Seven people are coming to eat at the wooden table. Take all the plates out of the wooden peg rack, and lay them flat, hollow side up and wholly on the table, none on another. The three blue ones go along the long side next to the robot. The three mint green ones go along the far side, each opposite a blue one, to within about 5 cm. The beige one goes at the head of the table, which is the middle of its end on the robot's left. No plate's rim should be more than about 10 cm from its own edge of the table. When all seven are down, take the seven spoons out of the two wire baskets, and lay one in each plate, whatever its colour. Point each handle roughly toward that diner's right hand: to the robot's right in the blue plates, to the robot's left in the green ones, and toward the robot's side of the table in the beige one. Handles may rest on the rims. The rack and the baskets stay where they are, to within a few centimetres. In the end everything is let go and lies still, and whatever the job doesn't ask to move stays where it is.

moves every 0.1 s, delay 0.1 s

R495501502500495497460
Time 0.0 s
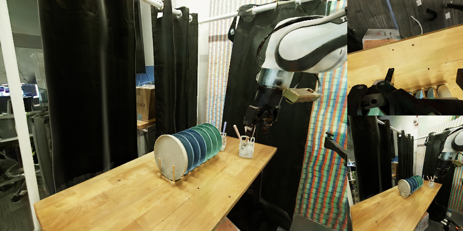C513 R570552387486599509416493447082e637474276

R491502503500490493460
R484503506500484489460
R479503510500480485460
R476502513499477483464
R475502515499476482472
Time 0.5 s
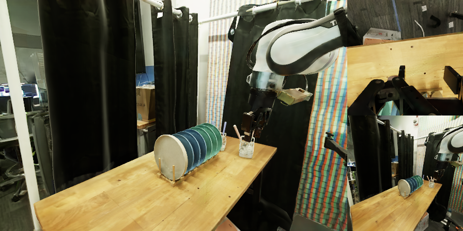C513 R566554387493599508424500435050e635471281

R475501516498475482481
R475501516497475482489
R475500516497475482500
R475499515496476482500
R475498515496476482500
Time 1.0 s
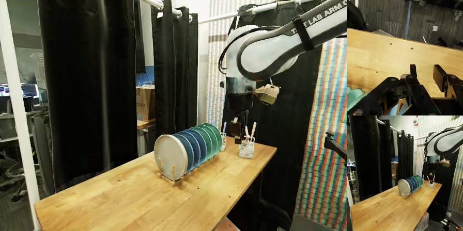C513 R557556390511599507448512416026e626465294

R475497515496476482500
R476497515496476482500
R476497514495476482500
R476496514495476483500
R475496514494476483500
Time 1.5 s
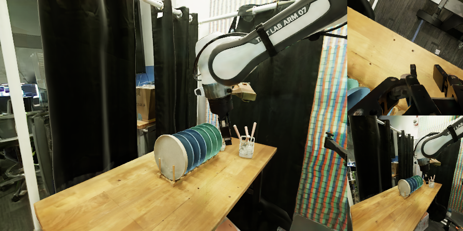C513 R549557392529595509478515404026e614461306

R475495514494476483500
R475495514494476482500
R475495513494476482500
R475494513494477483500
R475494513494477483500
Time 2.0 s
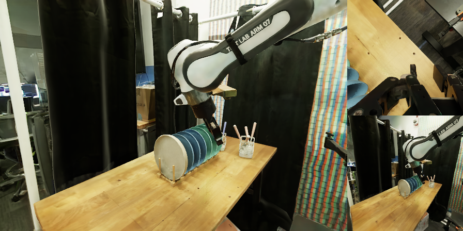C513 R541557395544589513510509401026e602462315

R475493513494477483500
R475493513493477482500
R475494513493477482500
R474494514493478482500
R474494514493478482500
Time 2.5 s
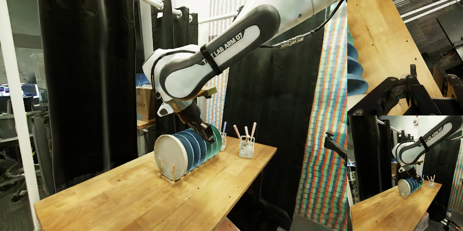C513 R533557397557579521539496408026e591464322

R473494514493479482500
R473494513493479482500
R472495513493479482500
R472495514493479482500
R472495514493479481500
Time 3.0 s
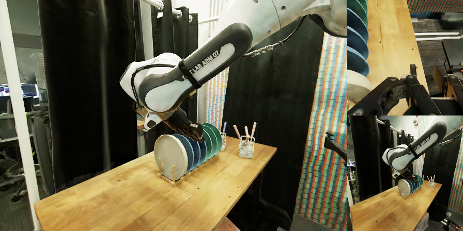C513 R525557400566568531560477423026e580469327

R472495514493480481500
R471496514493480481500
R471497515492480480500
R470497515493481480500
R470498515493481480500
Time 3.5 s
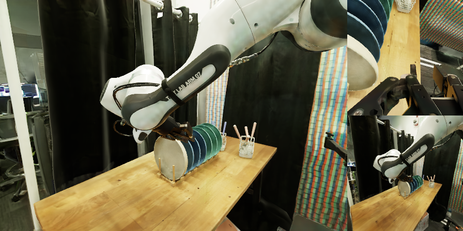C513 R516558404570556544570456444026e570475331

R469499516493482480500
R469499516493482479500
R469500517493482479500
R469501517493483479500
R471502517494483478500
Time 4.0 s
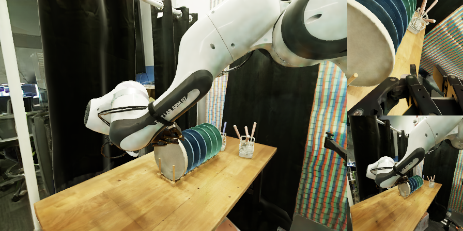C513 R507560409570543557567434467026e561482333

R473501516494485480500
R479500513496489484500
R482499512496491486500
R485497512497492487500
R486496511497492488500
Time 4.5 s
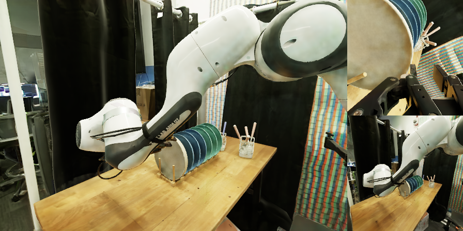C513 R499563414567532567556419483026e554488334

R487496510498493489500
R490495508499495491500
R491496508499495491500
R493496509498494489500
R494497510498493488500
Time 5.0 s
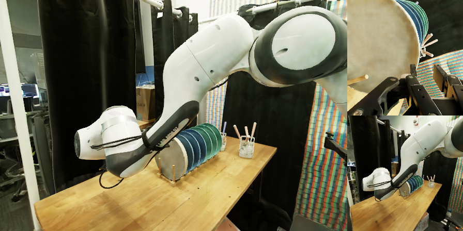C513 R497564417565527571548413490026e552490335

R495496509499495491500
R496496506500496494500
R497494504500498496500
R497493503500498497500
R498493503
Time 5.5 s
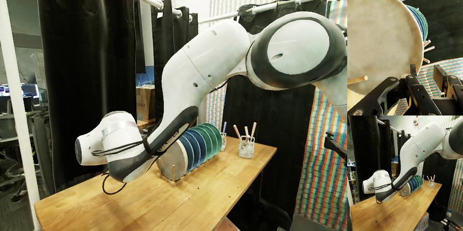C513 R496565418563524574541409494026e551492335

R498493504
R498494503
R499495502
R499496501
R499497500
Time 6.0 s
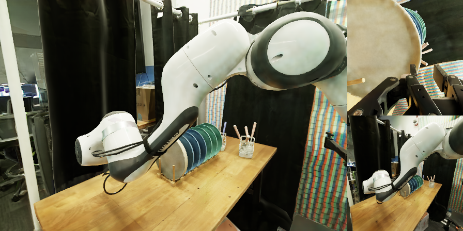C513 R495564419563522575539408494026e551492335

R500498500
hold
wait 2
R506502510500501501500
R512505521499502502500
R517508527499502502500
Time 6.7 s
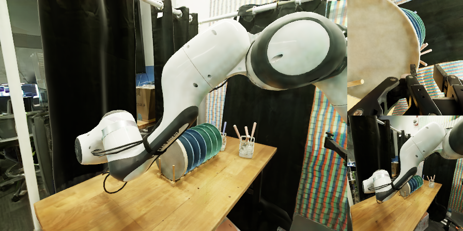C513 R496563420563522574539408493026e551492335

R519511530498501502500
R516512525498500502500
R513512519
R508510511
R505509505
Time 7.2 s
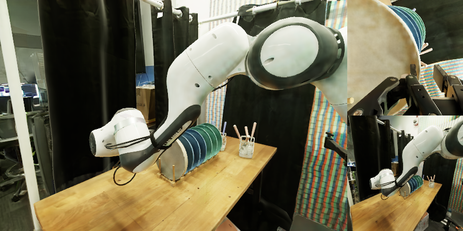C513 R502564429566522572540409492026e552492338

R503508502
R502507501499498501500
R502507502499498502494
R502507502499498502494
R503505502499498501489
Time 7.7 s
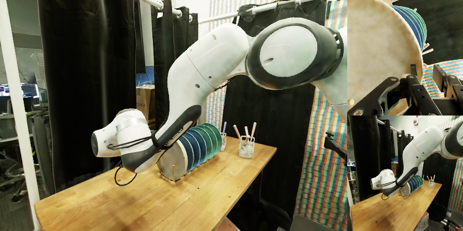C513 R502565430565523572540409493022e553492339

R504503501500499501494
R503501500500499501481
R501500499500500501487
R500500499500500501488
R500499499501501501495
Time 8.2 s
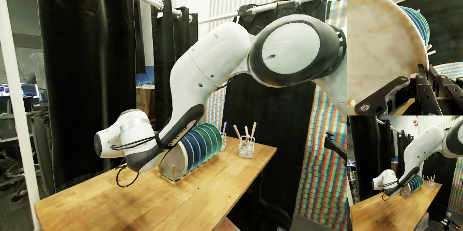C513 R503567430564524573540409495005e554491339

R496491495503501499500
R491482490505501497495
R491463491505501496496
R492448491505501497496
R493435494503501498496
R495429496
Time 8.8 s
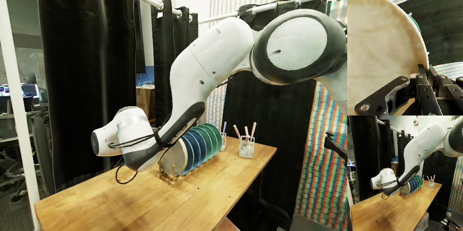C513 R502559429564520574539408491005e555489337

R493444488495499505496
R491462477491497511496
R488489465487496516496
R489510459484495518496
R492524459483496519496
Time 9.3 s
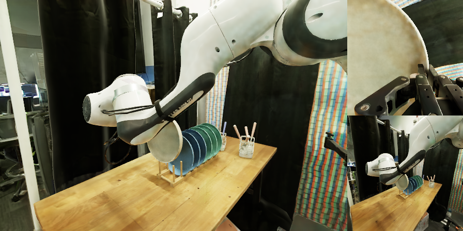C513 R498542423558531575550414497005e563480332

R494531461483497520496
R494534463483498521496
R493535465483499521496
R492534466483500522496
R490533467482500522496
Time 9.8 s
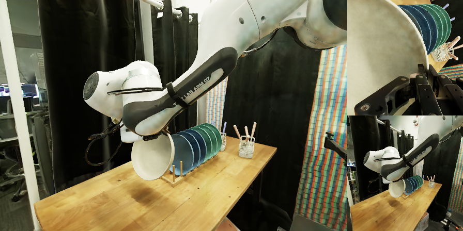C513 R494554409542559569570431517005e572472328

R488533468482501522496
R487532469481501521496
R485532471481502521496
R482532472480503521496
R479532474479504520496
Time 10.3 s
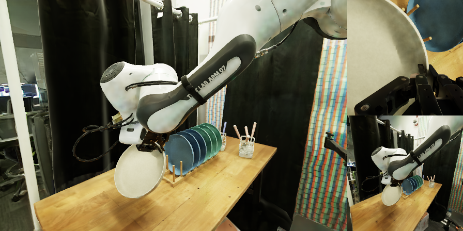C513 R488567398522581554585457530005e579469326

R476532475479504519496
R472532477479504517496
R469532478479503516496
R465533480480503515496
R462535483480503514496
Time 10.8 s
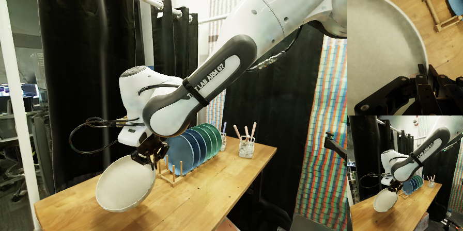C513 R481579388504595532594485531005e580469328

R460537485481502512496
R458538486482502510496
R457538487483502509496
R455536488484502508496
R460527493488501507496
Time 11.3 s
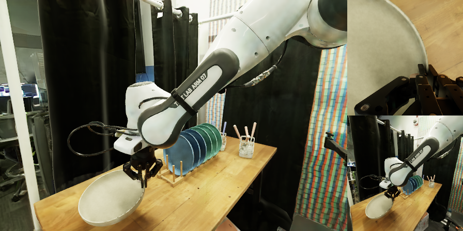C513 R473592381493599513596503527005e576472333

R463524496490500506496
R466522497491500505496
R468521497491500504496
R469519498492499504496
R473514500494499504496
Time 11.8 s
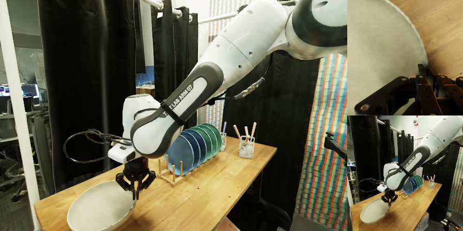C513 R466600377489599505597510524005e570477338

R476513501494499503496
R478512501494499503496
R479512501495499503496
R479513501495499503496
R479514501495499503496
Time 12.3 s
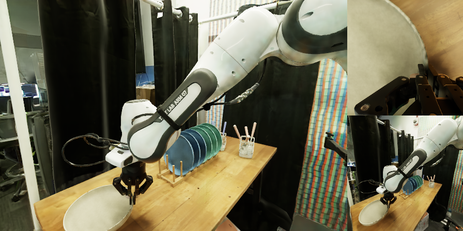C513 R463604377488599503597511524005e568480341

R479514501495499503496
R480512502495499503496
R481509502495499503496
R482506502496499503496
R483504503496499503496
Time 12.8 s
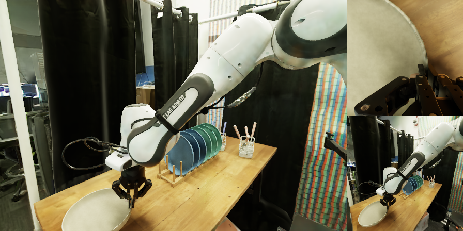C513 R462607376487599501597512523005e566481342

R483504502496499502496
R484504502496499502496
R486504503497499502496
R489503503
R493501502
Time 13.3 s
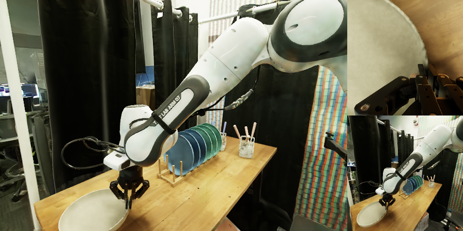C513 R459608376485599498596515523005e565483344

R497499501
R500498499
R502497498
R503498498
R504498499
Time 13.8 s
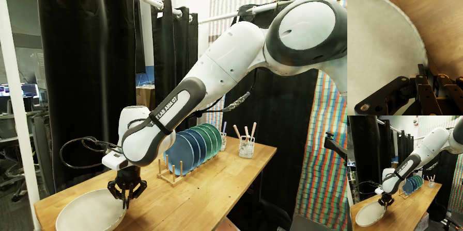C513 R457608377484599497596516523005e564484345

R504498499
R504498499
R504498499
R503498500
R503498500
R503498500
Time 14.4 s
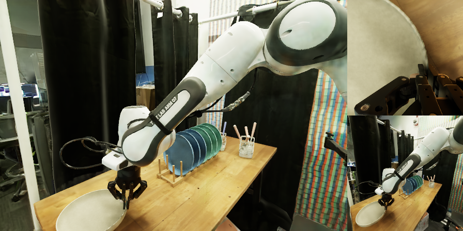C513 R458608377484599497596516523005e564484345

R502499500
R502500500
R502501499
R502501499
R502501499
hold
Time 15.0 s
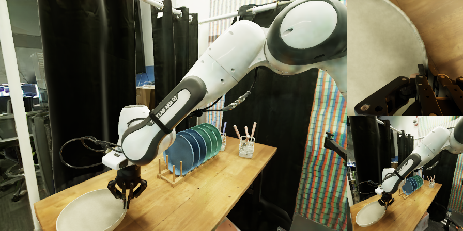C513 R458608377485599497596516524005e564484344

hold
hold
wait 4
R499506501
R499512501501500500496
R499515501
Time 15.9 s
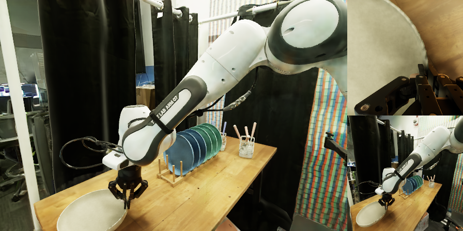C513 R459608377485599497596515524005e564484344

R497517500502500500496
R494517501
R493517502
R492515503
R493512504
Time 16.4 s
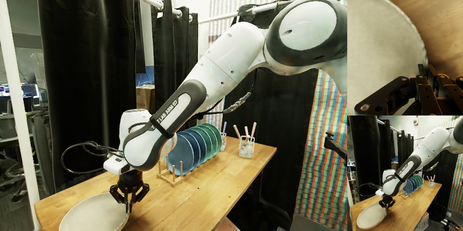C513 R460611376486599497596514524005e563484344

R493510504
R493509504
R493508504502500501515
R493508504502500501515
R494508503502500500514
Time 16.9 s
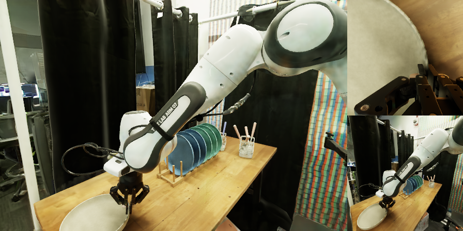C513 R460612376486599498596514523009e563485344

R495506503501500500506
R497495502
R499483503
R507467507505499497507
R517455511510499493507
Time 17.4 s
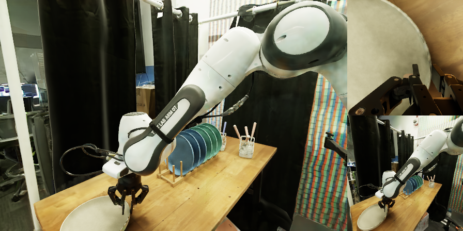C513 R458612377485599500596515524020e563485344

R533446519515499489505
R544442525519499487500
R552444528521499486500
R558449529522499485500
R558455527522499486500
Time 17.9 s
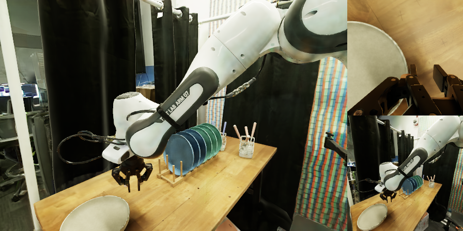C513 R465596387495598521596499528026e568478337

R557459525521499486500
R554464522520499487500
R551467520520499488500
R550470520520500489500
R550471520520500489500
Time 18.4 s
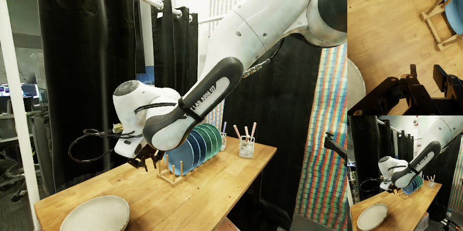C513 R479582399507587548593477528026e575472330

R551473521521500489500
R552474521521500489500
R552477521522500489500
R553478522522500490500
R553481522522500490500
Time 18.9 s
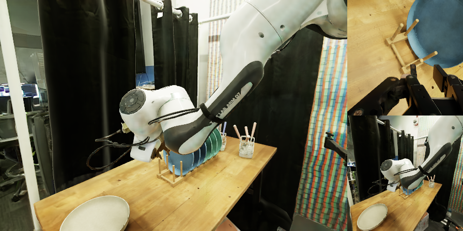C513 R492574409515569571589459521026e579469326

R552483522521501491500
R542486515515501493500
R538488513513501494500
R535487513512501495500
R534488513512501495500
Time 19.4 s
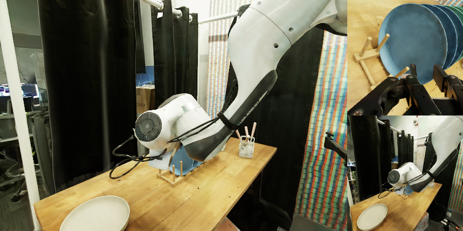C513 R504572417518551584585448513026e581468326

R532489510511502495500
R528490509510502496500
R524491507509502496500
R522492507508502497500
R520493507508502497500
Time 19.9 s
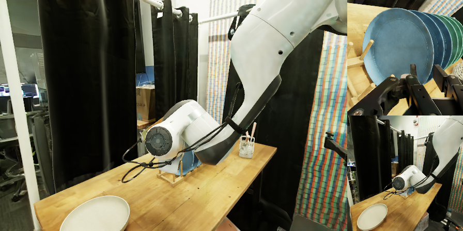C513 R510571421519541589583444508026e581468326

R519494507507502497500
R519495508507502496500
R517496507507502496500
R515496505505502497500
R513496502504503498500
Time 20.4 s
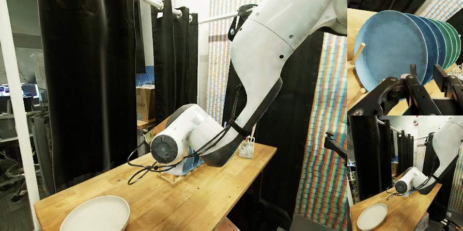C513 R512571424519535592581442505026e581468326

R512495501503503498500
R511494501503503498500
R511494501503502498500
R509495500502502499500
R507496500
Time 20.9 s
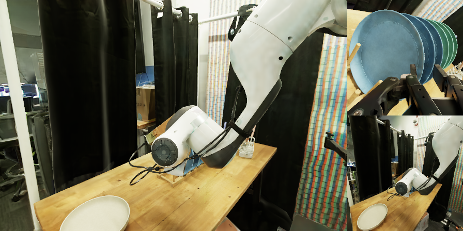C513 R514570424521532592581441502026e581468326

R504497499
R502497499
R501497499
R501497499
R501498499
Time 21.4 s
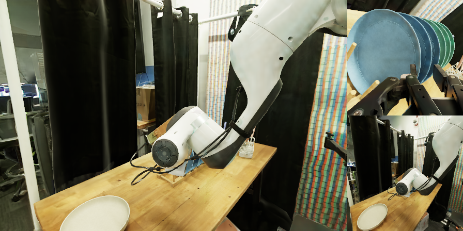C513 R515570424522531592580441501026e581468326

hold
hold
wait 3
R501504510
R502508520
R504511527499500500500
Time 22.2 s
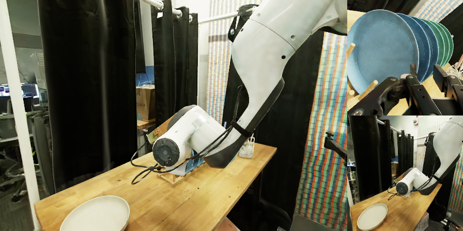C513 R516569425522531592581441501026e581468326

R504514531
R500516529
R497515526
R493512520
R491511515
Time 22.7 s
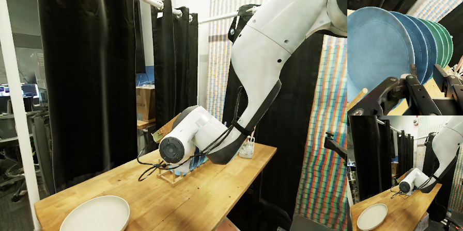C513 R520571431523531592580440500026e581468328

R490509512
R491509511
R491508511498500502494
R492508511498500502494
R494507510499500501490
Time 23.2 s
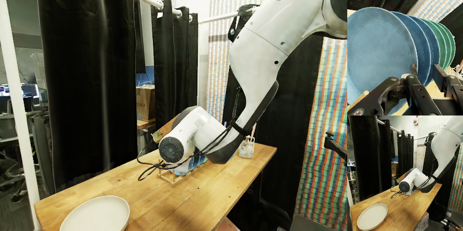C513 R519572433523531592580440501022e580469329

R496506508499500500495
R497504504499500500482
R498502502500500500486
R500499500500500500488
hold
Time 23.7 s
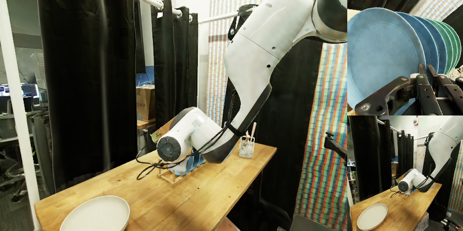C513 R517574436523532592581441501004e578471331

R494493492504500496500
R488486486507500492500
R487467485509500491497
R488450486508500491497
R494434491506500494497
R501422495503500496497
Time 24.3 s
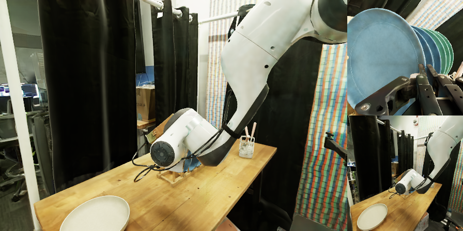C513 R514568434523525594577437498004e577470330

R514427485497504502497
R525437473491508508496
R535457462487510511496
R539473454485509513496
R543487450485509513496
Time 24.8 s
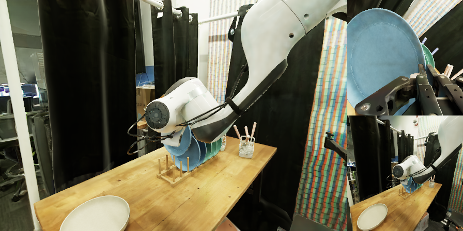C513 R516546431527531591582444495004e589465322

R546496448485509513496
R548501448485510513496
R548504448485511513496
R548507449485512514496
R548509451486512515496
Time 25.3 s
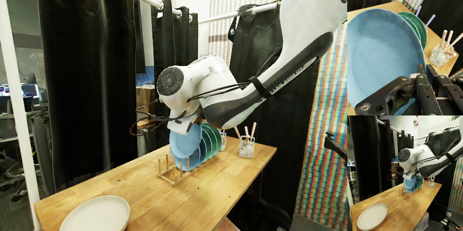C513 R528545417531551580591459490004e604462313

R548513453487513515496
R549516455487514516496
R548520456488516517496
R548523457489517517496
R547526459490518517496
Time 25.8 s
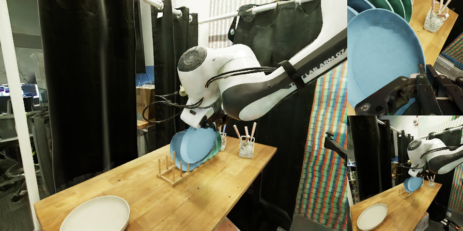C513 R543549405534567566594475477004e618462306

R546528460491519517496
R545531463492520518497
R545533466493521518497
R544536470495522517496
R543538473496523517496
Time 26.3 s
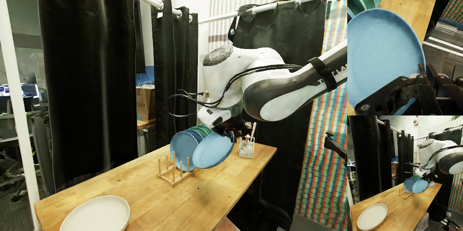C513 R557558397534579551589491455004e628464300

R540540478497524517496
R537542482498524516496
R534543487500524516496
R531544491501524515496
R528545498502524514496
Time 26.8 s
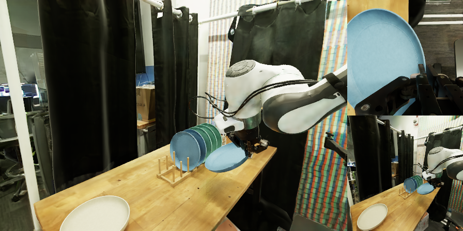C513 R570572394532585541571507430004e632465296

R525545504504524513496
R521546512505523512497
R518547516506522511496
R514547520506520510496
R510546522506520509497
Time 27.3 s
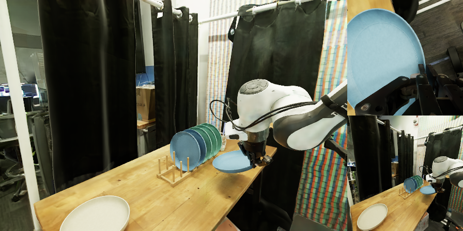C513 R578586400528588539545525414004e625463300

R506545525506518508497
R502541529506517508497
R500530524504512505497
R498526523504510504497
R496522521504508504497
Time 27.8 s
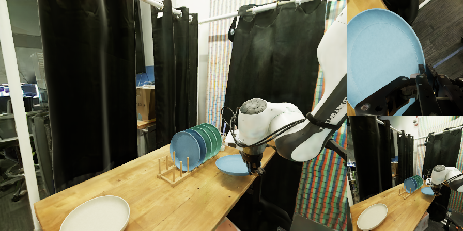C513 R580599409526587541523536409004e611461315

R496520519505508504497
R497518516504507503497
R496515513503505502497
R496513511503504502497
R496510509503503502497
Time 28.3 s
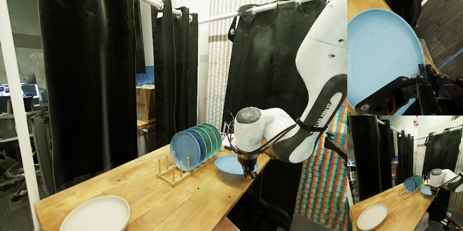C513 R579606415526586543513542410004e604463326

R497509507503503501497
R497508506502503501497
R497508506502503501497
R497506505502502501497
R497504503
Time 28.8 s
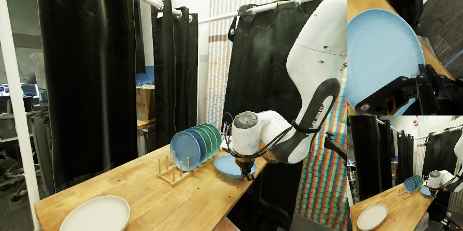C513 R578609418525586545508544411004e601464331

R498502501
hold
hold
R499499499
R499499499
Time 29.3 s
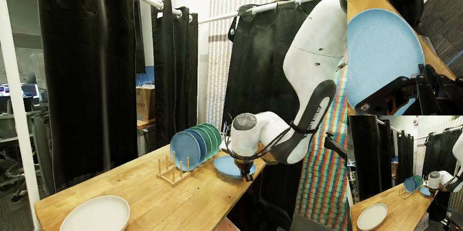C513 R577610419525586545507545411004e600465333

hold
hold
R502499499
R502499499
R502499499
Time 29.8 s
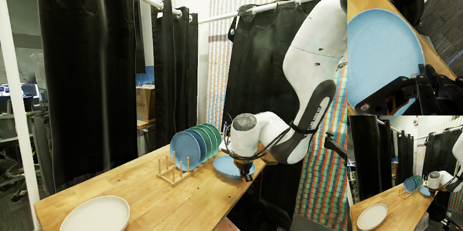C513 R577610419525585546507545411004e600465333

R502499499
R501499499
R501499499
hold
R501499499
R501499499
R501499499
R502499499
R501499499
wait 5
R495504503
R490510508501500501497
R487514511
R485517515
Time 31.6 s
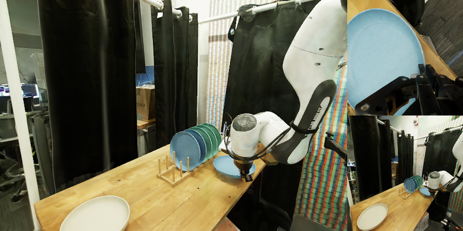C513 R576610419525585546507546412004e600465333

R485519517
R484519517
R487516514
R489514511
R492511509
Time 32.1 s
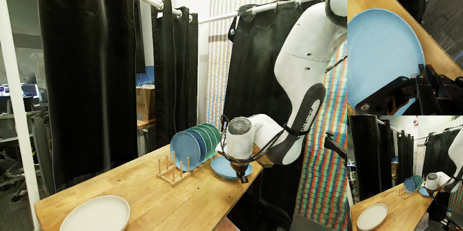C513 R574613421525585547506547412004e597467337

R493509508
R493509508501499501516
R493508507501499501516
R494508506500499501515
R496507503499499500507
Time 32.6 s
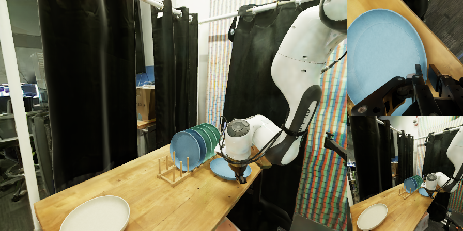C513 R572614423525584548506548412016e596468339

R495496497
R494486490
R492473487499495497507
R491464485498490492507
R491459486498485486505
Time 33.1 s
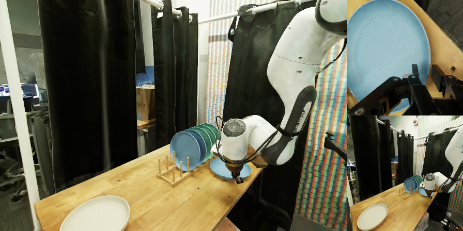C513 R568613423524584548510547412024e594468338

R491458485498482483500
R490461485497480481500
R491465485496480480500
R491468487496480479500
R491470489496480479500
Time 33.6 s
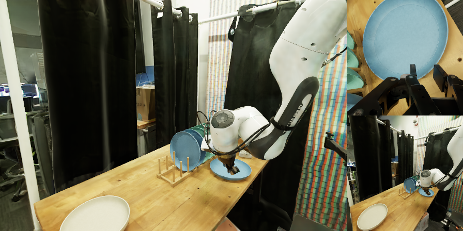C513 R560601423528580554539542418026e596465330

R489471491496481479500
R488471494496481479500
R488471495496481479500
R488472496496481478500
R489473496496481478500
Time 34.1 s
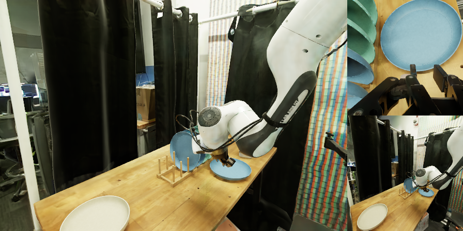C513 R552592423531573560568527432026e596464326

R488474496496482478500
R488474496496482478500
R488474496496482478500
R488475497495482477500
R489476498495482477500
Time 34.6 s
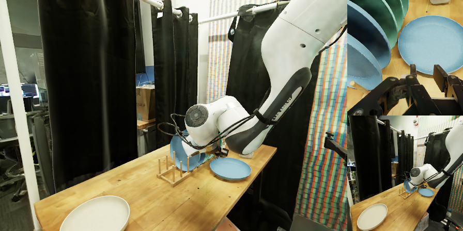C513 R544584424533566567587506451026e595464325

R488476499495483477500
R488477500496483477500
R487478502496483476500
R486479504496482476500
R484480506496482475500
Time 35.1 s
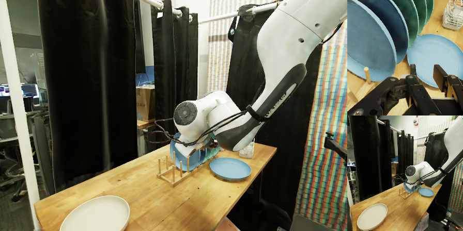C513 R536576425533560573595481473026e593464324

R484480508497482475500
R483480510497482475500
R482480512497482475500
R482481514497483475500
R483482514497484476500
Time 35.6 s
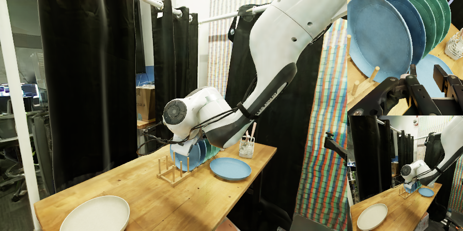C513 R527569429529554579590456497026e591465325

R489487511497488481500
R491489510497490483500
R493491510498491483500
R494491510498492484500
R495492508498493486500
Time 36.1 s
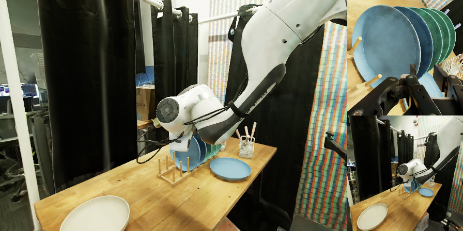C513 R521565433527550582578439512026e588466327

R498494505499495489500
R501495505499495490500
R502497506499495489500
R502497507499495489500
R502498508498495489500
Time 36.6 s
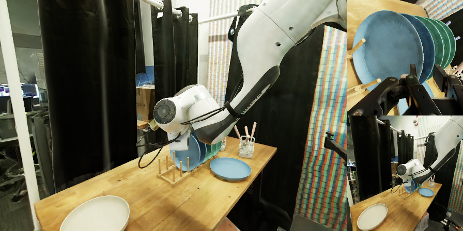C513 R518564436525548584571432518026e586467329

R503498508498496490500
R505497506499497492500
R507497505499499494500
R508497503499500495500
R509496503499500495500
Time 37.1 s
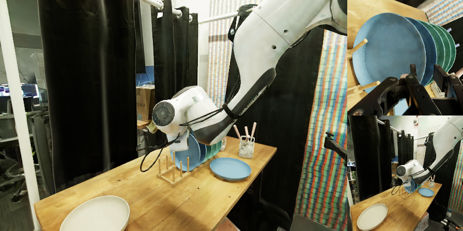C513 R516565438524547585566428521026e584468330

R509496502499500495500
R510496502499500496500
R508497502499500497500
R506497500
R504497499
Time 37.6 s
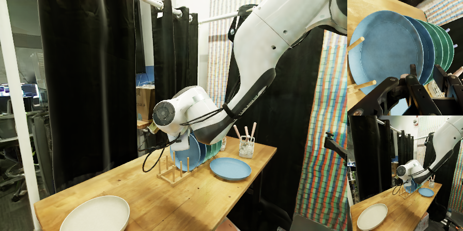C513 R517565439525547585563426522026e585468330

R502497497
R502497497
R501498497
R502500496
R502501496
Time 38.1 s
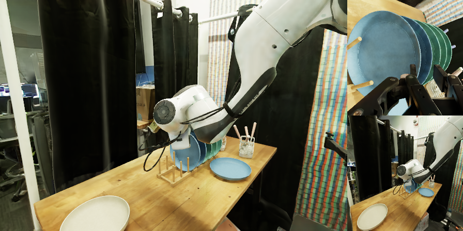C513 R518564439525547585563425522026e585467330

R502502496
R502502497
R503502497
R502502498
R502501498
hold
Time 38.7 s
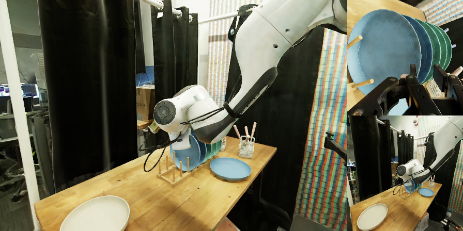C513 R518564438525547585563425523026e585467330

hold
hold
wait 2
R503505512499501501500
R507511524
R508515531498500502500
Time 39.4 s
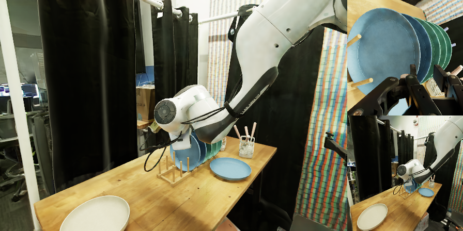C513 R519564439526547584563426522026e586467330

R504520536498499502500
R498519534499498502500
R493517531500497501500
R489512524501496501500
R487509519501496501500
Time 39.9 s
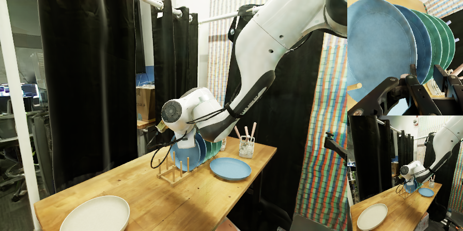C513 R525568446528550582565427522026e585468333

R488507516501496501500
R489506515501496501500
R489505515501496501494
R489505515501496501494
R491505513501498501489
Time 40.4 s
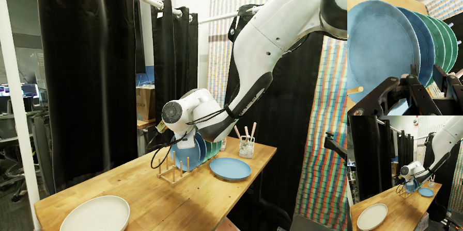C513 R524569448527550582564427523023e584469335

R493505509501499501494
R495503504501500501481
R497501501501500501487
R499499499501500501488
R500499498
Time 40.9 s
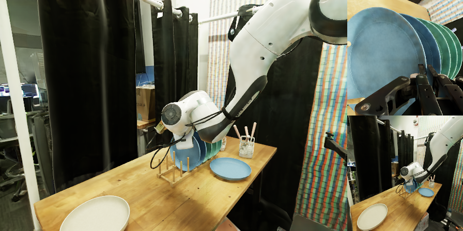C513 R522571451525549583564427524004e582471337

R494493491504500497500
R487487485507500493500
R487470483508500492497
R488456484508501493497
R494440491506501495497
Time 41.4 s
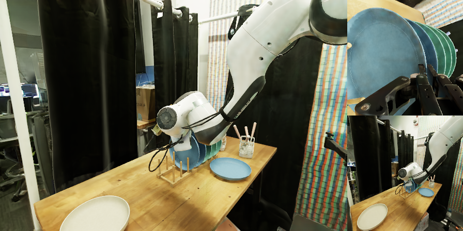C513 R519568449527544586561423520004e581471336

R501427496503501496497
R506429490503502503497
R508436480504503509497
R508456465506504515497
R507475451506505519497
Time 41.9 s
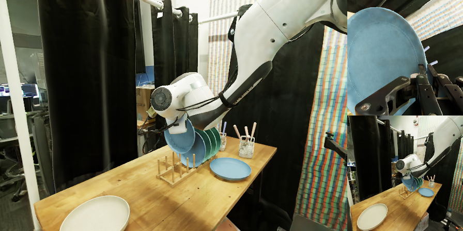C513 R515545449525537590564425514004e586467329

R509493442506505522497
R510502440506506523497
R513506441505506524497
R513507444505506524497
R514509446504506524497
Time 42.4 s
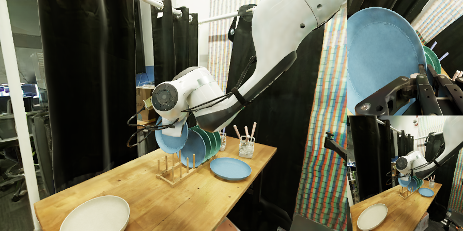C513 R511544432517537591585447506003e593464321

R513511447503506524497
R513514449502507525497
R512516450500507525497
R512519452498507525497
R512520453496508526497
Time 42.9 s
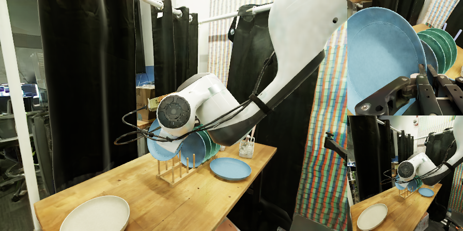C513 R510551415510538592597477499003e597462315

R512522454494509525497
R512523454493509525497
R511524455492510524497
R511525456491511523497
R511526457490512522497
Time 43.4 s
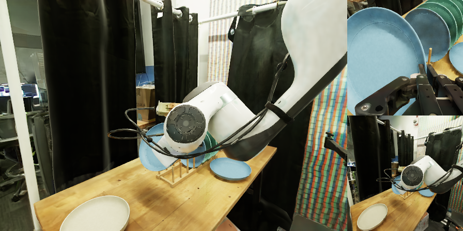C513 R509561399503548588599510491003e600462312

R511526458489512521497
R511527459489512519497
R511527460489513518497
R511528460488513517497
R510529460488514516497
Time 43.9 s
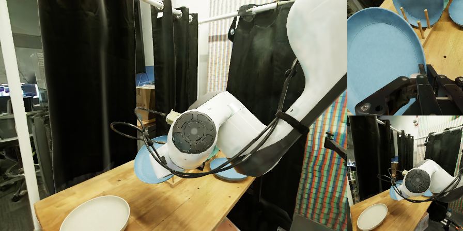C513 R508573385499560580591533476003e600462311

R509530461488514515497
R508531461488514514497
R507533462488514512497
R507535462488514511497
R507536462488514510497
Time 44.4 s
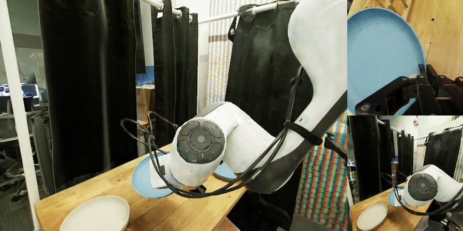C513 R507584371497571570578546457003e599462311

R507536462488514509497
R507536463489514508497
R506535465490514507497
R507526474493511504497
R507524477494509503497
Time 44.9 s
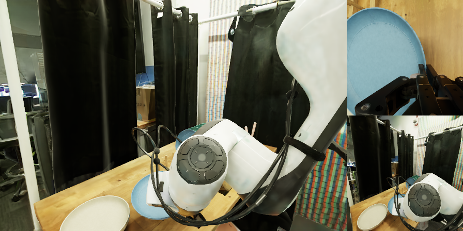C513 R506597359496580560564548440003e593463313

R506521480494508502497
R505519482495508502497
R505517484495507501497
R504511488497505500497
R503510491497505500497
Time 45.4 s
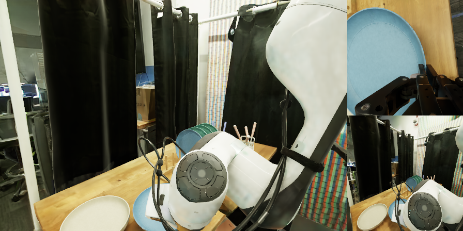C513 R506604352497583555556547432003e588464315

R503509492498504500497
R503509493498504500497
R503509493498504500497
R502509493498504500497
R502509494498503500497
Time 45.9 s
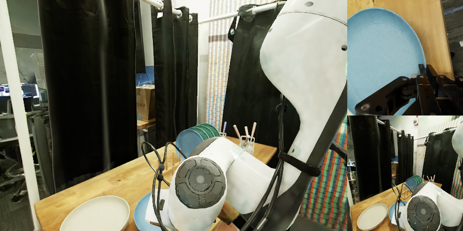C513 R507608350498585553553546428003e586465316

R502507495
R502504497
R502502498
R502500499
R502499499
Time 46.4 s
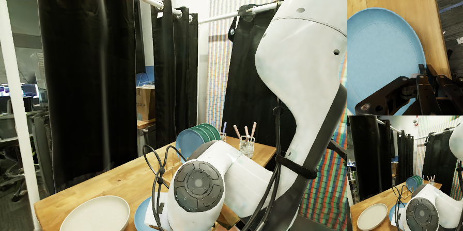C513 R506610349498586551551545427003e584465317

R502499499
R502499499
R503499500
R503499501
R504499502
R504499503
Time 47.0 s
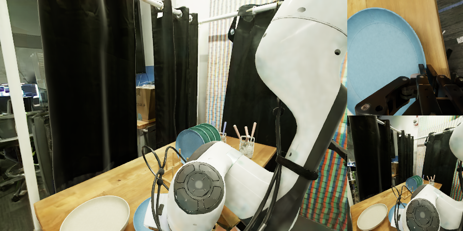C513 R506610348498586551552545427003e584465317

R503499503
R502499501
hold
hold
hold
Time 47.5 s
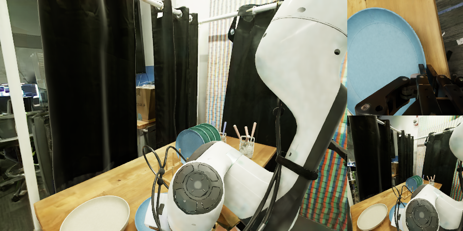C513 R507610349499586552551545427003e584466317

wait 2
R500505501
R500511501
R500515501500501500497
R499519502
R497518503
R496517504
R495513504
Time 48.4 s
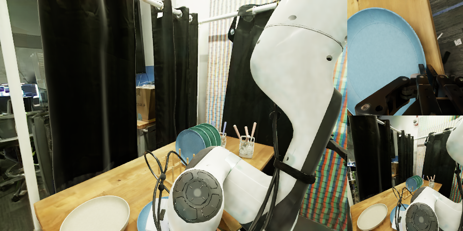C513 R508614348501586551550544425003e581466318

R495509505
R494506505
R495505505
R495505505501499501516
R496505504501499501516
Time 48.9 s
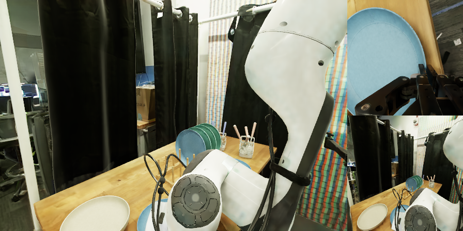C513 R508616348501586551550544425004e579467319

R497505503500499500515
R498504501500499500507
R499494494
R499484488
R501468493501496496507
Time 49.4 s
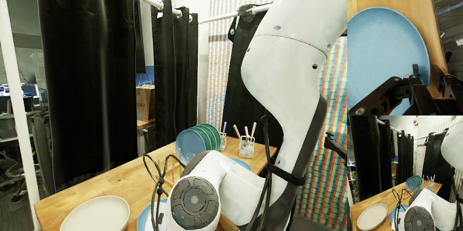C513 R507616349500586552550545426019e579468319

R505454500503492491507
R509447516505489487505
R512447528505487485500
R515454533504486484500
R516462536503486483500
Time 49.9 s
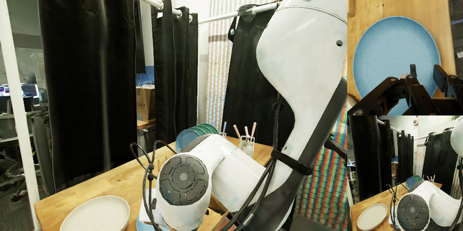C513 R506603354504582557562542434026e586465316

R517468537502486483500
R516472537502486482500
R516474537501486482500
R515475537501485481500
R514475538501484481500
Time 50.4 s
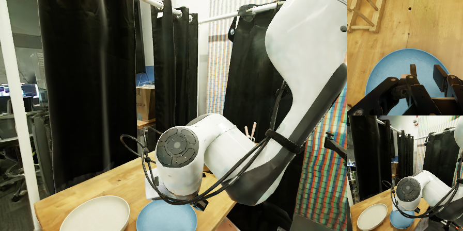C513 R510593370510578562580530449026e591463315

R513475539501484480500
R513476540501483480500
R512477541501482479500
R512478541501481478500
R512479541501481478500
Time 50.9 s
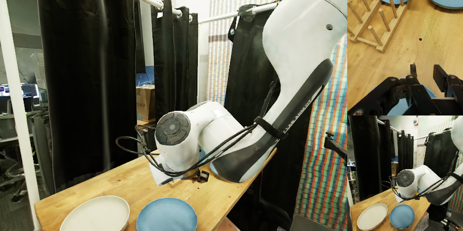C513 R514586387516573567593510466026e593463316

R512480541501482477500
R511482541500482477500
R510483541500482477500
R509485541499483477500
R509486542499483476500
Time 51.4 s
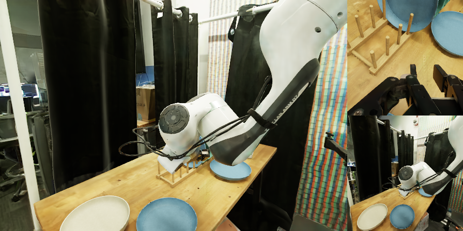C513 R519578403520566573598485487026e593463319

R509486542499484476500
R508486542499485477500
R508486541499485478500
R507485541499486478500
R507485541499487479500
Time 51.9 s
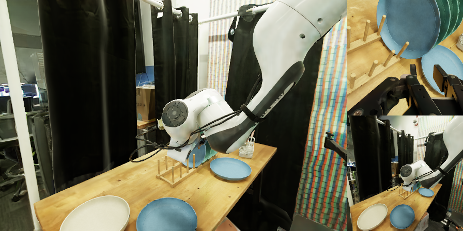C513 R522572420523559578591459504026e592464323

R506485541499488479500
R506485540499489480500
R504490529499492485500
R503492525499493487500
R502493522499493488500
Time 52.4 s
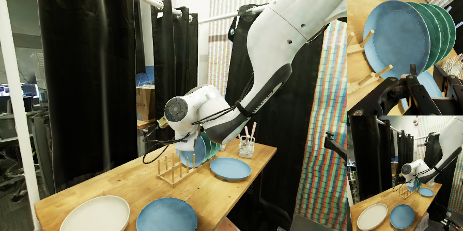C513 R525567435525552582579440514026e590465327

R502493521499493489500
R502494518498494490500
R502496515498495491500
R500498512498496492500
R500499510498496493500
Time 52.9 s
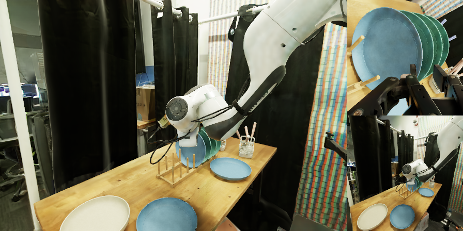C513 R527564443526548584571431518026e589466329

R500500509498496494500
R501500509498496494500
R501500509498496494500
R500500508498497495500
R499500505498497496500
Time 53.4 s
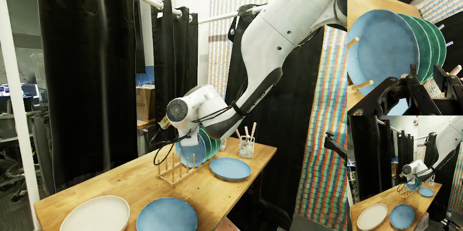C513 R527564447526546585566427519026e587467331

R498500502498498497500
R498500500498498498500
R499500499497498498500
R499500499497498498500
R499500498497498498500
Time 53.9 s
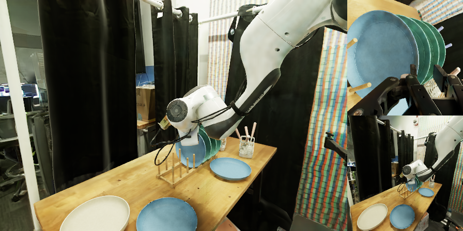C513 R527564448526546585564426520026e587467332

R499501498
R499501498
R499501498
R500501497
R500501497
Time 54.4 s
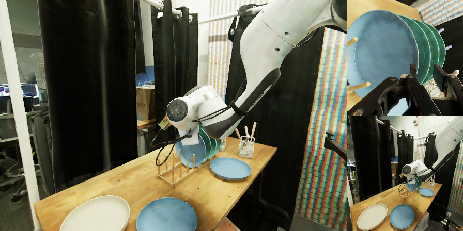C513 R527564449526546585562425522026e587467332

R500500497
R500500498
R500499498
R501499498
R501499499
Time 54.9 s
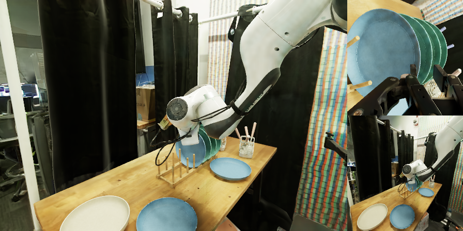C513 R527564448526547584563426523026e587467332

R501499499
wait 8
R503507509
R505513519499500501500
R506517526
R505520530
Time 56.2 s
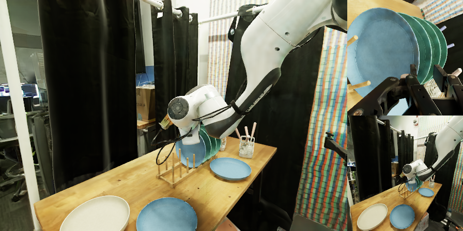C513 R528565449526549584564427523026e587467332

R501517530
R496514529
R493509524502498500500
R492506519503498500500
R492503516503498500500
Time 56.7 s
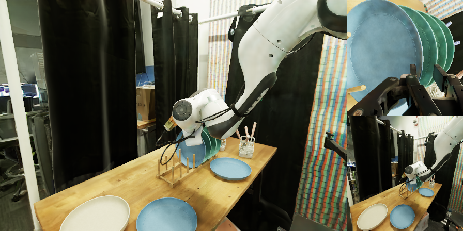C513 R532570455526551582564427524026e586469336

R492502514503498500500
R493502513503498500494
R493502513503498500494
R494503511502499501490
R495503508502500501495
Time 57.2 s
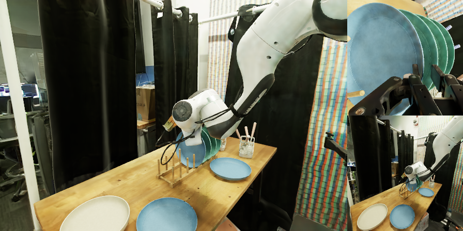C513 R531570457525550583563427524019e585470337

R496502504501500501482
R497501501501500501486
R499499499501500500488
R500500498
R493494491504500497500
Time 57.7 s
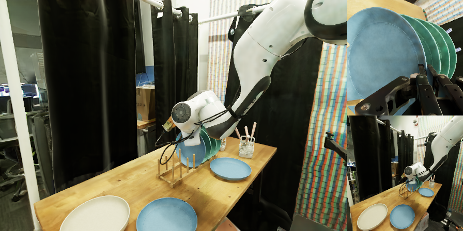C513 R530571460525548584564427523004e583471339

R487488484507500493500
R487470483508500492497
R489454485508501493497
R497437492505501496497
R504425497503501497497
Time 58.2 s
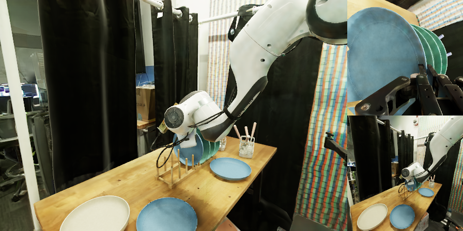C513 R525565456527541587559422519004e582471337

R511429492501504504497
R516440485500508511497
R521461473499511516497
R524478464498512520497
R527494455498513522497
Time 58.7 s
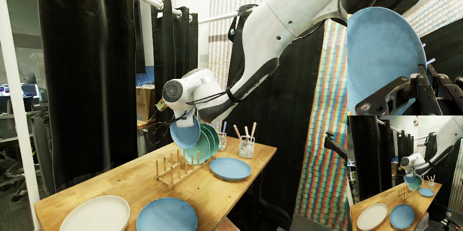C513 R525544455526540588569429512004e590466329

R529503449498514523497
R530509445498514524497
R530511442498514524497
R531512442498514524497
R531513442498515524497
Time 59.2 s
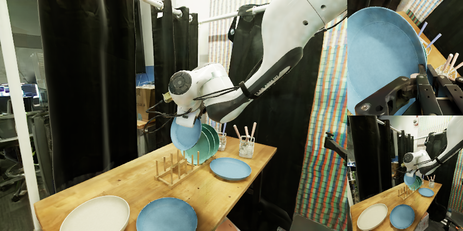C513 R530546442527548583588453499004e598463321

R531515443498515524497
R530516443498515524497
R529518444498516523497
R529519444498516523497
R527520445498516522497
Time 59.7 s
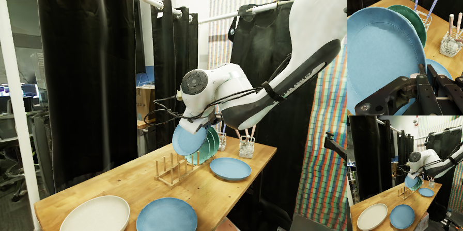C513 R537553425525557578597482482004e607461312

R527521446498517522497
R526522448498518522497
R525523449498518522497
R524525451498518522497
R523526452497519522497
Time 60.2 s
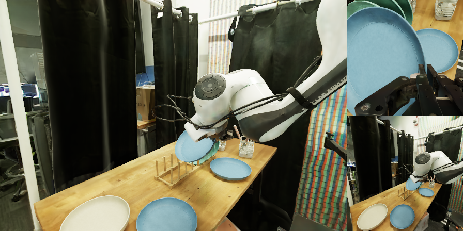C513 R542562409524565572592509462003e614461305

R521527454497520521497
R519528456497520520497
R516530459497520520497
R514532461497521520497
R511535464497521519497
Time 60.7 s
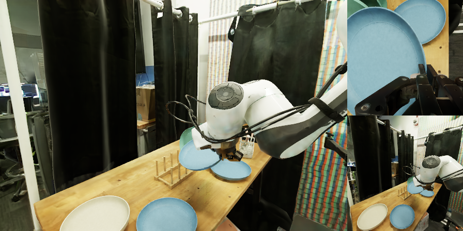C513 R546574395521573565575530441003e618462302

R508537467497522518497
R503541473496522517497
R499545478496522516497
R495548486495521514497
R492548493495519512497
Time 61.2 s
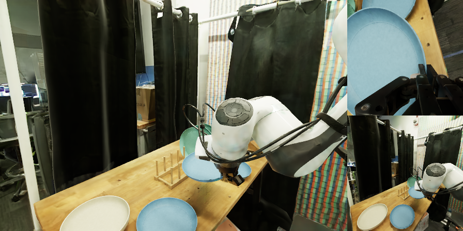C513 R545588384517580557548544424003e615462304

R495536499497514507497
R492530505498510505497
R490525507499508503497
R490523508500507503497
R491521508500506502497
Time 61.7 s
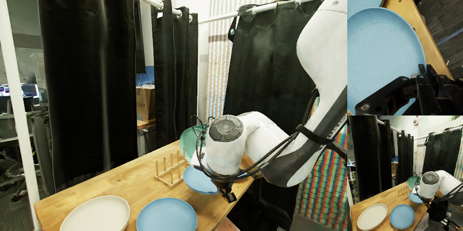C513 R541601382517585550530545415004e603461313

R493518507500504501497
R495515506500503501497
R496512506
R498510505
R498509505500502500497
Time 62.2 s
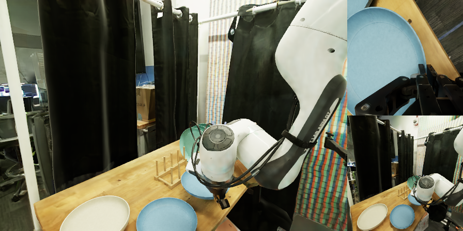C513 R538607383517586549524545414004e596463319

R498509505
R499507505
R500504505
R501502504
R502500503
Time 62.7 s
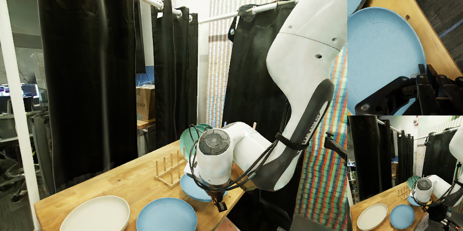C513 R537610384517586548522544413004e593464322

R502499503
R503498503
R503498503
R502499502
R502499501
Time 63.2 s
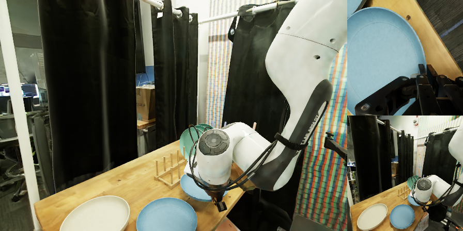C513 R537610385517586548522544413004e593464323

hold
hold
hold
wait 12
R500505500
R500512500
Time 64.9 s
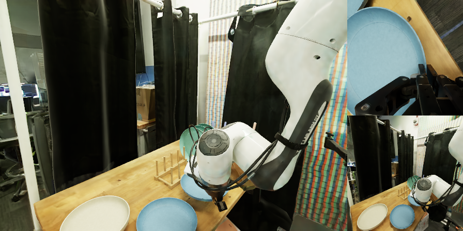C513 R538610385518585549523545413004e592464323

R500516500
R500520499498501501497
R499520500
R498519501
R496515502
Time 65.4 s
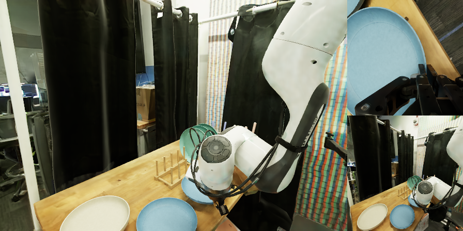C513 R539614385518585550524546414003e591465325

R494512502497500502497
R494510502497500502497
R494508502498501502497
R494508502498501502516
R495508502498501502516
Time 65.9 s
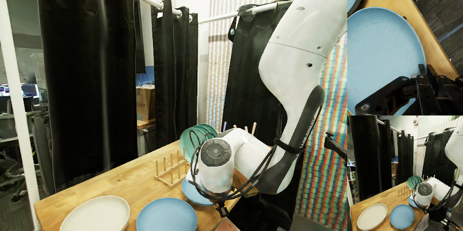C513 R539615385518585550524545414004e589465326

R495508501497500502515
R497507500498500501507
R497496494
R496484489
R495471491500495495507
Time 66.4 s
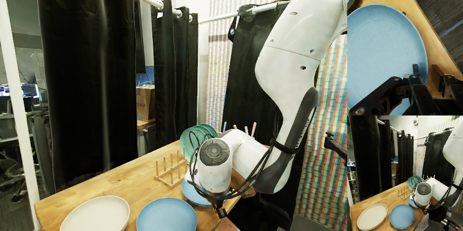C513 R538617385517586548523544413019e588466328

R495459493500490490507
R498453504502484484505
R502452514503482481500
R505456521502480479500
R506461524501480478500
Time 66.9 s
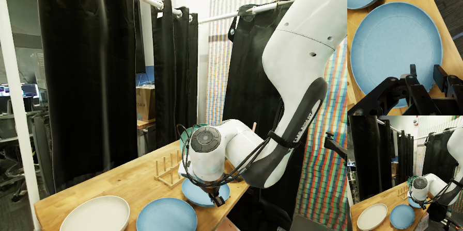C513 R534606388519583552541541418026e592464322

R505465526500480477500
R506468527499481477500
R506470528498481477500
R506472529498482477500
R505474529498482476500
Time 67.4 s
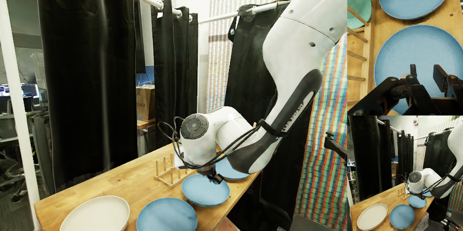C513 R534595401525577559569529434026e594463321

R504475529498481476500
R503477530498481476500
R503479531498480476500
R502479531498480476500
R502479531497481476500
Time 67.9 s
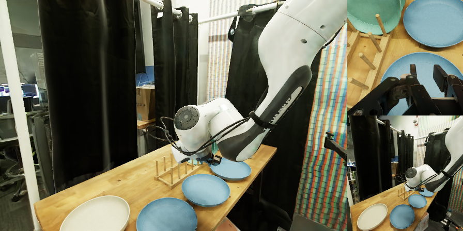C513 R534586413529570565588507453026e593464323

R501479531497481476500
R501478531498481476500
R501478531498481476500
R501478531498481476500
R500477531498481475500
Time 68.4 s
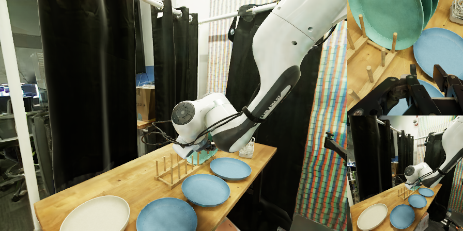C513 R534579426530564571595482476026e592465326

R500476532498481475500
R499476532498482475500
R499476533498482476500
R499476533498482476500
R499478531498483477500
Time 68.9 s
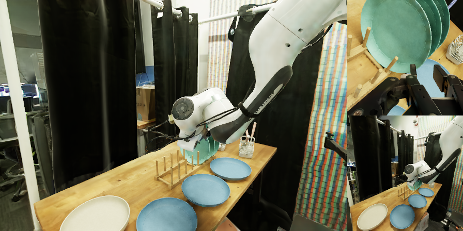C513 R533571439529556577589455499026e591466329

R498484523499487482500
R497488519499489484500
R496490516498489486500
R496491515498490487500
R497491513498491489500
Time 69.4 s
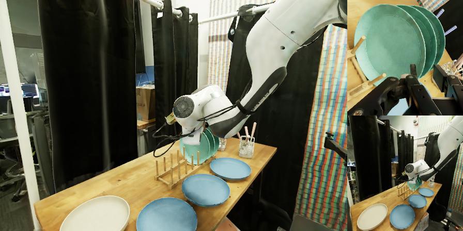C513 R533566449528551582577438512026e590466332

R497493509498493492500
R497495507498493492500
R497496507499493492500
R497497507499493492500
R497497508499493492500
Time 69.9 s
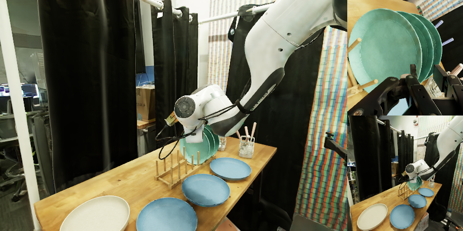C513 R533565453526548584569430518026e589467333

R497497507498493492500
R497497504498495494500
R497497501498496496500
R497497499499497498500
R497496498499498498500
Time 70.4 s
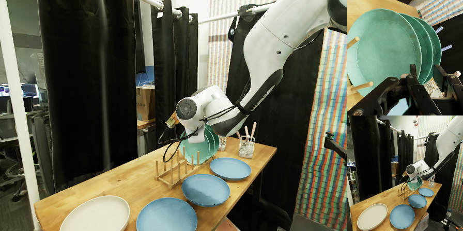C513 R533565455525547585564426522026e589468334

R497496498
R498496498
R498497498
R499498497
R500499497
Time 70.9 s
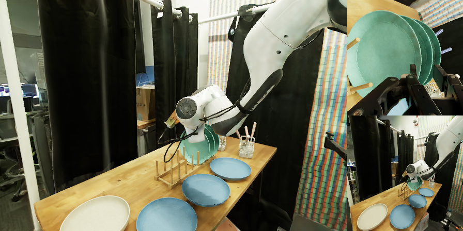C513 R533564456524546585562425523026e589468334

R500499497
R500499497
R500499497
R501499497
R501499497
R501500498
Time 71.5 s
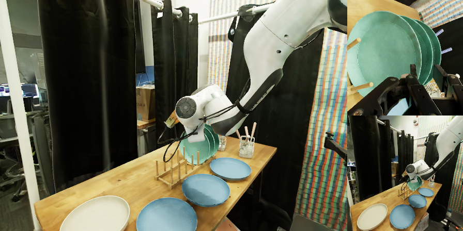C513 R532564455524547585562426523026e589468334

R502500498
R502501498
R502501499
R502501499
R502501499
R502501499
R502501499
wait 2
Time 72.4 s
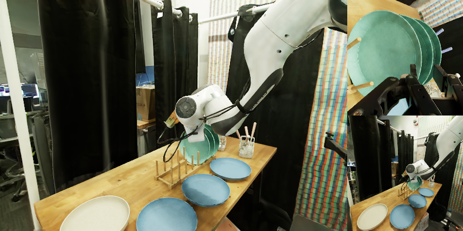C513 R532564455524547585563426524026e589468334

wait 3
R504504510499500501500
R508509520
R509513527
R507517531498499502500
R501518531
R496516530
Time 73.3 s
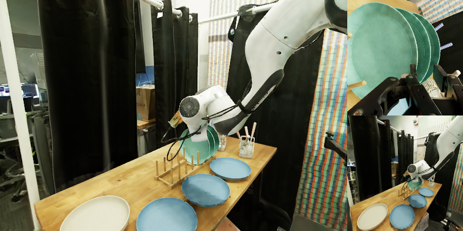C513 R537567459526549583564427523026e589468336

R492512525501497501500
R490509520501497501500
R490507517501497501500
R490505515501497501500
R491505515501497501494
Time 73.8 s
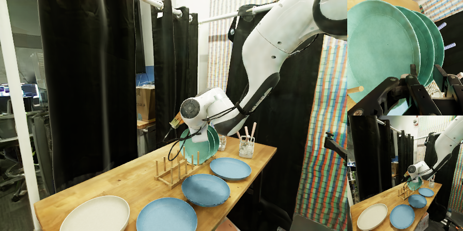C513 R538569462526549583564427524026e588469339

R492505514501497501494
R494505513501498501490
R496505509501499501495
R497503506501499501482
R498502502500500501486
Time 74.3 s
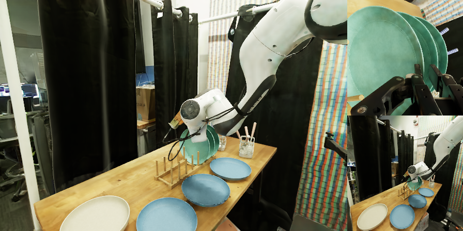C513 R537570466524549584563427525013e587471341

R499500500500500501488
hold
R496490494504500497500
R492482489509500493500
R492465488509501492497
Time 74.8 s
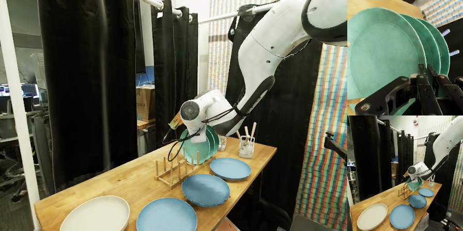C513 R536570466523548585563426524003e586471341

R493450487508501493497
R497435490506501495497
R502423492503501496497
R505421491501502498497
R506423489499503500497
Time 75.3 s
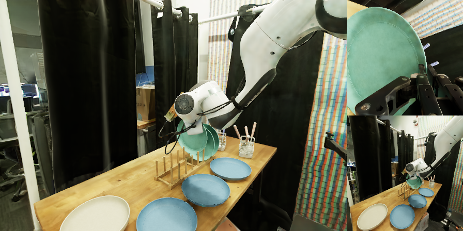C513 R532553466524539589560422518003e588469337

R494447482498505507497
R481470476497506514497
R470495472496507518497
R464510471495508521497
R462519473495508522497
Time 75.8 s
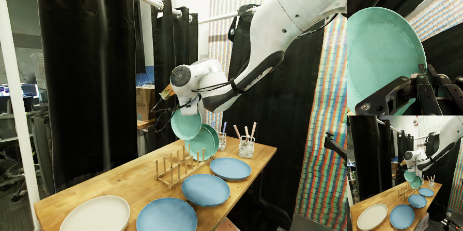C513 R526537462521543588572432515003e592466330

R462523475494509523497
R461526478493509523497
R461527479493509524497
R461527479492510524497
R462528478491510524497
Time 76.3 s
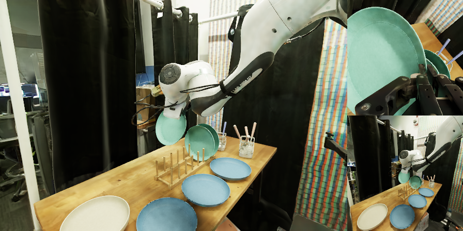C513 R511544454514553584590458511003e589467331

R462528477491511524497
R462528477490511524497
R462529476490511523497
R462530476489511522497
R463531476489512521497
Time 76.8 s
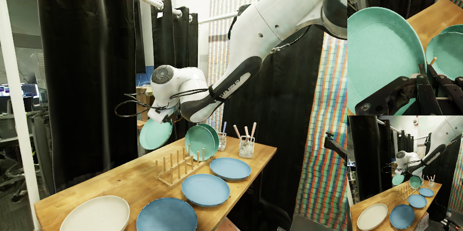C513 R498554447505564577599489503003e584469334

R463531476488512521497
R463531476488512520497
R463532476488512519497
R463532476489511517497
R463533476489511516497
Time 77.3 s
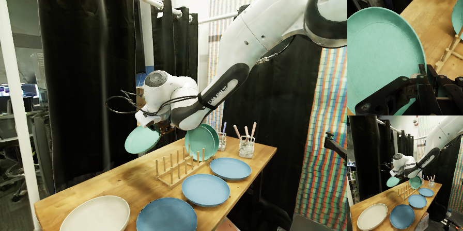C513 R485565440496573568598515489003e579472338

R463533476489511515497
R464534476489511514497
R464534476490511513497
R464534476490510512497
R464535476490510511497
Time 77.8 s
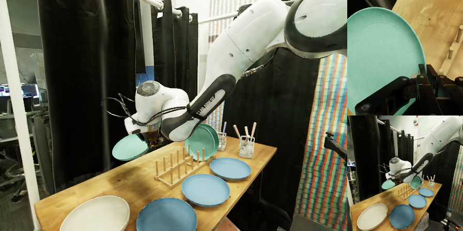C513 R472578432490579561591532474003e572477342

R464535476490510511497
R465535477491509510497
R465536477491509509497
R466537477492509508497
R467536478492508507497
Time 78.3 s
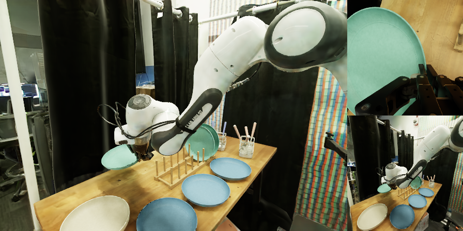C513 R461590425485582554583541461003e565484346

R475527483494506505497
R478524486495505504497
R481520488496505503497
R483519488496504503497
R484517488496504502497
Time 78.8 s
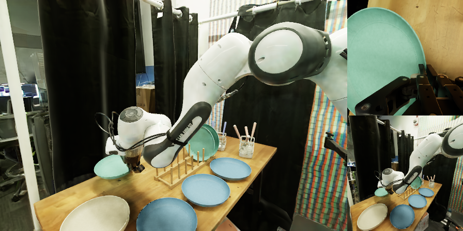C513 R453600421482584551577544453003e559491348

R487516490497503502497
R490514492497503501497
R492512493497502501497
R493511493498502501497
R494510493498502501497
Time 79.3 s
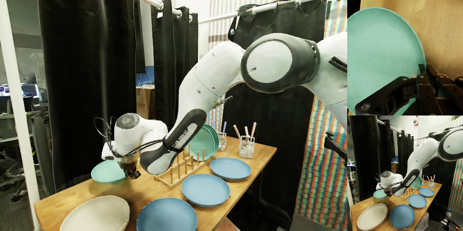C513 R449606419481585549574545450003e556495349

R494510492498502501497
R495508493
R496506494
R497503494
R498501495
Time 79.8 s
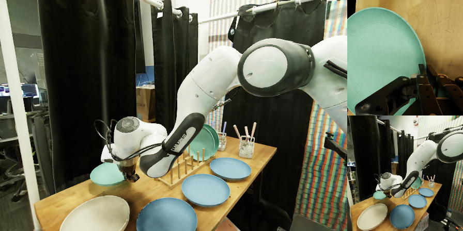C513 R448609418480585548573546449003e555497349

R498501494
R498501494
R499501495
R499501496
hold
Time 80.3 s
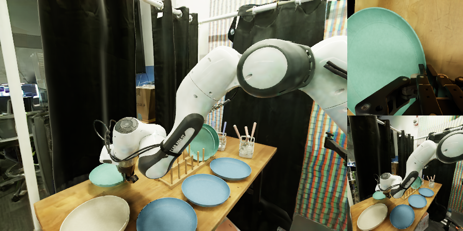C513 R447609417480586548572546448003e554497349

hold
R502500501
R502500501
hold
hold
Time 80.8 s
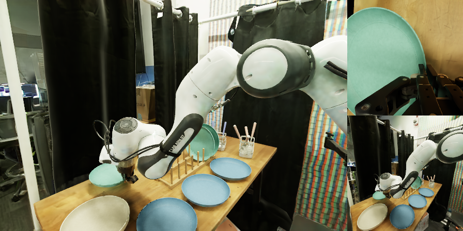C513 R447609417481586548572546448003e554497348

hold
R501506500499500498497
R501512500
R500515500499500498497
R499517500
R498514501499499498497
R498512501
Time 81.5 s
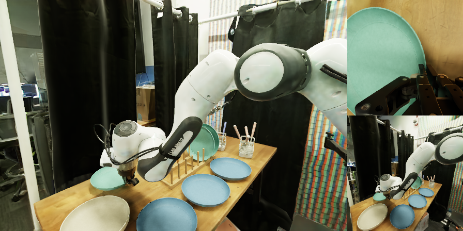C513 R448613417483587547573543447003e553499349

R497507501
R498504501
R498501501
R499500500
R499500500500500500516
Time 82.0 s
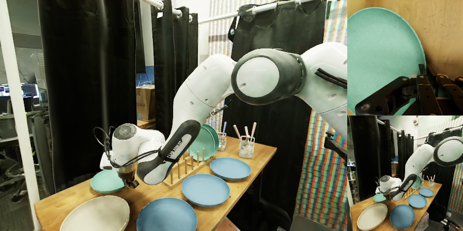C513 R448616417483587546574542447003e552501350

R499501500500500500516
R499501500500500500515
R500501499500500500507
R502493494
R504484489
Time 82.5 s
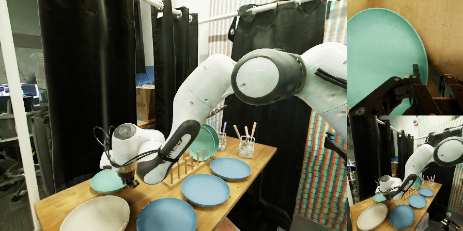C513 R447615417483587547574543447019e552500350

R513467490503497496507
R523452493506494492507
R540440501509490488506
R555435508511488485500
R565438513513486482500
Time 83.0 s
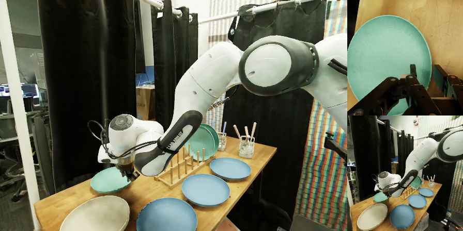C513 R450604418486585551580540455026e555495347

R555457510510489487500
R556462511509489486500
R554468511509488485500
R555467513510487484500
R554467514510487484500
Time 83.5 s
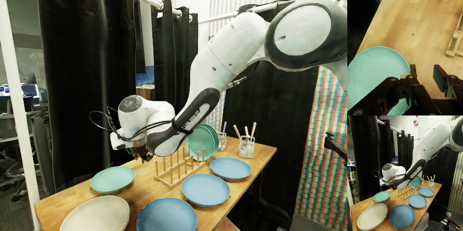C513 R465587425493580559592528472026e565483342

R553468514509487483500
R553470514509487482500
R552472515509486482500
R553475515509486481500
R553477515508486480500
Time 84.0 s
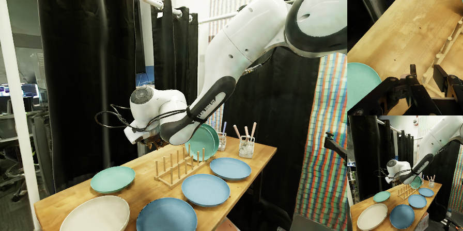C513 R480577433500574567599509489026e572476339

R554479515508486480500
R553480515508487480500
R554482515507487479500
R554483515507487479500
R554485514506488479500
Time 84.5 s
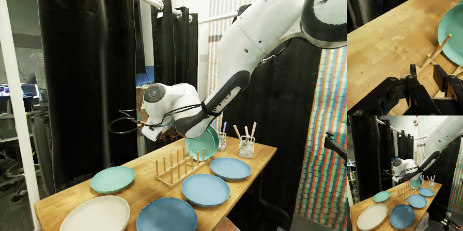C513 R495570442508567574598483505026e578472337

R554486514506488480500
R554488513505489480500
R554489513505489481500
R554490513504490481500
R554491512504491482500
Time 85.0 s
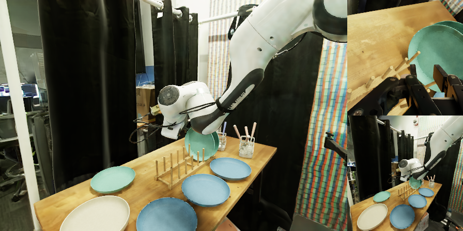C513 R512566451515559579589458515026e583470336

R553492512503492482500
R551493511503492483500
R538494505502494488500
R534495504502494489500
R530496503502494490500
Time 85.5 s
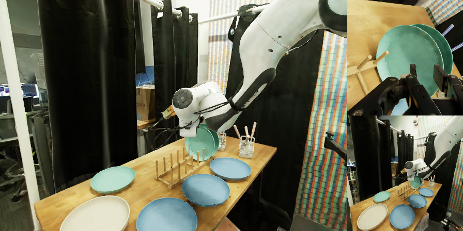C513 R528564458521553582577440520026e587469336

R529497503502495491500
R527498501501496492500
R524499500501496493500
R520499499501496493500
R518500499501496494500
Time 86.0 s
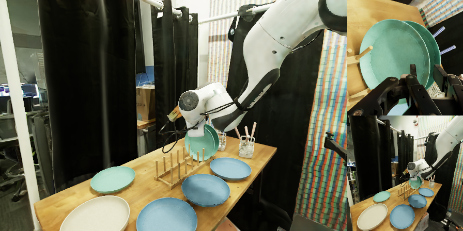C513 R535564462524550583570432522026e588468336

R516500499501496495500
R516501499501497495500
R516502499501497495500
R514503499501497495500
R511503498501497497500
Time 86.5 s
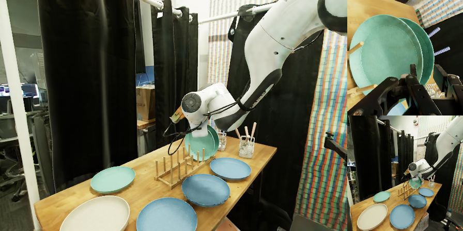C513 R539563464525548584565427522026e589468336

R509503497501497498500
R507503496
R507503495
R507503495
R507503495
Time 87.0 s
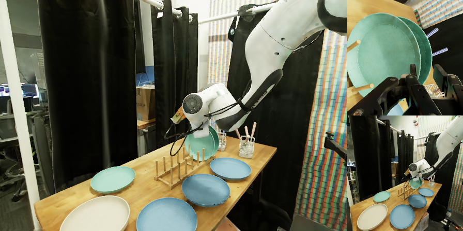C513 R540563465525547585563426523026e589468337

R506503495
R504501495
R501499496
R499498497
R498498498
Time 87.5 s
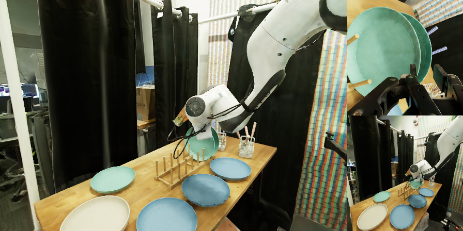C513 R542565464525546585561424523026e589468336

R498499499
hold
hold
hold
hold
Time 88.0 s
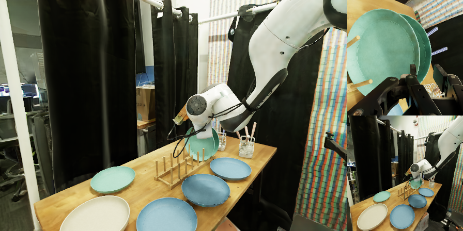C513 R541564463524547585563426523026e590468336

R502507512499500500500
R504512523498500501500
R506516530
R505518536
R501517534
R497515530
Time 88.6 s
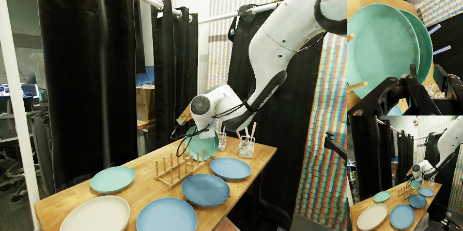C513 R545567468523549584563427525026e590469338

R494511523
R492506517
R493503514
R493502512
R494502511500500500494
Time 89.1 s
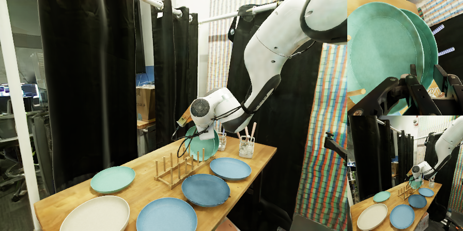C513 R546570472523549584563427525026e588471342

R495502511500500500494
R496503510500500500488
R497503507500500500492
R498503504500500500480
R499501501500500500486
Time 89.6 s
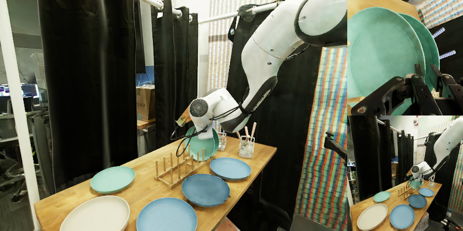C513 R544571475523549584564427525013e586472344

R500500500500500500487
hold
R496492494504500496500
R493484490508500492500
R493467490509501492497
R496452490508501493497
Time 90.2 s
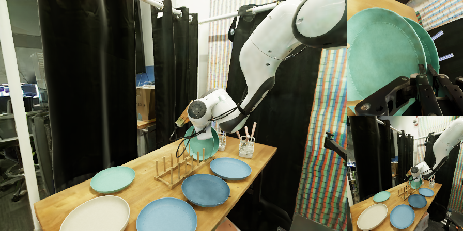C513 R543569475524546586561424523004e586472344

R501436492506501496497
R505424494504501497497
R509421494502503498497
R510424493500504499497
R503444490499508506497
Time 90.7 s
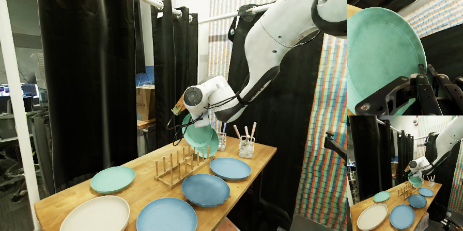C513 R540548476524539589559422518003e589469338

R495463488499512512497
R485486487499515516497
R477501487499517518497
R471512488500519519497
R468518490500520520497
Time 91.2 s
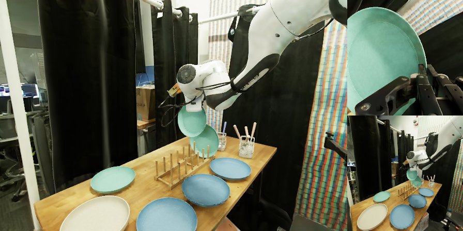C513 R535537473527545585575435510003e590467334

R465523491501520520497
R464525492501520520497
R464526492501520520497
R465526492501521521497
R465525492501521520497
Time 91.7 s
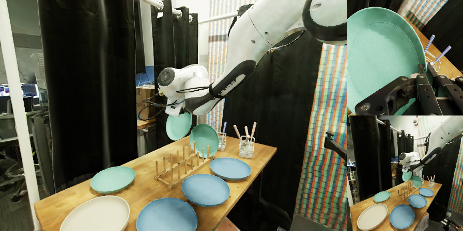C513 R521546470531552580590458493003e582472339

R465525491501521520497
R464526490501521520497
R464527490501521519497
R465527489501522519497
R465528489501522519497
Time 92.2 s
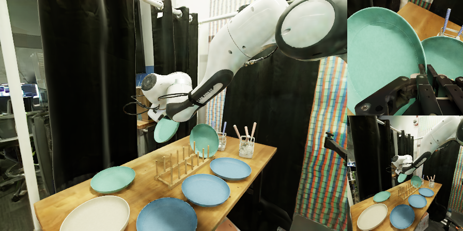C513 R507556467532559574595484472003e572479345

R465528488501522519497
R466528488501522519497
R466529487500522519497
R467529487500522519497
R467529486500523518497
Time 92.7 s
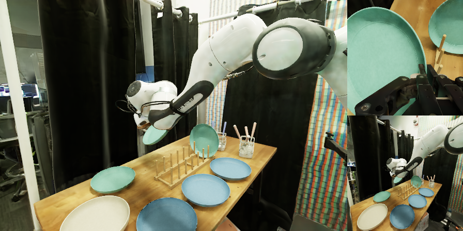C513 R493567463532566568587509451003e563488349

R468530485500523518497
R468531484499523518497
R469531484499523518497
R471531484499524518497
R472532483499524518497
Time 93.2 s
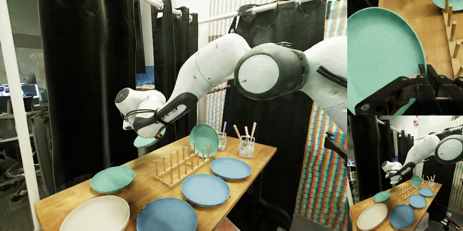C513 R480579459530573562567530432003e555498351

R474533482498524517497
R475534481498524517497
R479535480497524517497
R482536479497523516497
R488526483497518511497
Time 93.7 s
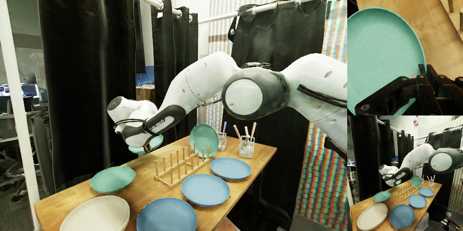C513 R470592454527579554538543418003e549508353

R492524485497515510497
R495521486497513509497
R497521486497512508497
R498519486497511507497
R500517488497509506497
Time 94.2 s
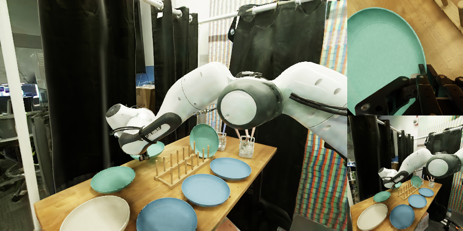C513 R467602450526583550518546413003e547513354

R501515489497507505497
R502513490497505504497
R504512490496504503497
R506512490496504502497
R508512490496504502497
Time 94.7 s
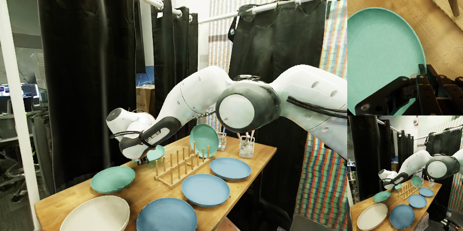C513 R466606449525584548511547412003e547515354

R508510490497504502497
R507507491497503502497
R507505491497503501497
R507503492497502500497
R507502492497502500497
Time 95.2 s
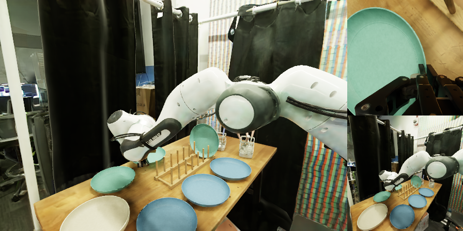C513 R466609448524585548508547412003e547515354

R507502492497502500497
R507501493497502500497
R506499494
R505497495
R503496496
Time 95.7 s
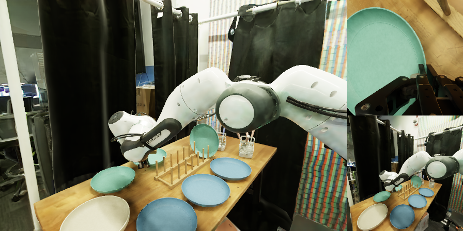C513 R468610447525586546507545411003e547515354

R502496497
R501498497
hold
hold
hold
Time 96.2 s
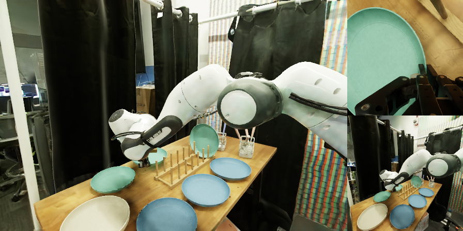C513 R468609446525586545506545411003e547513354

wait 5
R499506501
R499512501499500499497
R499516502
R499519502
R497519503
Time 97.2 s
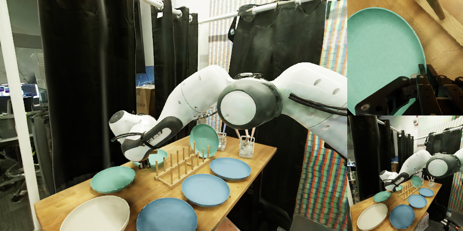C513 R469611446525586544507544410003e547514354

R496516504499499500497
R494512505
R493508505
R492506506
R491505506
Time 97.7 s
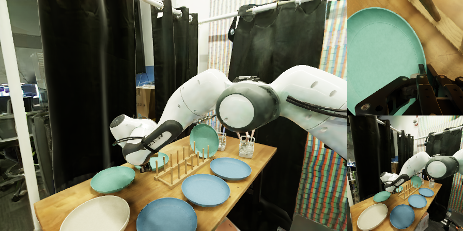C513 R470615445527586543507543410003e547515355

R491505506500499501516
R491505506500499501516
R492505506500499501515
R493505505500499501507
R493495499
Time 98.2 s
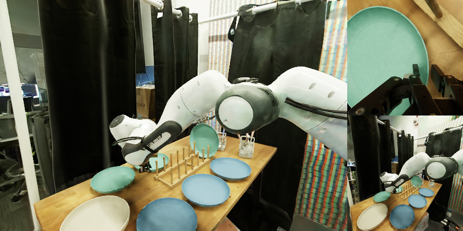C513 R469615446526586543506543410019e547516355

R492485493
R488467493500496498507
R487453494499494496507
R492445501499488491505
R497443508498483488500
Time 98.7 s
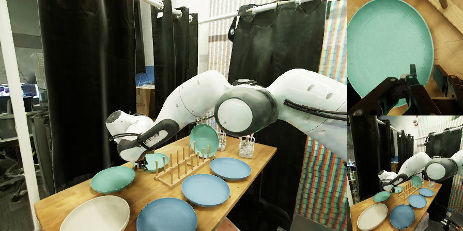C513 R464609446524586544510543410027e546517355

R507450512498480486500
R515458514499478485500
R524465514499477483500
R531468514500477482500
R537471512501477481500
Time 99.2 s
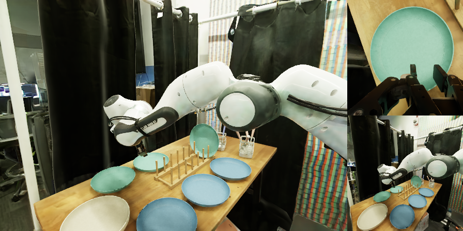C513 R465593452525584548538537415026e547514355

R541472508501477481500
R544473505501476481500
R546474504501476482500
R549476502501475482500
R551477501501476481500
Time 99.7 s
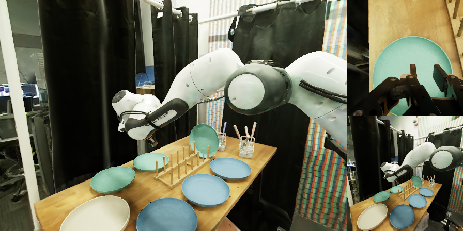C513 R476585459528578555566525430026e553505355

R554479499501476481500
R555479498501476481500
R556480498501476481500
R557481497501476480500
R558482496501477480500
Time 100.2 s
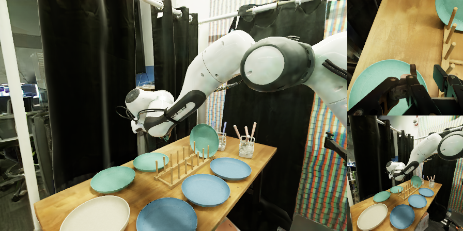C513 R491579464530571563587508451026e561493353

R558482494501477480500
R558483493500478480500
R558483493500478480500
R558484493500478480500
R558485492499478480500
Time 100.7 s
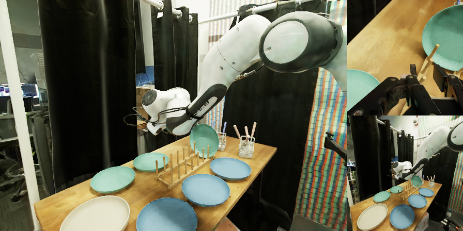C513 R508573468530563571595484473026e570483349

R558486491499479479500
R557486490499479479500
R556486490498479479500
R556487490498480479500
R554488490497481479500
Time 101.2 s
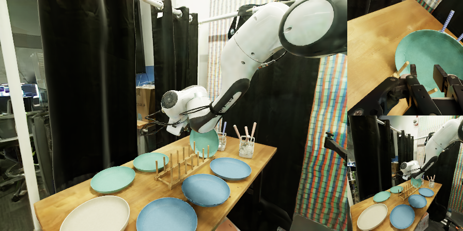C513 R525568471529555578591458495026e578476345

R550490490497482480500
R539493488497485485500
R533495488497486487500
R528496488498488488500
R526497488498489489500
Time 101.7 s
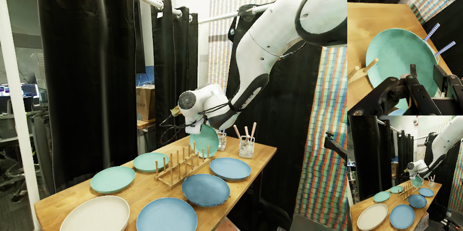C513 R539565473528550582579439510026e585472342

R523498488498490490500
R519499487497491493500
R517500488497492493500
R516501489498492493500
R515502490498491493500
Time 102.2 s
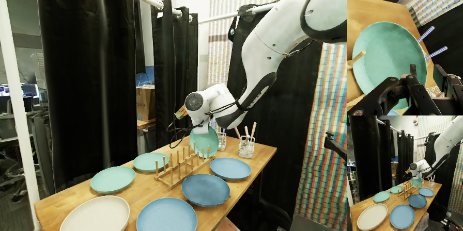C513 R545564474528547584570431516026e587471342

R515503491497491493500
R516503491497492493500
R513502489498494495500
R510502488498495497500
R507502486498495499500
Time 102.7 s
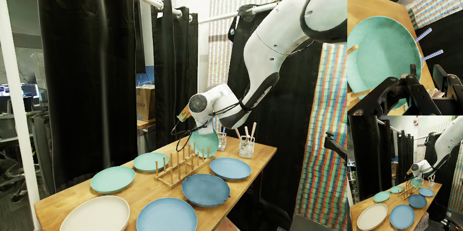C513 R547564476527546585564426520026e588471342

R507502486498496499500
R507502486498496500500
R507502486498496500500
R508501487498497500500
R507501489
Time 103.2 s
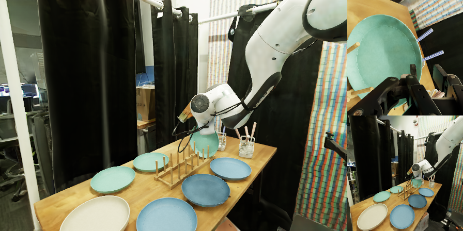C513 R548564475525546585563425522026e588470341

R504501493
R501501496
hold
R498501502
R498501503
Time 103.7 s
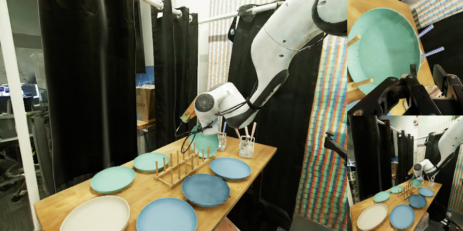C513 R550564472524547585563426524026e591469339

R498501503
R498501503
R498501503
R498501503
R498501503
R498501503
R498501503
R498501503
R498500503
R499500502
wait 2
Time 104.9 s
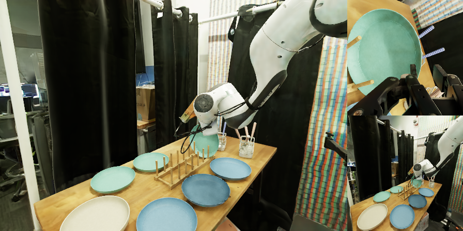C513 R549564473524547585562426524026e590469340

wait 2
R503505510
R506511521
R508515528499500501500
R508518531
R506516528
R504513523
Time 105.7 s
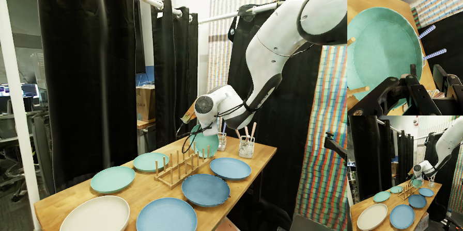C513 R552568479525548584562426524026e588472344

R501508515
R499505509
R499502506
R500501504
R501501503500499502494
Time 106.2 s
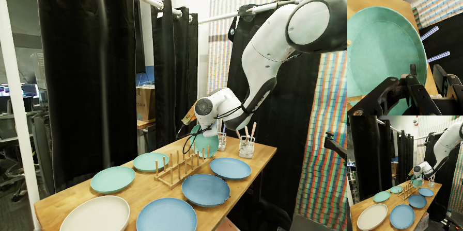C513 R552570483525548584562425524026e586474348

R501501503500499502494
R502502502500500502490
R501502502500500502495
R499502501500500501482
R498501500501500501486
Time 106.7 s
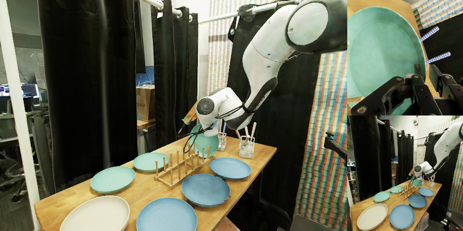C513 R553571484524548584563426525013e586474348

R498501500501500501488
R499500500
R497492498504501496500
R496483496509501492500
R496466496509501492497
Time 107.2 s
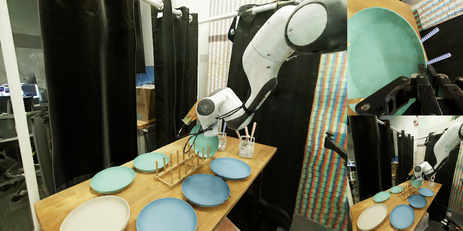C513 R552570484523547585562425524003e586474348

R498451495508501493497
R502435496505501495497
R507422496503501496497
R510422494501503498497
R511428492500505500497
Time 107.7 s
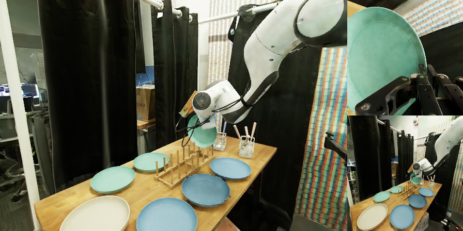C513 R549554486524539589559421518003e588472344

R508449492500509506497
R503469493501513512497
R496490495501516515497
R489503497502518518497
R484513500503519520497
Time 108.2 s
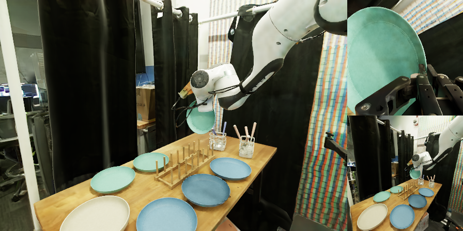C513 R549537486527539588571430509003e591469339

R480520503503519521497
R479524506503520521497
R478526507503520521497
R477527508504520521497
R475528508504520521497
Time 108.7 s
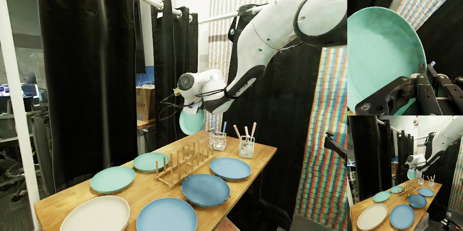C513 R541545487533544584588453491003e585473344

R475529508504520521497
R474529508504520521497
R474529508503520521497
R474529507503521520497
R474529507503521520497
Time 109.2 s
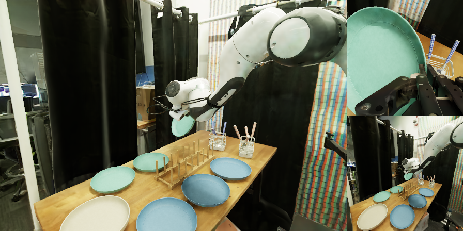C513 R531556491536550579593481469003e576481352

R474530506503521520497
R474531505503521520497
R474531505502521520497
R474530504502521520497
R474530503502521520497
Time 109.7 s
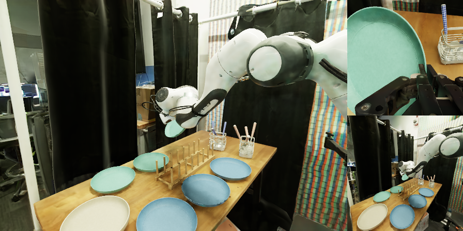C513 R521569493538557573585509449003e569492359

R475529502501522519497
R475530500501522519497
R475530499500522519497
R476530498500522519497
R478530496499522519497
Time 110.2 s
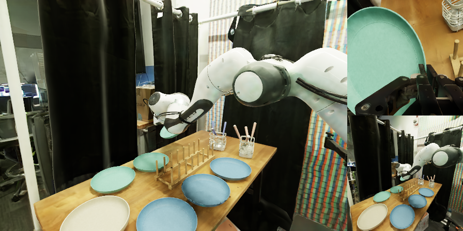C513 R513580495539565566565531431003e563504365

R479530495499522518497
R480530492498522518497
R481530491497522518497
R483531488497523518497
R485531487496523518497
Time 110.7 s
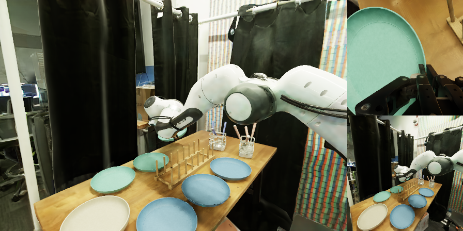C513 R506592494537573557535545418003e559516368

R488530485496521516497
R491527484496518514497
R493522484495515511497
R495516485495512508497
R496512486495509506497
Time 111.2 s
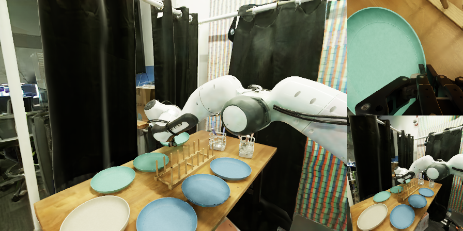C513 R503603491534581548507549413003e558524371

R497510486495508505497
R497510486495507504497
R497510486495506503497
R498510486495505503497
R498510485495505503497
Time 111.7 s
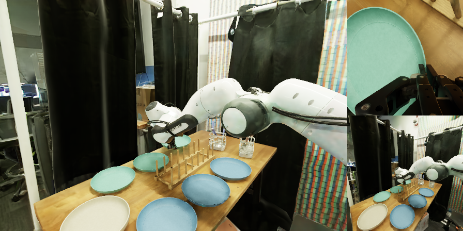C513 R503607490533583544496548412003e559525371

R498508486496504503497
R497505487496503502497
R497503488496502501497
R497503488496501501497
R497502488496500500497
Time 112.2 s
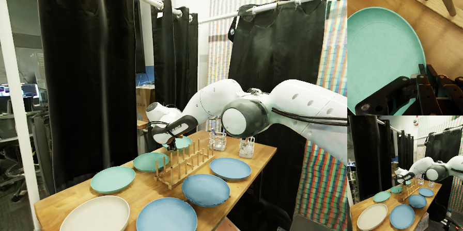C513 R503608489532584543491548413003e559526372

R497502488495500500497
R498502489496500500497
R500500491497500499497
R501499494498499498497
R502498496498499498497
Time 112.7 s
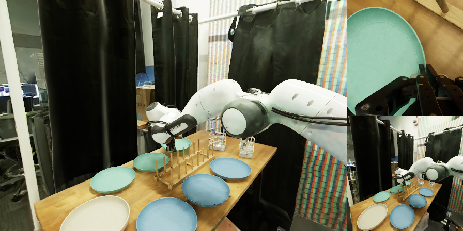C513 R502610487531586540489546412003e558526371

R502498497
R502497499
R501496500
R501496501
R501497501
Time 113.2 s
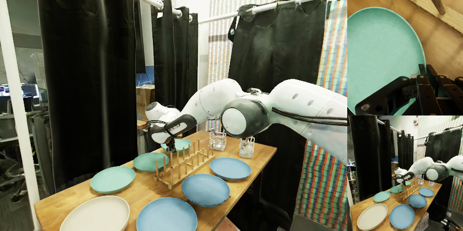C513 R502609486532586539491544411003e558526371

hold
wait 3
R501507500
R501514501500499500497
R500518501
R499520502500499500497
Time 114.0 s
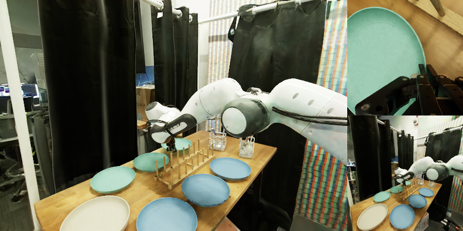C513 R502610486533586539491544411003e558525371

R498519503
R497518504500498500497
R496513505
R495510506
R494507507
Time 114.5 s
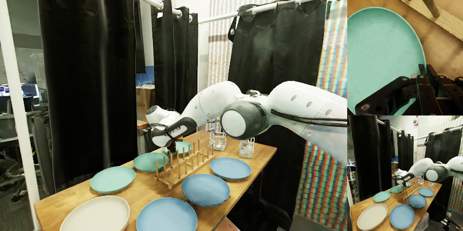C513 R504614484534586537492542410003e558527372

R494506508
R494506508502499502516
R494506508502499502516
R494506508502499502515
R493505508502499502507
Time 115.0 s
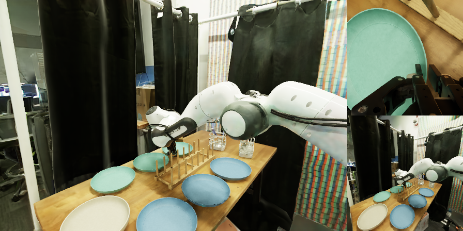C513 R504615484534586537492542410016e558527372

R490497503
R488487497
R491471498501504506512
R495457500501509511512
R509444509500515515510
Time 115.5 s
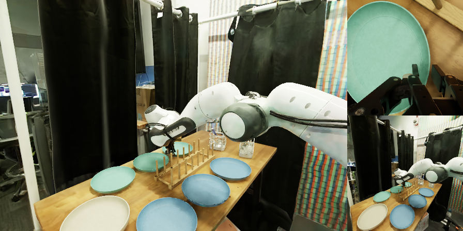C513 R500612485531587539491543410025e558527372

R522437517500520517500
R537438522500523517500
R545441522499524517500
R546451517499523514500
R544459511498522512500
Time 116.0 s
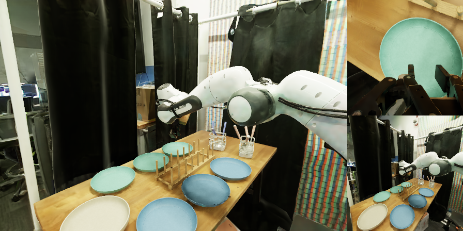C513 R509589496520591536462541417031e565518374

R539467505498520510500
R536473501497519509500
R537476499497519508500
R539477499497519507500
R542478499498518506500
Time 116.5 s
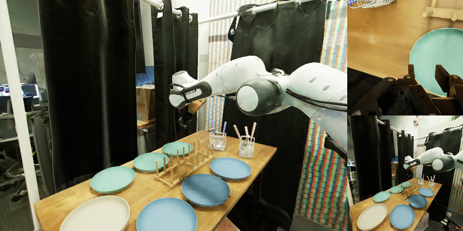C513 R524577504515593533440536428031e573512376

R543479499498518506500
R546480497498519505500
R547482495498519505500
R548484493499519504500
R549486491499519504500
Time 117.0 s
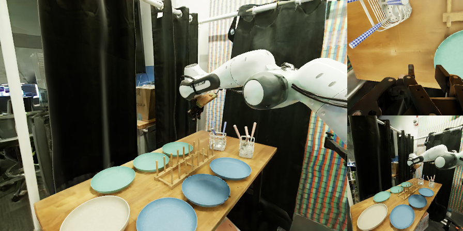C513 R539569509514594532424531442031e579509378

R549488490499519504500
R549490489499519504500
R550492489500519504500
R550493488501519504500
R550495488501519504500
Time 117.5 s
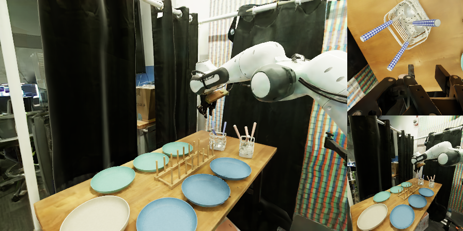C513 R557564512517594530413529460031e585503377

R549497487502519504500
R549500485502519503500
R548502484503519503500
R548504482503519503500
R547506480503519502500
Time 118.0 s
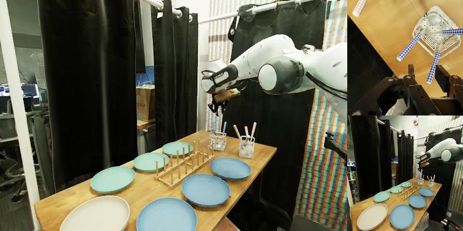C513 R576563513522593530406528482031e590497375

R547508479504519501500
R547510478504519501500
R546514476505519500500
R545515475506519499500
R532512476504514498500
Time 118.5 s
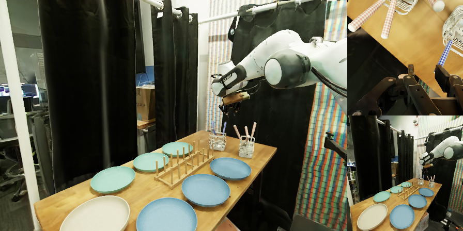C513 R594566511527591530404526505031e593493372

R526513475504513497500
R520513475505512497500
R519513476505511497500
R517512477504509497500
R514511478503508497500
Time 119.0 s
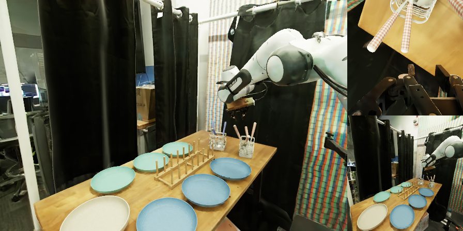C513 R604571508534589531406528522031e593490370

R510510480503508497500
R507509481503507497500
R505509482503506498500
R505509482503505498500
R507509483503505498500
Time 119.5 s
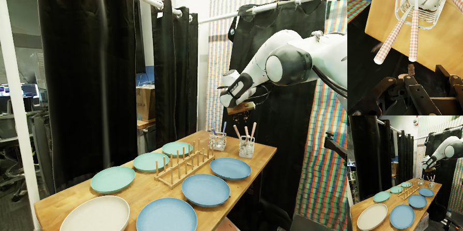C513 R608574506538587532409529530031e592490370

R507509483502505497500
R504506484501504498500
R502504485
R501503487
R501502487
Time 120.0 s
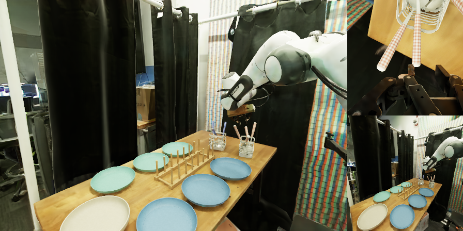C513 R609576505540586531411529535031e591490369

R502502487
R501502487
R501503488
R500503489
R501502492
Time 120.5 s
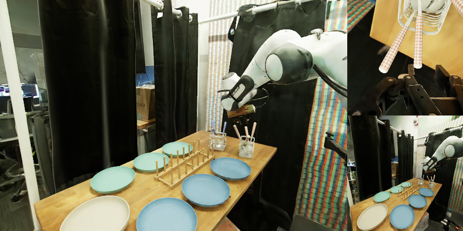C513 R609576504542585532412530536031e591489368

R501502495
hold
hold
R499501502
R499500503
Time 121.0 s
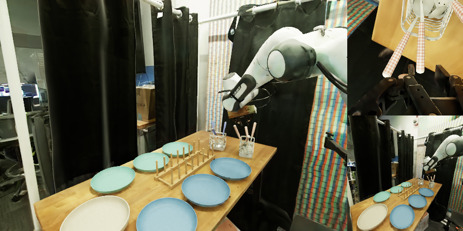C513 R609576502542585531412530536031e591487367

R499500503
R499500503
R499500503
R499500503
R500500503
R500500503
R501500503
R501500503
R501500502
R501501502
R501501502
R501501501
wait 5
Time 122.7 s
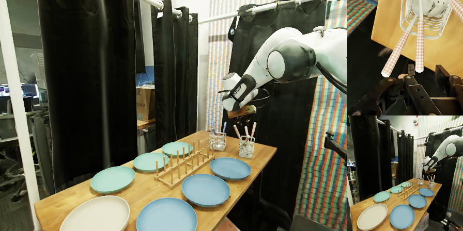C513 R609576502542585531412530536031e591488368

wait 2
R506510503501501500500
R511521507501502500500
R514527510502503500500
R514529513502502500500
R511525513
R508519512
R503510510
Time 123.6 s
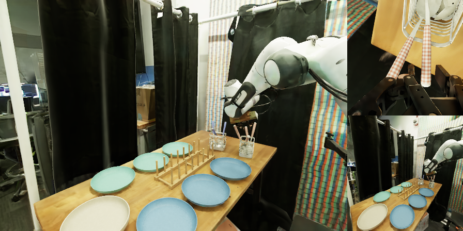C513 R615586504543585530413531538031e592492371

R500504507
R498500505502501501493
R497499504502501502493
R498500503502500502470
R498501502502500501476
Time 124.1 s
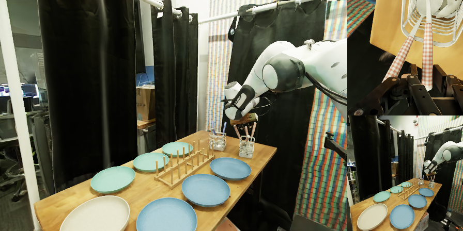C513 R616587506544585531413531538023e592494373

R499501502501500501478
R499502501501500501486
R500502501501500501486
R500502500500500501486
R500494501
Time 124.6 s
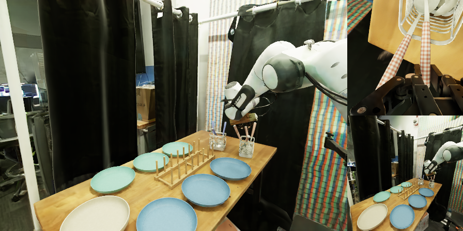C513 R615587507543585532413530538015e592494373

R499485502
R498472504
R498460504
R499450501
R500444497497500499490
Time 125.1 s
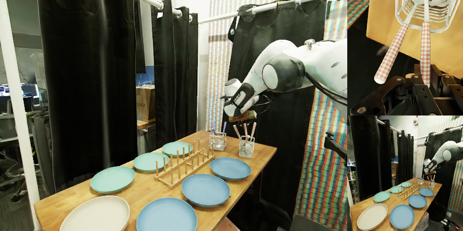C513 R614582510542584534413528540015e592494373

R501438494496499499490
R501435492496499499490
R492437489492501504490
R484440487489503509490
R472453482487504512490
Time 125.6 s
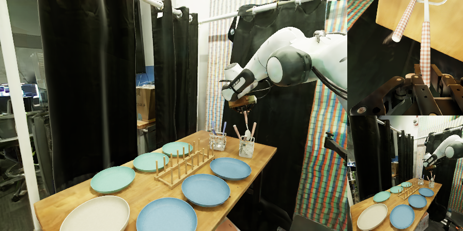C513 R613561510541585532413526542015e593490370

R466464479487504513490
R464480473487504512490
R465492468488504512490
R468503465489504510490
R471508461490505509490
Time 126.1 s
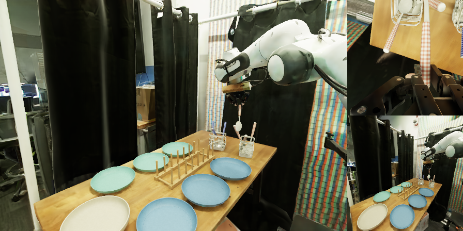C513 R600552503528594519412517545015e594490370

R474510456491505508490
R475512450491505508490
R476514445491505507490
R476514442492505507490
R477516441493505507490
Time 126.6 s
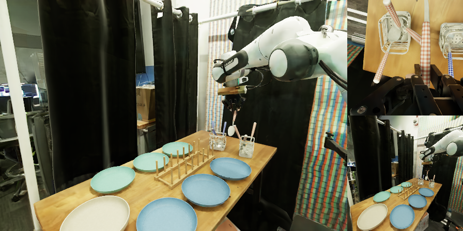C513 R591559494519598510414512549015e593487367

R477517442494505507490
R478518443495504506490
R479519444495504506490
R479519444496504506490
R479519445496503506490
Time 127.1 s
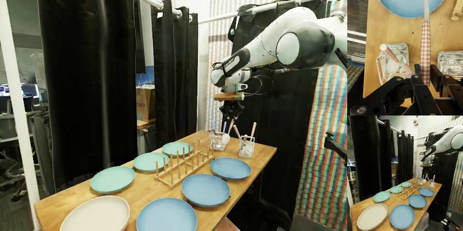C513 R582567480513599502416509553015e593481360

R479519445496503505490
R479519446496503505490
R478519446496503505490
R478519447497503505490
R478519448497503505490
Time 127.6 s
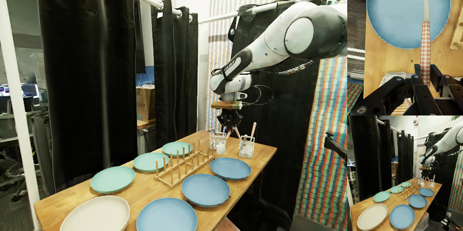C513 R575577466507600498418507557015e593476354

R478519448497503505490
R478518448496504505490
R478518449496504505490
R477518450497503505490
R476518451497503505490
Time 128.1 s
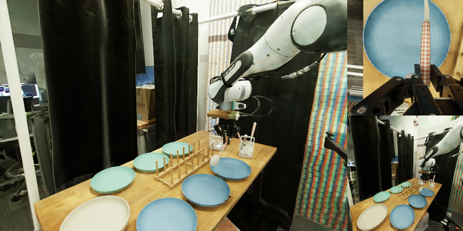C513 R566587453501600493421505561015e593474350

R476518451497503505490
R476517451497503505490
R475517452496503505490
R476516454496503505490
R482509463497502504490
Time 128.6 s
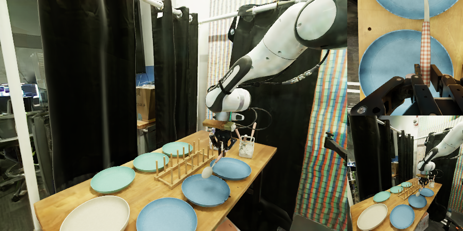C513 R557597440494599490423502564015e592473348

R485508467498502504490
R487506470498502504490
R487505470498502504490
R488504472498502503490
R491500476
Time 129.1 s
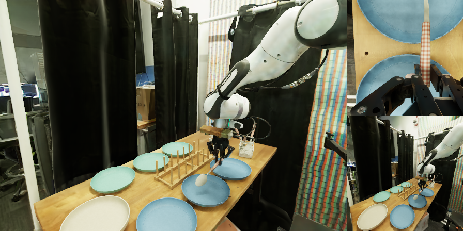C513 R551603433489599487426501567015e591473347

R492499479498500502490
R493499481498500502490
R494500481498500503490
R494502481498500503490
R494503482498500503490
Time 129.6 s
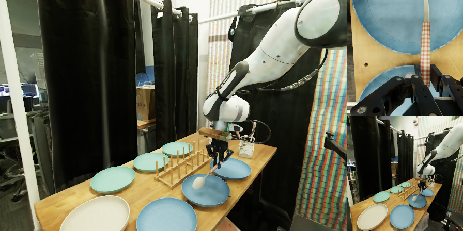C513 R549605430487598486428500569015e590473347

R494504482498499502490
R495502484
R496501487
R497500488
R497499489
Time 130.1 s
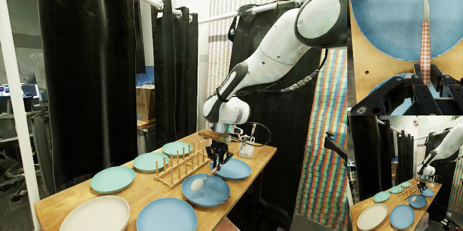C513 R548607428485598485429500570015e590473347

R497499489
R497499489
R498499491
R499497493
R500496496
R501495497
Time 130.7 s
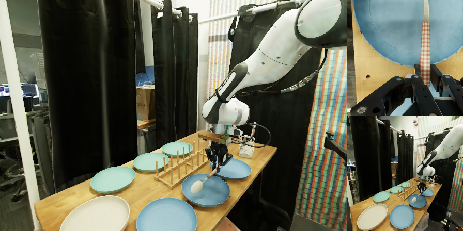C513 R547607426485598484428500569015e590472347

R501496498
R501497499
hold
hold
hold
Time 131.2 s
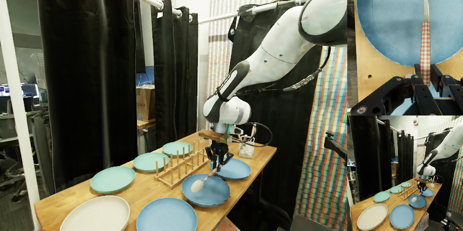C513 R547606425484597484427500569015e591472346

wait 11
R501507499
R501512498
R502516497
R502517498
R501515499
R501513499
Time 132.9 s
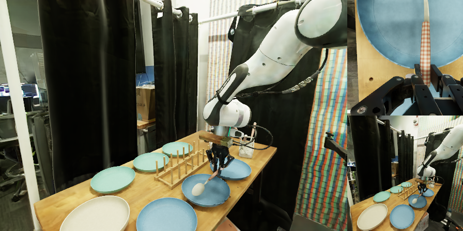C513 R548610424485597483427501569015e590472347

R500508500
R499505500
R499503500
R498503501
R498503501501500501515
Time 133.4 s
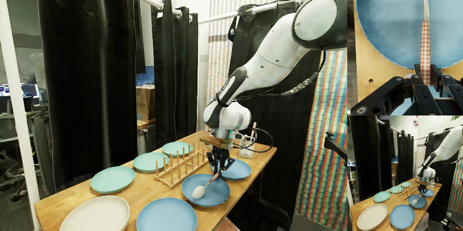C513 R548612424485597483427501569015e589473348

R498503500501500501515
R499503501501500501515
R499502501501500501508
R500492502
R501482502
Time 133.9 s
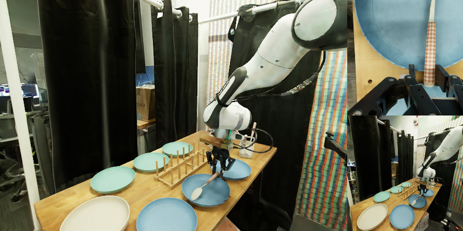C513 R548612424484597483428500569030e590473348

R507467507500498499511
R513453512499496497511
R526444523497493495509
R538441533496491494500
R546443541496490494500
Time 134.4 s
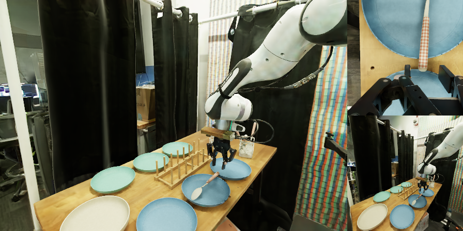C513 R551601429485597483425500566041e592471346

R550447544496490495500
R548452543497491495500
R545457541497491495500
R539464537497492495500
R535470535497492495500
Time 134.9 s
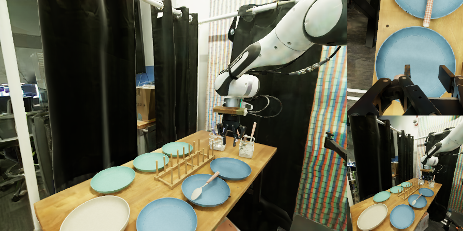C513 R567582443488597480419502558041e597471347

R533474533497493495500
R533476533497493495500
R535477533497493496500
R536478534497493496500
R538482535497493497500
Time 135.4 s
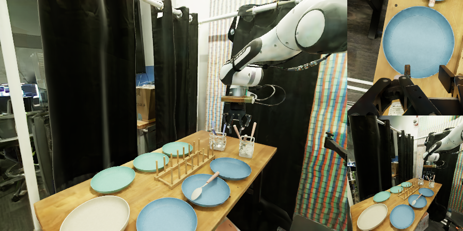C513 R578572454489597478414502552041e598475353

R538485536497493497500
R538491537497494497500
R535496537497494498500
R526499528497496498500
R521503525498496499500
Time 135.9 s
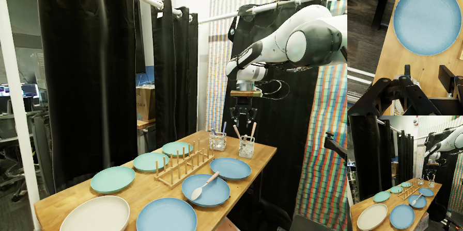C513 R591568466490597477411501545041e600481362

R517505522498497499500
R515504520498497500500
R513503517497498500500
R511503513498498500500
R508504510
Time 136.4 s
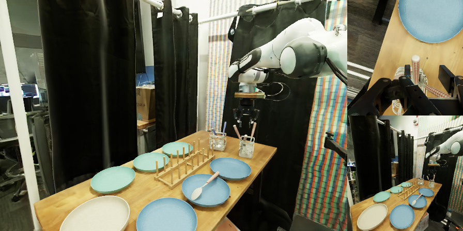C513 R597572473490597477409500541041e602487369

R506504507498499500500
R504503506498499501500
R504503506
R505503506
R504502505498499500500
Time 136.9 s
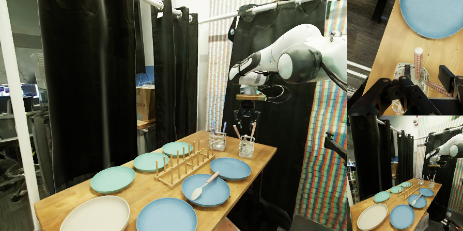C513 R599575475489597477408499539041e603490372

R503500503
R501498502
R500496501
R500495501
R500495500
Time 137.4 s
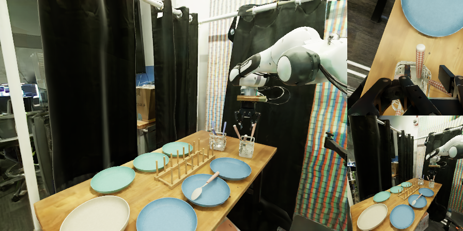C513 R600576476489597477408498538041e603492373

R500497500
R501498501
hold
hold
hold
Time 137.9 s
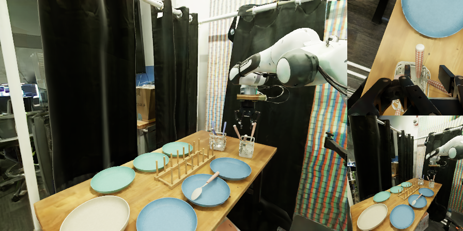C513 R600575476489596475407499538041e603493374

hold
hold
hold
hold
hold
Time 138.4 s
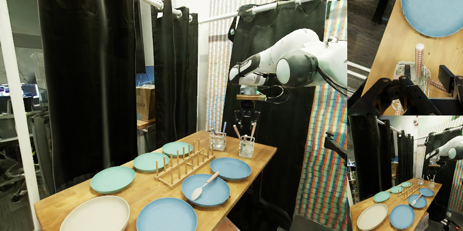C513 R600575477489596475408499538041e603493375

R499513496500497500500
R498526494500493500500
R498534491500491500500
R500539491501490499500
R502534492501492499500
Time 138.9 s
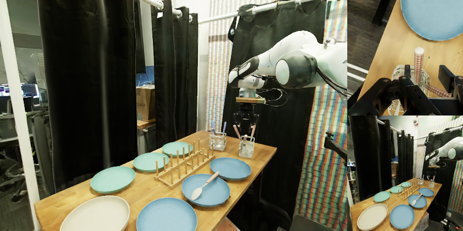C513 R599580475489596473407499536041e603494375

R502527493502494499500
R503517495502495499500
R503510497503496499500
R503506498503496499486
R503505498503496499486
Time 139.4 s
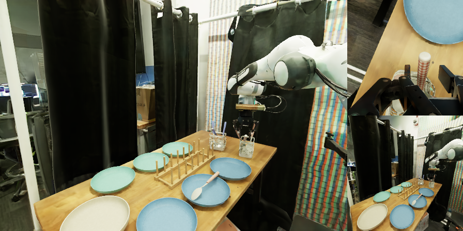C513 R598588474489595472406499533040e602495376

R503504498503496499462
R503504498503496499471
R503503496502497499474
R502502494501498499479
R502500494500499499486
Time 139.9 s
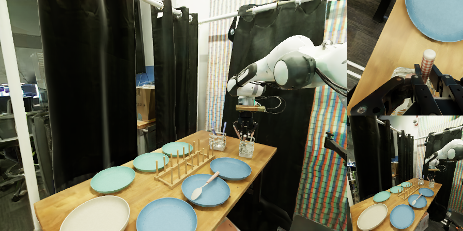C513 R599589474490596474405499530015e602494375

R502501495500500499486
R503492494499500500486
R503483494
R503471493
R503460491
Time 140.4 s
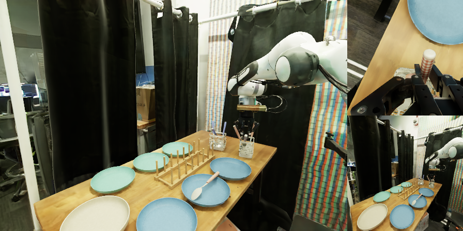C513 R599587473491596475404499530014e602491373

R502451490
R502446490
R502442492
R501440495
R495441500504503494490
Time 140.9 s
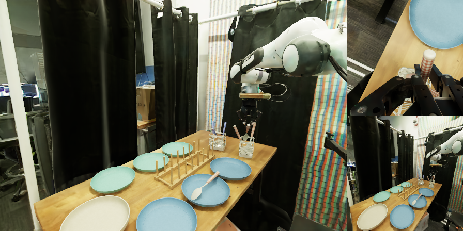C513 R600570470490596475404498529014e603485367

R489444504509505489490
R476452504513507486490
R465458504515508486490
R458471501515508488490
R457480500514508490490
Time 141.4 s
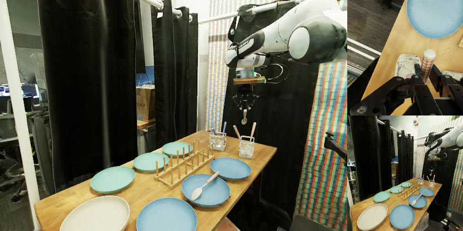C513 R593550471503599489405506532014e600478359

R458490499513508492490
R458495499512508494490
R458501499511508496490
R457503499511508496490
R457506498510507497490
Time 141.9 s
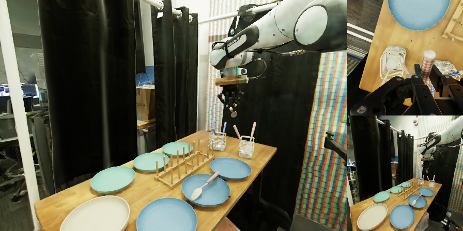C513 R575547470512599505408510537014e595473350

R456508498509507498490
R456509498508507499490
R457510499508507499490
R457512499508507500490
R457513500508506500490
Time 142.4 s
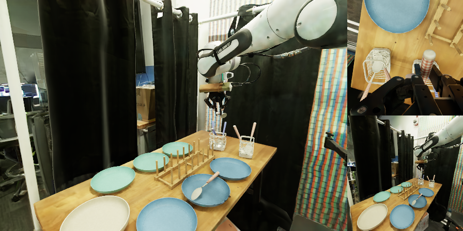C513 R558552468516598514409508542014e590472347

R457515500507506500490
R457516501506506500490
R457517502506507501490
R457519504506507501490
R457521505506507501490
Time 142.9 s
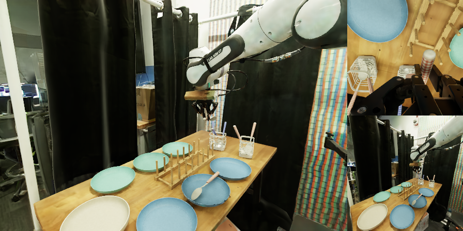C513 R542557464516596521410505544014e586473345

R456522506506506501490
R456522506506506501490
R455522506505506501490
R455522506505506502490
R454521508505506502490
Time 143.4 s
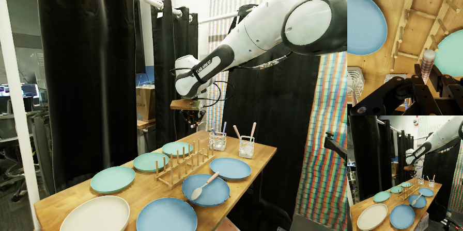C513 R526565461515595526411502546014e580476346

R454521509505507502490
R453521510505507502490
R452521511505506502490
R451522511505506503490
R451522511505506503490
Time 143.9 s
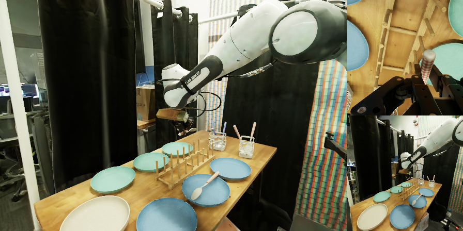C513 R510573458514594530412498548014e573480348

R451522511505506503490
R450522511505506503490
R450523511504506503490
R449523510504506504490
R449524511504506504490
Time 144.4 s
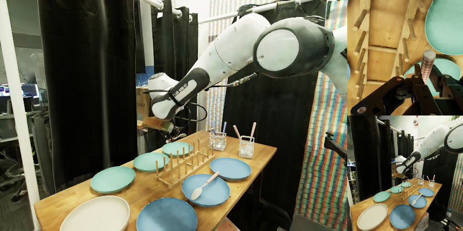C513 R494581455512593534413493549014e565486349

R449524510504506504490
R449525510504506504490
R448525509504506505490
R448525509504506505490
R448525508504506506490
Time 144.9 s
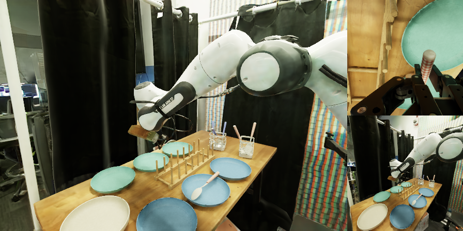C513 R478589453509593537414488550014e557495351

R449525508504506506490
R461520510503506505490
R465519510503506505490
R469517511502505506490
R470516510502505506490
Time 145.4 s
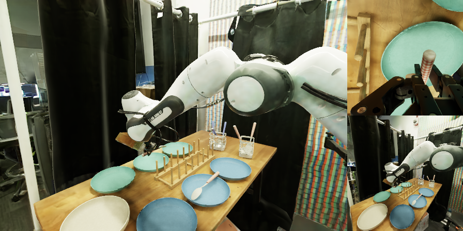C513 R465596451505592540416483551014e551504351

R473515509502505505490
R479512508501505504490
R481512508501505505490
R483512509500505505490
R485513508500505505490
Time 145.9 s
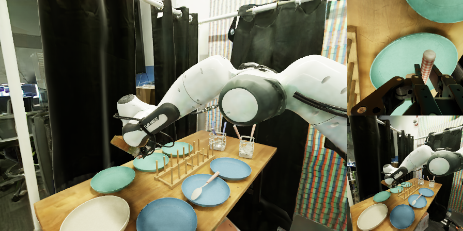C513 R459599451502591541416479550014e548509352

R485514508500505505490
R485514507500505505490
R485514506500505505490
R486512506500505505490
R488510506500505504490
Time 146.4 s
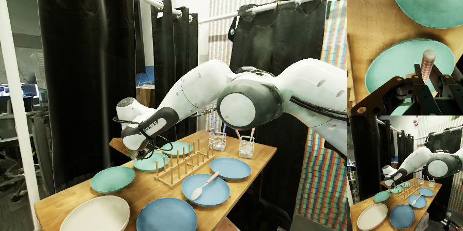C513 R457602451500591542417477551014e547511352

R490508507499505504490
R492506508499505503490
R492506508499505503490
R493506508499505503490
R493505507499504503490
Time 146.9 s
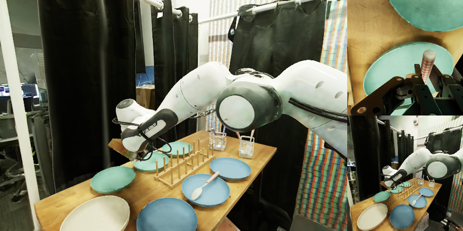C513 R456603451500591543418476551014e547512353

R493500506499503503490
R492492505500502502490
R491487503
R493486501
R496491499
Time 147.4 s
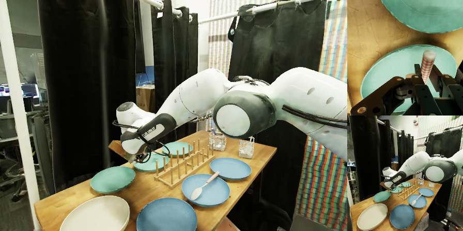C513 R454605453500591542420475554014e546516354

R499497499
R502501499
R502502499
R502502499
R502501499
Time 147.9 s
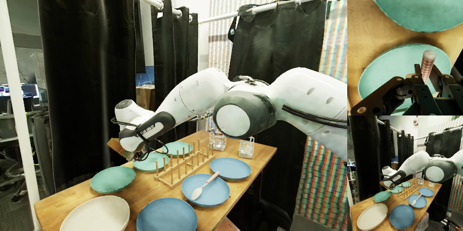C513 R453604453499591542420474555014e546517354

R502501499
hold
hold
hold
hold
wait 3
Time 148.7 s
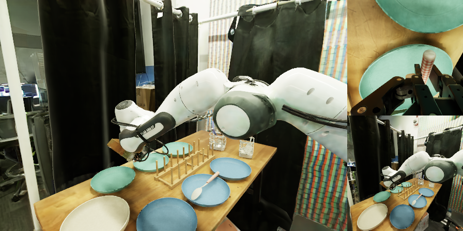C513 R454604453500591542420475555014e546517354

R500498500
R500498500
R502503498
R503508495
R503511493
R503511493
R503509494
R503506495
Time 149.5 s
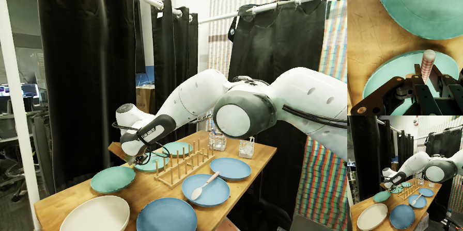C513 R455608451500591541420476554014e546516354

R503502497
R502499499
R501497500
R501497501
R501498501502501501515
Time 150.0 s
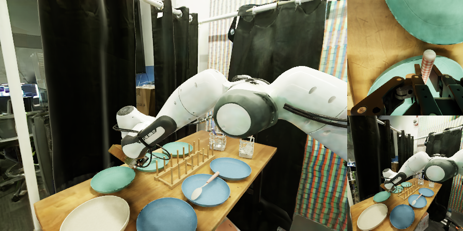C513 R455610449500592540419476554014e546516353

R500498501502501501515
R500498501502500501515
R500498501502500501508
R501488498
R501479495
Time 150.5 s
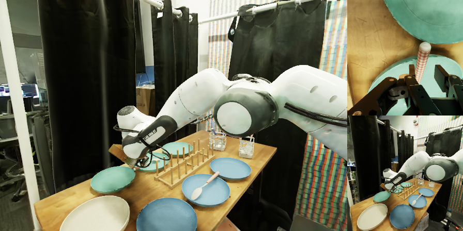C513 R455610450498591541420474554029e546514353

R506466499499501497511
R512456503497502494511
R523458512496502492509
R526463521495501492500
R529471527495500493500
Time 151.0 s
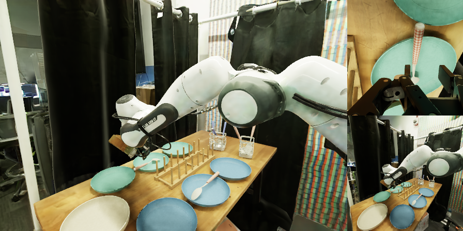C513 R459597450503591541420478556040e548509352

R530478530494500494500
R530482529494499495500
R530483527494499496500
R530483525495499496500
R531483523495499496500
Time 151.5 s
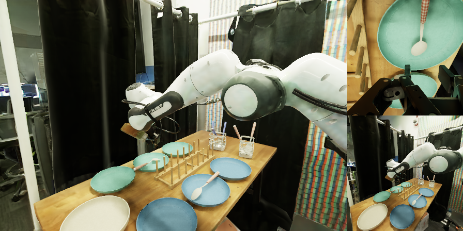C513 R472588462510592538420485559040e552507356

R531483522495498497500
R532484522495498497500
R534484521495498497500
R536485520495498497500
R537486518495498498500
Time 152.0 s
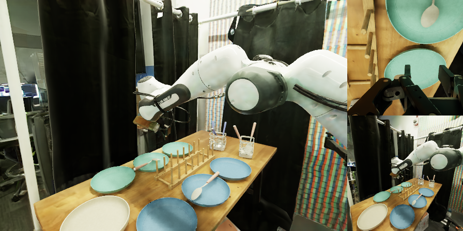C513 R486581472514592537420488559040e557504359

R538488517494498498500
R539489515494498498500
R540490514495498498500
R540490513495498498500
R540491512495498498500
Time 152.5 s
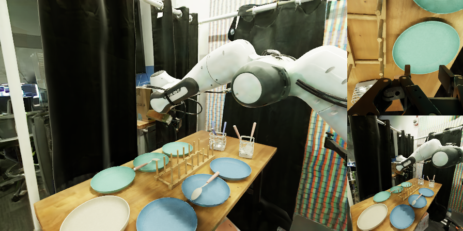C513 R501576481517592536420492560040e562501362

R540491513496497499500
R540492513496497499500
R540493513496497499500
R539493514497497500500
R538495515497497500500
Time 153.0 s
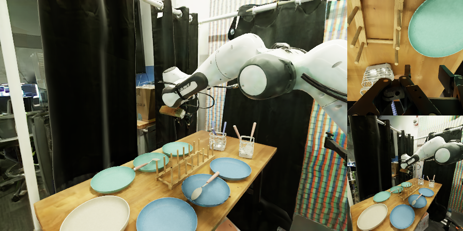C513 R519572488521591535420496560040e568497363

R538495516498496500500
R538496516498496500500
R538497516499496500500
R538497516499496500500
R538497516499496500500
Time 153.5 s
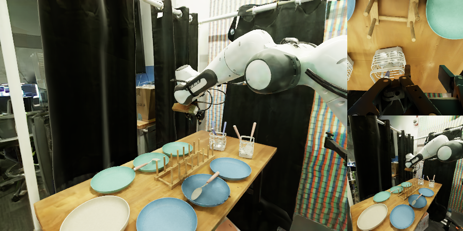C513 R536570494523591535420498560040e573494365

R538498517499496500500
R538498517499496500500
R538500518500496500500
R538500518500496500500
R538502519500496500500
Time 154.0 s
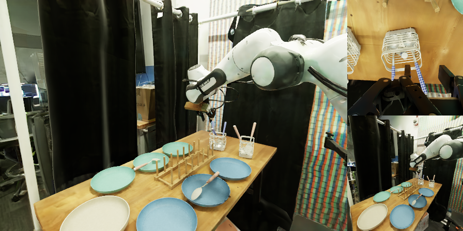C513 R553569501525590535420499560040e578492366

R537502519501496500500
R537503521501495499500
R535504520501495499500
R523504515501496499500
R519505515501496499500
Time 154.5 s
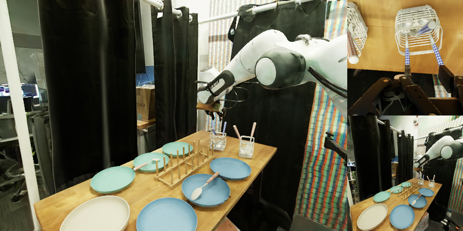C513 R569569507527589538419499559040e583492368

R516506515501496499500
R515507516501495499500
R514507517502496498500
R511509516502496498500
R508510516502496498500
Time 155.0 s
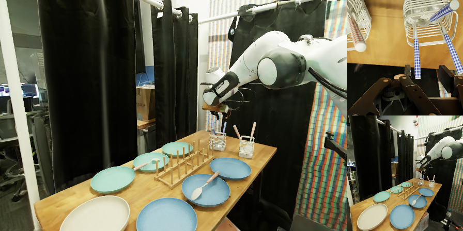C513 R577570510527588540419499559040e585492369

R506510515502496498500
R505509515502496497500
R505508515502496497500
R505508515502496497500
R505507514501496497500
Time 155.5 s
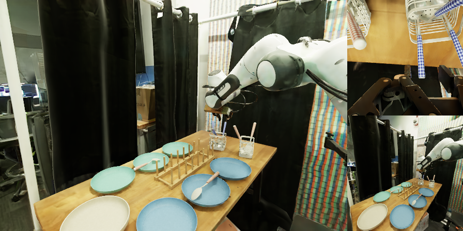C513 R580573512528587541419498558040e585493370

R504506513501496497500
R502504512501496497500
R500503511501496497500
R499503510501496498500
R499503510501496498500
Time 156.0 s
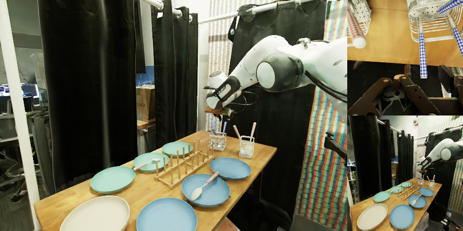C513 R581574513528586542419498558040e586494371

R499503510500496498500
R500503509500497498500
R499502508
R498500507
R498499506
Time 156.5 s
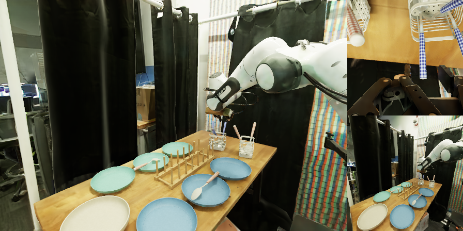C513 R581575514528586543417500556040e585495372

R498498504
R499499502
hold
R500500498
R500500497
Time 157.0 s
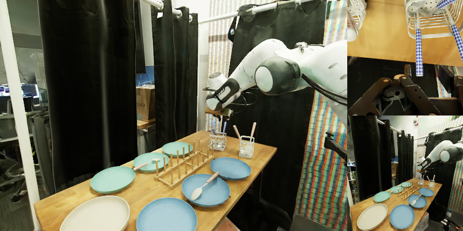C513 R581574516528585544417499555040e586496373

R500500497
R500500497
R500500497
R501500497
R501500497
R500499498
R500499498
hold
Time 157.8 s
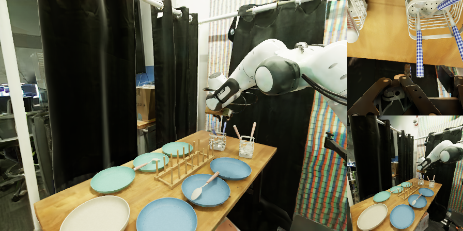C513 R581575516528586543417499555040e586496373

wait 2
R504509504498500501500
R508518508496499502500
R509525513496499503500
R509529517497499503500
R506527517499499503500
R502524515
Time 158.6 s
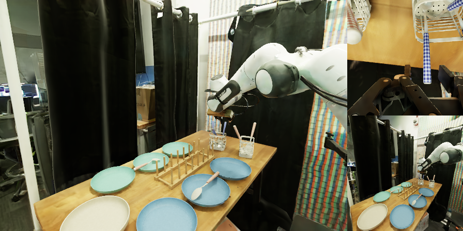C513 R585580517528587540417501555040e587499375

R497516512
R495510511
R495506509501499503486
R496505508501499503486
R497506508501499503462
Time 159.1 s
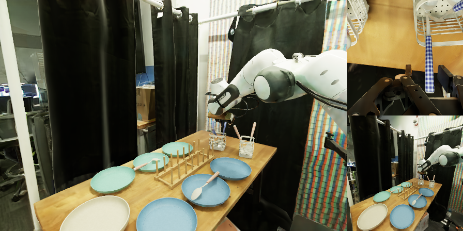C513 R586584519528588539417502555034e588503378

R497506507501499503471
R497506507501499502474
R497505506501499502480
R497505506501499502488
R498505505501500501490
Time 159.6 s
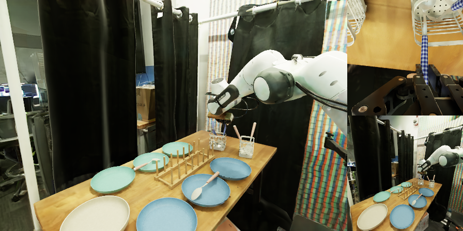C513 R585584519527588539416501555011e588503378

R498496507501500501490
R499487508501500500490
R500473509
R500461509
R501451506
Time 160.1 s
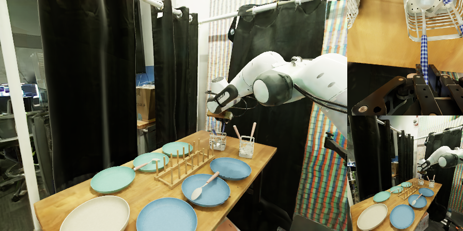C513 R584581523525587541416499554011e588505379

R500446504
R500442502
R500439499
R503447486494501505490
R506455473490501510490
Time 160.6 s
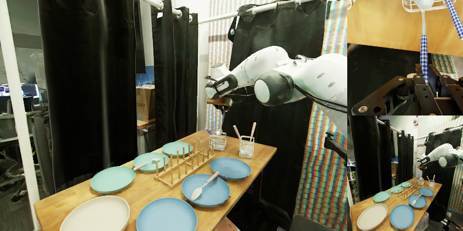C513 R584562525525587542416498554011e590504379

R509469459488500513490
R512477450487500514490
R510488441486501514490
R507496433485501514490
R504504428484501513490
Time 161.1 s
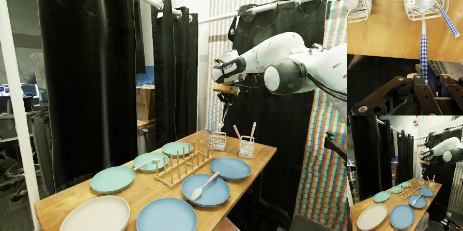C513 R587552517510594532417490555011e595497376

R503509426484501513490
R502514426484501512490
R502518427484502512490
R501523429484502511490
R499526432485502511490
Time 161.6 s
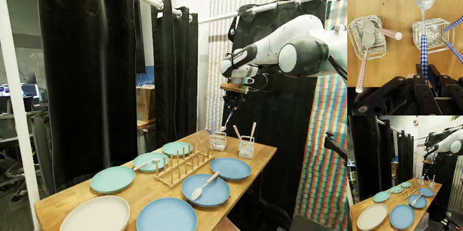C513 R588557499493598516420485558011e600486368

R498529435485502509490
R497531438485503508490
R496533442486503507490
R495535445486503507490
R495536448487503506490
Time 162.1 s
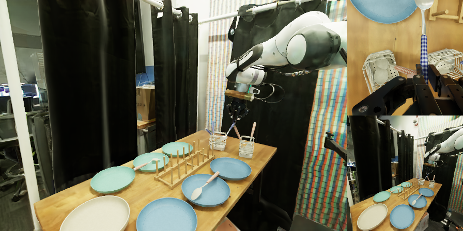C513 R586570484482598501423485562011e603483365

R495536450487503505490
R495537454488503504490
R495538457488503503490
R495540461488503502490
R496540464488503502490
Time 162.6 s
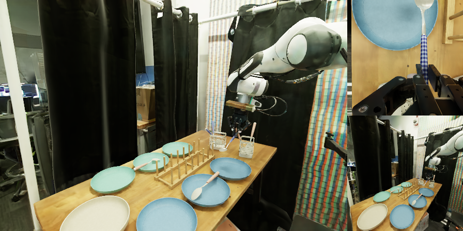C513 R584585473475596489425488566011e603483365

R498530472491502501490
R499526475492502500490
R500522477493502500490
R499520477493502500490
R500518478493502500490
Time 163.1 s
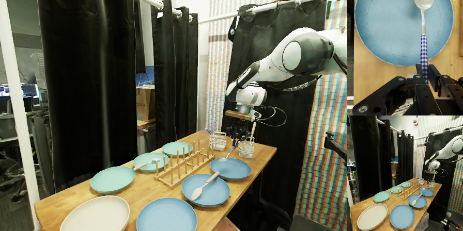C513 R582597467473594481426493567011e603486369

R500515480494502499490
R501512482495502499490
R501509483495502499490
R501508484495502499490
R501507485495502499490
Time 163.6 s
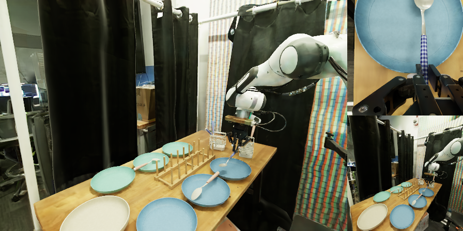C513 R582603464473594477427496568011e602489371

R501507485495502499490
R501506486495502499490
R501503487496502499490
R501500488497502499490
R501498489497502499490
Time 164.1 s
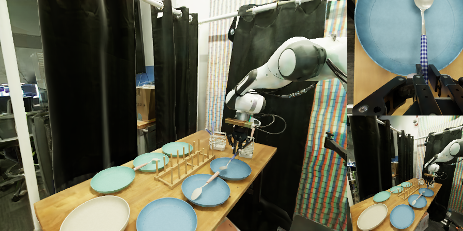C513 R582606463473593475427497568011e602490372

R501497489497501499490
R501497489497501499490
R501497489497501499490
R501497489497501499490
R502497491498502499490
R502497492
R502497494
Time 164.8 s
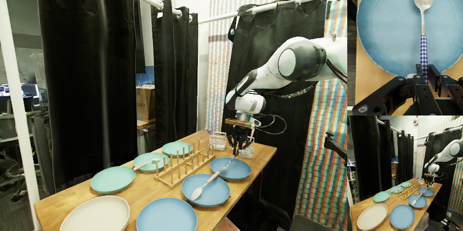C513 R582606462473593474427498568011e602490372

R501496495
R501496496
R501498498
hold
hold
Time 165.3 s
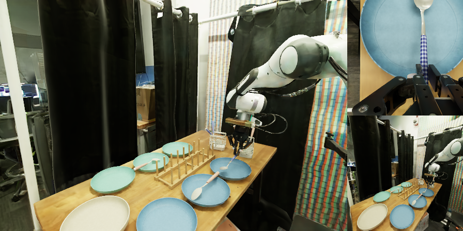C513 R582605460473592473428499570011e603488371

R501502501
R501502501
R501501502
R500501502
R501507501
R501512500
R501516500
R501518501
R501518502
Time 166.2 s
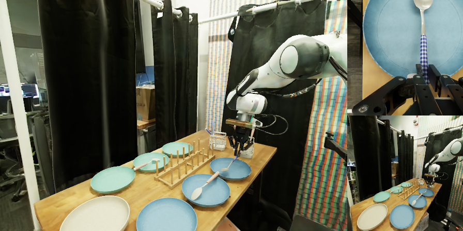C513 R583607459473592472428500570011e603488371

R501518504501499500490
R500514505
R500511506
R500509507
R500508507
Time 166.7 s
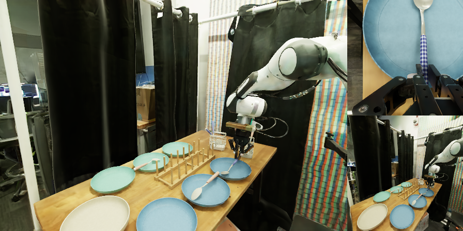C513 R583610457473592471428501570011e602489371

R500508508502498500519
R500508508502498500519
R500508508502498500519
R500507508502498500511
R502498510
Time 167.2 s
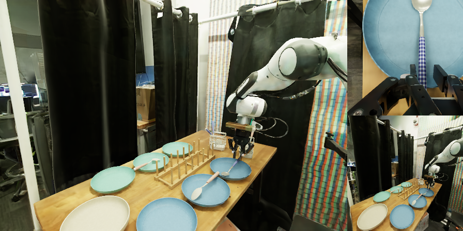C513 R583610458473592472428501570028e602489371

R504487510
R506474511505499497510
R509464510509499493511
R515455507513500488509
R519451503516501484500
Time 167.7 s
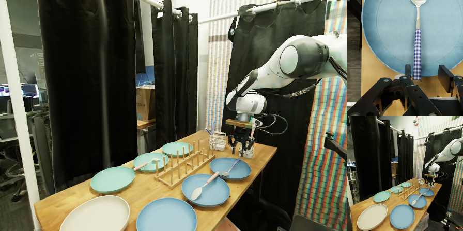C513 R585605462478595477427499568040e602487369

R526447500518502483500
R532445499518503482500
R537446505517504484500
R540448511516504486500
R536457517514503488500
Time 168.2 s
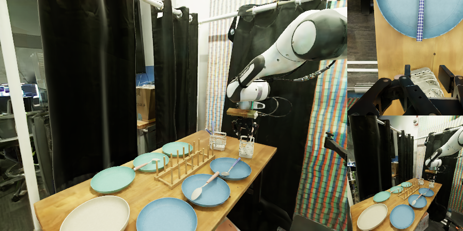C513 R595586468500600499427501568040e601477357

R532465521511503490500
R526473525510503491500
R524477530509503492500
R523479536509502491500
R522480539509502491500
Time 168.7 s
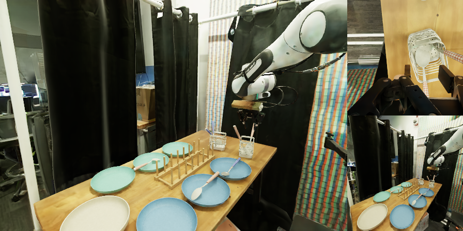C513 R607574476513598513428500569040e602474353

R516487532507502493500
R514492531506503494500
R514495530506503494500
R514495530506502493500
R513496528506502494500
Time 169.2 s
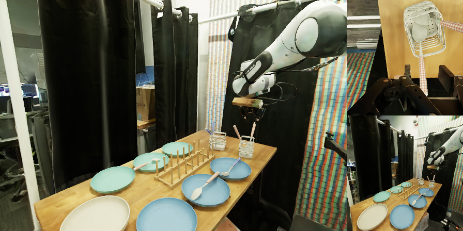C513 R612569486520596521428499570040e601476356

R511498524505502494500
R510500521505502494500
R509501518505502495500
R509501517505502495500
R509501516505502495500
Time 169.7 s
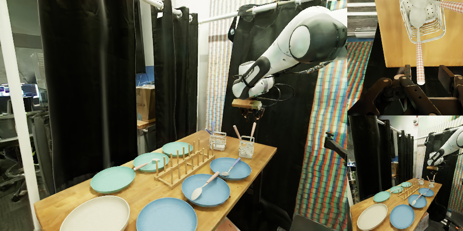C513 R615569492526593527429500570040e600478358

R509501515505502495500
R508500513504502496500
R506500511503502497500
R505499508502502498500
R504498507
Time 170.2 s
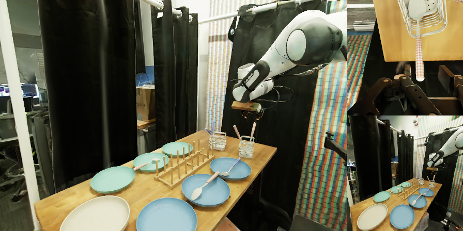C513 R617570494529591530429500570040e599479360

R504497507
R504497507
R503498506
R502499505
R501500503
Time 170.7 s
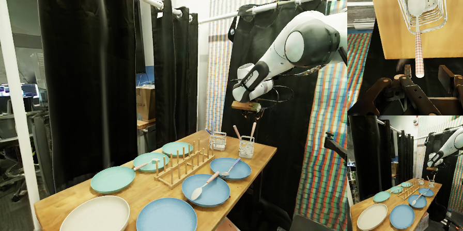C513 R618569495530590531430499571040e599479360

hold
hold
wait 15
R504511500500501499500
R507522501502503498500
R510529504502503498500
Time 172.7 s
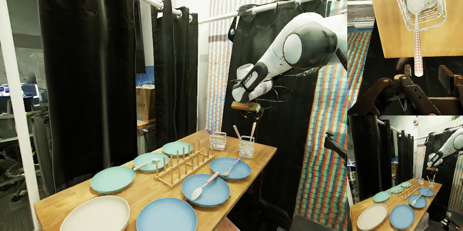C513 R618570496531590531430500572040e598480361

R511532507502502498500
R509528509502501498500
R507523510
R505515510503500499500
R503508509503499500500
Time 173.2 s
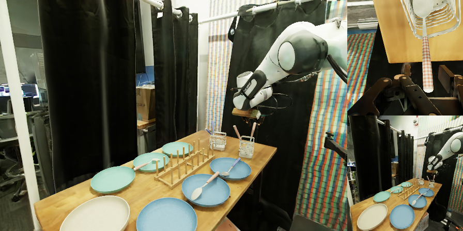C513 R621579496534589529433502574040e597483364

R502504509503499500486
R502503508503499500486
R502503507503499500462
R502504507502499500471
R502504505502500500474
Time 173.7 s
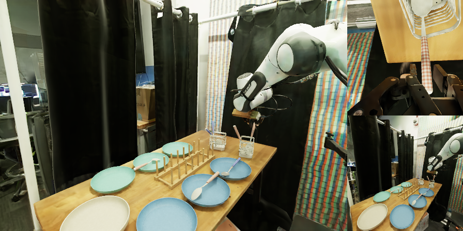C513 R622580498534589531432501574023e597484365

R502504504501500500480
R501503503501500500488
R501501502
R498491500
R495481498
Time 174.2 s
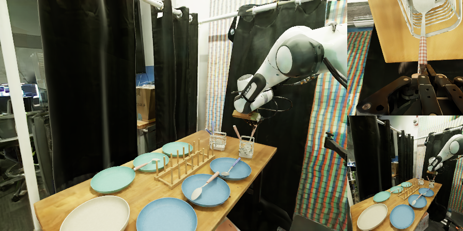C513 R622581499534589532432499573000e597484366

R492468497
R490458493
R490449489
R490443487497501500500
R492439486496500499500
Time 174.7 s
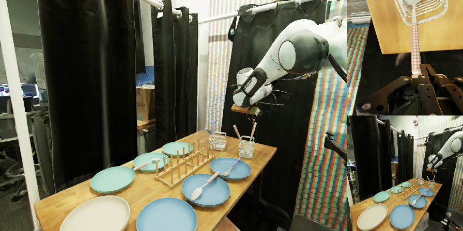C513 R620570501534588535432497573000e597482363

R494437487496500499500
R492451476492499500500
R489466465488499500500
R483486455485498501500
R477500450484498503500
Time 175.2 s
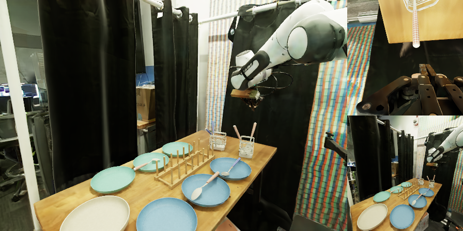C513 R619552496535589530434501575000e598477357

R471509448484498504500
R468514445484498506500
R465516444485498508500
R463516443485498509500
R462516444485499510500
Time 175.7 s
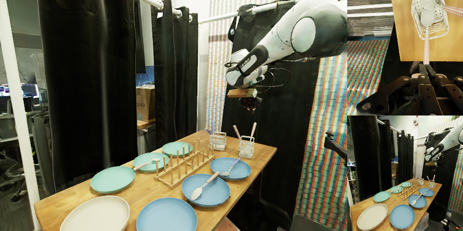C513 R611555483534593517434511574000e597475353

R460515444485499510500
R459515445486499511500
R459515446486499511500
R458515447486499512500
R458514447486499512500
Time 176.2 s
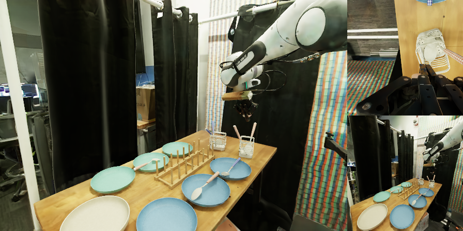C513 R599562469527596503434516573000e597473350

R457514448486499512500
R457513448486499512500
R456513449487499512500
R456512450487499512500
R456511450488499513500
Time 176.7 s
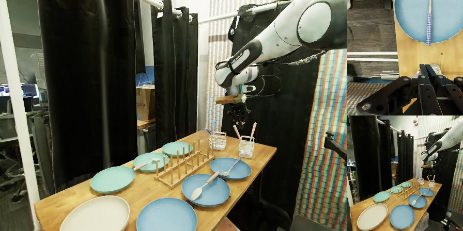C513 R585569457517598491433518572000e596472349

R456511450488499513500
R457510449488499513500
R457510449489499513500
R456509450489498513500
R456509450490498513500
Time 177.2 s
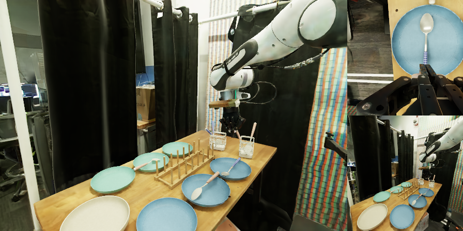C513 R571575446506598480432518571000e594472347

R456508450490498512500
R457508451491498512500
R457508452491499512500
R457508452492499513500
R457508453493499513500
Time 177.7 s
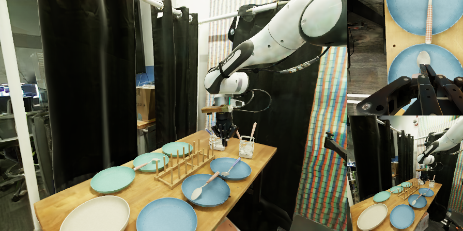C513 R557581433496596471430518569000e593471346

R457508455494499513500
R457508455495499512500
R457508455496499512500
R458508455496499512500
R459508455497499512500
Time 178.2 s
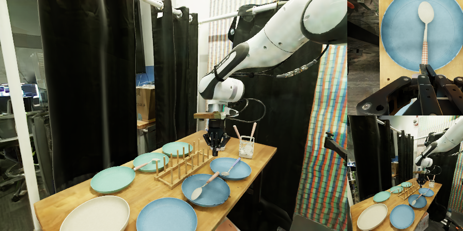C513 R543587421487593465429516569000e591471344

R460508455497499511500
R460508455497499511500
R461508454497499511500
R461508454498499511500
R463508454498499511500
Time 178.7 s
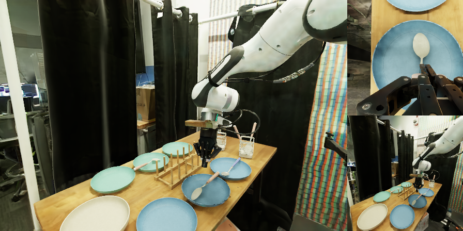C513 R529593410479590462428512569000e589471342

R463508454499499510500
R465509454499500510500
R467508456499500510500
R476504464499499508500
R480503468499499507500
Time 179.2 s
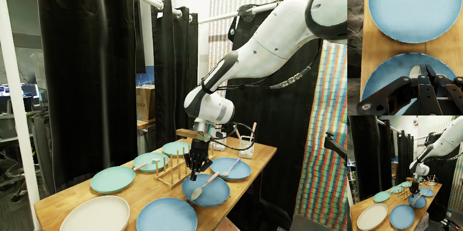C513 R516599397472588462428507569000e587471341

R482502471500499507500
R482503472500500507500
R484503473500500507500
R488500478499499506500
R491500481499499506500
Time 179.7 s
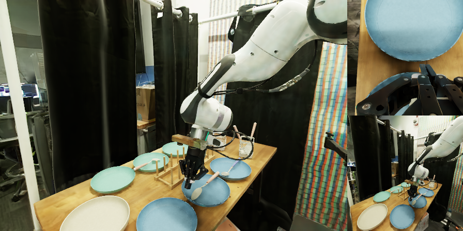C513 R511603391468587462428504569000e585471340

R492500484500499506500
R491502484500499506500
R491503483500499505500
R490504483500499505500
R490504483499499505500
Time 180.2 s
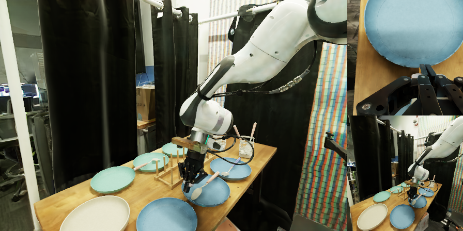C513 R509604388466586462428502569000e585471339

R491504484499499505500
R493502487499499504500
R494500489499499504500
R494499489500499504500
R494498490500499504500
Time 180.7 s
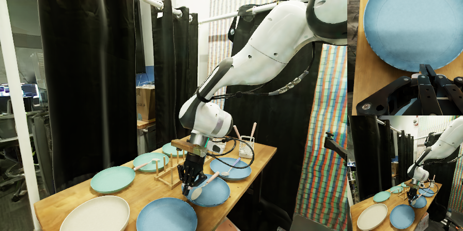C513 R508606387466586462428502569000e584471339

R494498489499499504500
R495498490
R497497494
R499497497
R500497499
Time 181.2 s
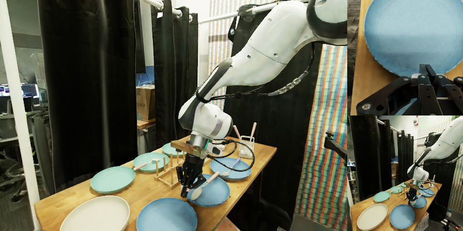C513 R507606384463584461427500569000e584471339

R501497499
R501497499
R501498499
hold
hold
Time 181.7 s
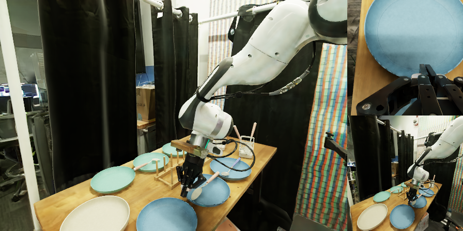C513 R507605384463584461427499568000e584471339

hold
hold
hold
R505492505502501500540
R510485510504501499540
R519477517506502499538
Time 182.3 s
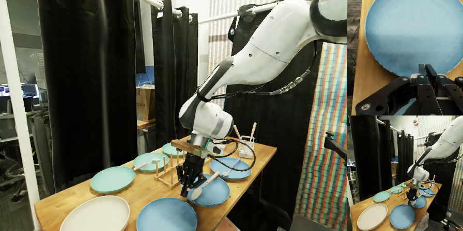C513 R507605385463585462427499569006e585470338

R528473523508502499530
R537473527509502497522
R541475528510502497514
R542478528510502496505
R542481528511502495500
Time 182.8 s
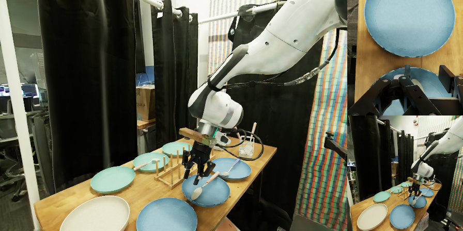C513 R516595395461588473430490571041e593466332

R542483529511502495500
R542484529512503494500
R542485530512503494500
R542486530513503493500
R542486530513504492500
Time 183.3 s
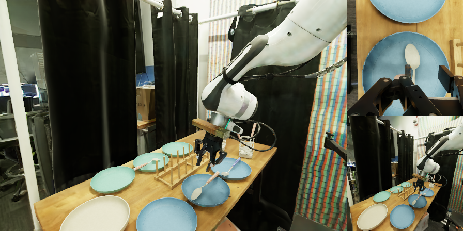C513 R528589405463592487431482570040e599463326

R541487531513504492500
R541488531513504492500
R541488532513504491500
R541489532513504491500
R541490533512504490500
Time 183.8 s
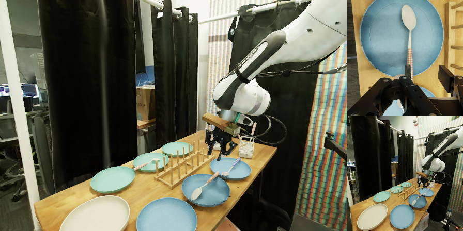C513 R542584417470595505432475569040e604462322

R541490533512504490500
R541491534512504490500
R540491534511504490500
R540492535510504489500
R540492536509504489500
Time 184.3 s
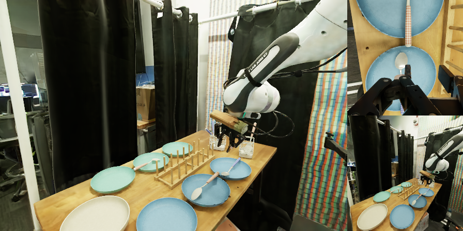C513 R556580429481596520432472567040e606462320

R539492537509503489500
R539491539508503489500
R538491542507503489500
R538492545506504489500
R538494547505504489500
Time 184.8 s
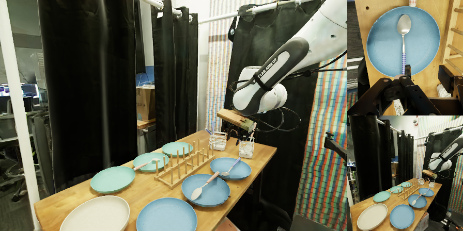C513 R569577439492595531430473566040e607462321

R538497548504504489500
R538498549503503488500
R538499550502503488500
R539499550501504488500
R540499549499504489500
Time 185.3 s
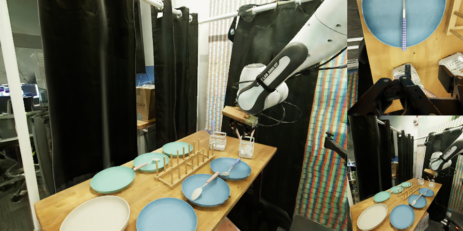C513 R581573452502593537429476566040e607463326

R541498549499504489500
R542498549498503488500
R542498549498503488500
R542498550497502488500
R543498550496501488500
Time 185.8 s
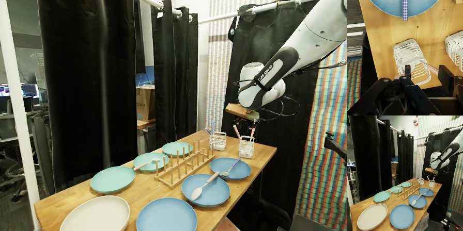C513 R593571465511592537430481569040e605465335

R543499550496501488500
R543499550496501489500
R543500550496501489500
R541500549495501490500
R532502539496501492500
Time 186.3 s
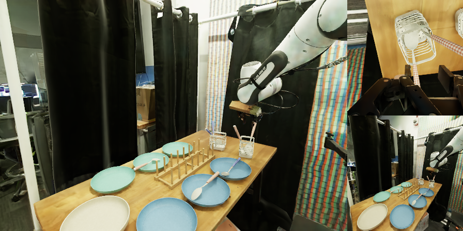C513 R605569479519591536429488570040e604469345

R528503536496501493500
R525504532495501494500
R525503530495501494500
R523503527495501495500
R521505524496501495500
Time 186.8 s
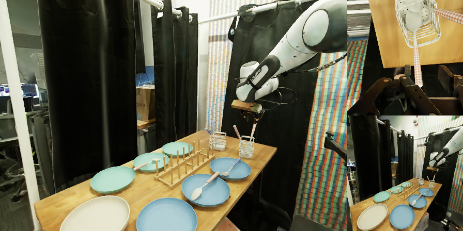C513 R613568488524591534430493571040e603474353

R519506521496501496500
R517507518496501496500
R517507517496501496500
R517507516496501496500
R516506515496501496500
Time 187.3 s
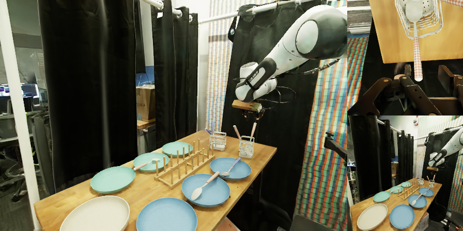C513 R616569493526591532430495571040e603477357

R516506514496501496500
R514505512496500497500
R512505510497500497500
R511505508497500497500
R510505507497501497500
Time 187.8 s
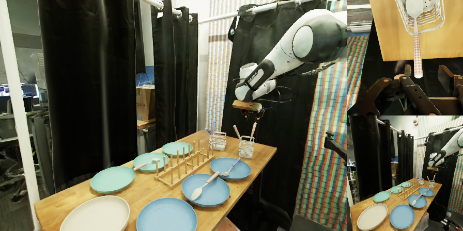C513 R618569495527591532430496571040e603478360

R510504506497501497500
R510504506497501497500
R509503507498500498500
R506502506
R503501504
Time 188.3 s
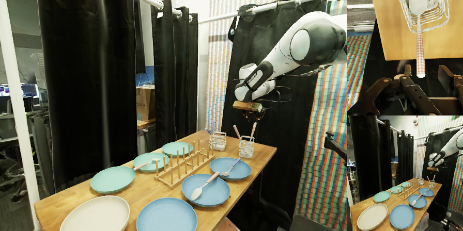C513 R620570496529591530430499571040e603480361

hold
hold
R499498498
R499499498
R499499497
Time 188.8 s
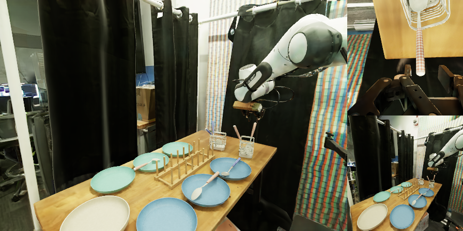C513 R620571497529591529430499571040e603481363

R500499497
R500499497
R500499497
R500499497
R500499497
R500499497
R500499497
R500500497
R500500497
R500501497
R500501498
hold
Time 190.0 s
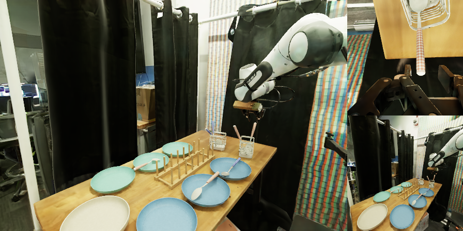C513 R620570497529591529430499571040e603481362

hold
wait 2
R503512504500502500500
R506524506499504500500
R509531509499504501500
R510535513500505500500
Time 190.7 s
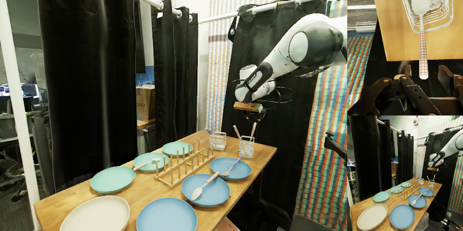C513 R621573496529592528431500572040e603481363

R509531516501504500500
R507524520502503500500
R504515520503502500500
R502508520504502500500
R501504519504502500486
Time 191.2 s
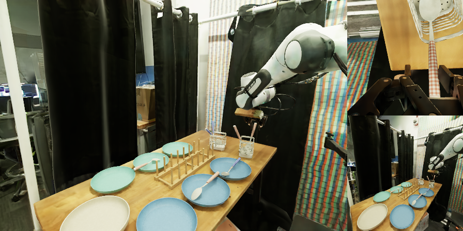C513 R624582495529593524432502574040e603484366

R500503518504502499486
R500503517504502499463
R501504517503502499471
R501505515503501499474
R501504511502501499480
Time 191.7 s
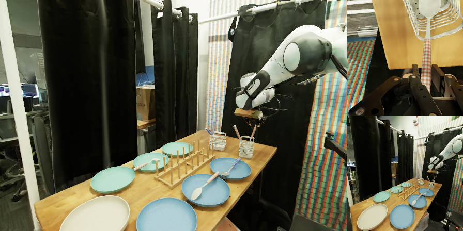C513 R624582498529592526433500574017e603485368

R501503506501501499486
R501503502500501500487
R498494499500500500487
R495486496
R493473494
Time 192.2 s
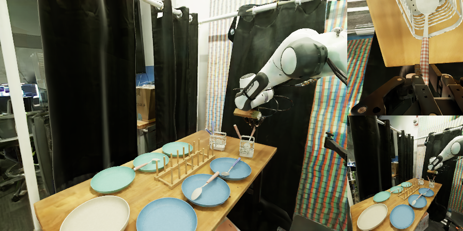C513 R624582501530592527434499575013e603487369

R491461492
R492449489
R492441485
R494435483
R495433483497500500490
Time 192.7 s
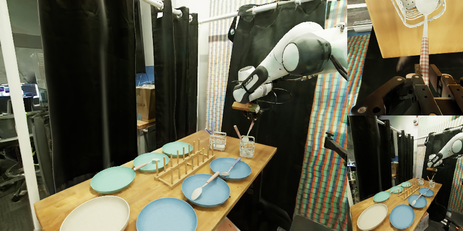C513 R622570503530591529434498575013e602485367

R493444473493499500490
R490457464489498500490
R485476454486498501490
R480490449485498502490
R476500446486498502490
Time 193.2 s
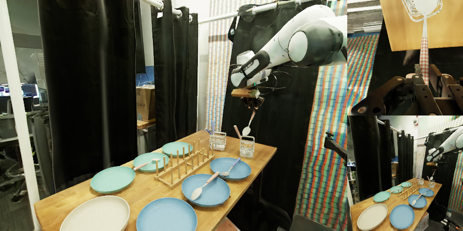C513 R619555496531592523436503576013e602480362

R474505443486497503490
R472507440486498504490
R472507439486498505490
R471506439487499505490
R470506439488499506490
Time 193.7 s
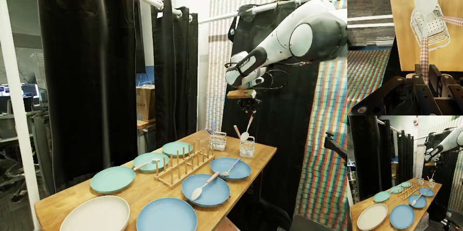C513 R610559483530595509435513575013e600477358

R468507440488499506490
R468507440488500506490
R467507441489500506490
R467507442489500506490
R467507443489500507490
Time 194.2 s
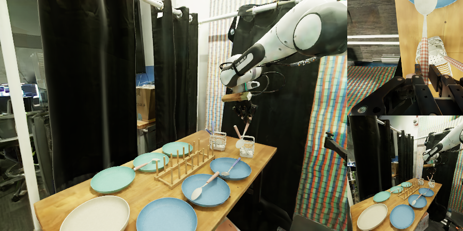C513 R598565470525597498434518573013e598475354

R467506443489500507490
R467506444489500507490
R466505444490501507490
R466505445490501507490
R466505445490501507490
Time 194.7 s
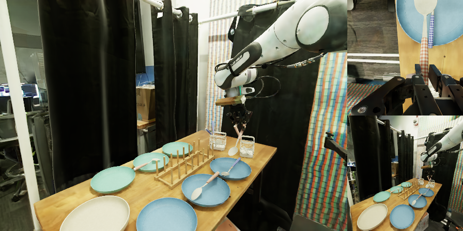C513 R586571457518598487433521571013e597474352

R466505446491500507490
R466505446491500507490
R466504446491500508490
R466504446491500508490
R466503447492500508490
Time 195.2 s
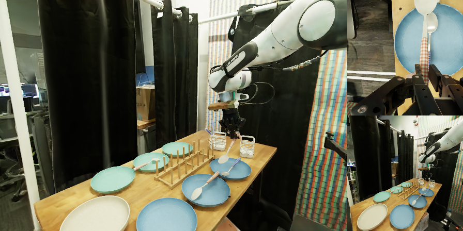C513 R572577445510597479431522569013e596473350

R466503447492501508490
R466503448493501508490
R466504449493500508490
R467504450494500508490
R466505452495500508490
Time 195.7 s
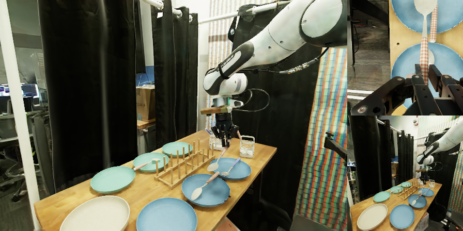C513 R558582433501595470430522568013e594472348

R466505453496501508490
R466506453497501508490
R467505453497501508490
R467505453497501508490
R468505453498501508490
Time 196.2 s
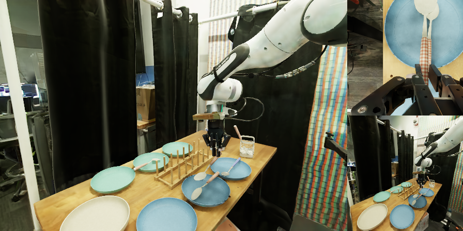C513 R544587421492593464428519567013e592471346

R468505453498501508490
R469505453498500508490
R469505453499500508488
R470506454499500508500
R470506454499500508500
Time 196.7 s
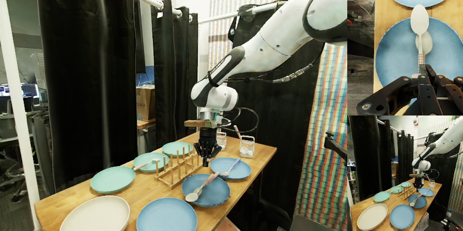C513 R530593410483591462428515568000e591471344

R500500500500500500500
R500500500500500500500
R504497504
R502498497
R500497494
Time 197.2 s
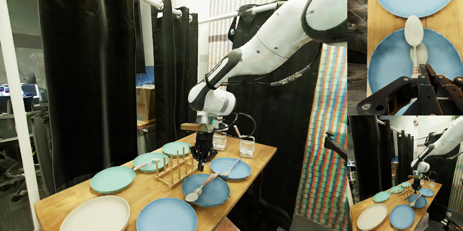C513 R526595408480590462429513569000e589471344

R500496493
R500496493
R501496494
R501496494
R503496495
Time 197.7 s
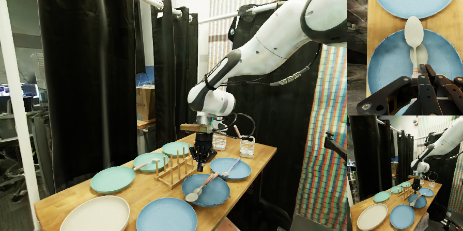C513 R525595408480590462429513569000e589472344

R503496496
R504497496
R504498497
R504499497
R504501498
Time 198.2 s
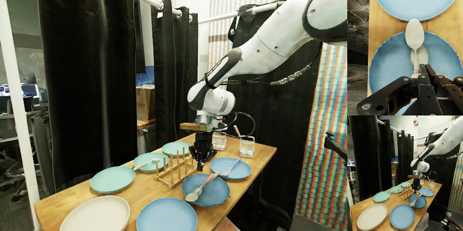C513 R525594407480590461428513568000e589471344

R503501499
R502501500
hold
hold
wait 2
R507507504506499498532
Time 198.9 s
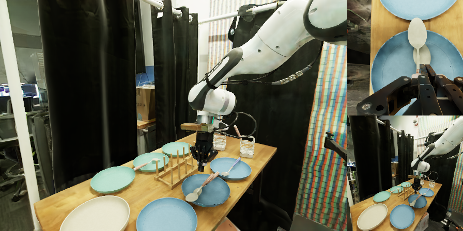C513 R526594407481590461428514568000e590471343

R514515508512499496532
R518522510518498494530
R517526509521498493522
R512526505523498493514
R507525502523498493506
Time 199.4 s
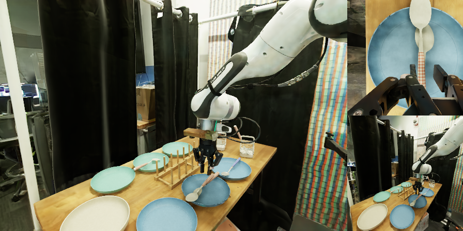C513 R532601410488596476427508568030e590470341

R502523499518499495500
R500521498512500497500
R499518501507501499500
R500516504504501500500
R499512506503501501500
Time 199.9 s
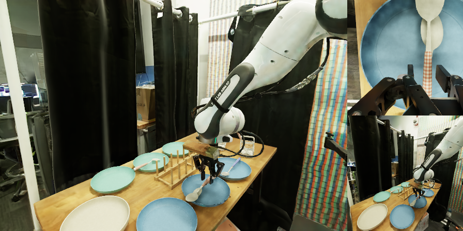C513 R534609409495600492425501567033e589469339

R498510507
R497509507502501500492
R497508507502501500492
R497508507502501500469
R497508506502501500476
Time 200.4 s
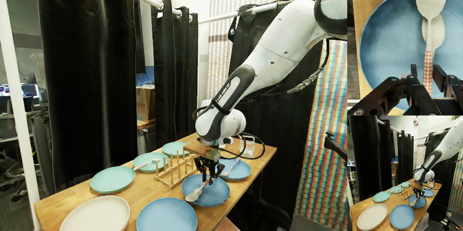C513 R534610409494600494426500567024e589469339

R497506504501501500478
R497503503500500500487
R498502502500500500487
R498501502500500500487
R498492501
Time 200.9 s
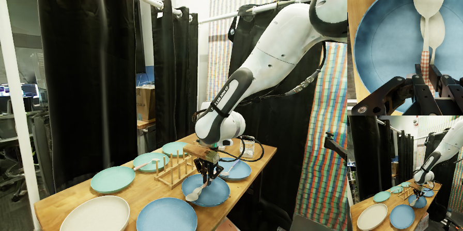C513 R534612410494600495426499568013e588470340

R499484501
R499469500
R500456498
R493456485
R486461474498500499490
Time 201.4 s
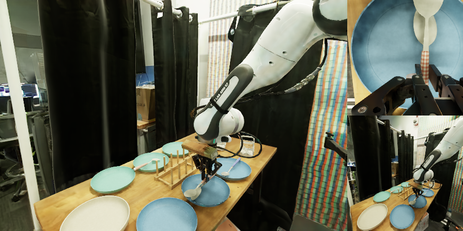C513 R532607412494600496426498568013e589469338

R480475464497500499490
R476487459497500499490
R476496458497500499490
R477500458
R477501459
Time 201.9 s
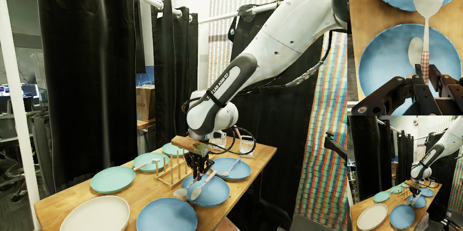C513 R521601402494600495426499568013e589467333

R477501461
R475502463499501499490
R476503466
R483503475
R485504480501501500490
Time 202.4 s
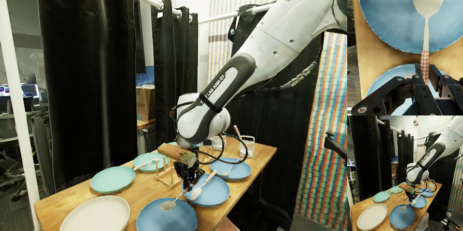C513 R511603388495600493427501568013e586467331

R487505485
R488505486
R489505486
R492502490
R494503493
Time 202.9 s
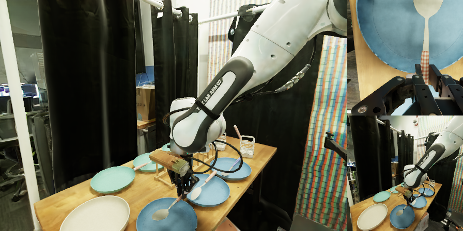C513 R505605383495600494427500569013e584468331

R495503495
R495504495
R494505495501500501490
R494505495
R494505494
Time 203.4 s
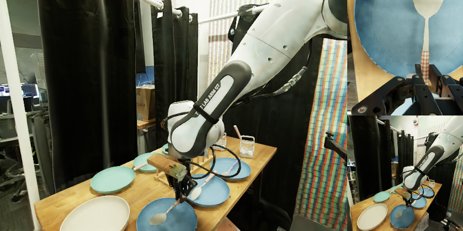C513 R504608381495600495427500569013e582469331

R496503495
R497500497
R499498498
R499496499
R499496499
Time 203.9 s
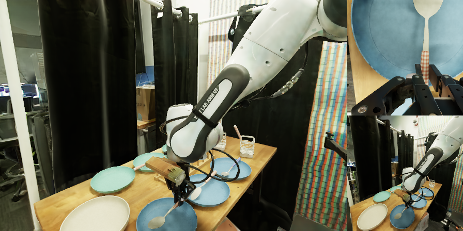C513 R503610380495600495427500569013e581470332

R499496499
R499496499
R500496499
R501497500
R502497501
R502497501
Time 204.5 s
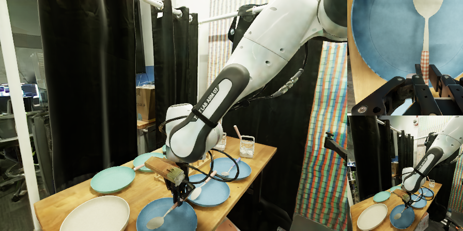C513 R502609380494600495427499569013e581470332

R502498500
R502498499
R502499498
R502500498
R503501498
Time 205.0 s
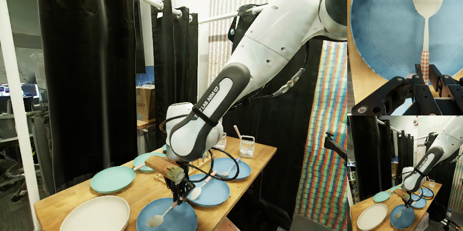C513 R502608380494600495427499569013e581469332

R503501498
R503501498
R503501499
R502500499
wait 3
R501505498
R501510497
R501513496
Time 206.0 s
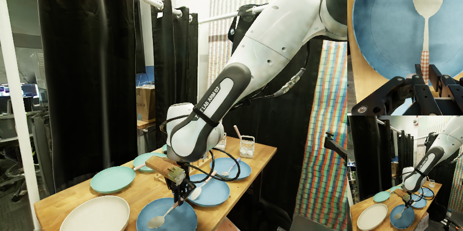C513 R503609380494600495427499569013e581469332

R499514497
R497512499
R494511500
R493509501
R492509502
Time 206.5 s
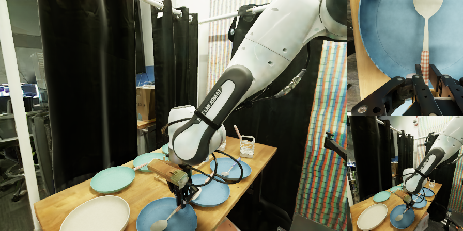C513 R505611378496600494427501569013e581469332

R492509502501500501517
R492509502501500501517
R493508501501501501517
R494505501500501500509
R496492501
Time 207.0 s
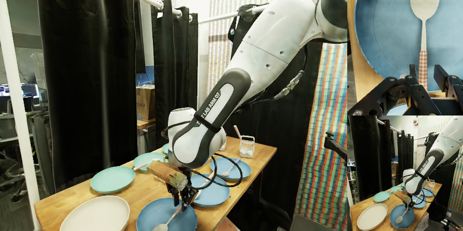C513 R504613378495600495427499568029e580470333

R498479503
R501467510501502500511
R507457515502504500511
R516458524502505500509
R522462532502506500500
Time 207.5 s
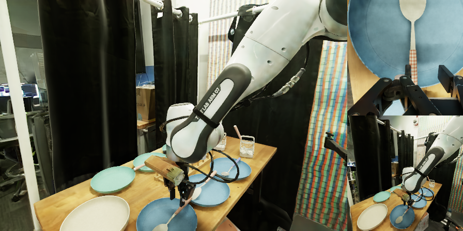C513 R501607381493600498428496570040e582469332

R527469537502505500500
R529474539501505499500
R529478539501504499500
R528478539500502499500
R527478539500502500500
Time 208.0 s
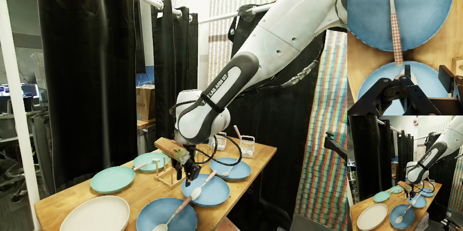C513 R508598396490599503435492576040e587467330

R527478538
R527478537499501500500
R527478537499501500500
R526478536499502501500
R526478535499502501500
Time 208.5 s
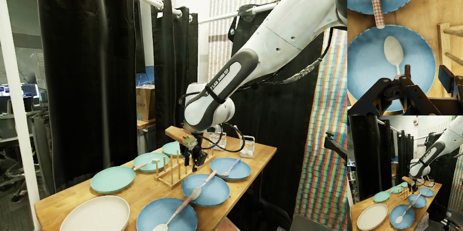C513 R517593412490599506439489579040e590467332

R526478535498502501500
R525478534498501502500
R524479535497501502500
R523480535497501503500
R522481535497502503500
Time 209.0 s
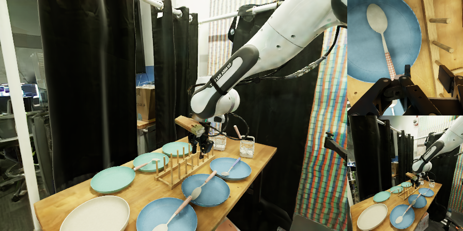C513 R526587427489599510443485581040e592467334

R521483536497502503500
R520484536497502503500
R519485537496501503500
R518485538496501504500
R518485539497501504500
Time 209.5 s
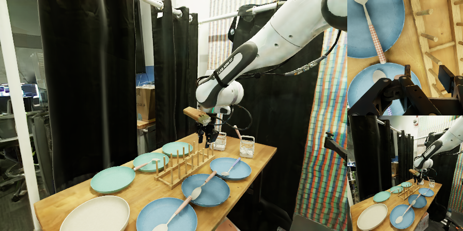C513 R535581442487598512448483584040e593468338

R518486539497501504500
R518486539497501504500
R517486539497501505500
R516486540497501505500
R515487541496501505500
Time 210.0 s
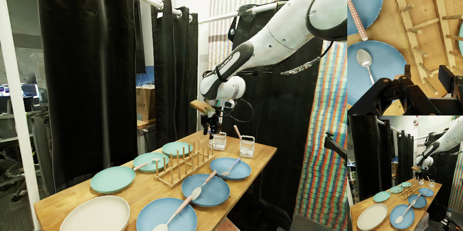C513 R543576457485598514453480586040e593470344

R515488542496501505500
R514489543497501505500
R513490544497500506500
R512491545497500506500
R511492546497500506500
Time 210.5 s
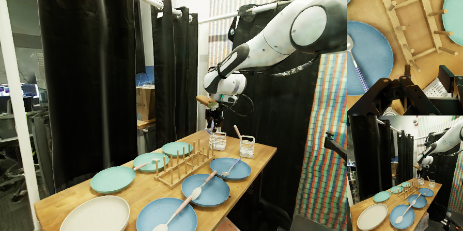C513 R551573473482597515458479588040e592475353

R510494547498501507500
R509495547498501507500
R507497547498501507500
R506498547498500507500
R502498535498499506500
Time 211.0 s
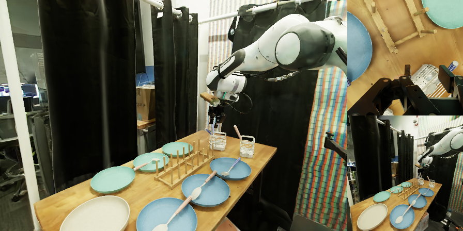C513 R557572490479596516464477590040e592483363

R499500531498498507500
R497501527498498507500
R496500525498498507500
R497499522498498507500
R495499518498498507500
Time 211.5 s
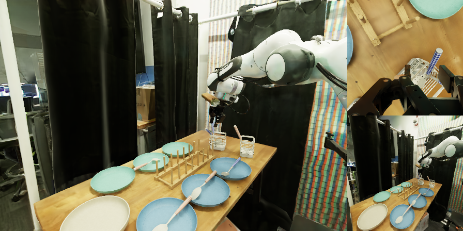C513 R559575501476596517468476591040e592492372

R494499514498498506500
R493499511498498506500
R492499508498498506500
R492499507498498507500
R493498507498498507500
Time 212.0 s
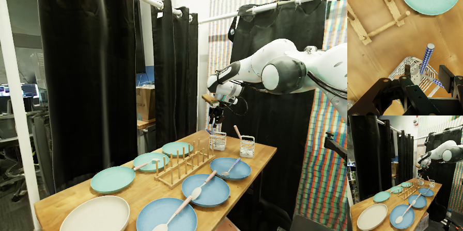C513 R559578506475595518469475592040e593498376

R494497505498498507500
R494495503498498506500
R494494501498498505500
R494492499498497505500
R494491498498497505500
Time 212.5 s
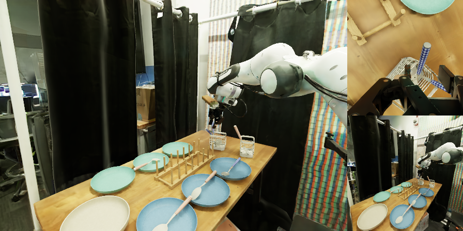C513 R559580508473595518470474592040e593501378

R494491498498497505500
R494492497498498505500
R496493498499497504500
R498496499499498503500
hold
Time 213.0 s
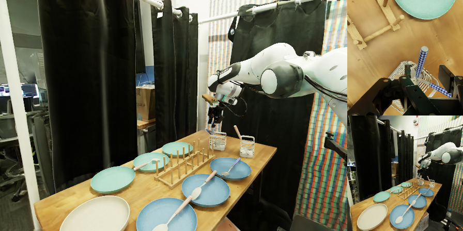C513 R558578508469594516470474592040e593501378

hold
hold
hold
hold
hold
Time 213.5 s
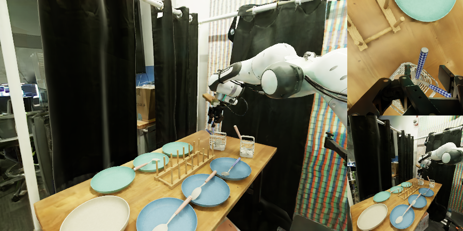C513 R557577507468594515470475592040e594502379

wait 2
R498511503501501498500
R495523507502502498500
R492531509502503497500
R491534511503503497500
R491529510503503497500
R493522510502503498500
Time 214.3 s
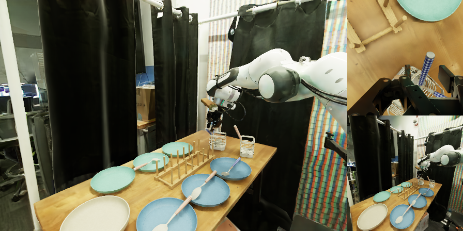C513 R555586508469594515469475592040e593505380

R497511509502503498500
R499504509502504499500
R500500508502504499486
R501499507502504499486
R501500506502503499462
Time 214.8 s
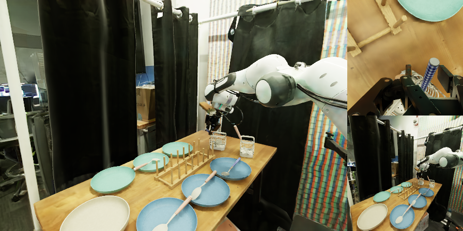C513 R554590509469594515469475592034e591508382

R501501505502503499471
R501502504502503499474
R501502503501502498480
R500502501501501498488
R501502500500500498488
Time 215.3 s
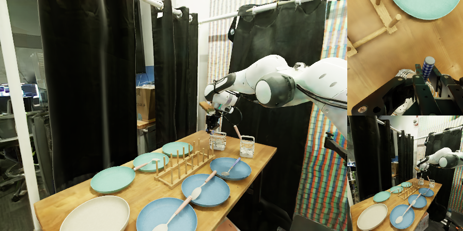C513 R554590511470594518472474592012e591509382

R501494497500500499488
R501485495
R501472493
R501460490
R502450488
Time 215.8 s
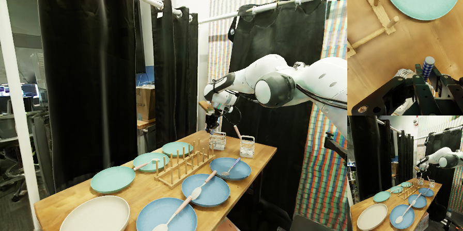C513 R553587511470594519472472592012e591508381

R503445485
R504441484497499498490
R505439484497499498490
R497448482498498494490
R490458479500497490490
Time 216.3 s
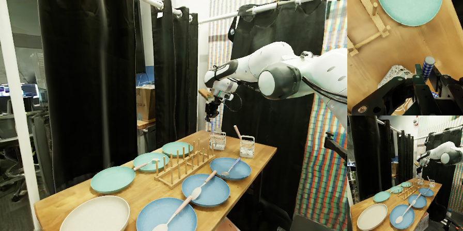C513 R553568510471593521472471592012e590501378

R479480475501496486490
R471497471502495483490
R469511470502494483490
R471518471503494483490
R474520475504493485490
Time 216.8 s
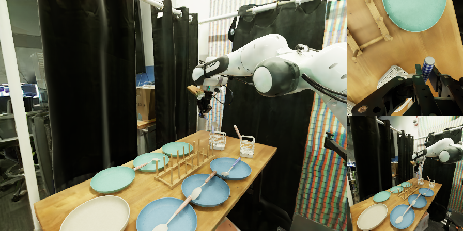C513 R541563505486596524462473588012e583498373

R477521477504492486490
R478521480503491487490
R478522482503491488490
R476524487503490489490
R475526490503490490490
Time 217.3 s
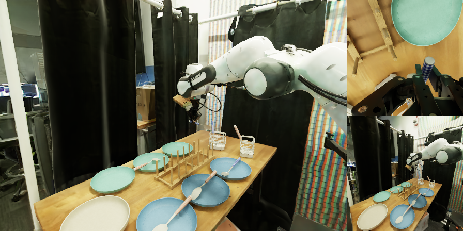C513 R527572498499596529448475582012e574499369

R474527493503489491490
R474527495503489492490
R473526498503489493490
R472525500503488494490
R471525502503488495490
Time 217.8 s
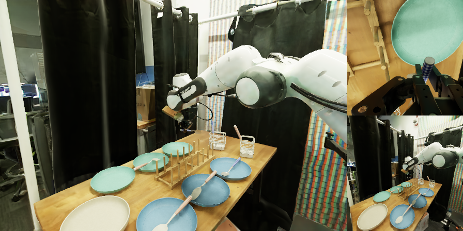C513 R514583494504595532436478574012e567504368

R470525504503487496490
R469526504503487497490
R470525505503487498490
R479518505502490498490
R483516505502491499490
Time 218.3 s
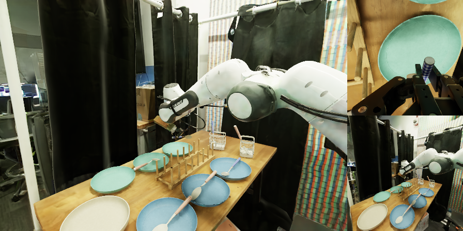C513 R501593493503593537428477565012e562512369

R485514505502492499490
R487513505502492499490
R488512504501492499490
R492507503501494499490
R495506504500494500490
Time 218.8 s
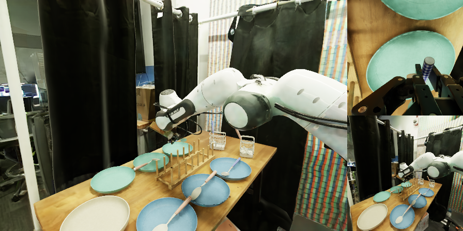C513 R495599493501592539424475560012e560517369

R497505504500495500490
R498506503500495500490
R498507503500495500490
R497508503500495500490
R497508502500495499490
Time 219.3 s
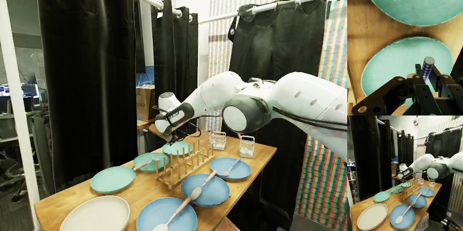C513 R493602493499591540423474558012e559519370

R498505502500495499490
R500502503500496499490
R501500503500496499490
R502499503500496499490
R502498503499496499490
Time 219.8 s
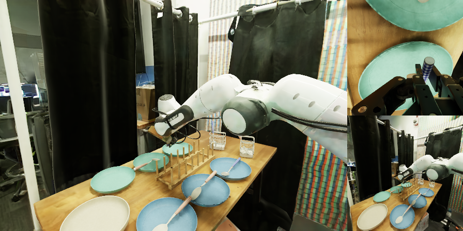C513 R492604493499591541422473556012e559521370

R502499502499497499490
R503499502
R503500502
R503500501
hold
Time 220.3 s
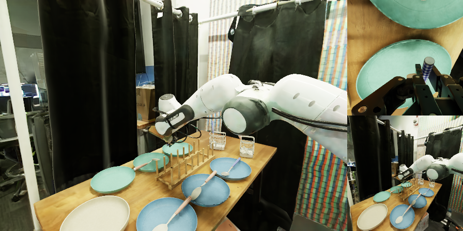C513 R492604494498591541420474554012e559521371

hold
R500501498
R500501498
hold
hold
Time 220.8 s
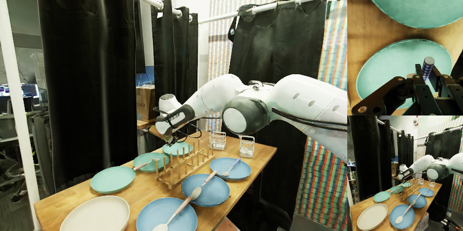C513 R492604494498591540420474554012e559521371

hold
hold
R502505497
R503511495
R504514493
R505515492
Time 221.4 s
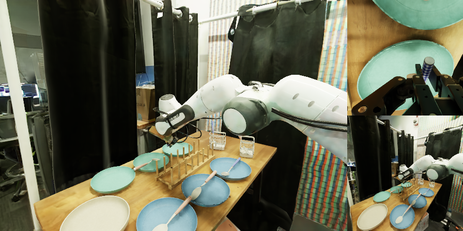C513 R493605494499592540420475555012e559522371

R504513492
R504511493
R503507494
R502503495
R502501496
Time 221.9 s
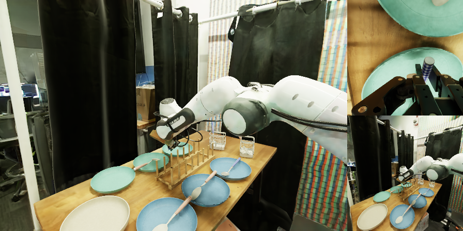C513 R494610492499592539419476554012e559522371

R502501496
R502501496501501502518
R502501496501501502518
R503502494501501501518
R505502493500501500510
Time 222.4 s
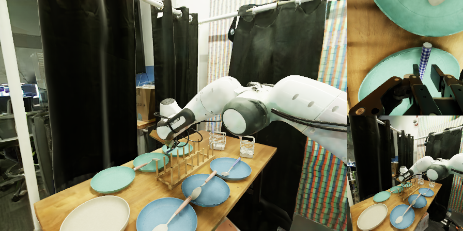C513 R493609493497591541420474553023e559521371

R507493490
R508483489
R513469495499499496511
R518458500499498492511
R528460508499496490509
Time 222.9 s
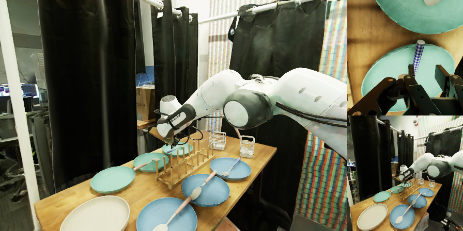C513 R493603492497591542420473553035e560516369

R534466514498494488500
R539476518498493489500
R541482522498492489500
R543487524498491490500
R543488524498491490500
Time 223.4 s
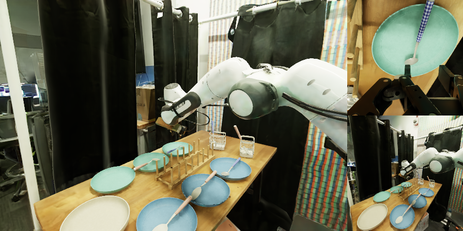C513 R505589497505590543415481549040e563509368

R543489522498491490500
R543490520499490491500
R544491518499490491500
R545493516499490492500
R546494515500489493500
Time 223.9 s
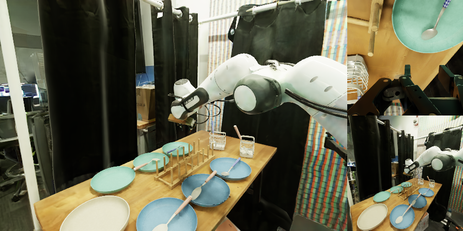C513 R522584506509589544409489541040e569507371

R547494514501489493500
R547494513501488494500
R547494511502488494500
R547493511502488495500
R547493511502489495500
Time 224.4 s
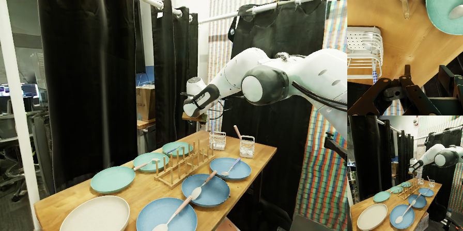C513 R539581512510587548405494530040e575502372

R546492512503489495500
R543491513504489495500
R531494509502491496500
R526496509502491497500
R521496509503491497500
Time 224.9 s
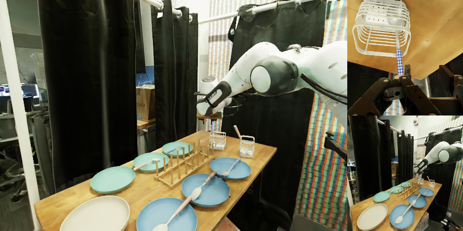C513 R556577516509584554402497521040e581497371

R520497510503492498500
R518498510502493498500
R516500510502493498500
R512501510502493498500
R510502510503493498500
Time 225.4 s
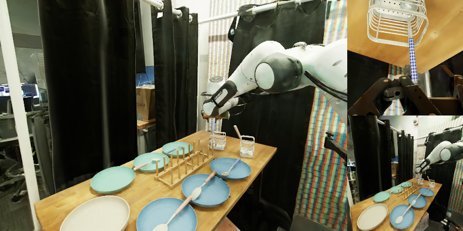C513 R563576519507581558401498515040e585495372

R508503509502494498500
R508503509502494498500
R508503510502494498500
R508503510502494498500
R507503509502495498500
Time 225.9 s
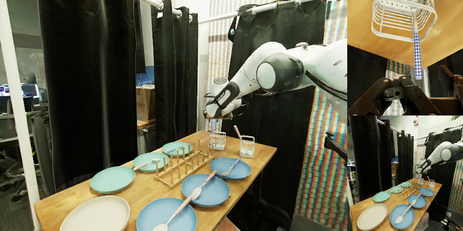C513 R565576521505579561401498511040e586495372

R505503508501496498500
R503503506500497499500
R501503506500497499500
R502503506500497499500
R502503506500497499500
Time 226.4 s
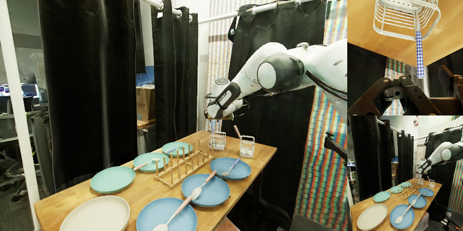C513 R566576521505578562400499509040e587495373

R503502506
R502502506
R500501505
R498501505
R497500505
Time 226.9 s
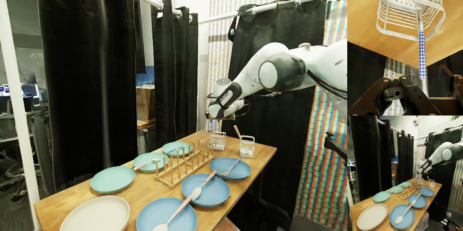C513 R567576522504579562400499507040e588495373

R498500505
R499501504
R500501503
hold
hold
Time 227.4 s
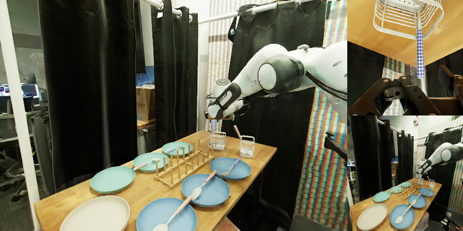C513 R566576523504578562400499507040e588496374

hold
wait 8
R501507506499499500500
R501514513498498500500
R501521520498496500500
R499525526498494500500
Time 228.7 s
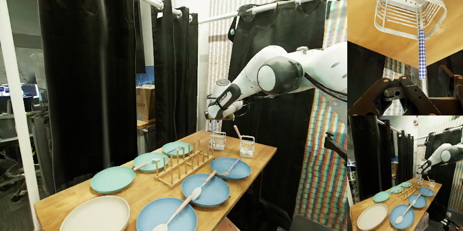C513 R567578524504579562400500506040e589498375

R498525525499495500500
R497522523499496500500
R496517519
R495512516
R495506512
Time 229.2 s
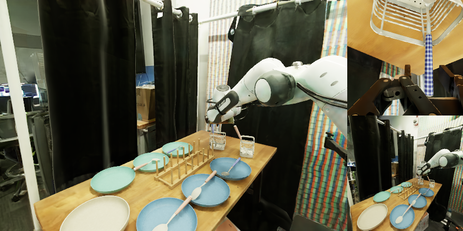C513 R568586531502580560400501503040e590507381

R495503508
R496501505500499501486
R496501504500499501486
R497501503500499501462
R497502502499499501471
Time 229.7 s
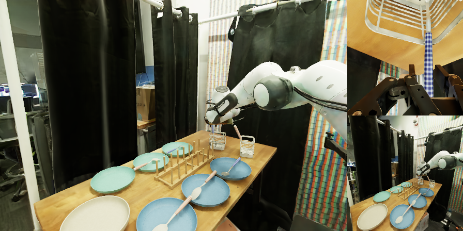C513 R568587533502579561400501502028e590511383

R498502502499499501474
R499502502500499501480
R500501502500500500488
R500501501500500500488
R502493499500500500488
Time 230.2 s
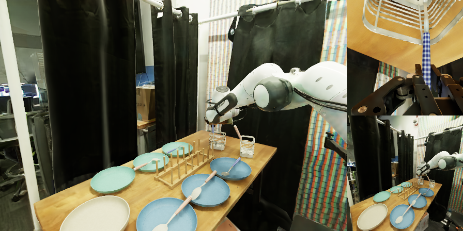C513 R567587533501580560400500502012e591512383

R506484498
R509471497
R512460495
R512450492
R510445489
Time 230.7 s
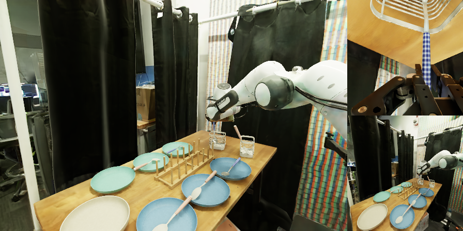C513 R569581535501579561400500502012e592510383

R507441488
R505439488
R493451483498497497490
R483463478498494493490
R471480472497492491490
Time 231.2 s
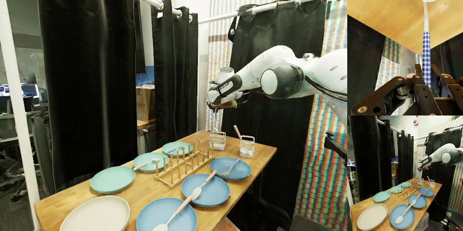C513 R570561534500579561400501500012e593502379

R464492468497492489490
R463500465497492487490
R466502463497492486490
R471502463497492486490
R474501463498492486490
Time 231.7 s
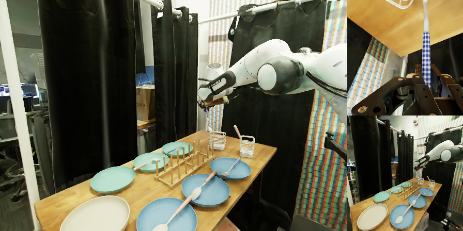C513 R553559526501581559401511487012e588498375

R476500463498492485490
R477500462497491485490
R476500462497490485490
R476500463497490485490
R476500463497490485490
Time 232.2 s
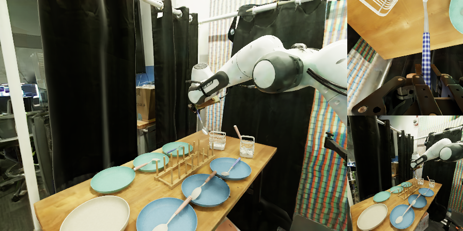C513 R537561516505583556407524473012e581496371

R476500464497489485490
R475500465497489486490
R475500465497488486490
R475500466497488486490
R474500466497487487490
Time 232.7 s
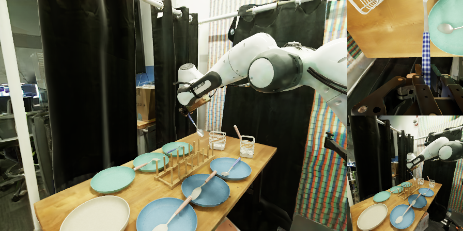C513 R522563505508585552417535457012e576496367

R473500467497487487490
R473499468498486487490
R472499469498486487490
R472498471498485488490
R471498472498485489490
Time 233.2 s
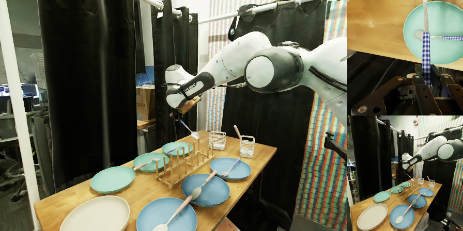C513 R508566494509587549432541439012e571495364

R471499474498484489490
R471500475498484489490
R470501475499483490490
R469503476499483491490
R468504477499483491490
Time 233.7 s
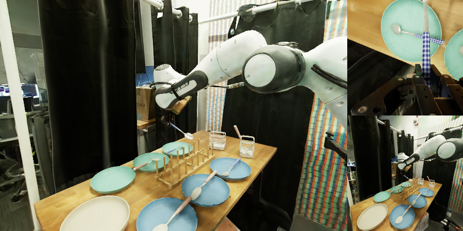C513 R494568482507589545452542423012e568496362

R468505478500483491490
R468505478500482492490
R467506478501482493490
R468506477501482493490
R468506477501481494490
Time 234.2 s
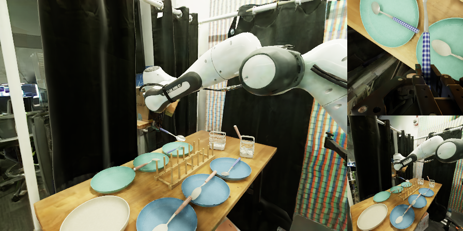C513 R480571471502591541475540412012e564497361

R467506477502481494490
R467506477503481495490
R466507477503481496490
R465508477504481497490
R464509478505481498490
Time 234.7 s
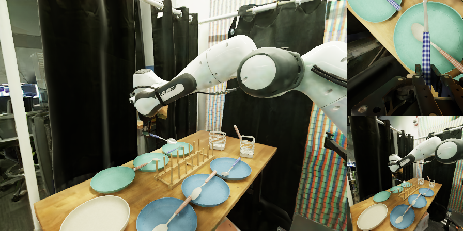C513 R467575460497593538500538407012e561499359

R463510477505481498490
R463511476506481499490
R464511476506481499490
R464512475506481499490
R465512474506481499490
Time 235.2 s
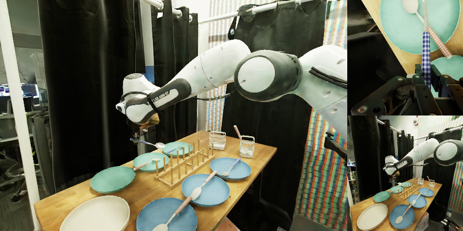C513 R453580449489592536523538410012e558501358

R465512474507482499490
R465513474507483500490
R465514473507483500490
R465515473508483500490
R465516472508484500490
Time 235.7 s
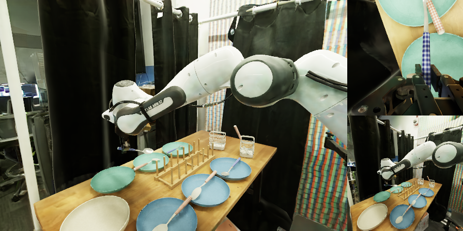C513 R440585438482592535542540419012e554505356

R465516472508484500490
R465517472508485500490
R465517472508485501490
R465517474508486501490
R473512482507490501490
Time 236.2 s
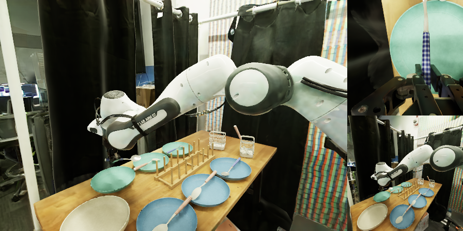C513 R428593426476590535557543430012e550509354

R476511485506491501490
R478509488506492501490
R479508489506492502490
R480508489506493502490
R484505492506495502490
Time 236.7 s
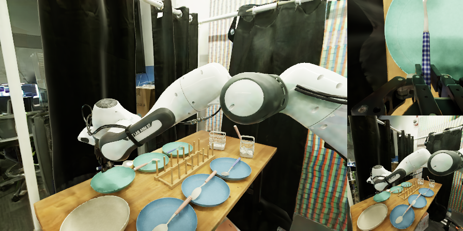C513 R422598420473590535564544437012e546513353

R486504493506495502490
R487504495505496502490
R488504495505496502490
R488505495505496502490
R488505495505495502490
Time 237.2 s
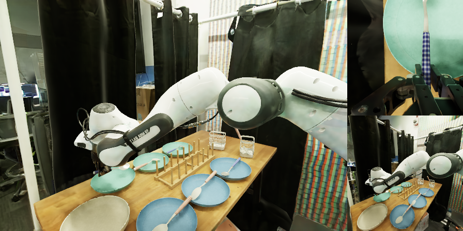C513 R419601418472589535567544440012e545516352

R488505494505495502490
R489503495505496502490
R490501496505497502490
R491499497505498502490
R492497498505498502490
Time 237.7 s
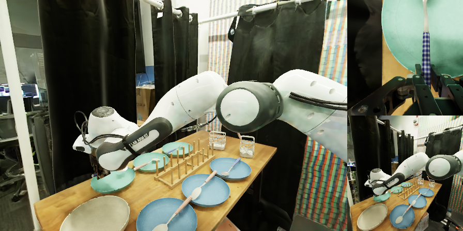C513 R418603417471589535568545442012e544518352

R493497498505498502490
R493497498504498502490
R495499498503499501490
R498500499
hold
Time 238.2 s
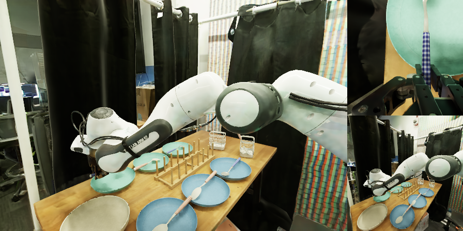C513 R416603416469588537570547446012e544518352

hold
hold
hold
hold
hold
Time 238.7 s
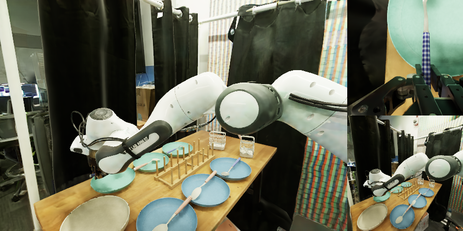C513 R416603416469587538569548446012e543518351

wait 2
R502505498
R503510497
R504514496
R505516496
R505515496
R505512496
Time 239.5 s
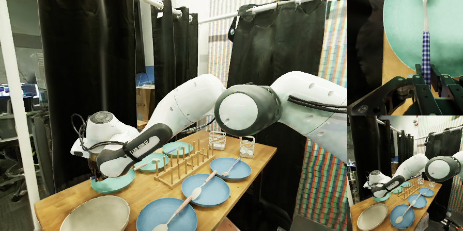C513 R416606416469587538569548445012e543519351

R504508497
R504505497
R503503498
R503503498
R503503498500500500518
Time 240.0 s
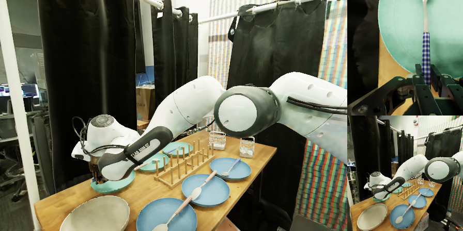C513 R416608415469587538569548445012e543520351

R503503498500500500518
R503502498500500500518
R503501498500500500510
R505489496
R507479494
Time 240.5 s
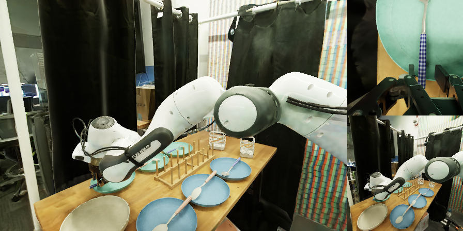C513 R417609415469587538568549446030e543519351

R515468495497504497511
R523461497493507495511
R536465502490509493509
R545472504488510493500
R550479506487510494500
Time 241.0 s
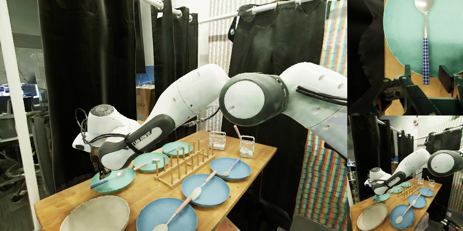C513 R421599417473588538565546440040e546512351

R553485505487509494500
R553487503488508495500
R553487501489507495500
R552486499490507496500
R552484498490507496500
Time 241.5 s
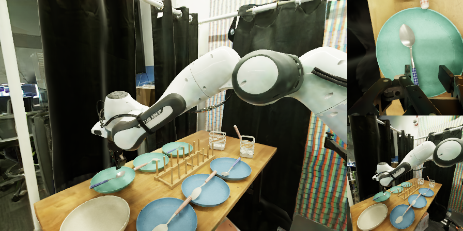C513 R438593424481593533558538428040e554501353

R552483497490506497500
R551483497490506497500
R551483497491506497500
R550484497491505497500
R549484497492505498500
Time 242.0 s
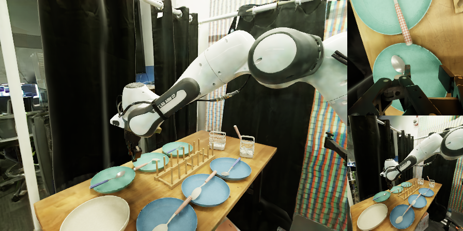C513 R455589430486595529550532420040e563492354

R549483497492504499500
R548483497492504499500
R547482497492504499500
R546482497493503499500
R545483497493503500500
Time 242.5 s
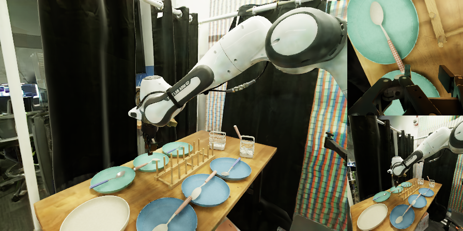C513 R473584435489596526541528413040e572484352

R545483497493503500500
R545483497493503500500
R544482498494503500500
R543482498494503501500
R543482498494503501500
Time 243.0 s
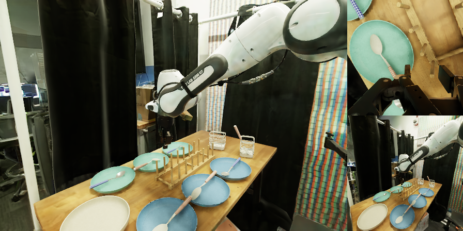C513 R491579440491597523532525409040e581477349

R543483499494502501500
R543483499494502501500
R542483500495503501500
R542483500495503502500
R541483500495503502500
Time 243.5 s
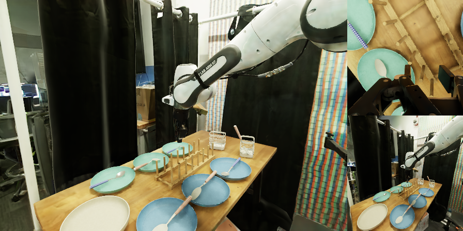C513 R508574445492597521523523405040e588473346

R540483501495502502500
R540483501495502502500
R539484502495502503500
R538484502495502503500
R538485503495502504500
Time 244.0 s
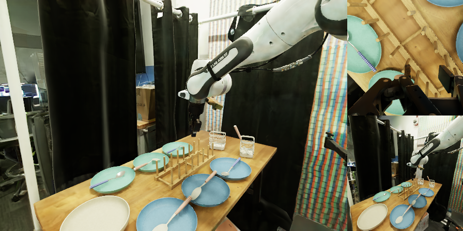C513 R525570450492598520514521403040e594469342

R537485503495502504500
R536485503495502504500
R535485504496502504500
R534486504496502505500
R533486505496502506500
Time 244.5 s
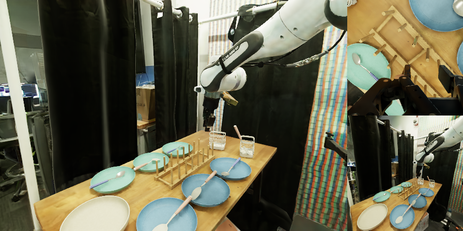C513 R543566456490598519503520402040e598467339

R533487506496502506500
R533488507496502506500
R532489508496502507500
R531489509496502507500
R530489511496502508500
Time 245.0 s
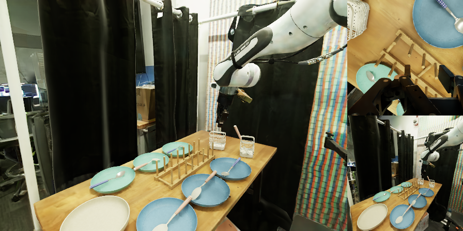C513 R561563461487597519492518402040e602467338

R529489513497502508500
R528489516497502509500
R527490518497502510500
R525492521497502511500
R524495524497502511500
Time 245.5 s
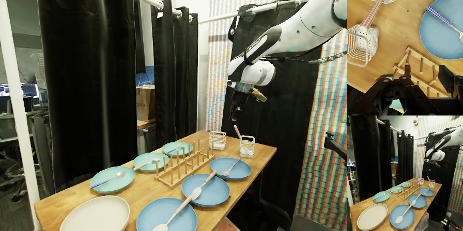C513 R578561466483597519479516403040e605467339

R523499528497502512500
R521502531498501513500
R520506534498501515500
R518508535498501515500
R507506529499499512500
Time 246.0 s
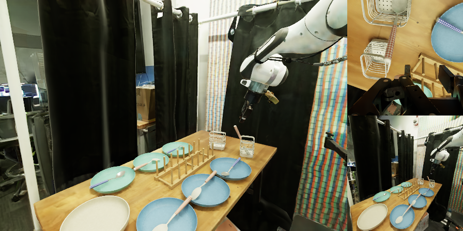C513 R593563473474594521467511406040e609469344

R501507528499498513500
R495506526500498513500
R495506525500497513500
R495505523500497512500
R492504521500496512500
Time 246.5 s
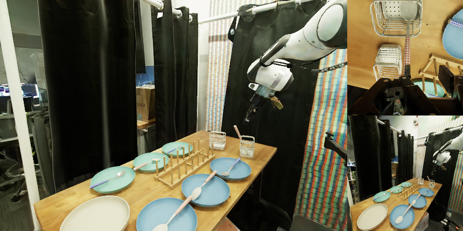C513 R601568480465591521459506409040e612473352

R488503519501496512500
R485502517501495511500
R484502516502495511500
R483501515502495510500
R483501515502495510500
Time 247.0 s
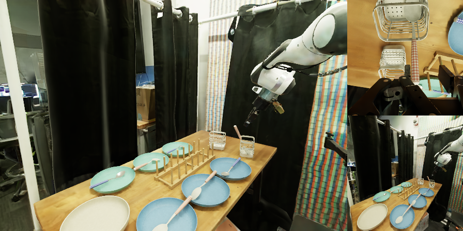C513 R603572483459588522455502410040e613475356

R483500514502495510500
R483497513502494509500
R482495512502494507500
R482492511503493506500
R481491510503493506500
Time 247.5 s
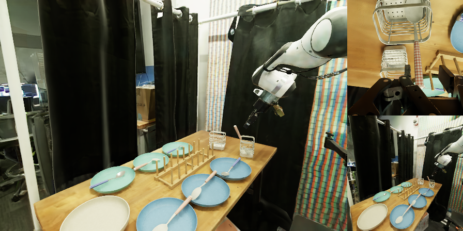C513 R603574484456587522454499411040e614477358

R482491510503493506500
R482492509503493506500
R486494509502495505500
R492496507501496503500
R496499504
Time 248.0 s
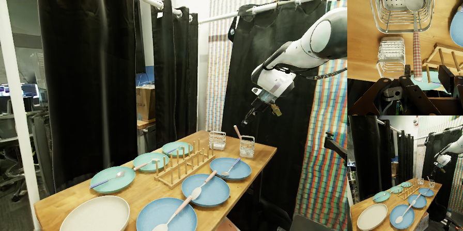C513 R599572486451585522458499409040e615478359

R499500502
hold
hold
hold
hold
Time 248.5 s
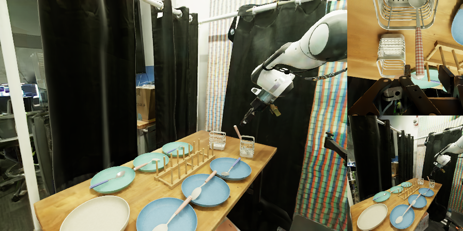C513 R598572487450584521460499408040e615479361

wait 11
R494509502500499500500
R488520507500497499500
R484528509500496499500
R483533511500496499500
R487531514501497499500
R491526516502499498500
R496517517503499498500
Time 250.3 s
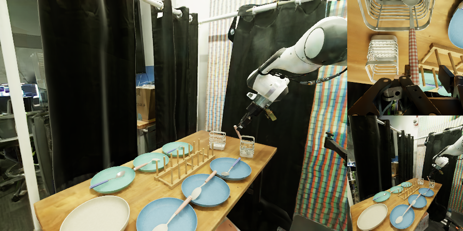C513 R593579486449584517463496407040e614481363

R498511516503500499500
R500507515504500499486
R501506515504500499486
R500506514503500499462
R500506514503500499471
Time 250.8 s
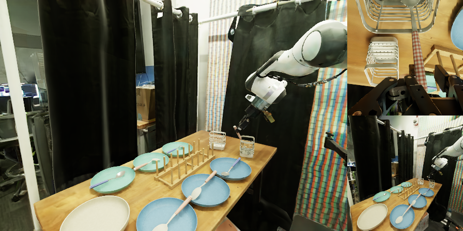C513 R592582487449584517463497407028e614483365

R499506512503500499474
R499505509502500499480
R499504505501500500485
R500504502500500500486
R504496502500500500486
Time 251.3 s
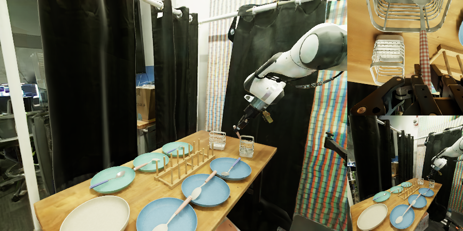C513 R591582491450584519463499407015e614484367

R507487503
R510474504
R513462504
R513450501
R513443497497500500490
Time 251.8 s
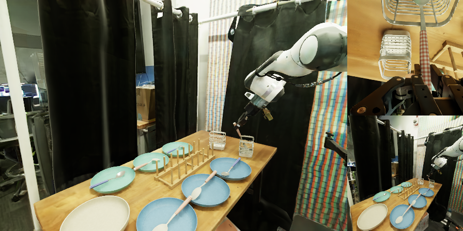C513 R593577494449583522463502407015e614484367

R512437493496500499490
R511433489495500498490
R496444480496496498490
R483457472497492499490
R476471468498490499490
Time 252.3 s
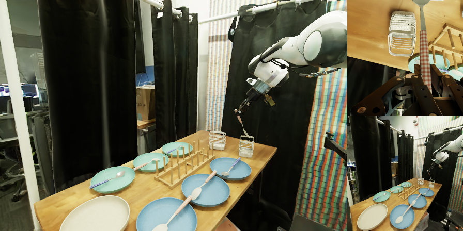C513 R593558496447582522466504406015e615482364

R468483464499488498490
R465490461500487498490
R463494457501486497490
R463495454501486498490
R464494454502486498490
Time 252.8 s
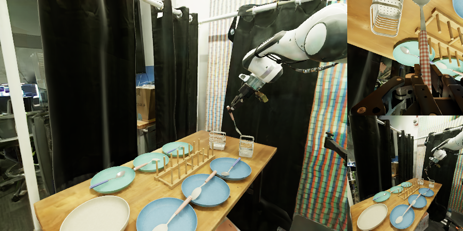C513 R579553490444581516480506402015e612479361

R465494454503486498490
R465494455504486498490
R465495456505487499490
R465495457506487499490
R464496457507487499490
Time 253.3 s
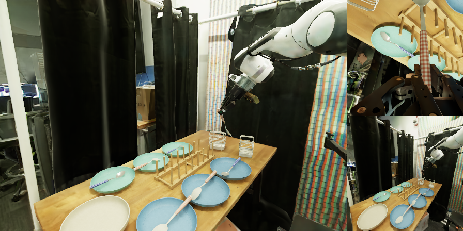C513 R563553480442581510500512401015e609476356

R465497457507487500490
R465497457507487500490
R466497457507487499490
R467498457508487499490
R467498457509486499490
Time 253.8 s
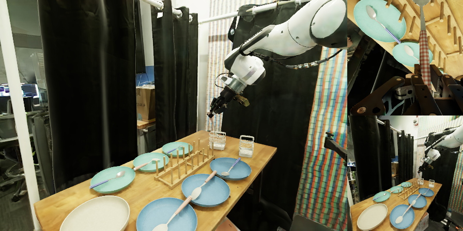C513 R546554471439579506518521404015e605473352

R467498456509486499490
R468499456509486499490
R469499456509486499490
R470500457509486499490
R470500457510486499490
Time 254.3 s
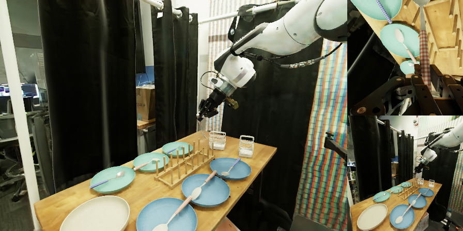C513 R530555460438578503536532412015e602470347

R471501457510486498490
R471502456511486498490
R472502456511486498490
R473502456511486498490
R474503456512486498490
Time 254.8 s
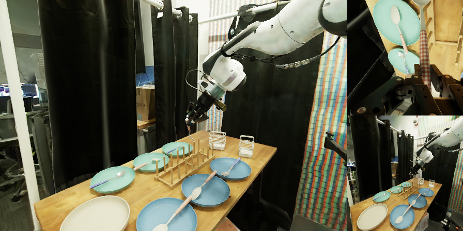C513 R515557449438578501552543426015e599469343

R475504456512486497490
R475504456512485497490
R476505455512485497490
R477505456512485497490
R478507456513486496490
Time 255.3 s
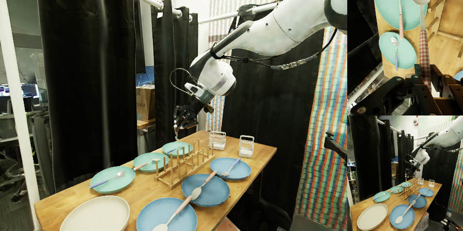C513 R500560437438579500566552445015e596468340

R479507456513486496490
R480508455513485496490
R481509455513485495490
R483510456513485494490
R484510457514485494490
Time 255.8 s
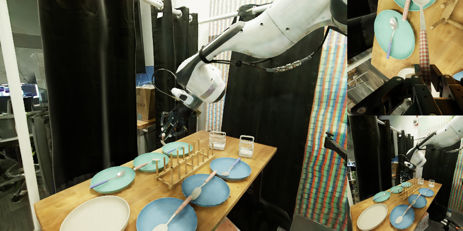C513 R487564423440580500575557468015e592468337

R486512457514485493490
R486513458514485492490
R487514458514485492490
R487515459514485492490
R487517460514485492490
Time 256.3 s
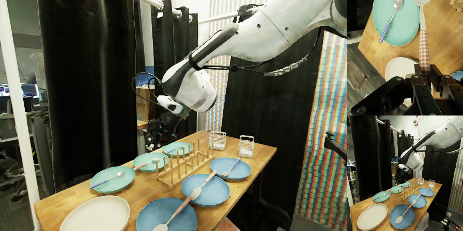C513 R476569409444583502582556492015e589468335

R486519461514485491490
R486520461514485491490
R486521461513486491490
R486521461512487491490
R487521461511488491490e492503502
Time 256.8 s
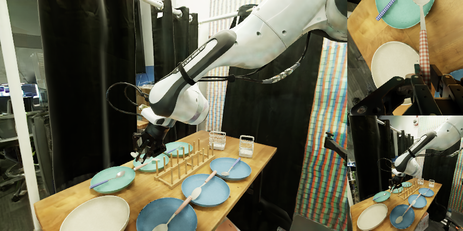C513 R467576395450586505585548520015e585469334

R488522462511488491490e491504502
R488522464511489491490
R489523464511489491490
R489524464511489491490
R488523465511490491490
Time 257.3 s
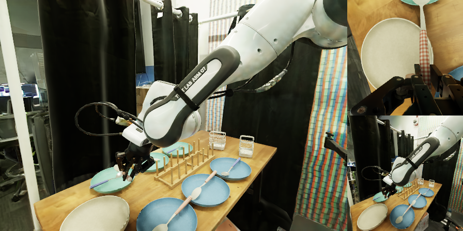C513 R459584379458590509584535542015e579471335

R487523468511490490490
R487523470511490490490
R489523473510490489490
R494517484508494491490
R497514490507495491490
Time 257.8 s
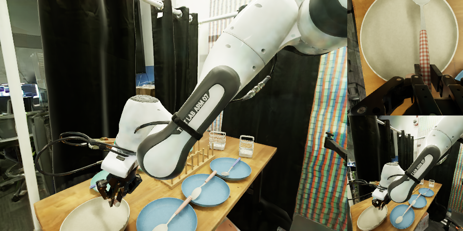C513 R452594363465593513577521560015e571475334

R499512494507496491490
R500511495508497491490
R500509496507498492490
R502506499506499494490
R503504502506500494490
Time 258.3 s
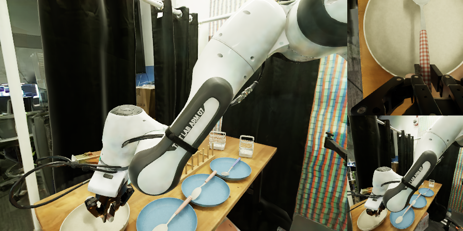C513 R449600357471594515572512568015e566478333

R505503505506500494490
R505503505506500494490
R505504505506499494490
R505504505506499494490
R505504505506499494490
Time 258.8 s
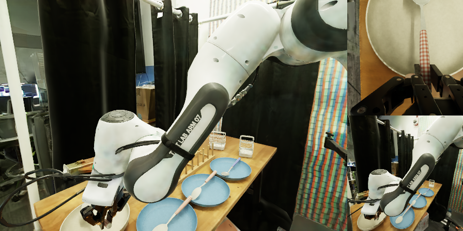C513 R448603354474595516569507572015e563479333

R505501507506500495490
R505498509505501496490
R506496510505502497490
R507495511505503497490
R508495511505503497490
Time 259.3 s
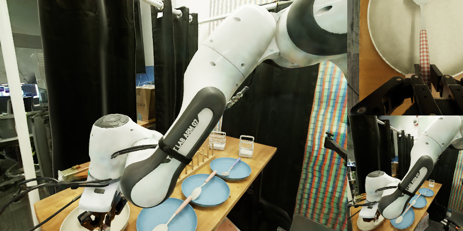C513 R448604353475595517567504574015e561481333

R508495510504503497490
R506495508503503498490
R505495505502502499490
R504495502
R504496500
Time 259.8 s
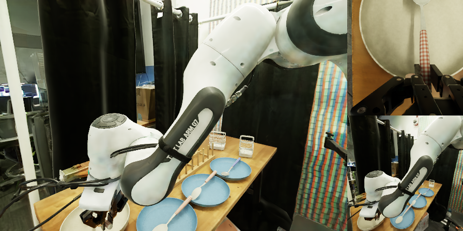C513 R449604356478595520569500572015e561481332

R503497499
R503498499
R503500499
R503501499
R504502499
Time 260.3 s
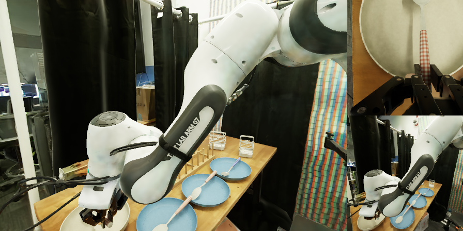C513 R449603356478595521569500572015e562480332

R503501499
R502501499
hold
hold
hold
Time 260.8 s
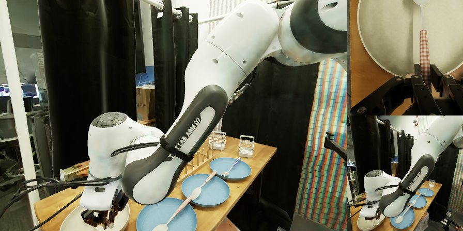C513 R450603356479595521569499572015e562480332

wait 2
R498505500
R498511500
R497514500
R495517500
R493517499
R492517499
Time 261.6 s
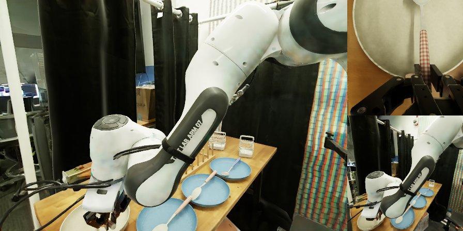C513 R451605356479595522569499572015e562480332

R492514499
R492511499
R491508499
R491507499
R491507499500500501515
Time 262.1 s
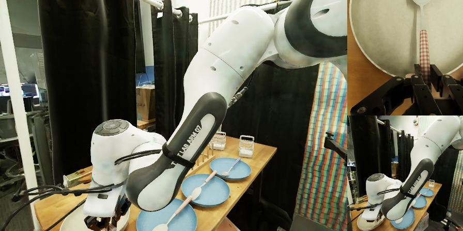C513 R451608356479595521569499572015e561481332

R491507500500500501515
R492506500500500501515
R492504501500500500514
R495493500500500500506
R499482499
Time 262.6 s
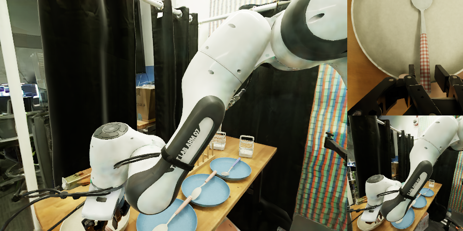C513 R449609356478595521569500572030e560482332

R504466497
R510453494
R522438491499500498540
R532428490499499497540
R546426489499499496540
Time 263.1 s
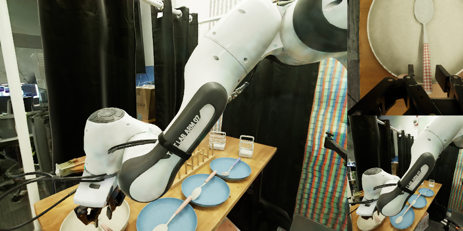C513 R446597355475594522570502571036e564478330

R545447490499498495540
R552451488499498495534
R559457485499498495526
R565455483499498496518
R568458483499498496510
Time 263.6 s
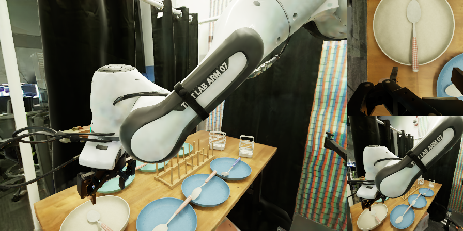C513 R455576353475594522570502571076e579468322

R569462484500498496500
R564473485500498496500
R557482487500499496500
R549490488499499496500
R542495490499499496500
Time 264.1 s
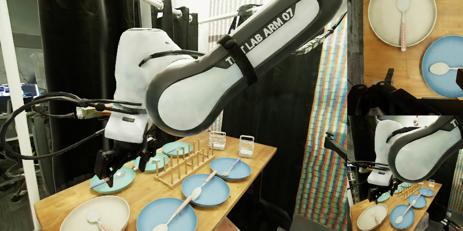C513 R470562349475594523570501571082e595462311

R533499492499498496500
R530500492499498496500
R528501492498498496500
R528501492498498496500
R528500492498498496500
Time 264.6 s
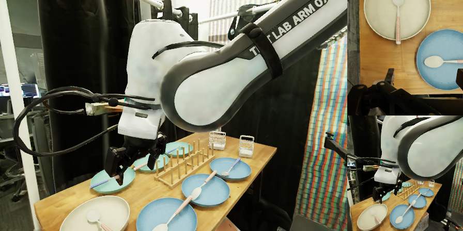C513 R475560348476594523570500571082e601462307

R528499492498498497500
R528499492498498497500
R526500493498499497500
R524501494498499496500
R521502494498498496500
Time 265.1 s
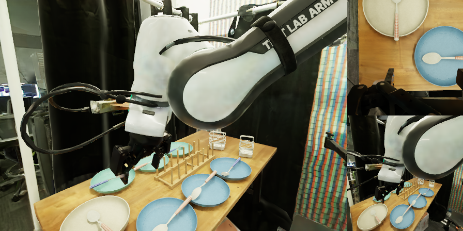C513 R479559347476594523570501571082e604462305

R519503494498498497500
R518504494498498497500
R518504494498498497500
R515502496499499497500
R511500497
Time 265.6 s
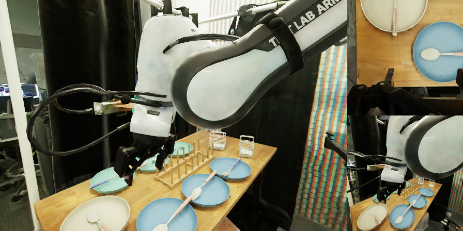C513 R482560346478595522570500572082e606462303

R506500499
hold
hold
R498501500
R497501500
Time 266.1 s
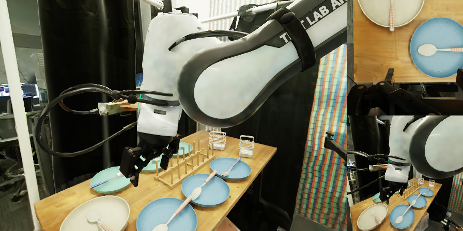C513 R484560346479595522569499572082e608462302

R497501500
R497500500
R497500500
R497500500
R497500500
R497500500
R497500500
R497500500
R497500500
R497500500
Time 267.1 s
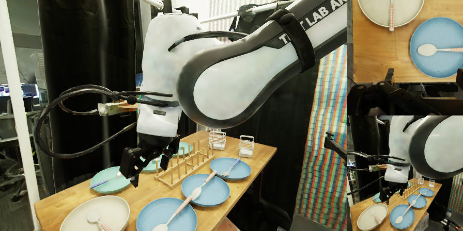C513 R484560346479595522569499572082e607462302

R498500500
hold
hold
hold
hold
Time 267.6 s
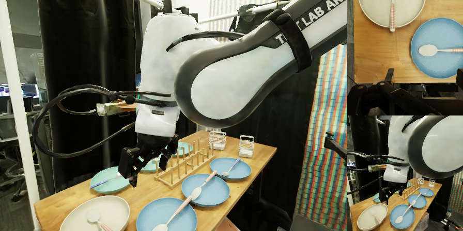C513 R484560346479595521569499572082e607462302

hold
hold
hold
hold
hold
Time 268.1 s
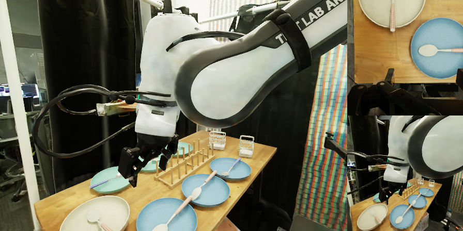C513 R483560346479595521569499572082e607462302

hold
hold
hold
hold
hold
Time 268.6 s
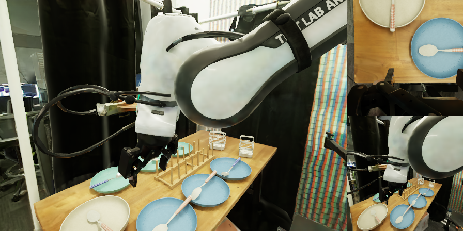C513 R483560346479595521569499572082e607462302

done
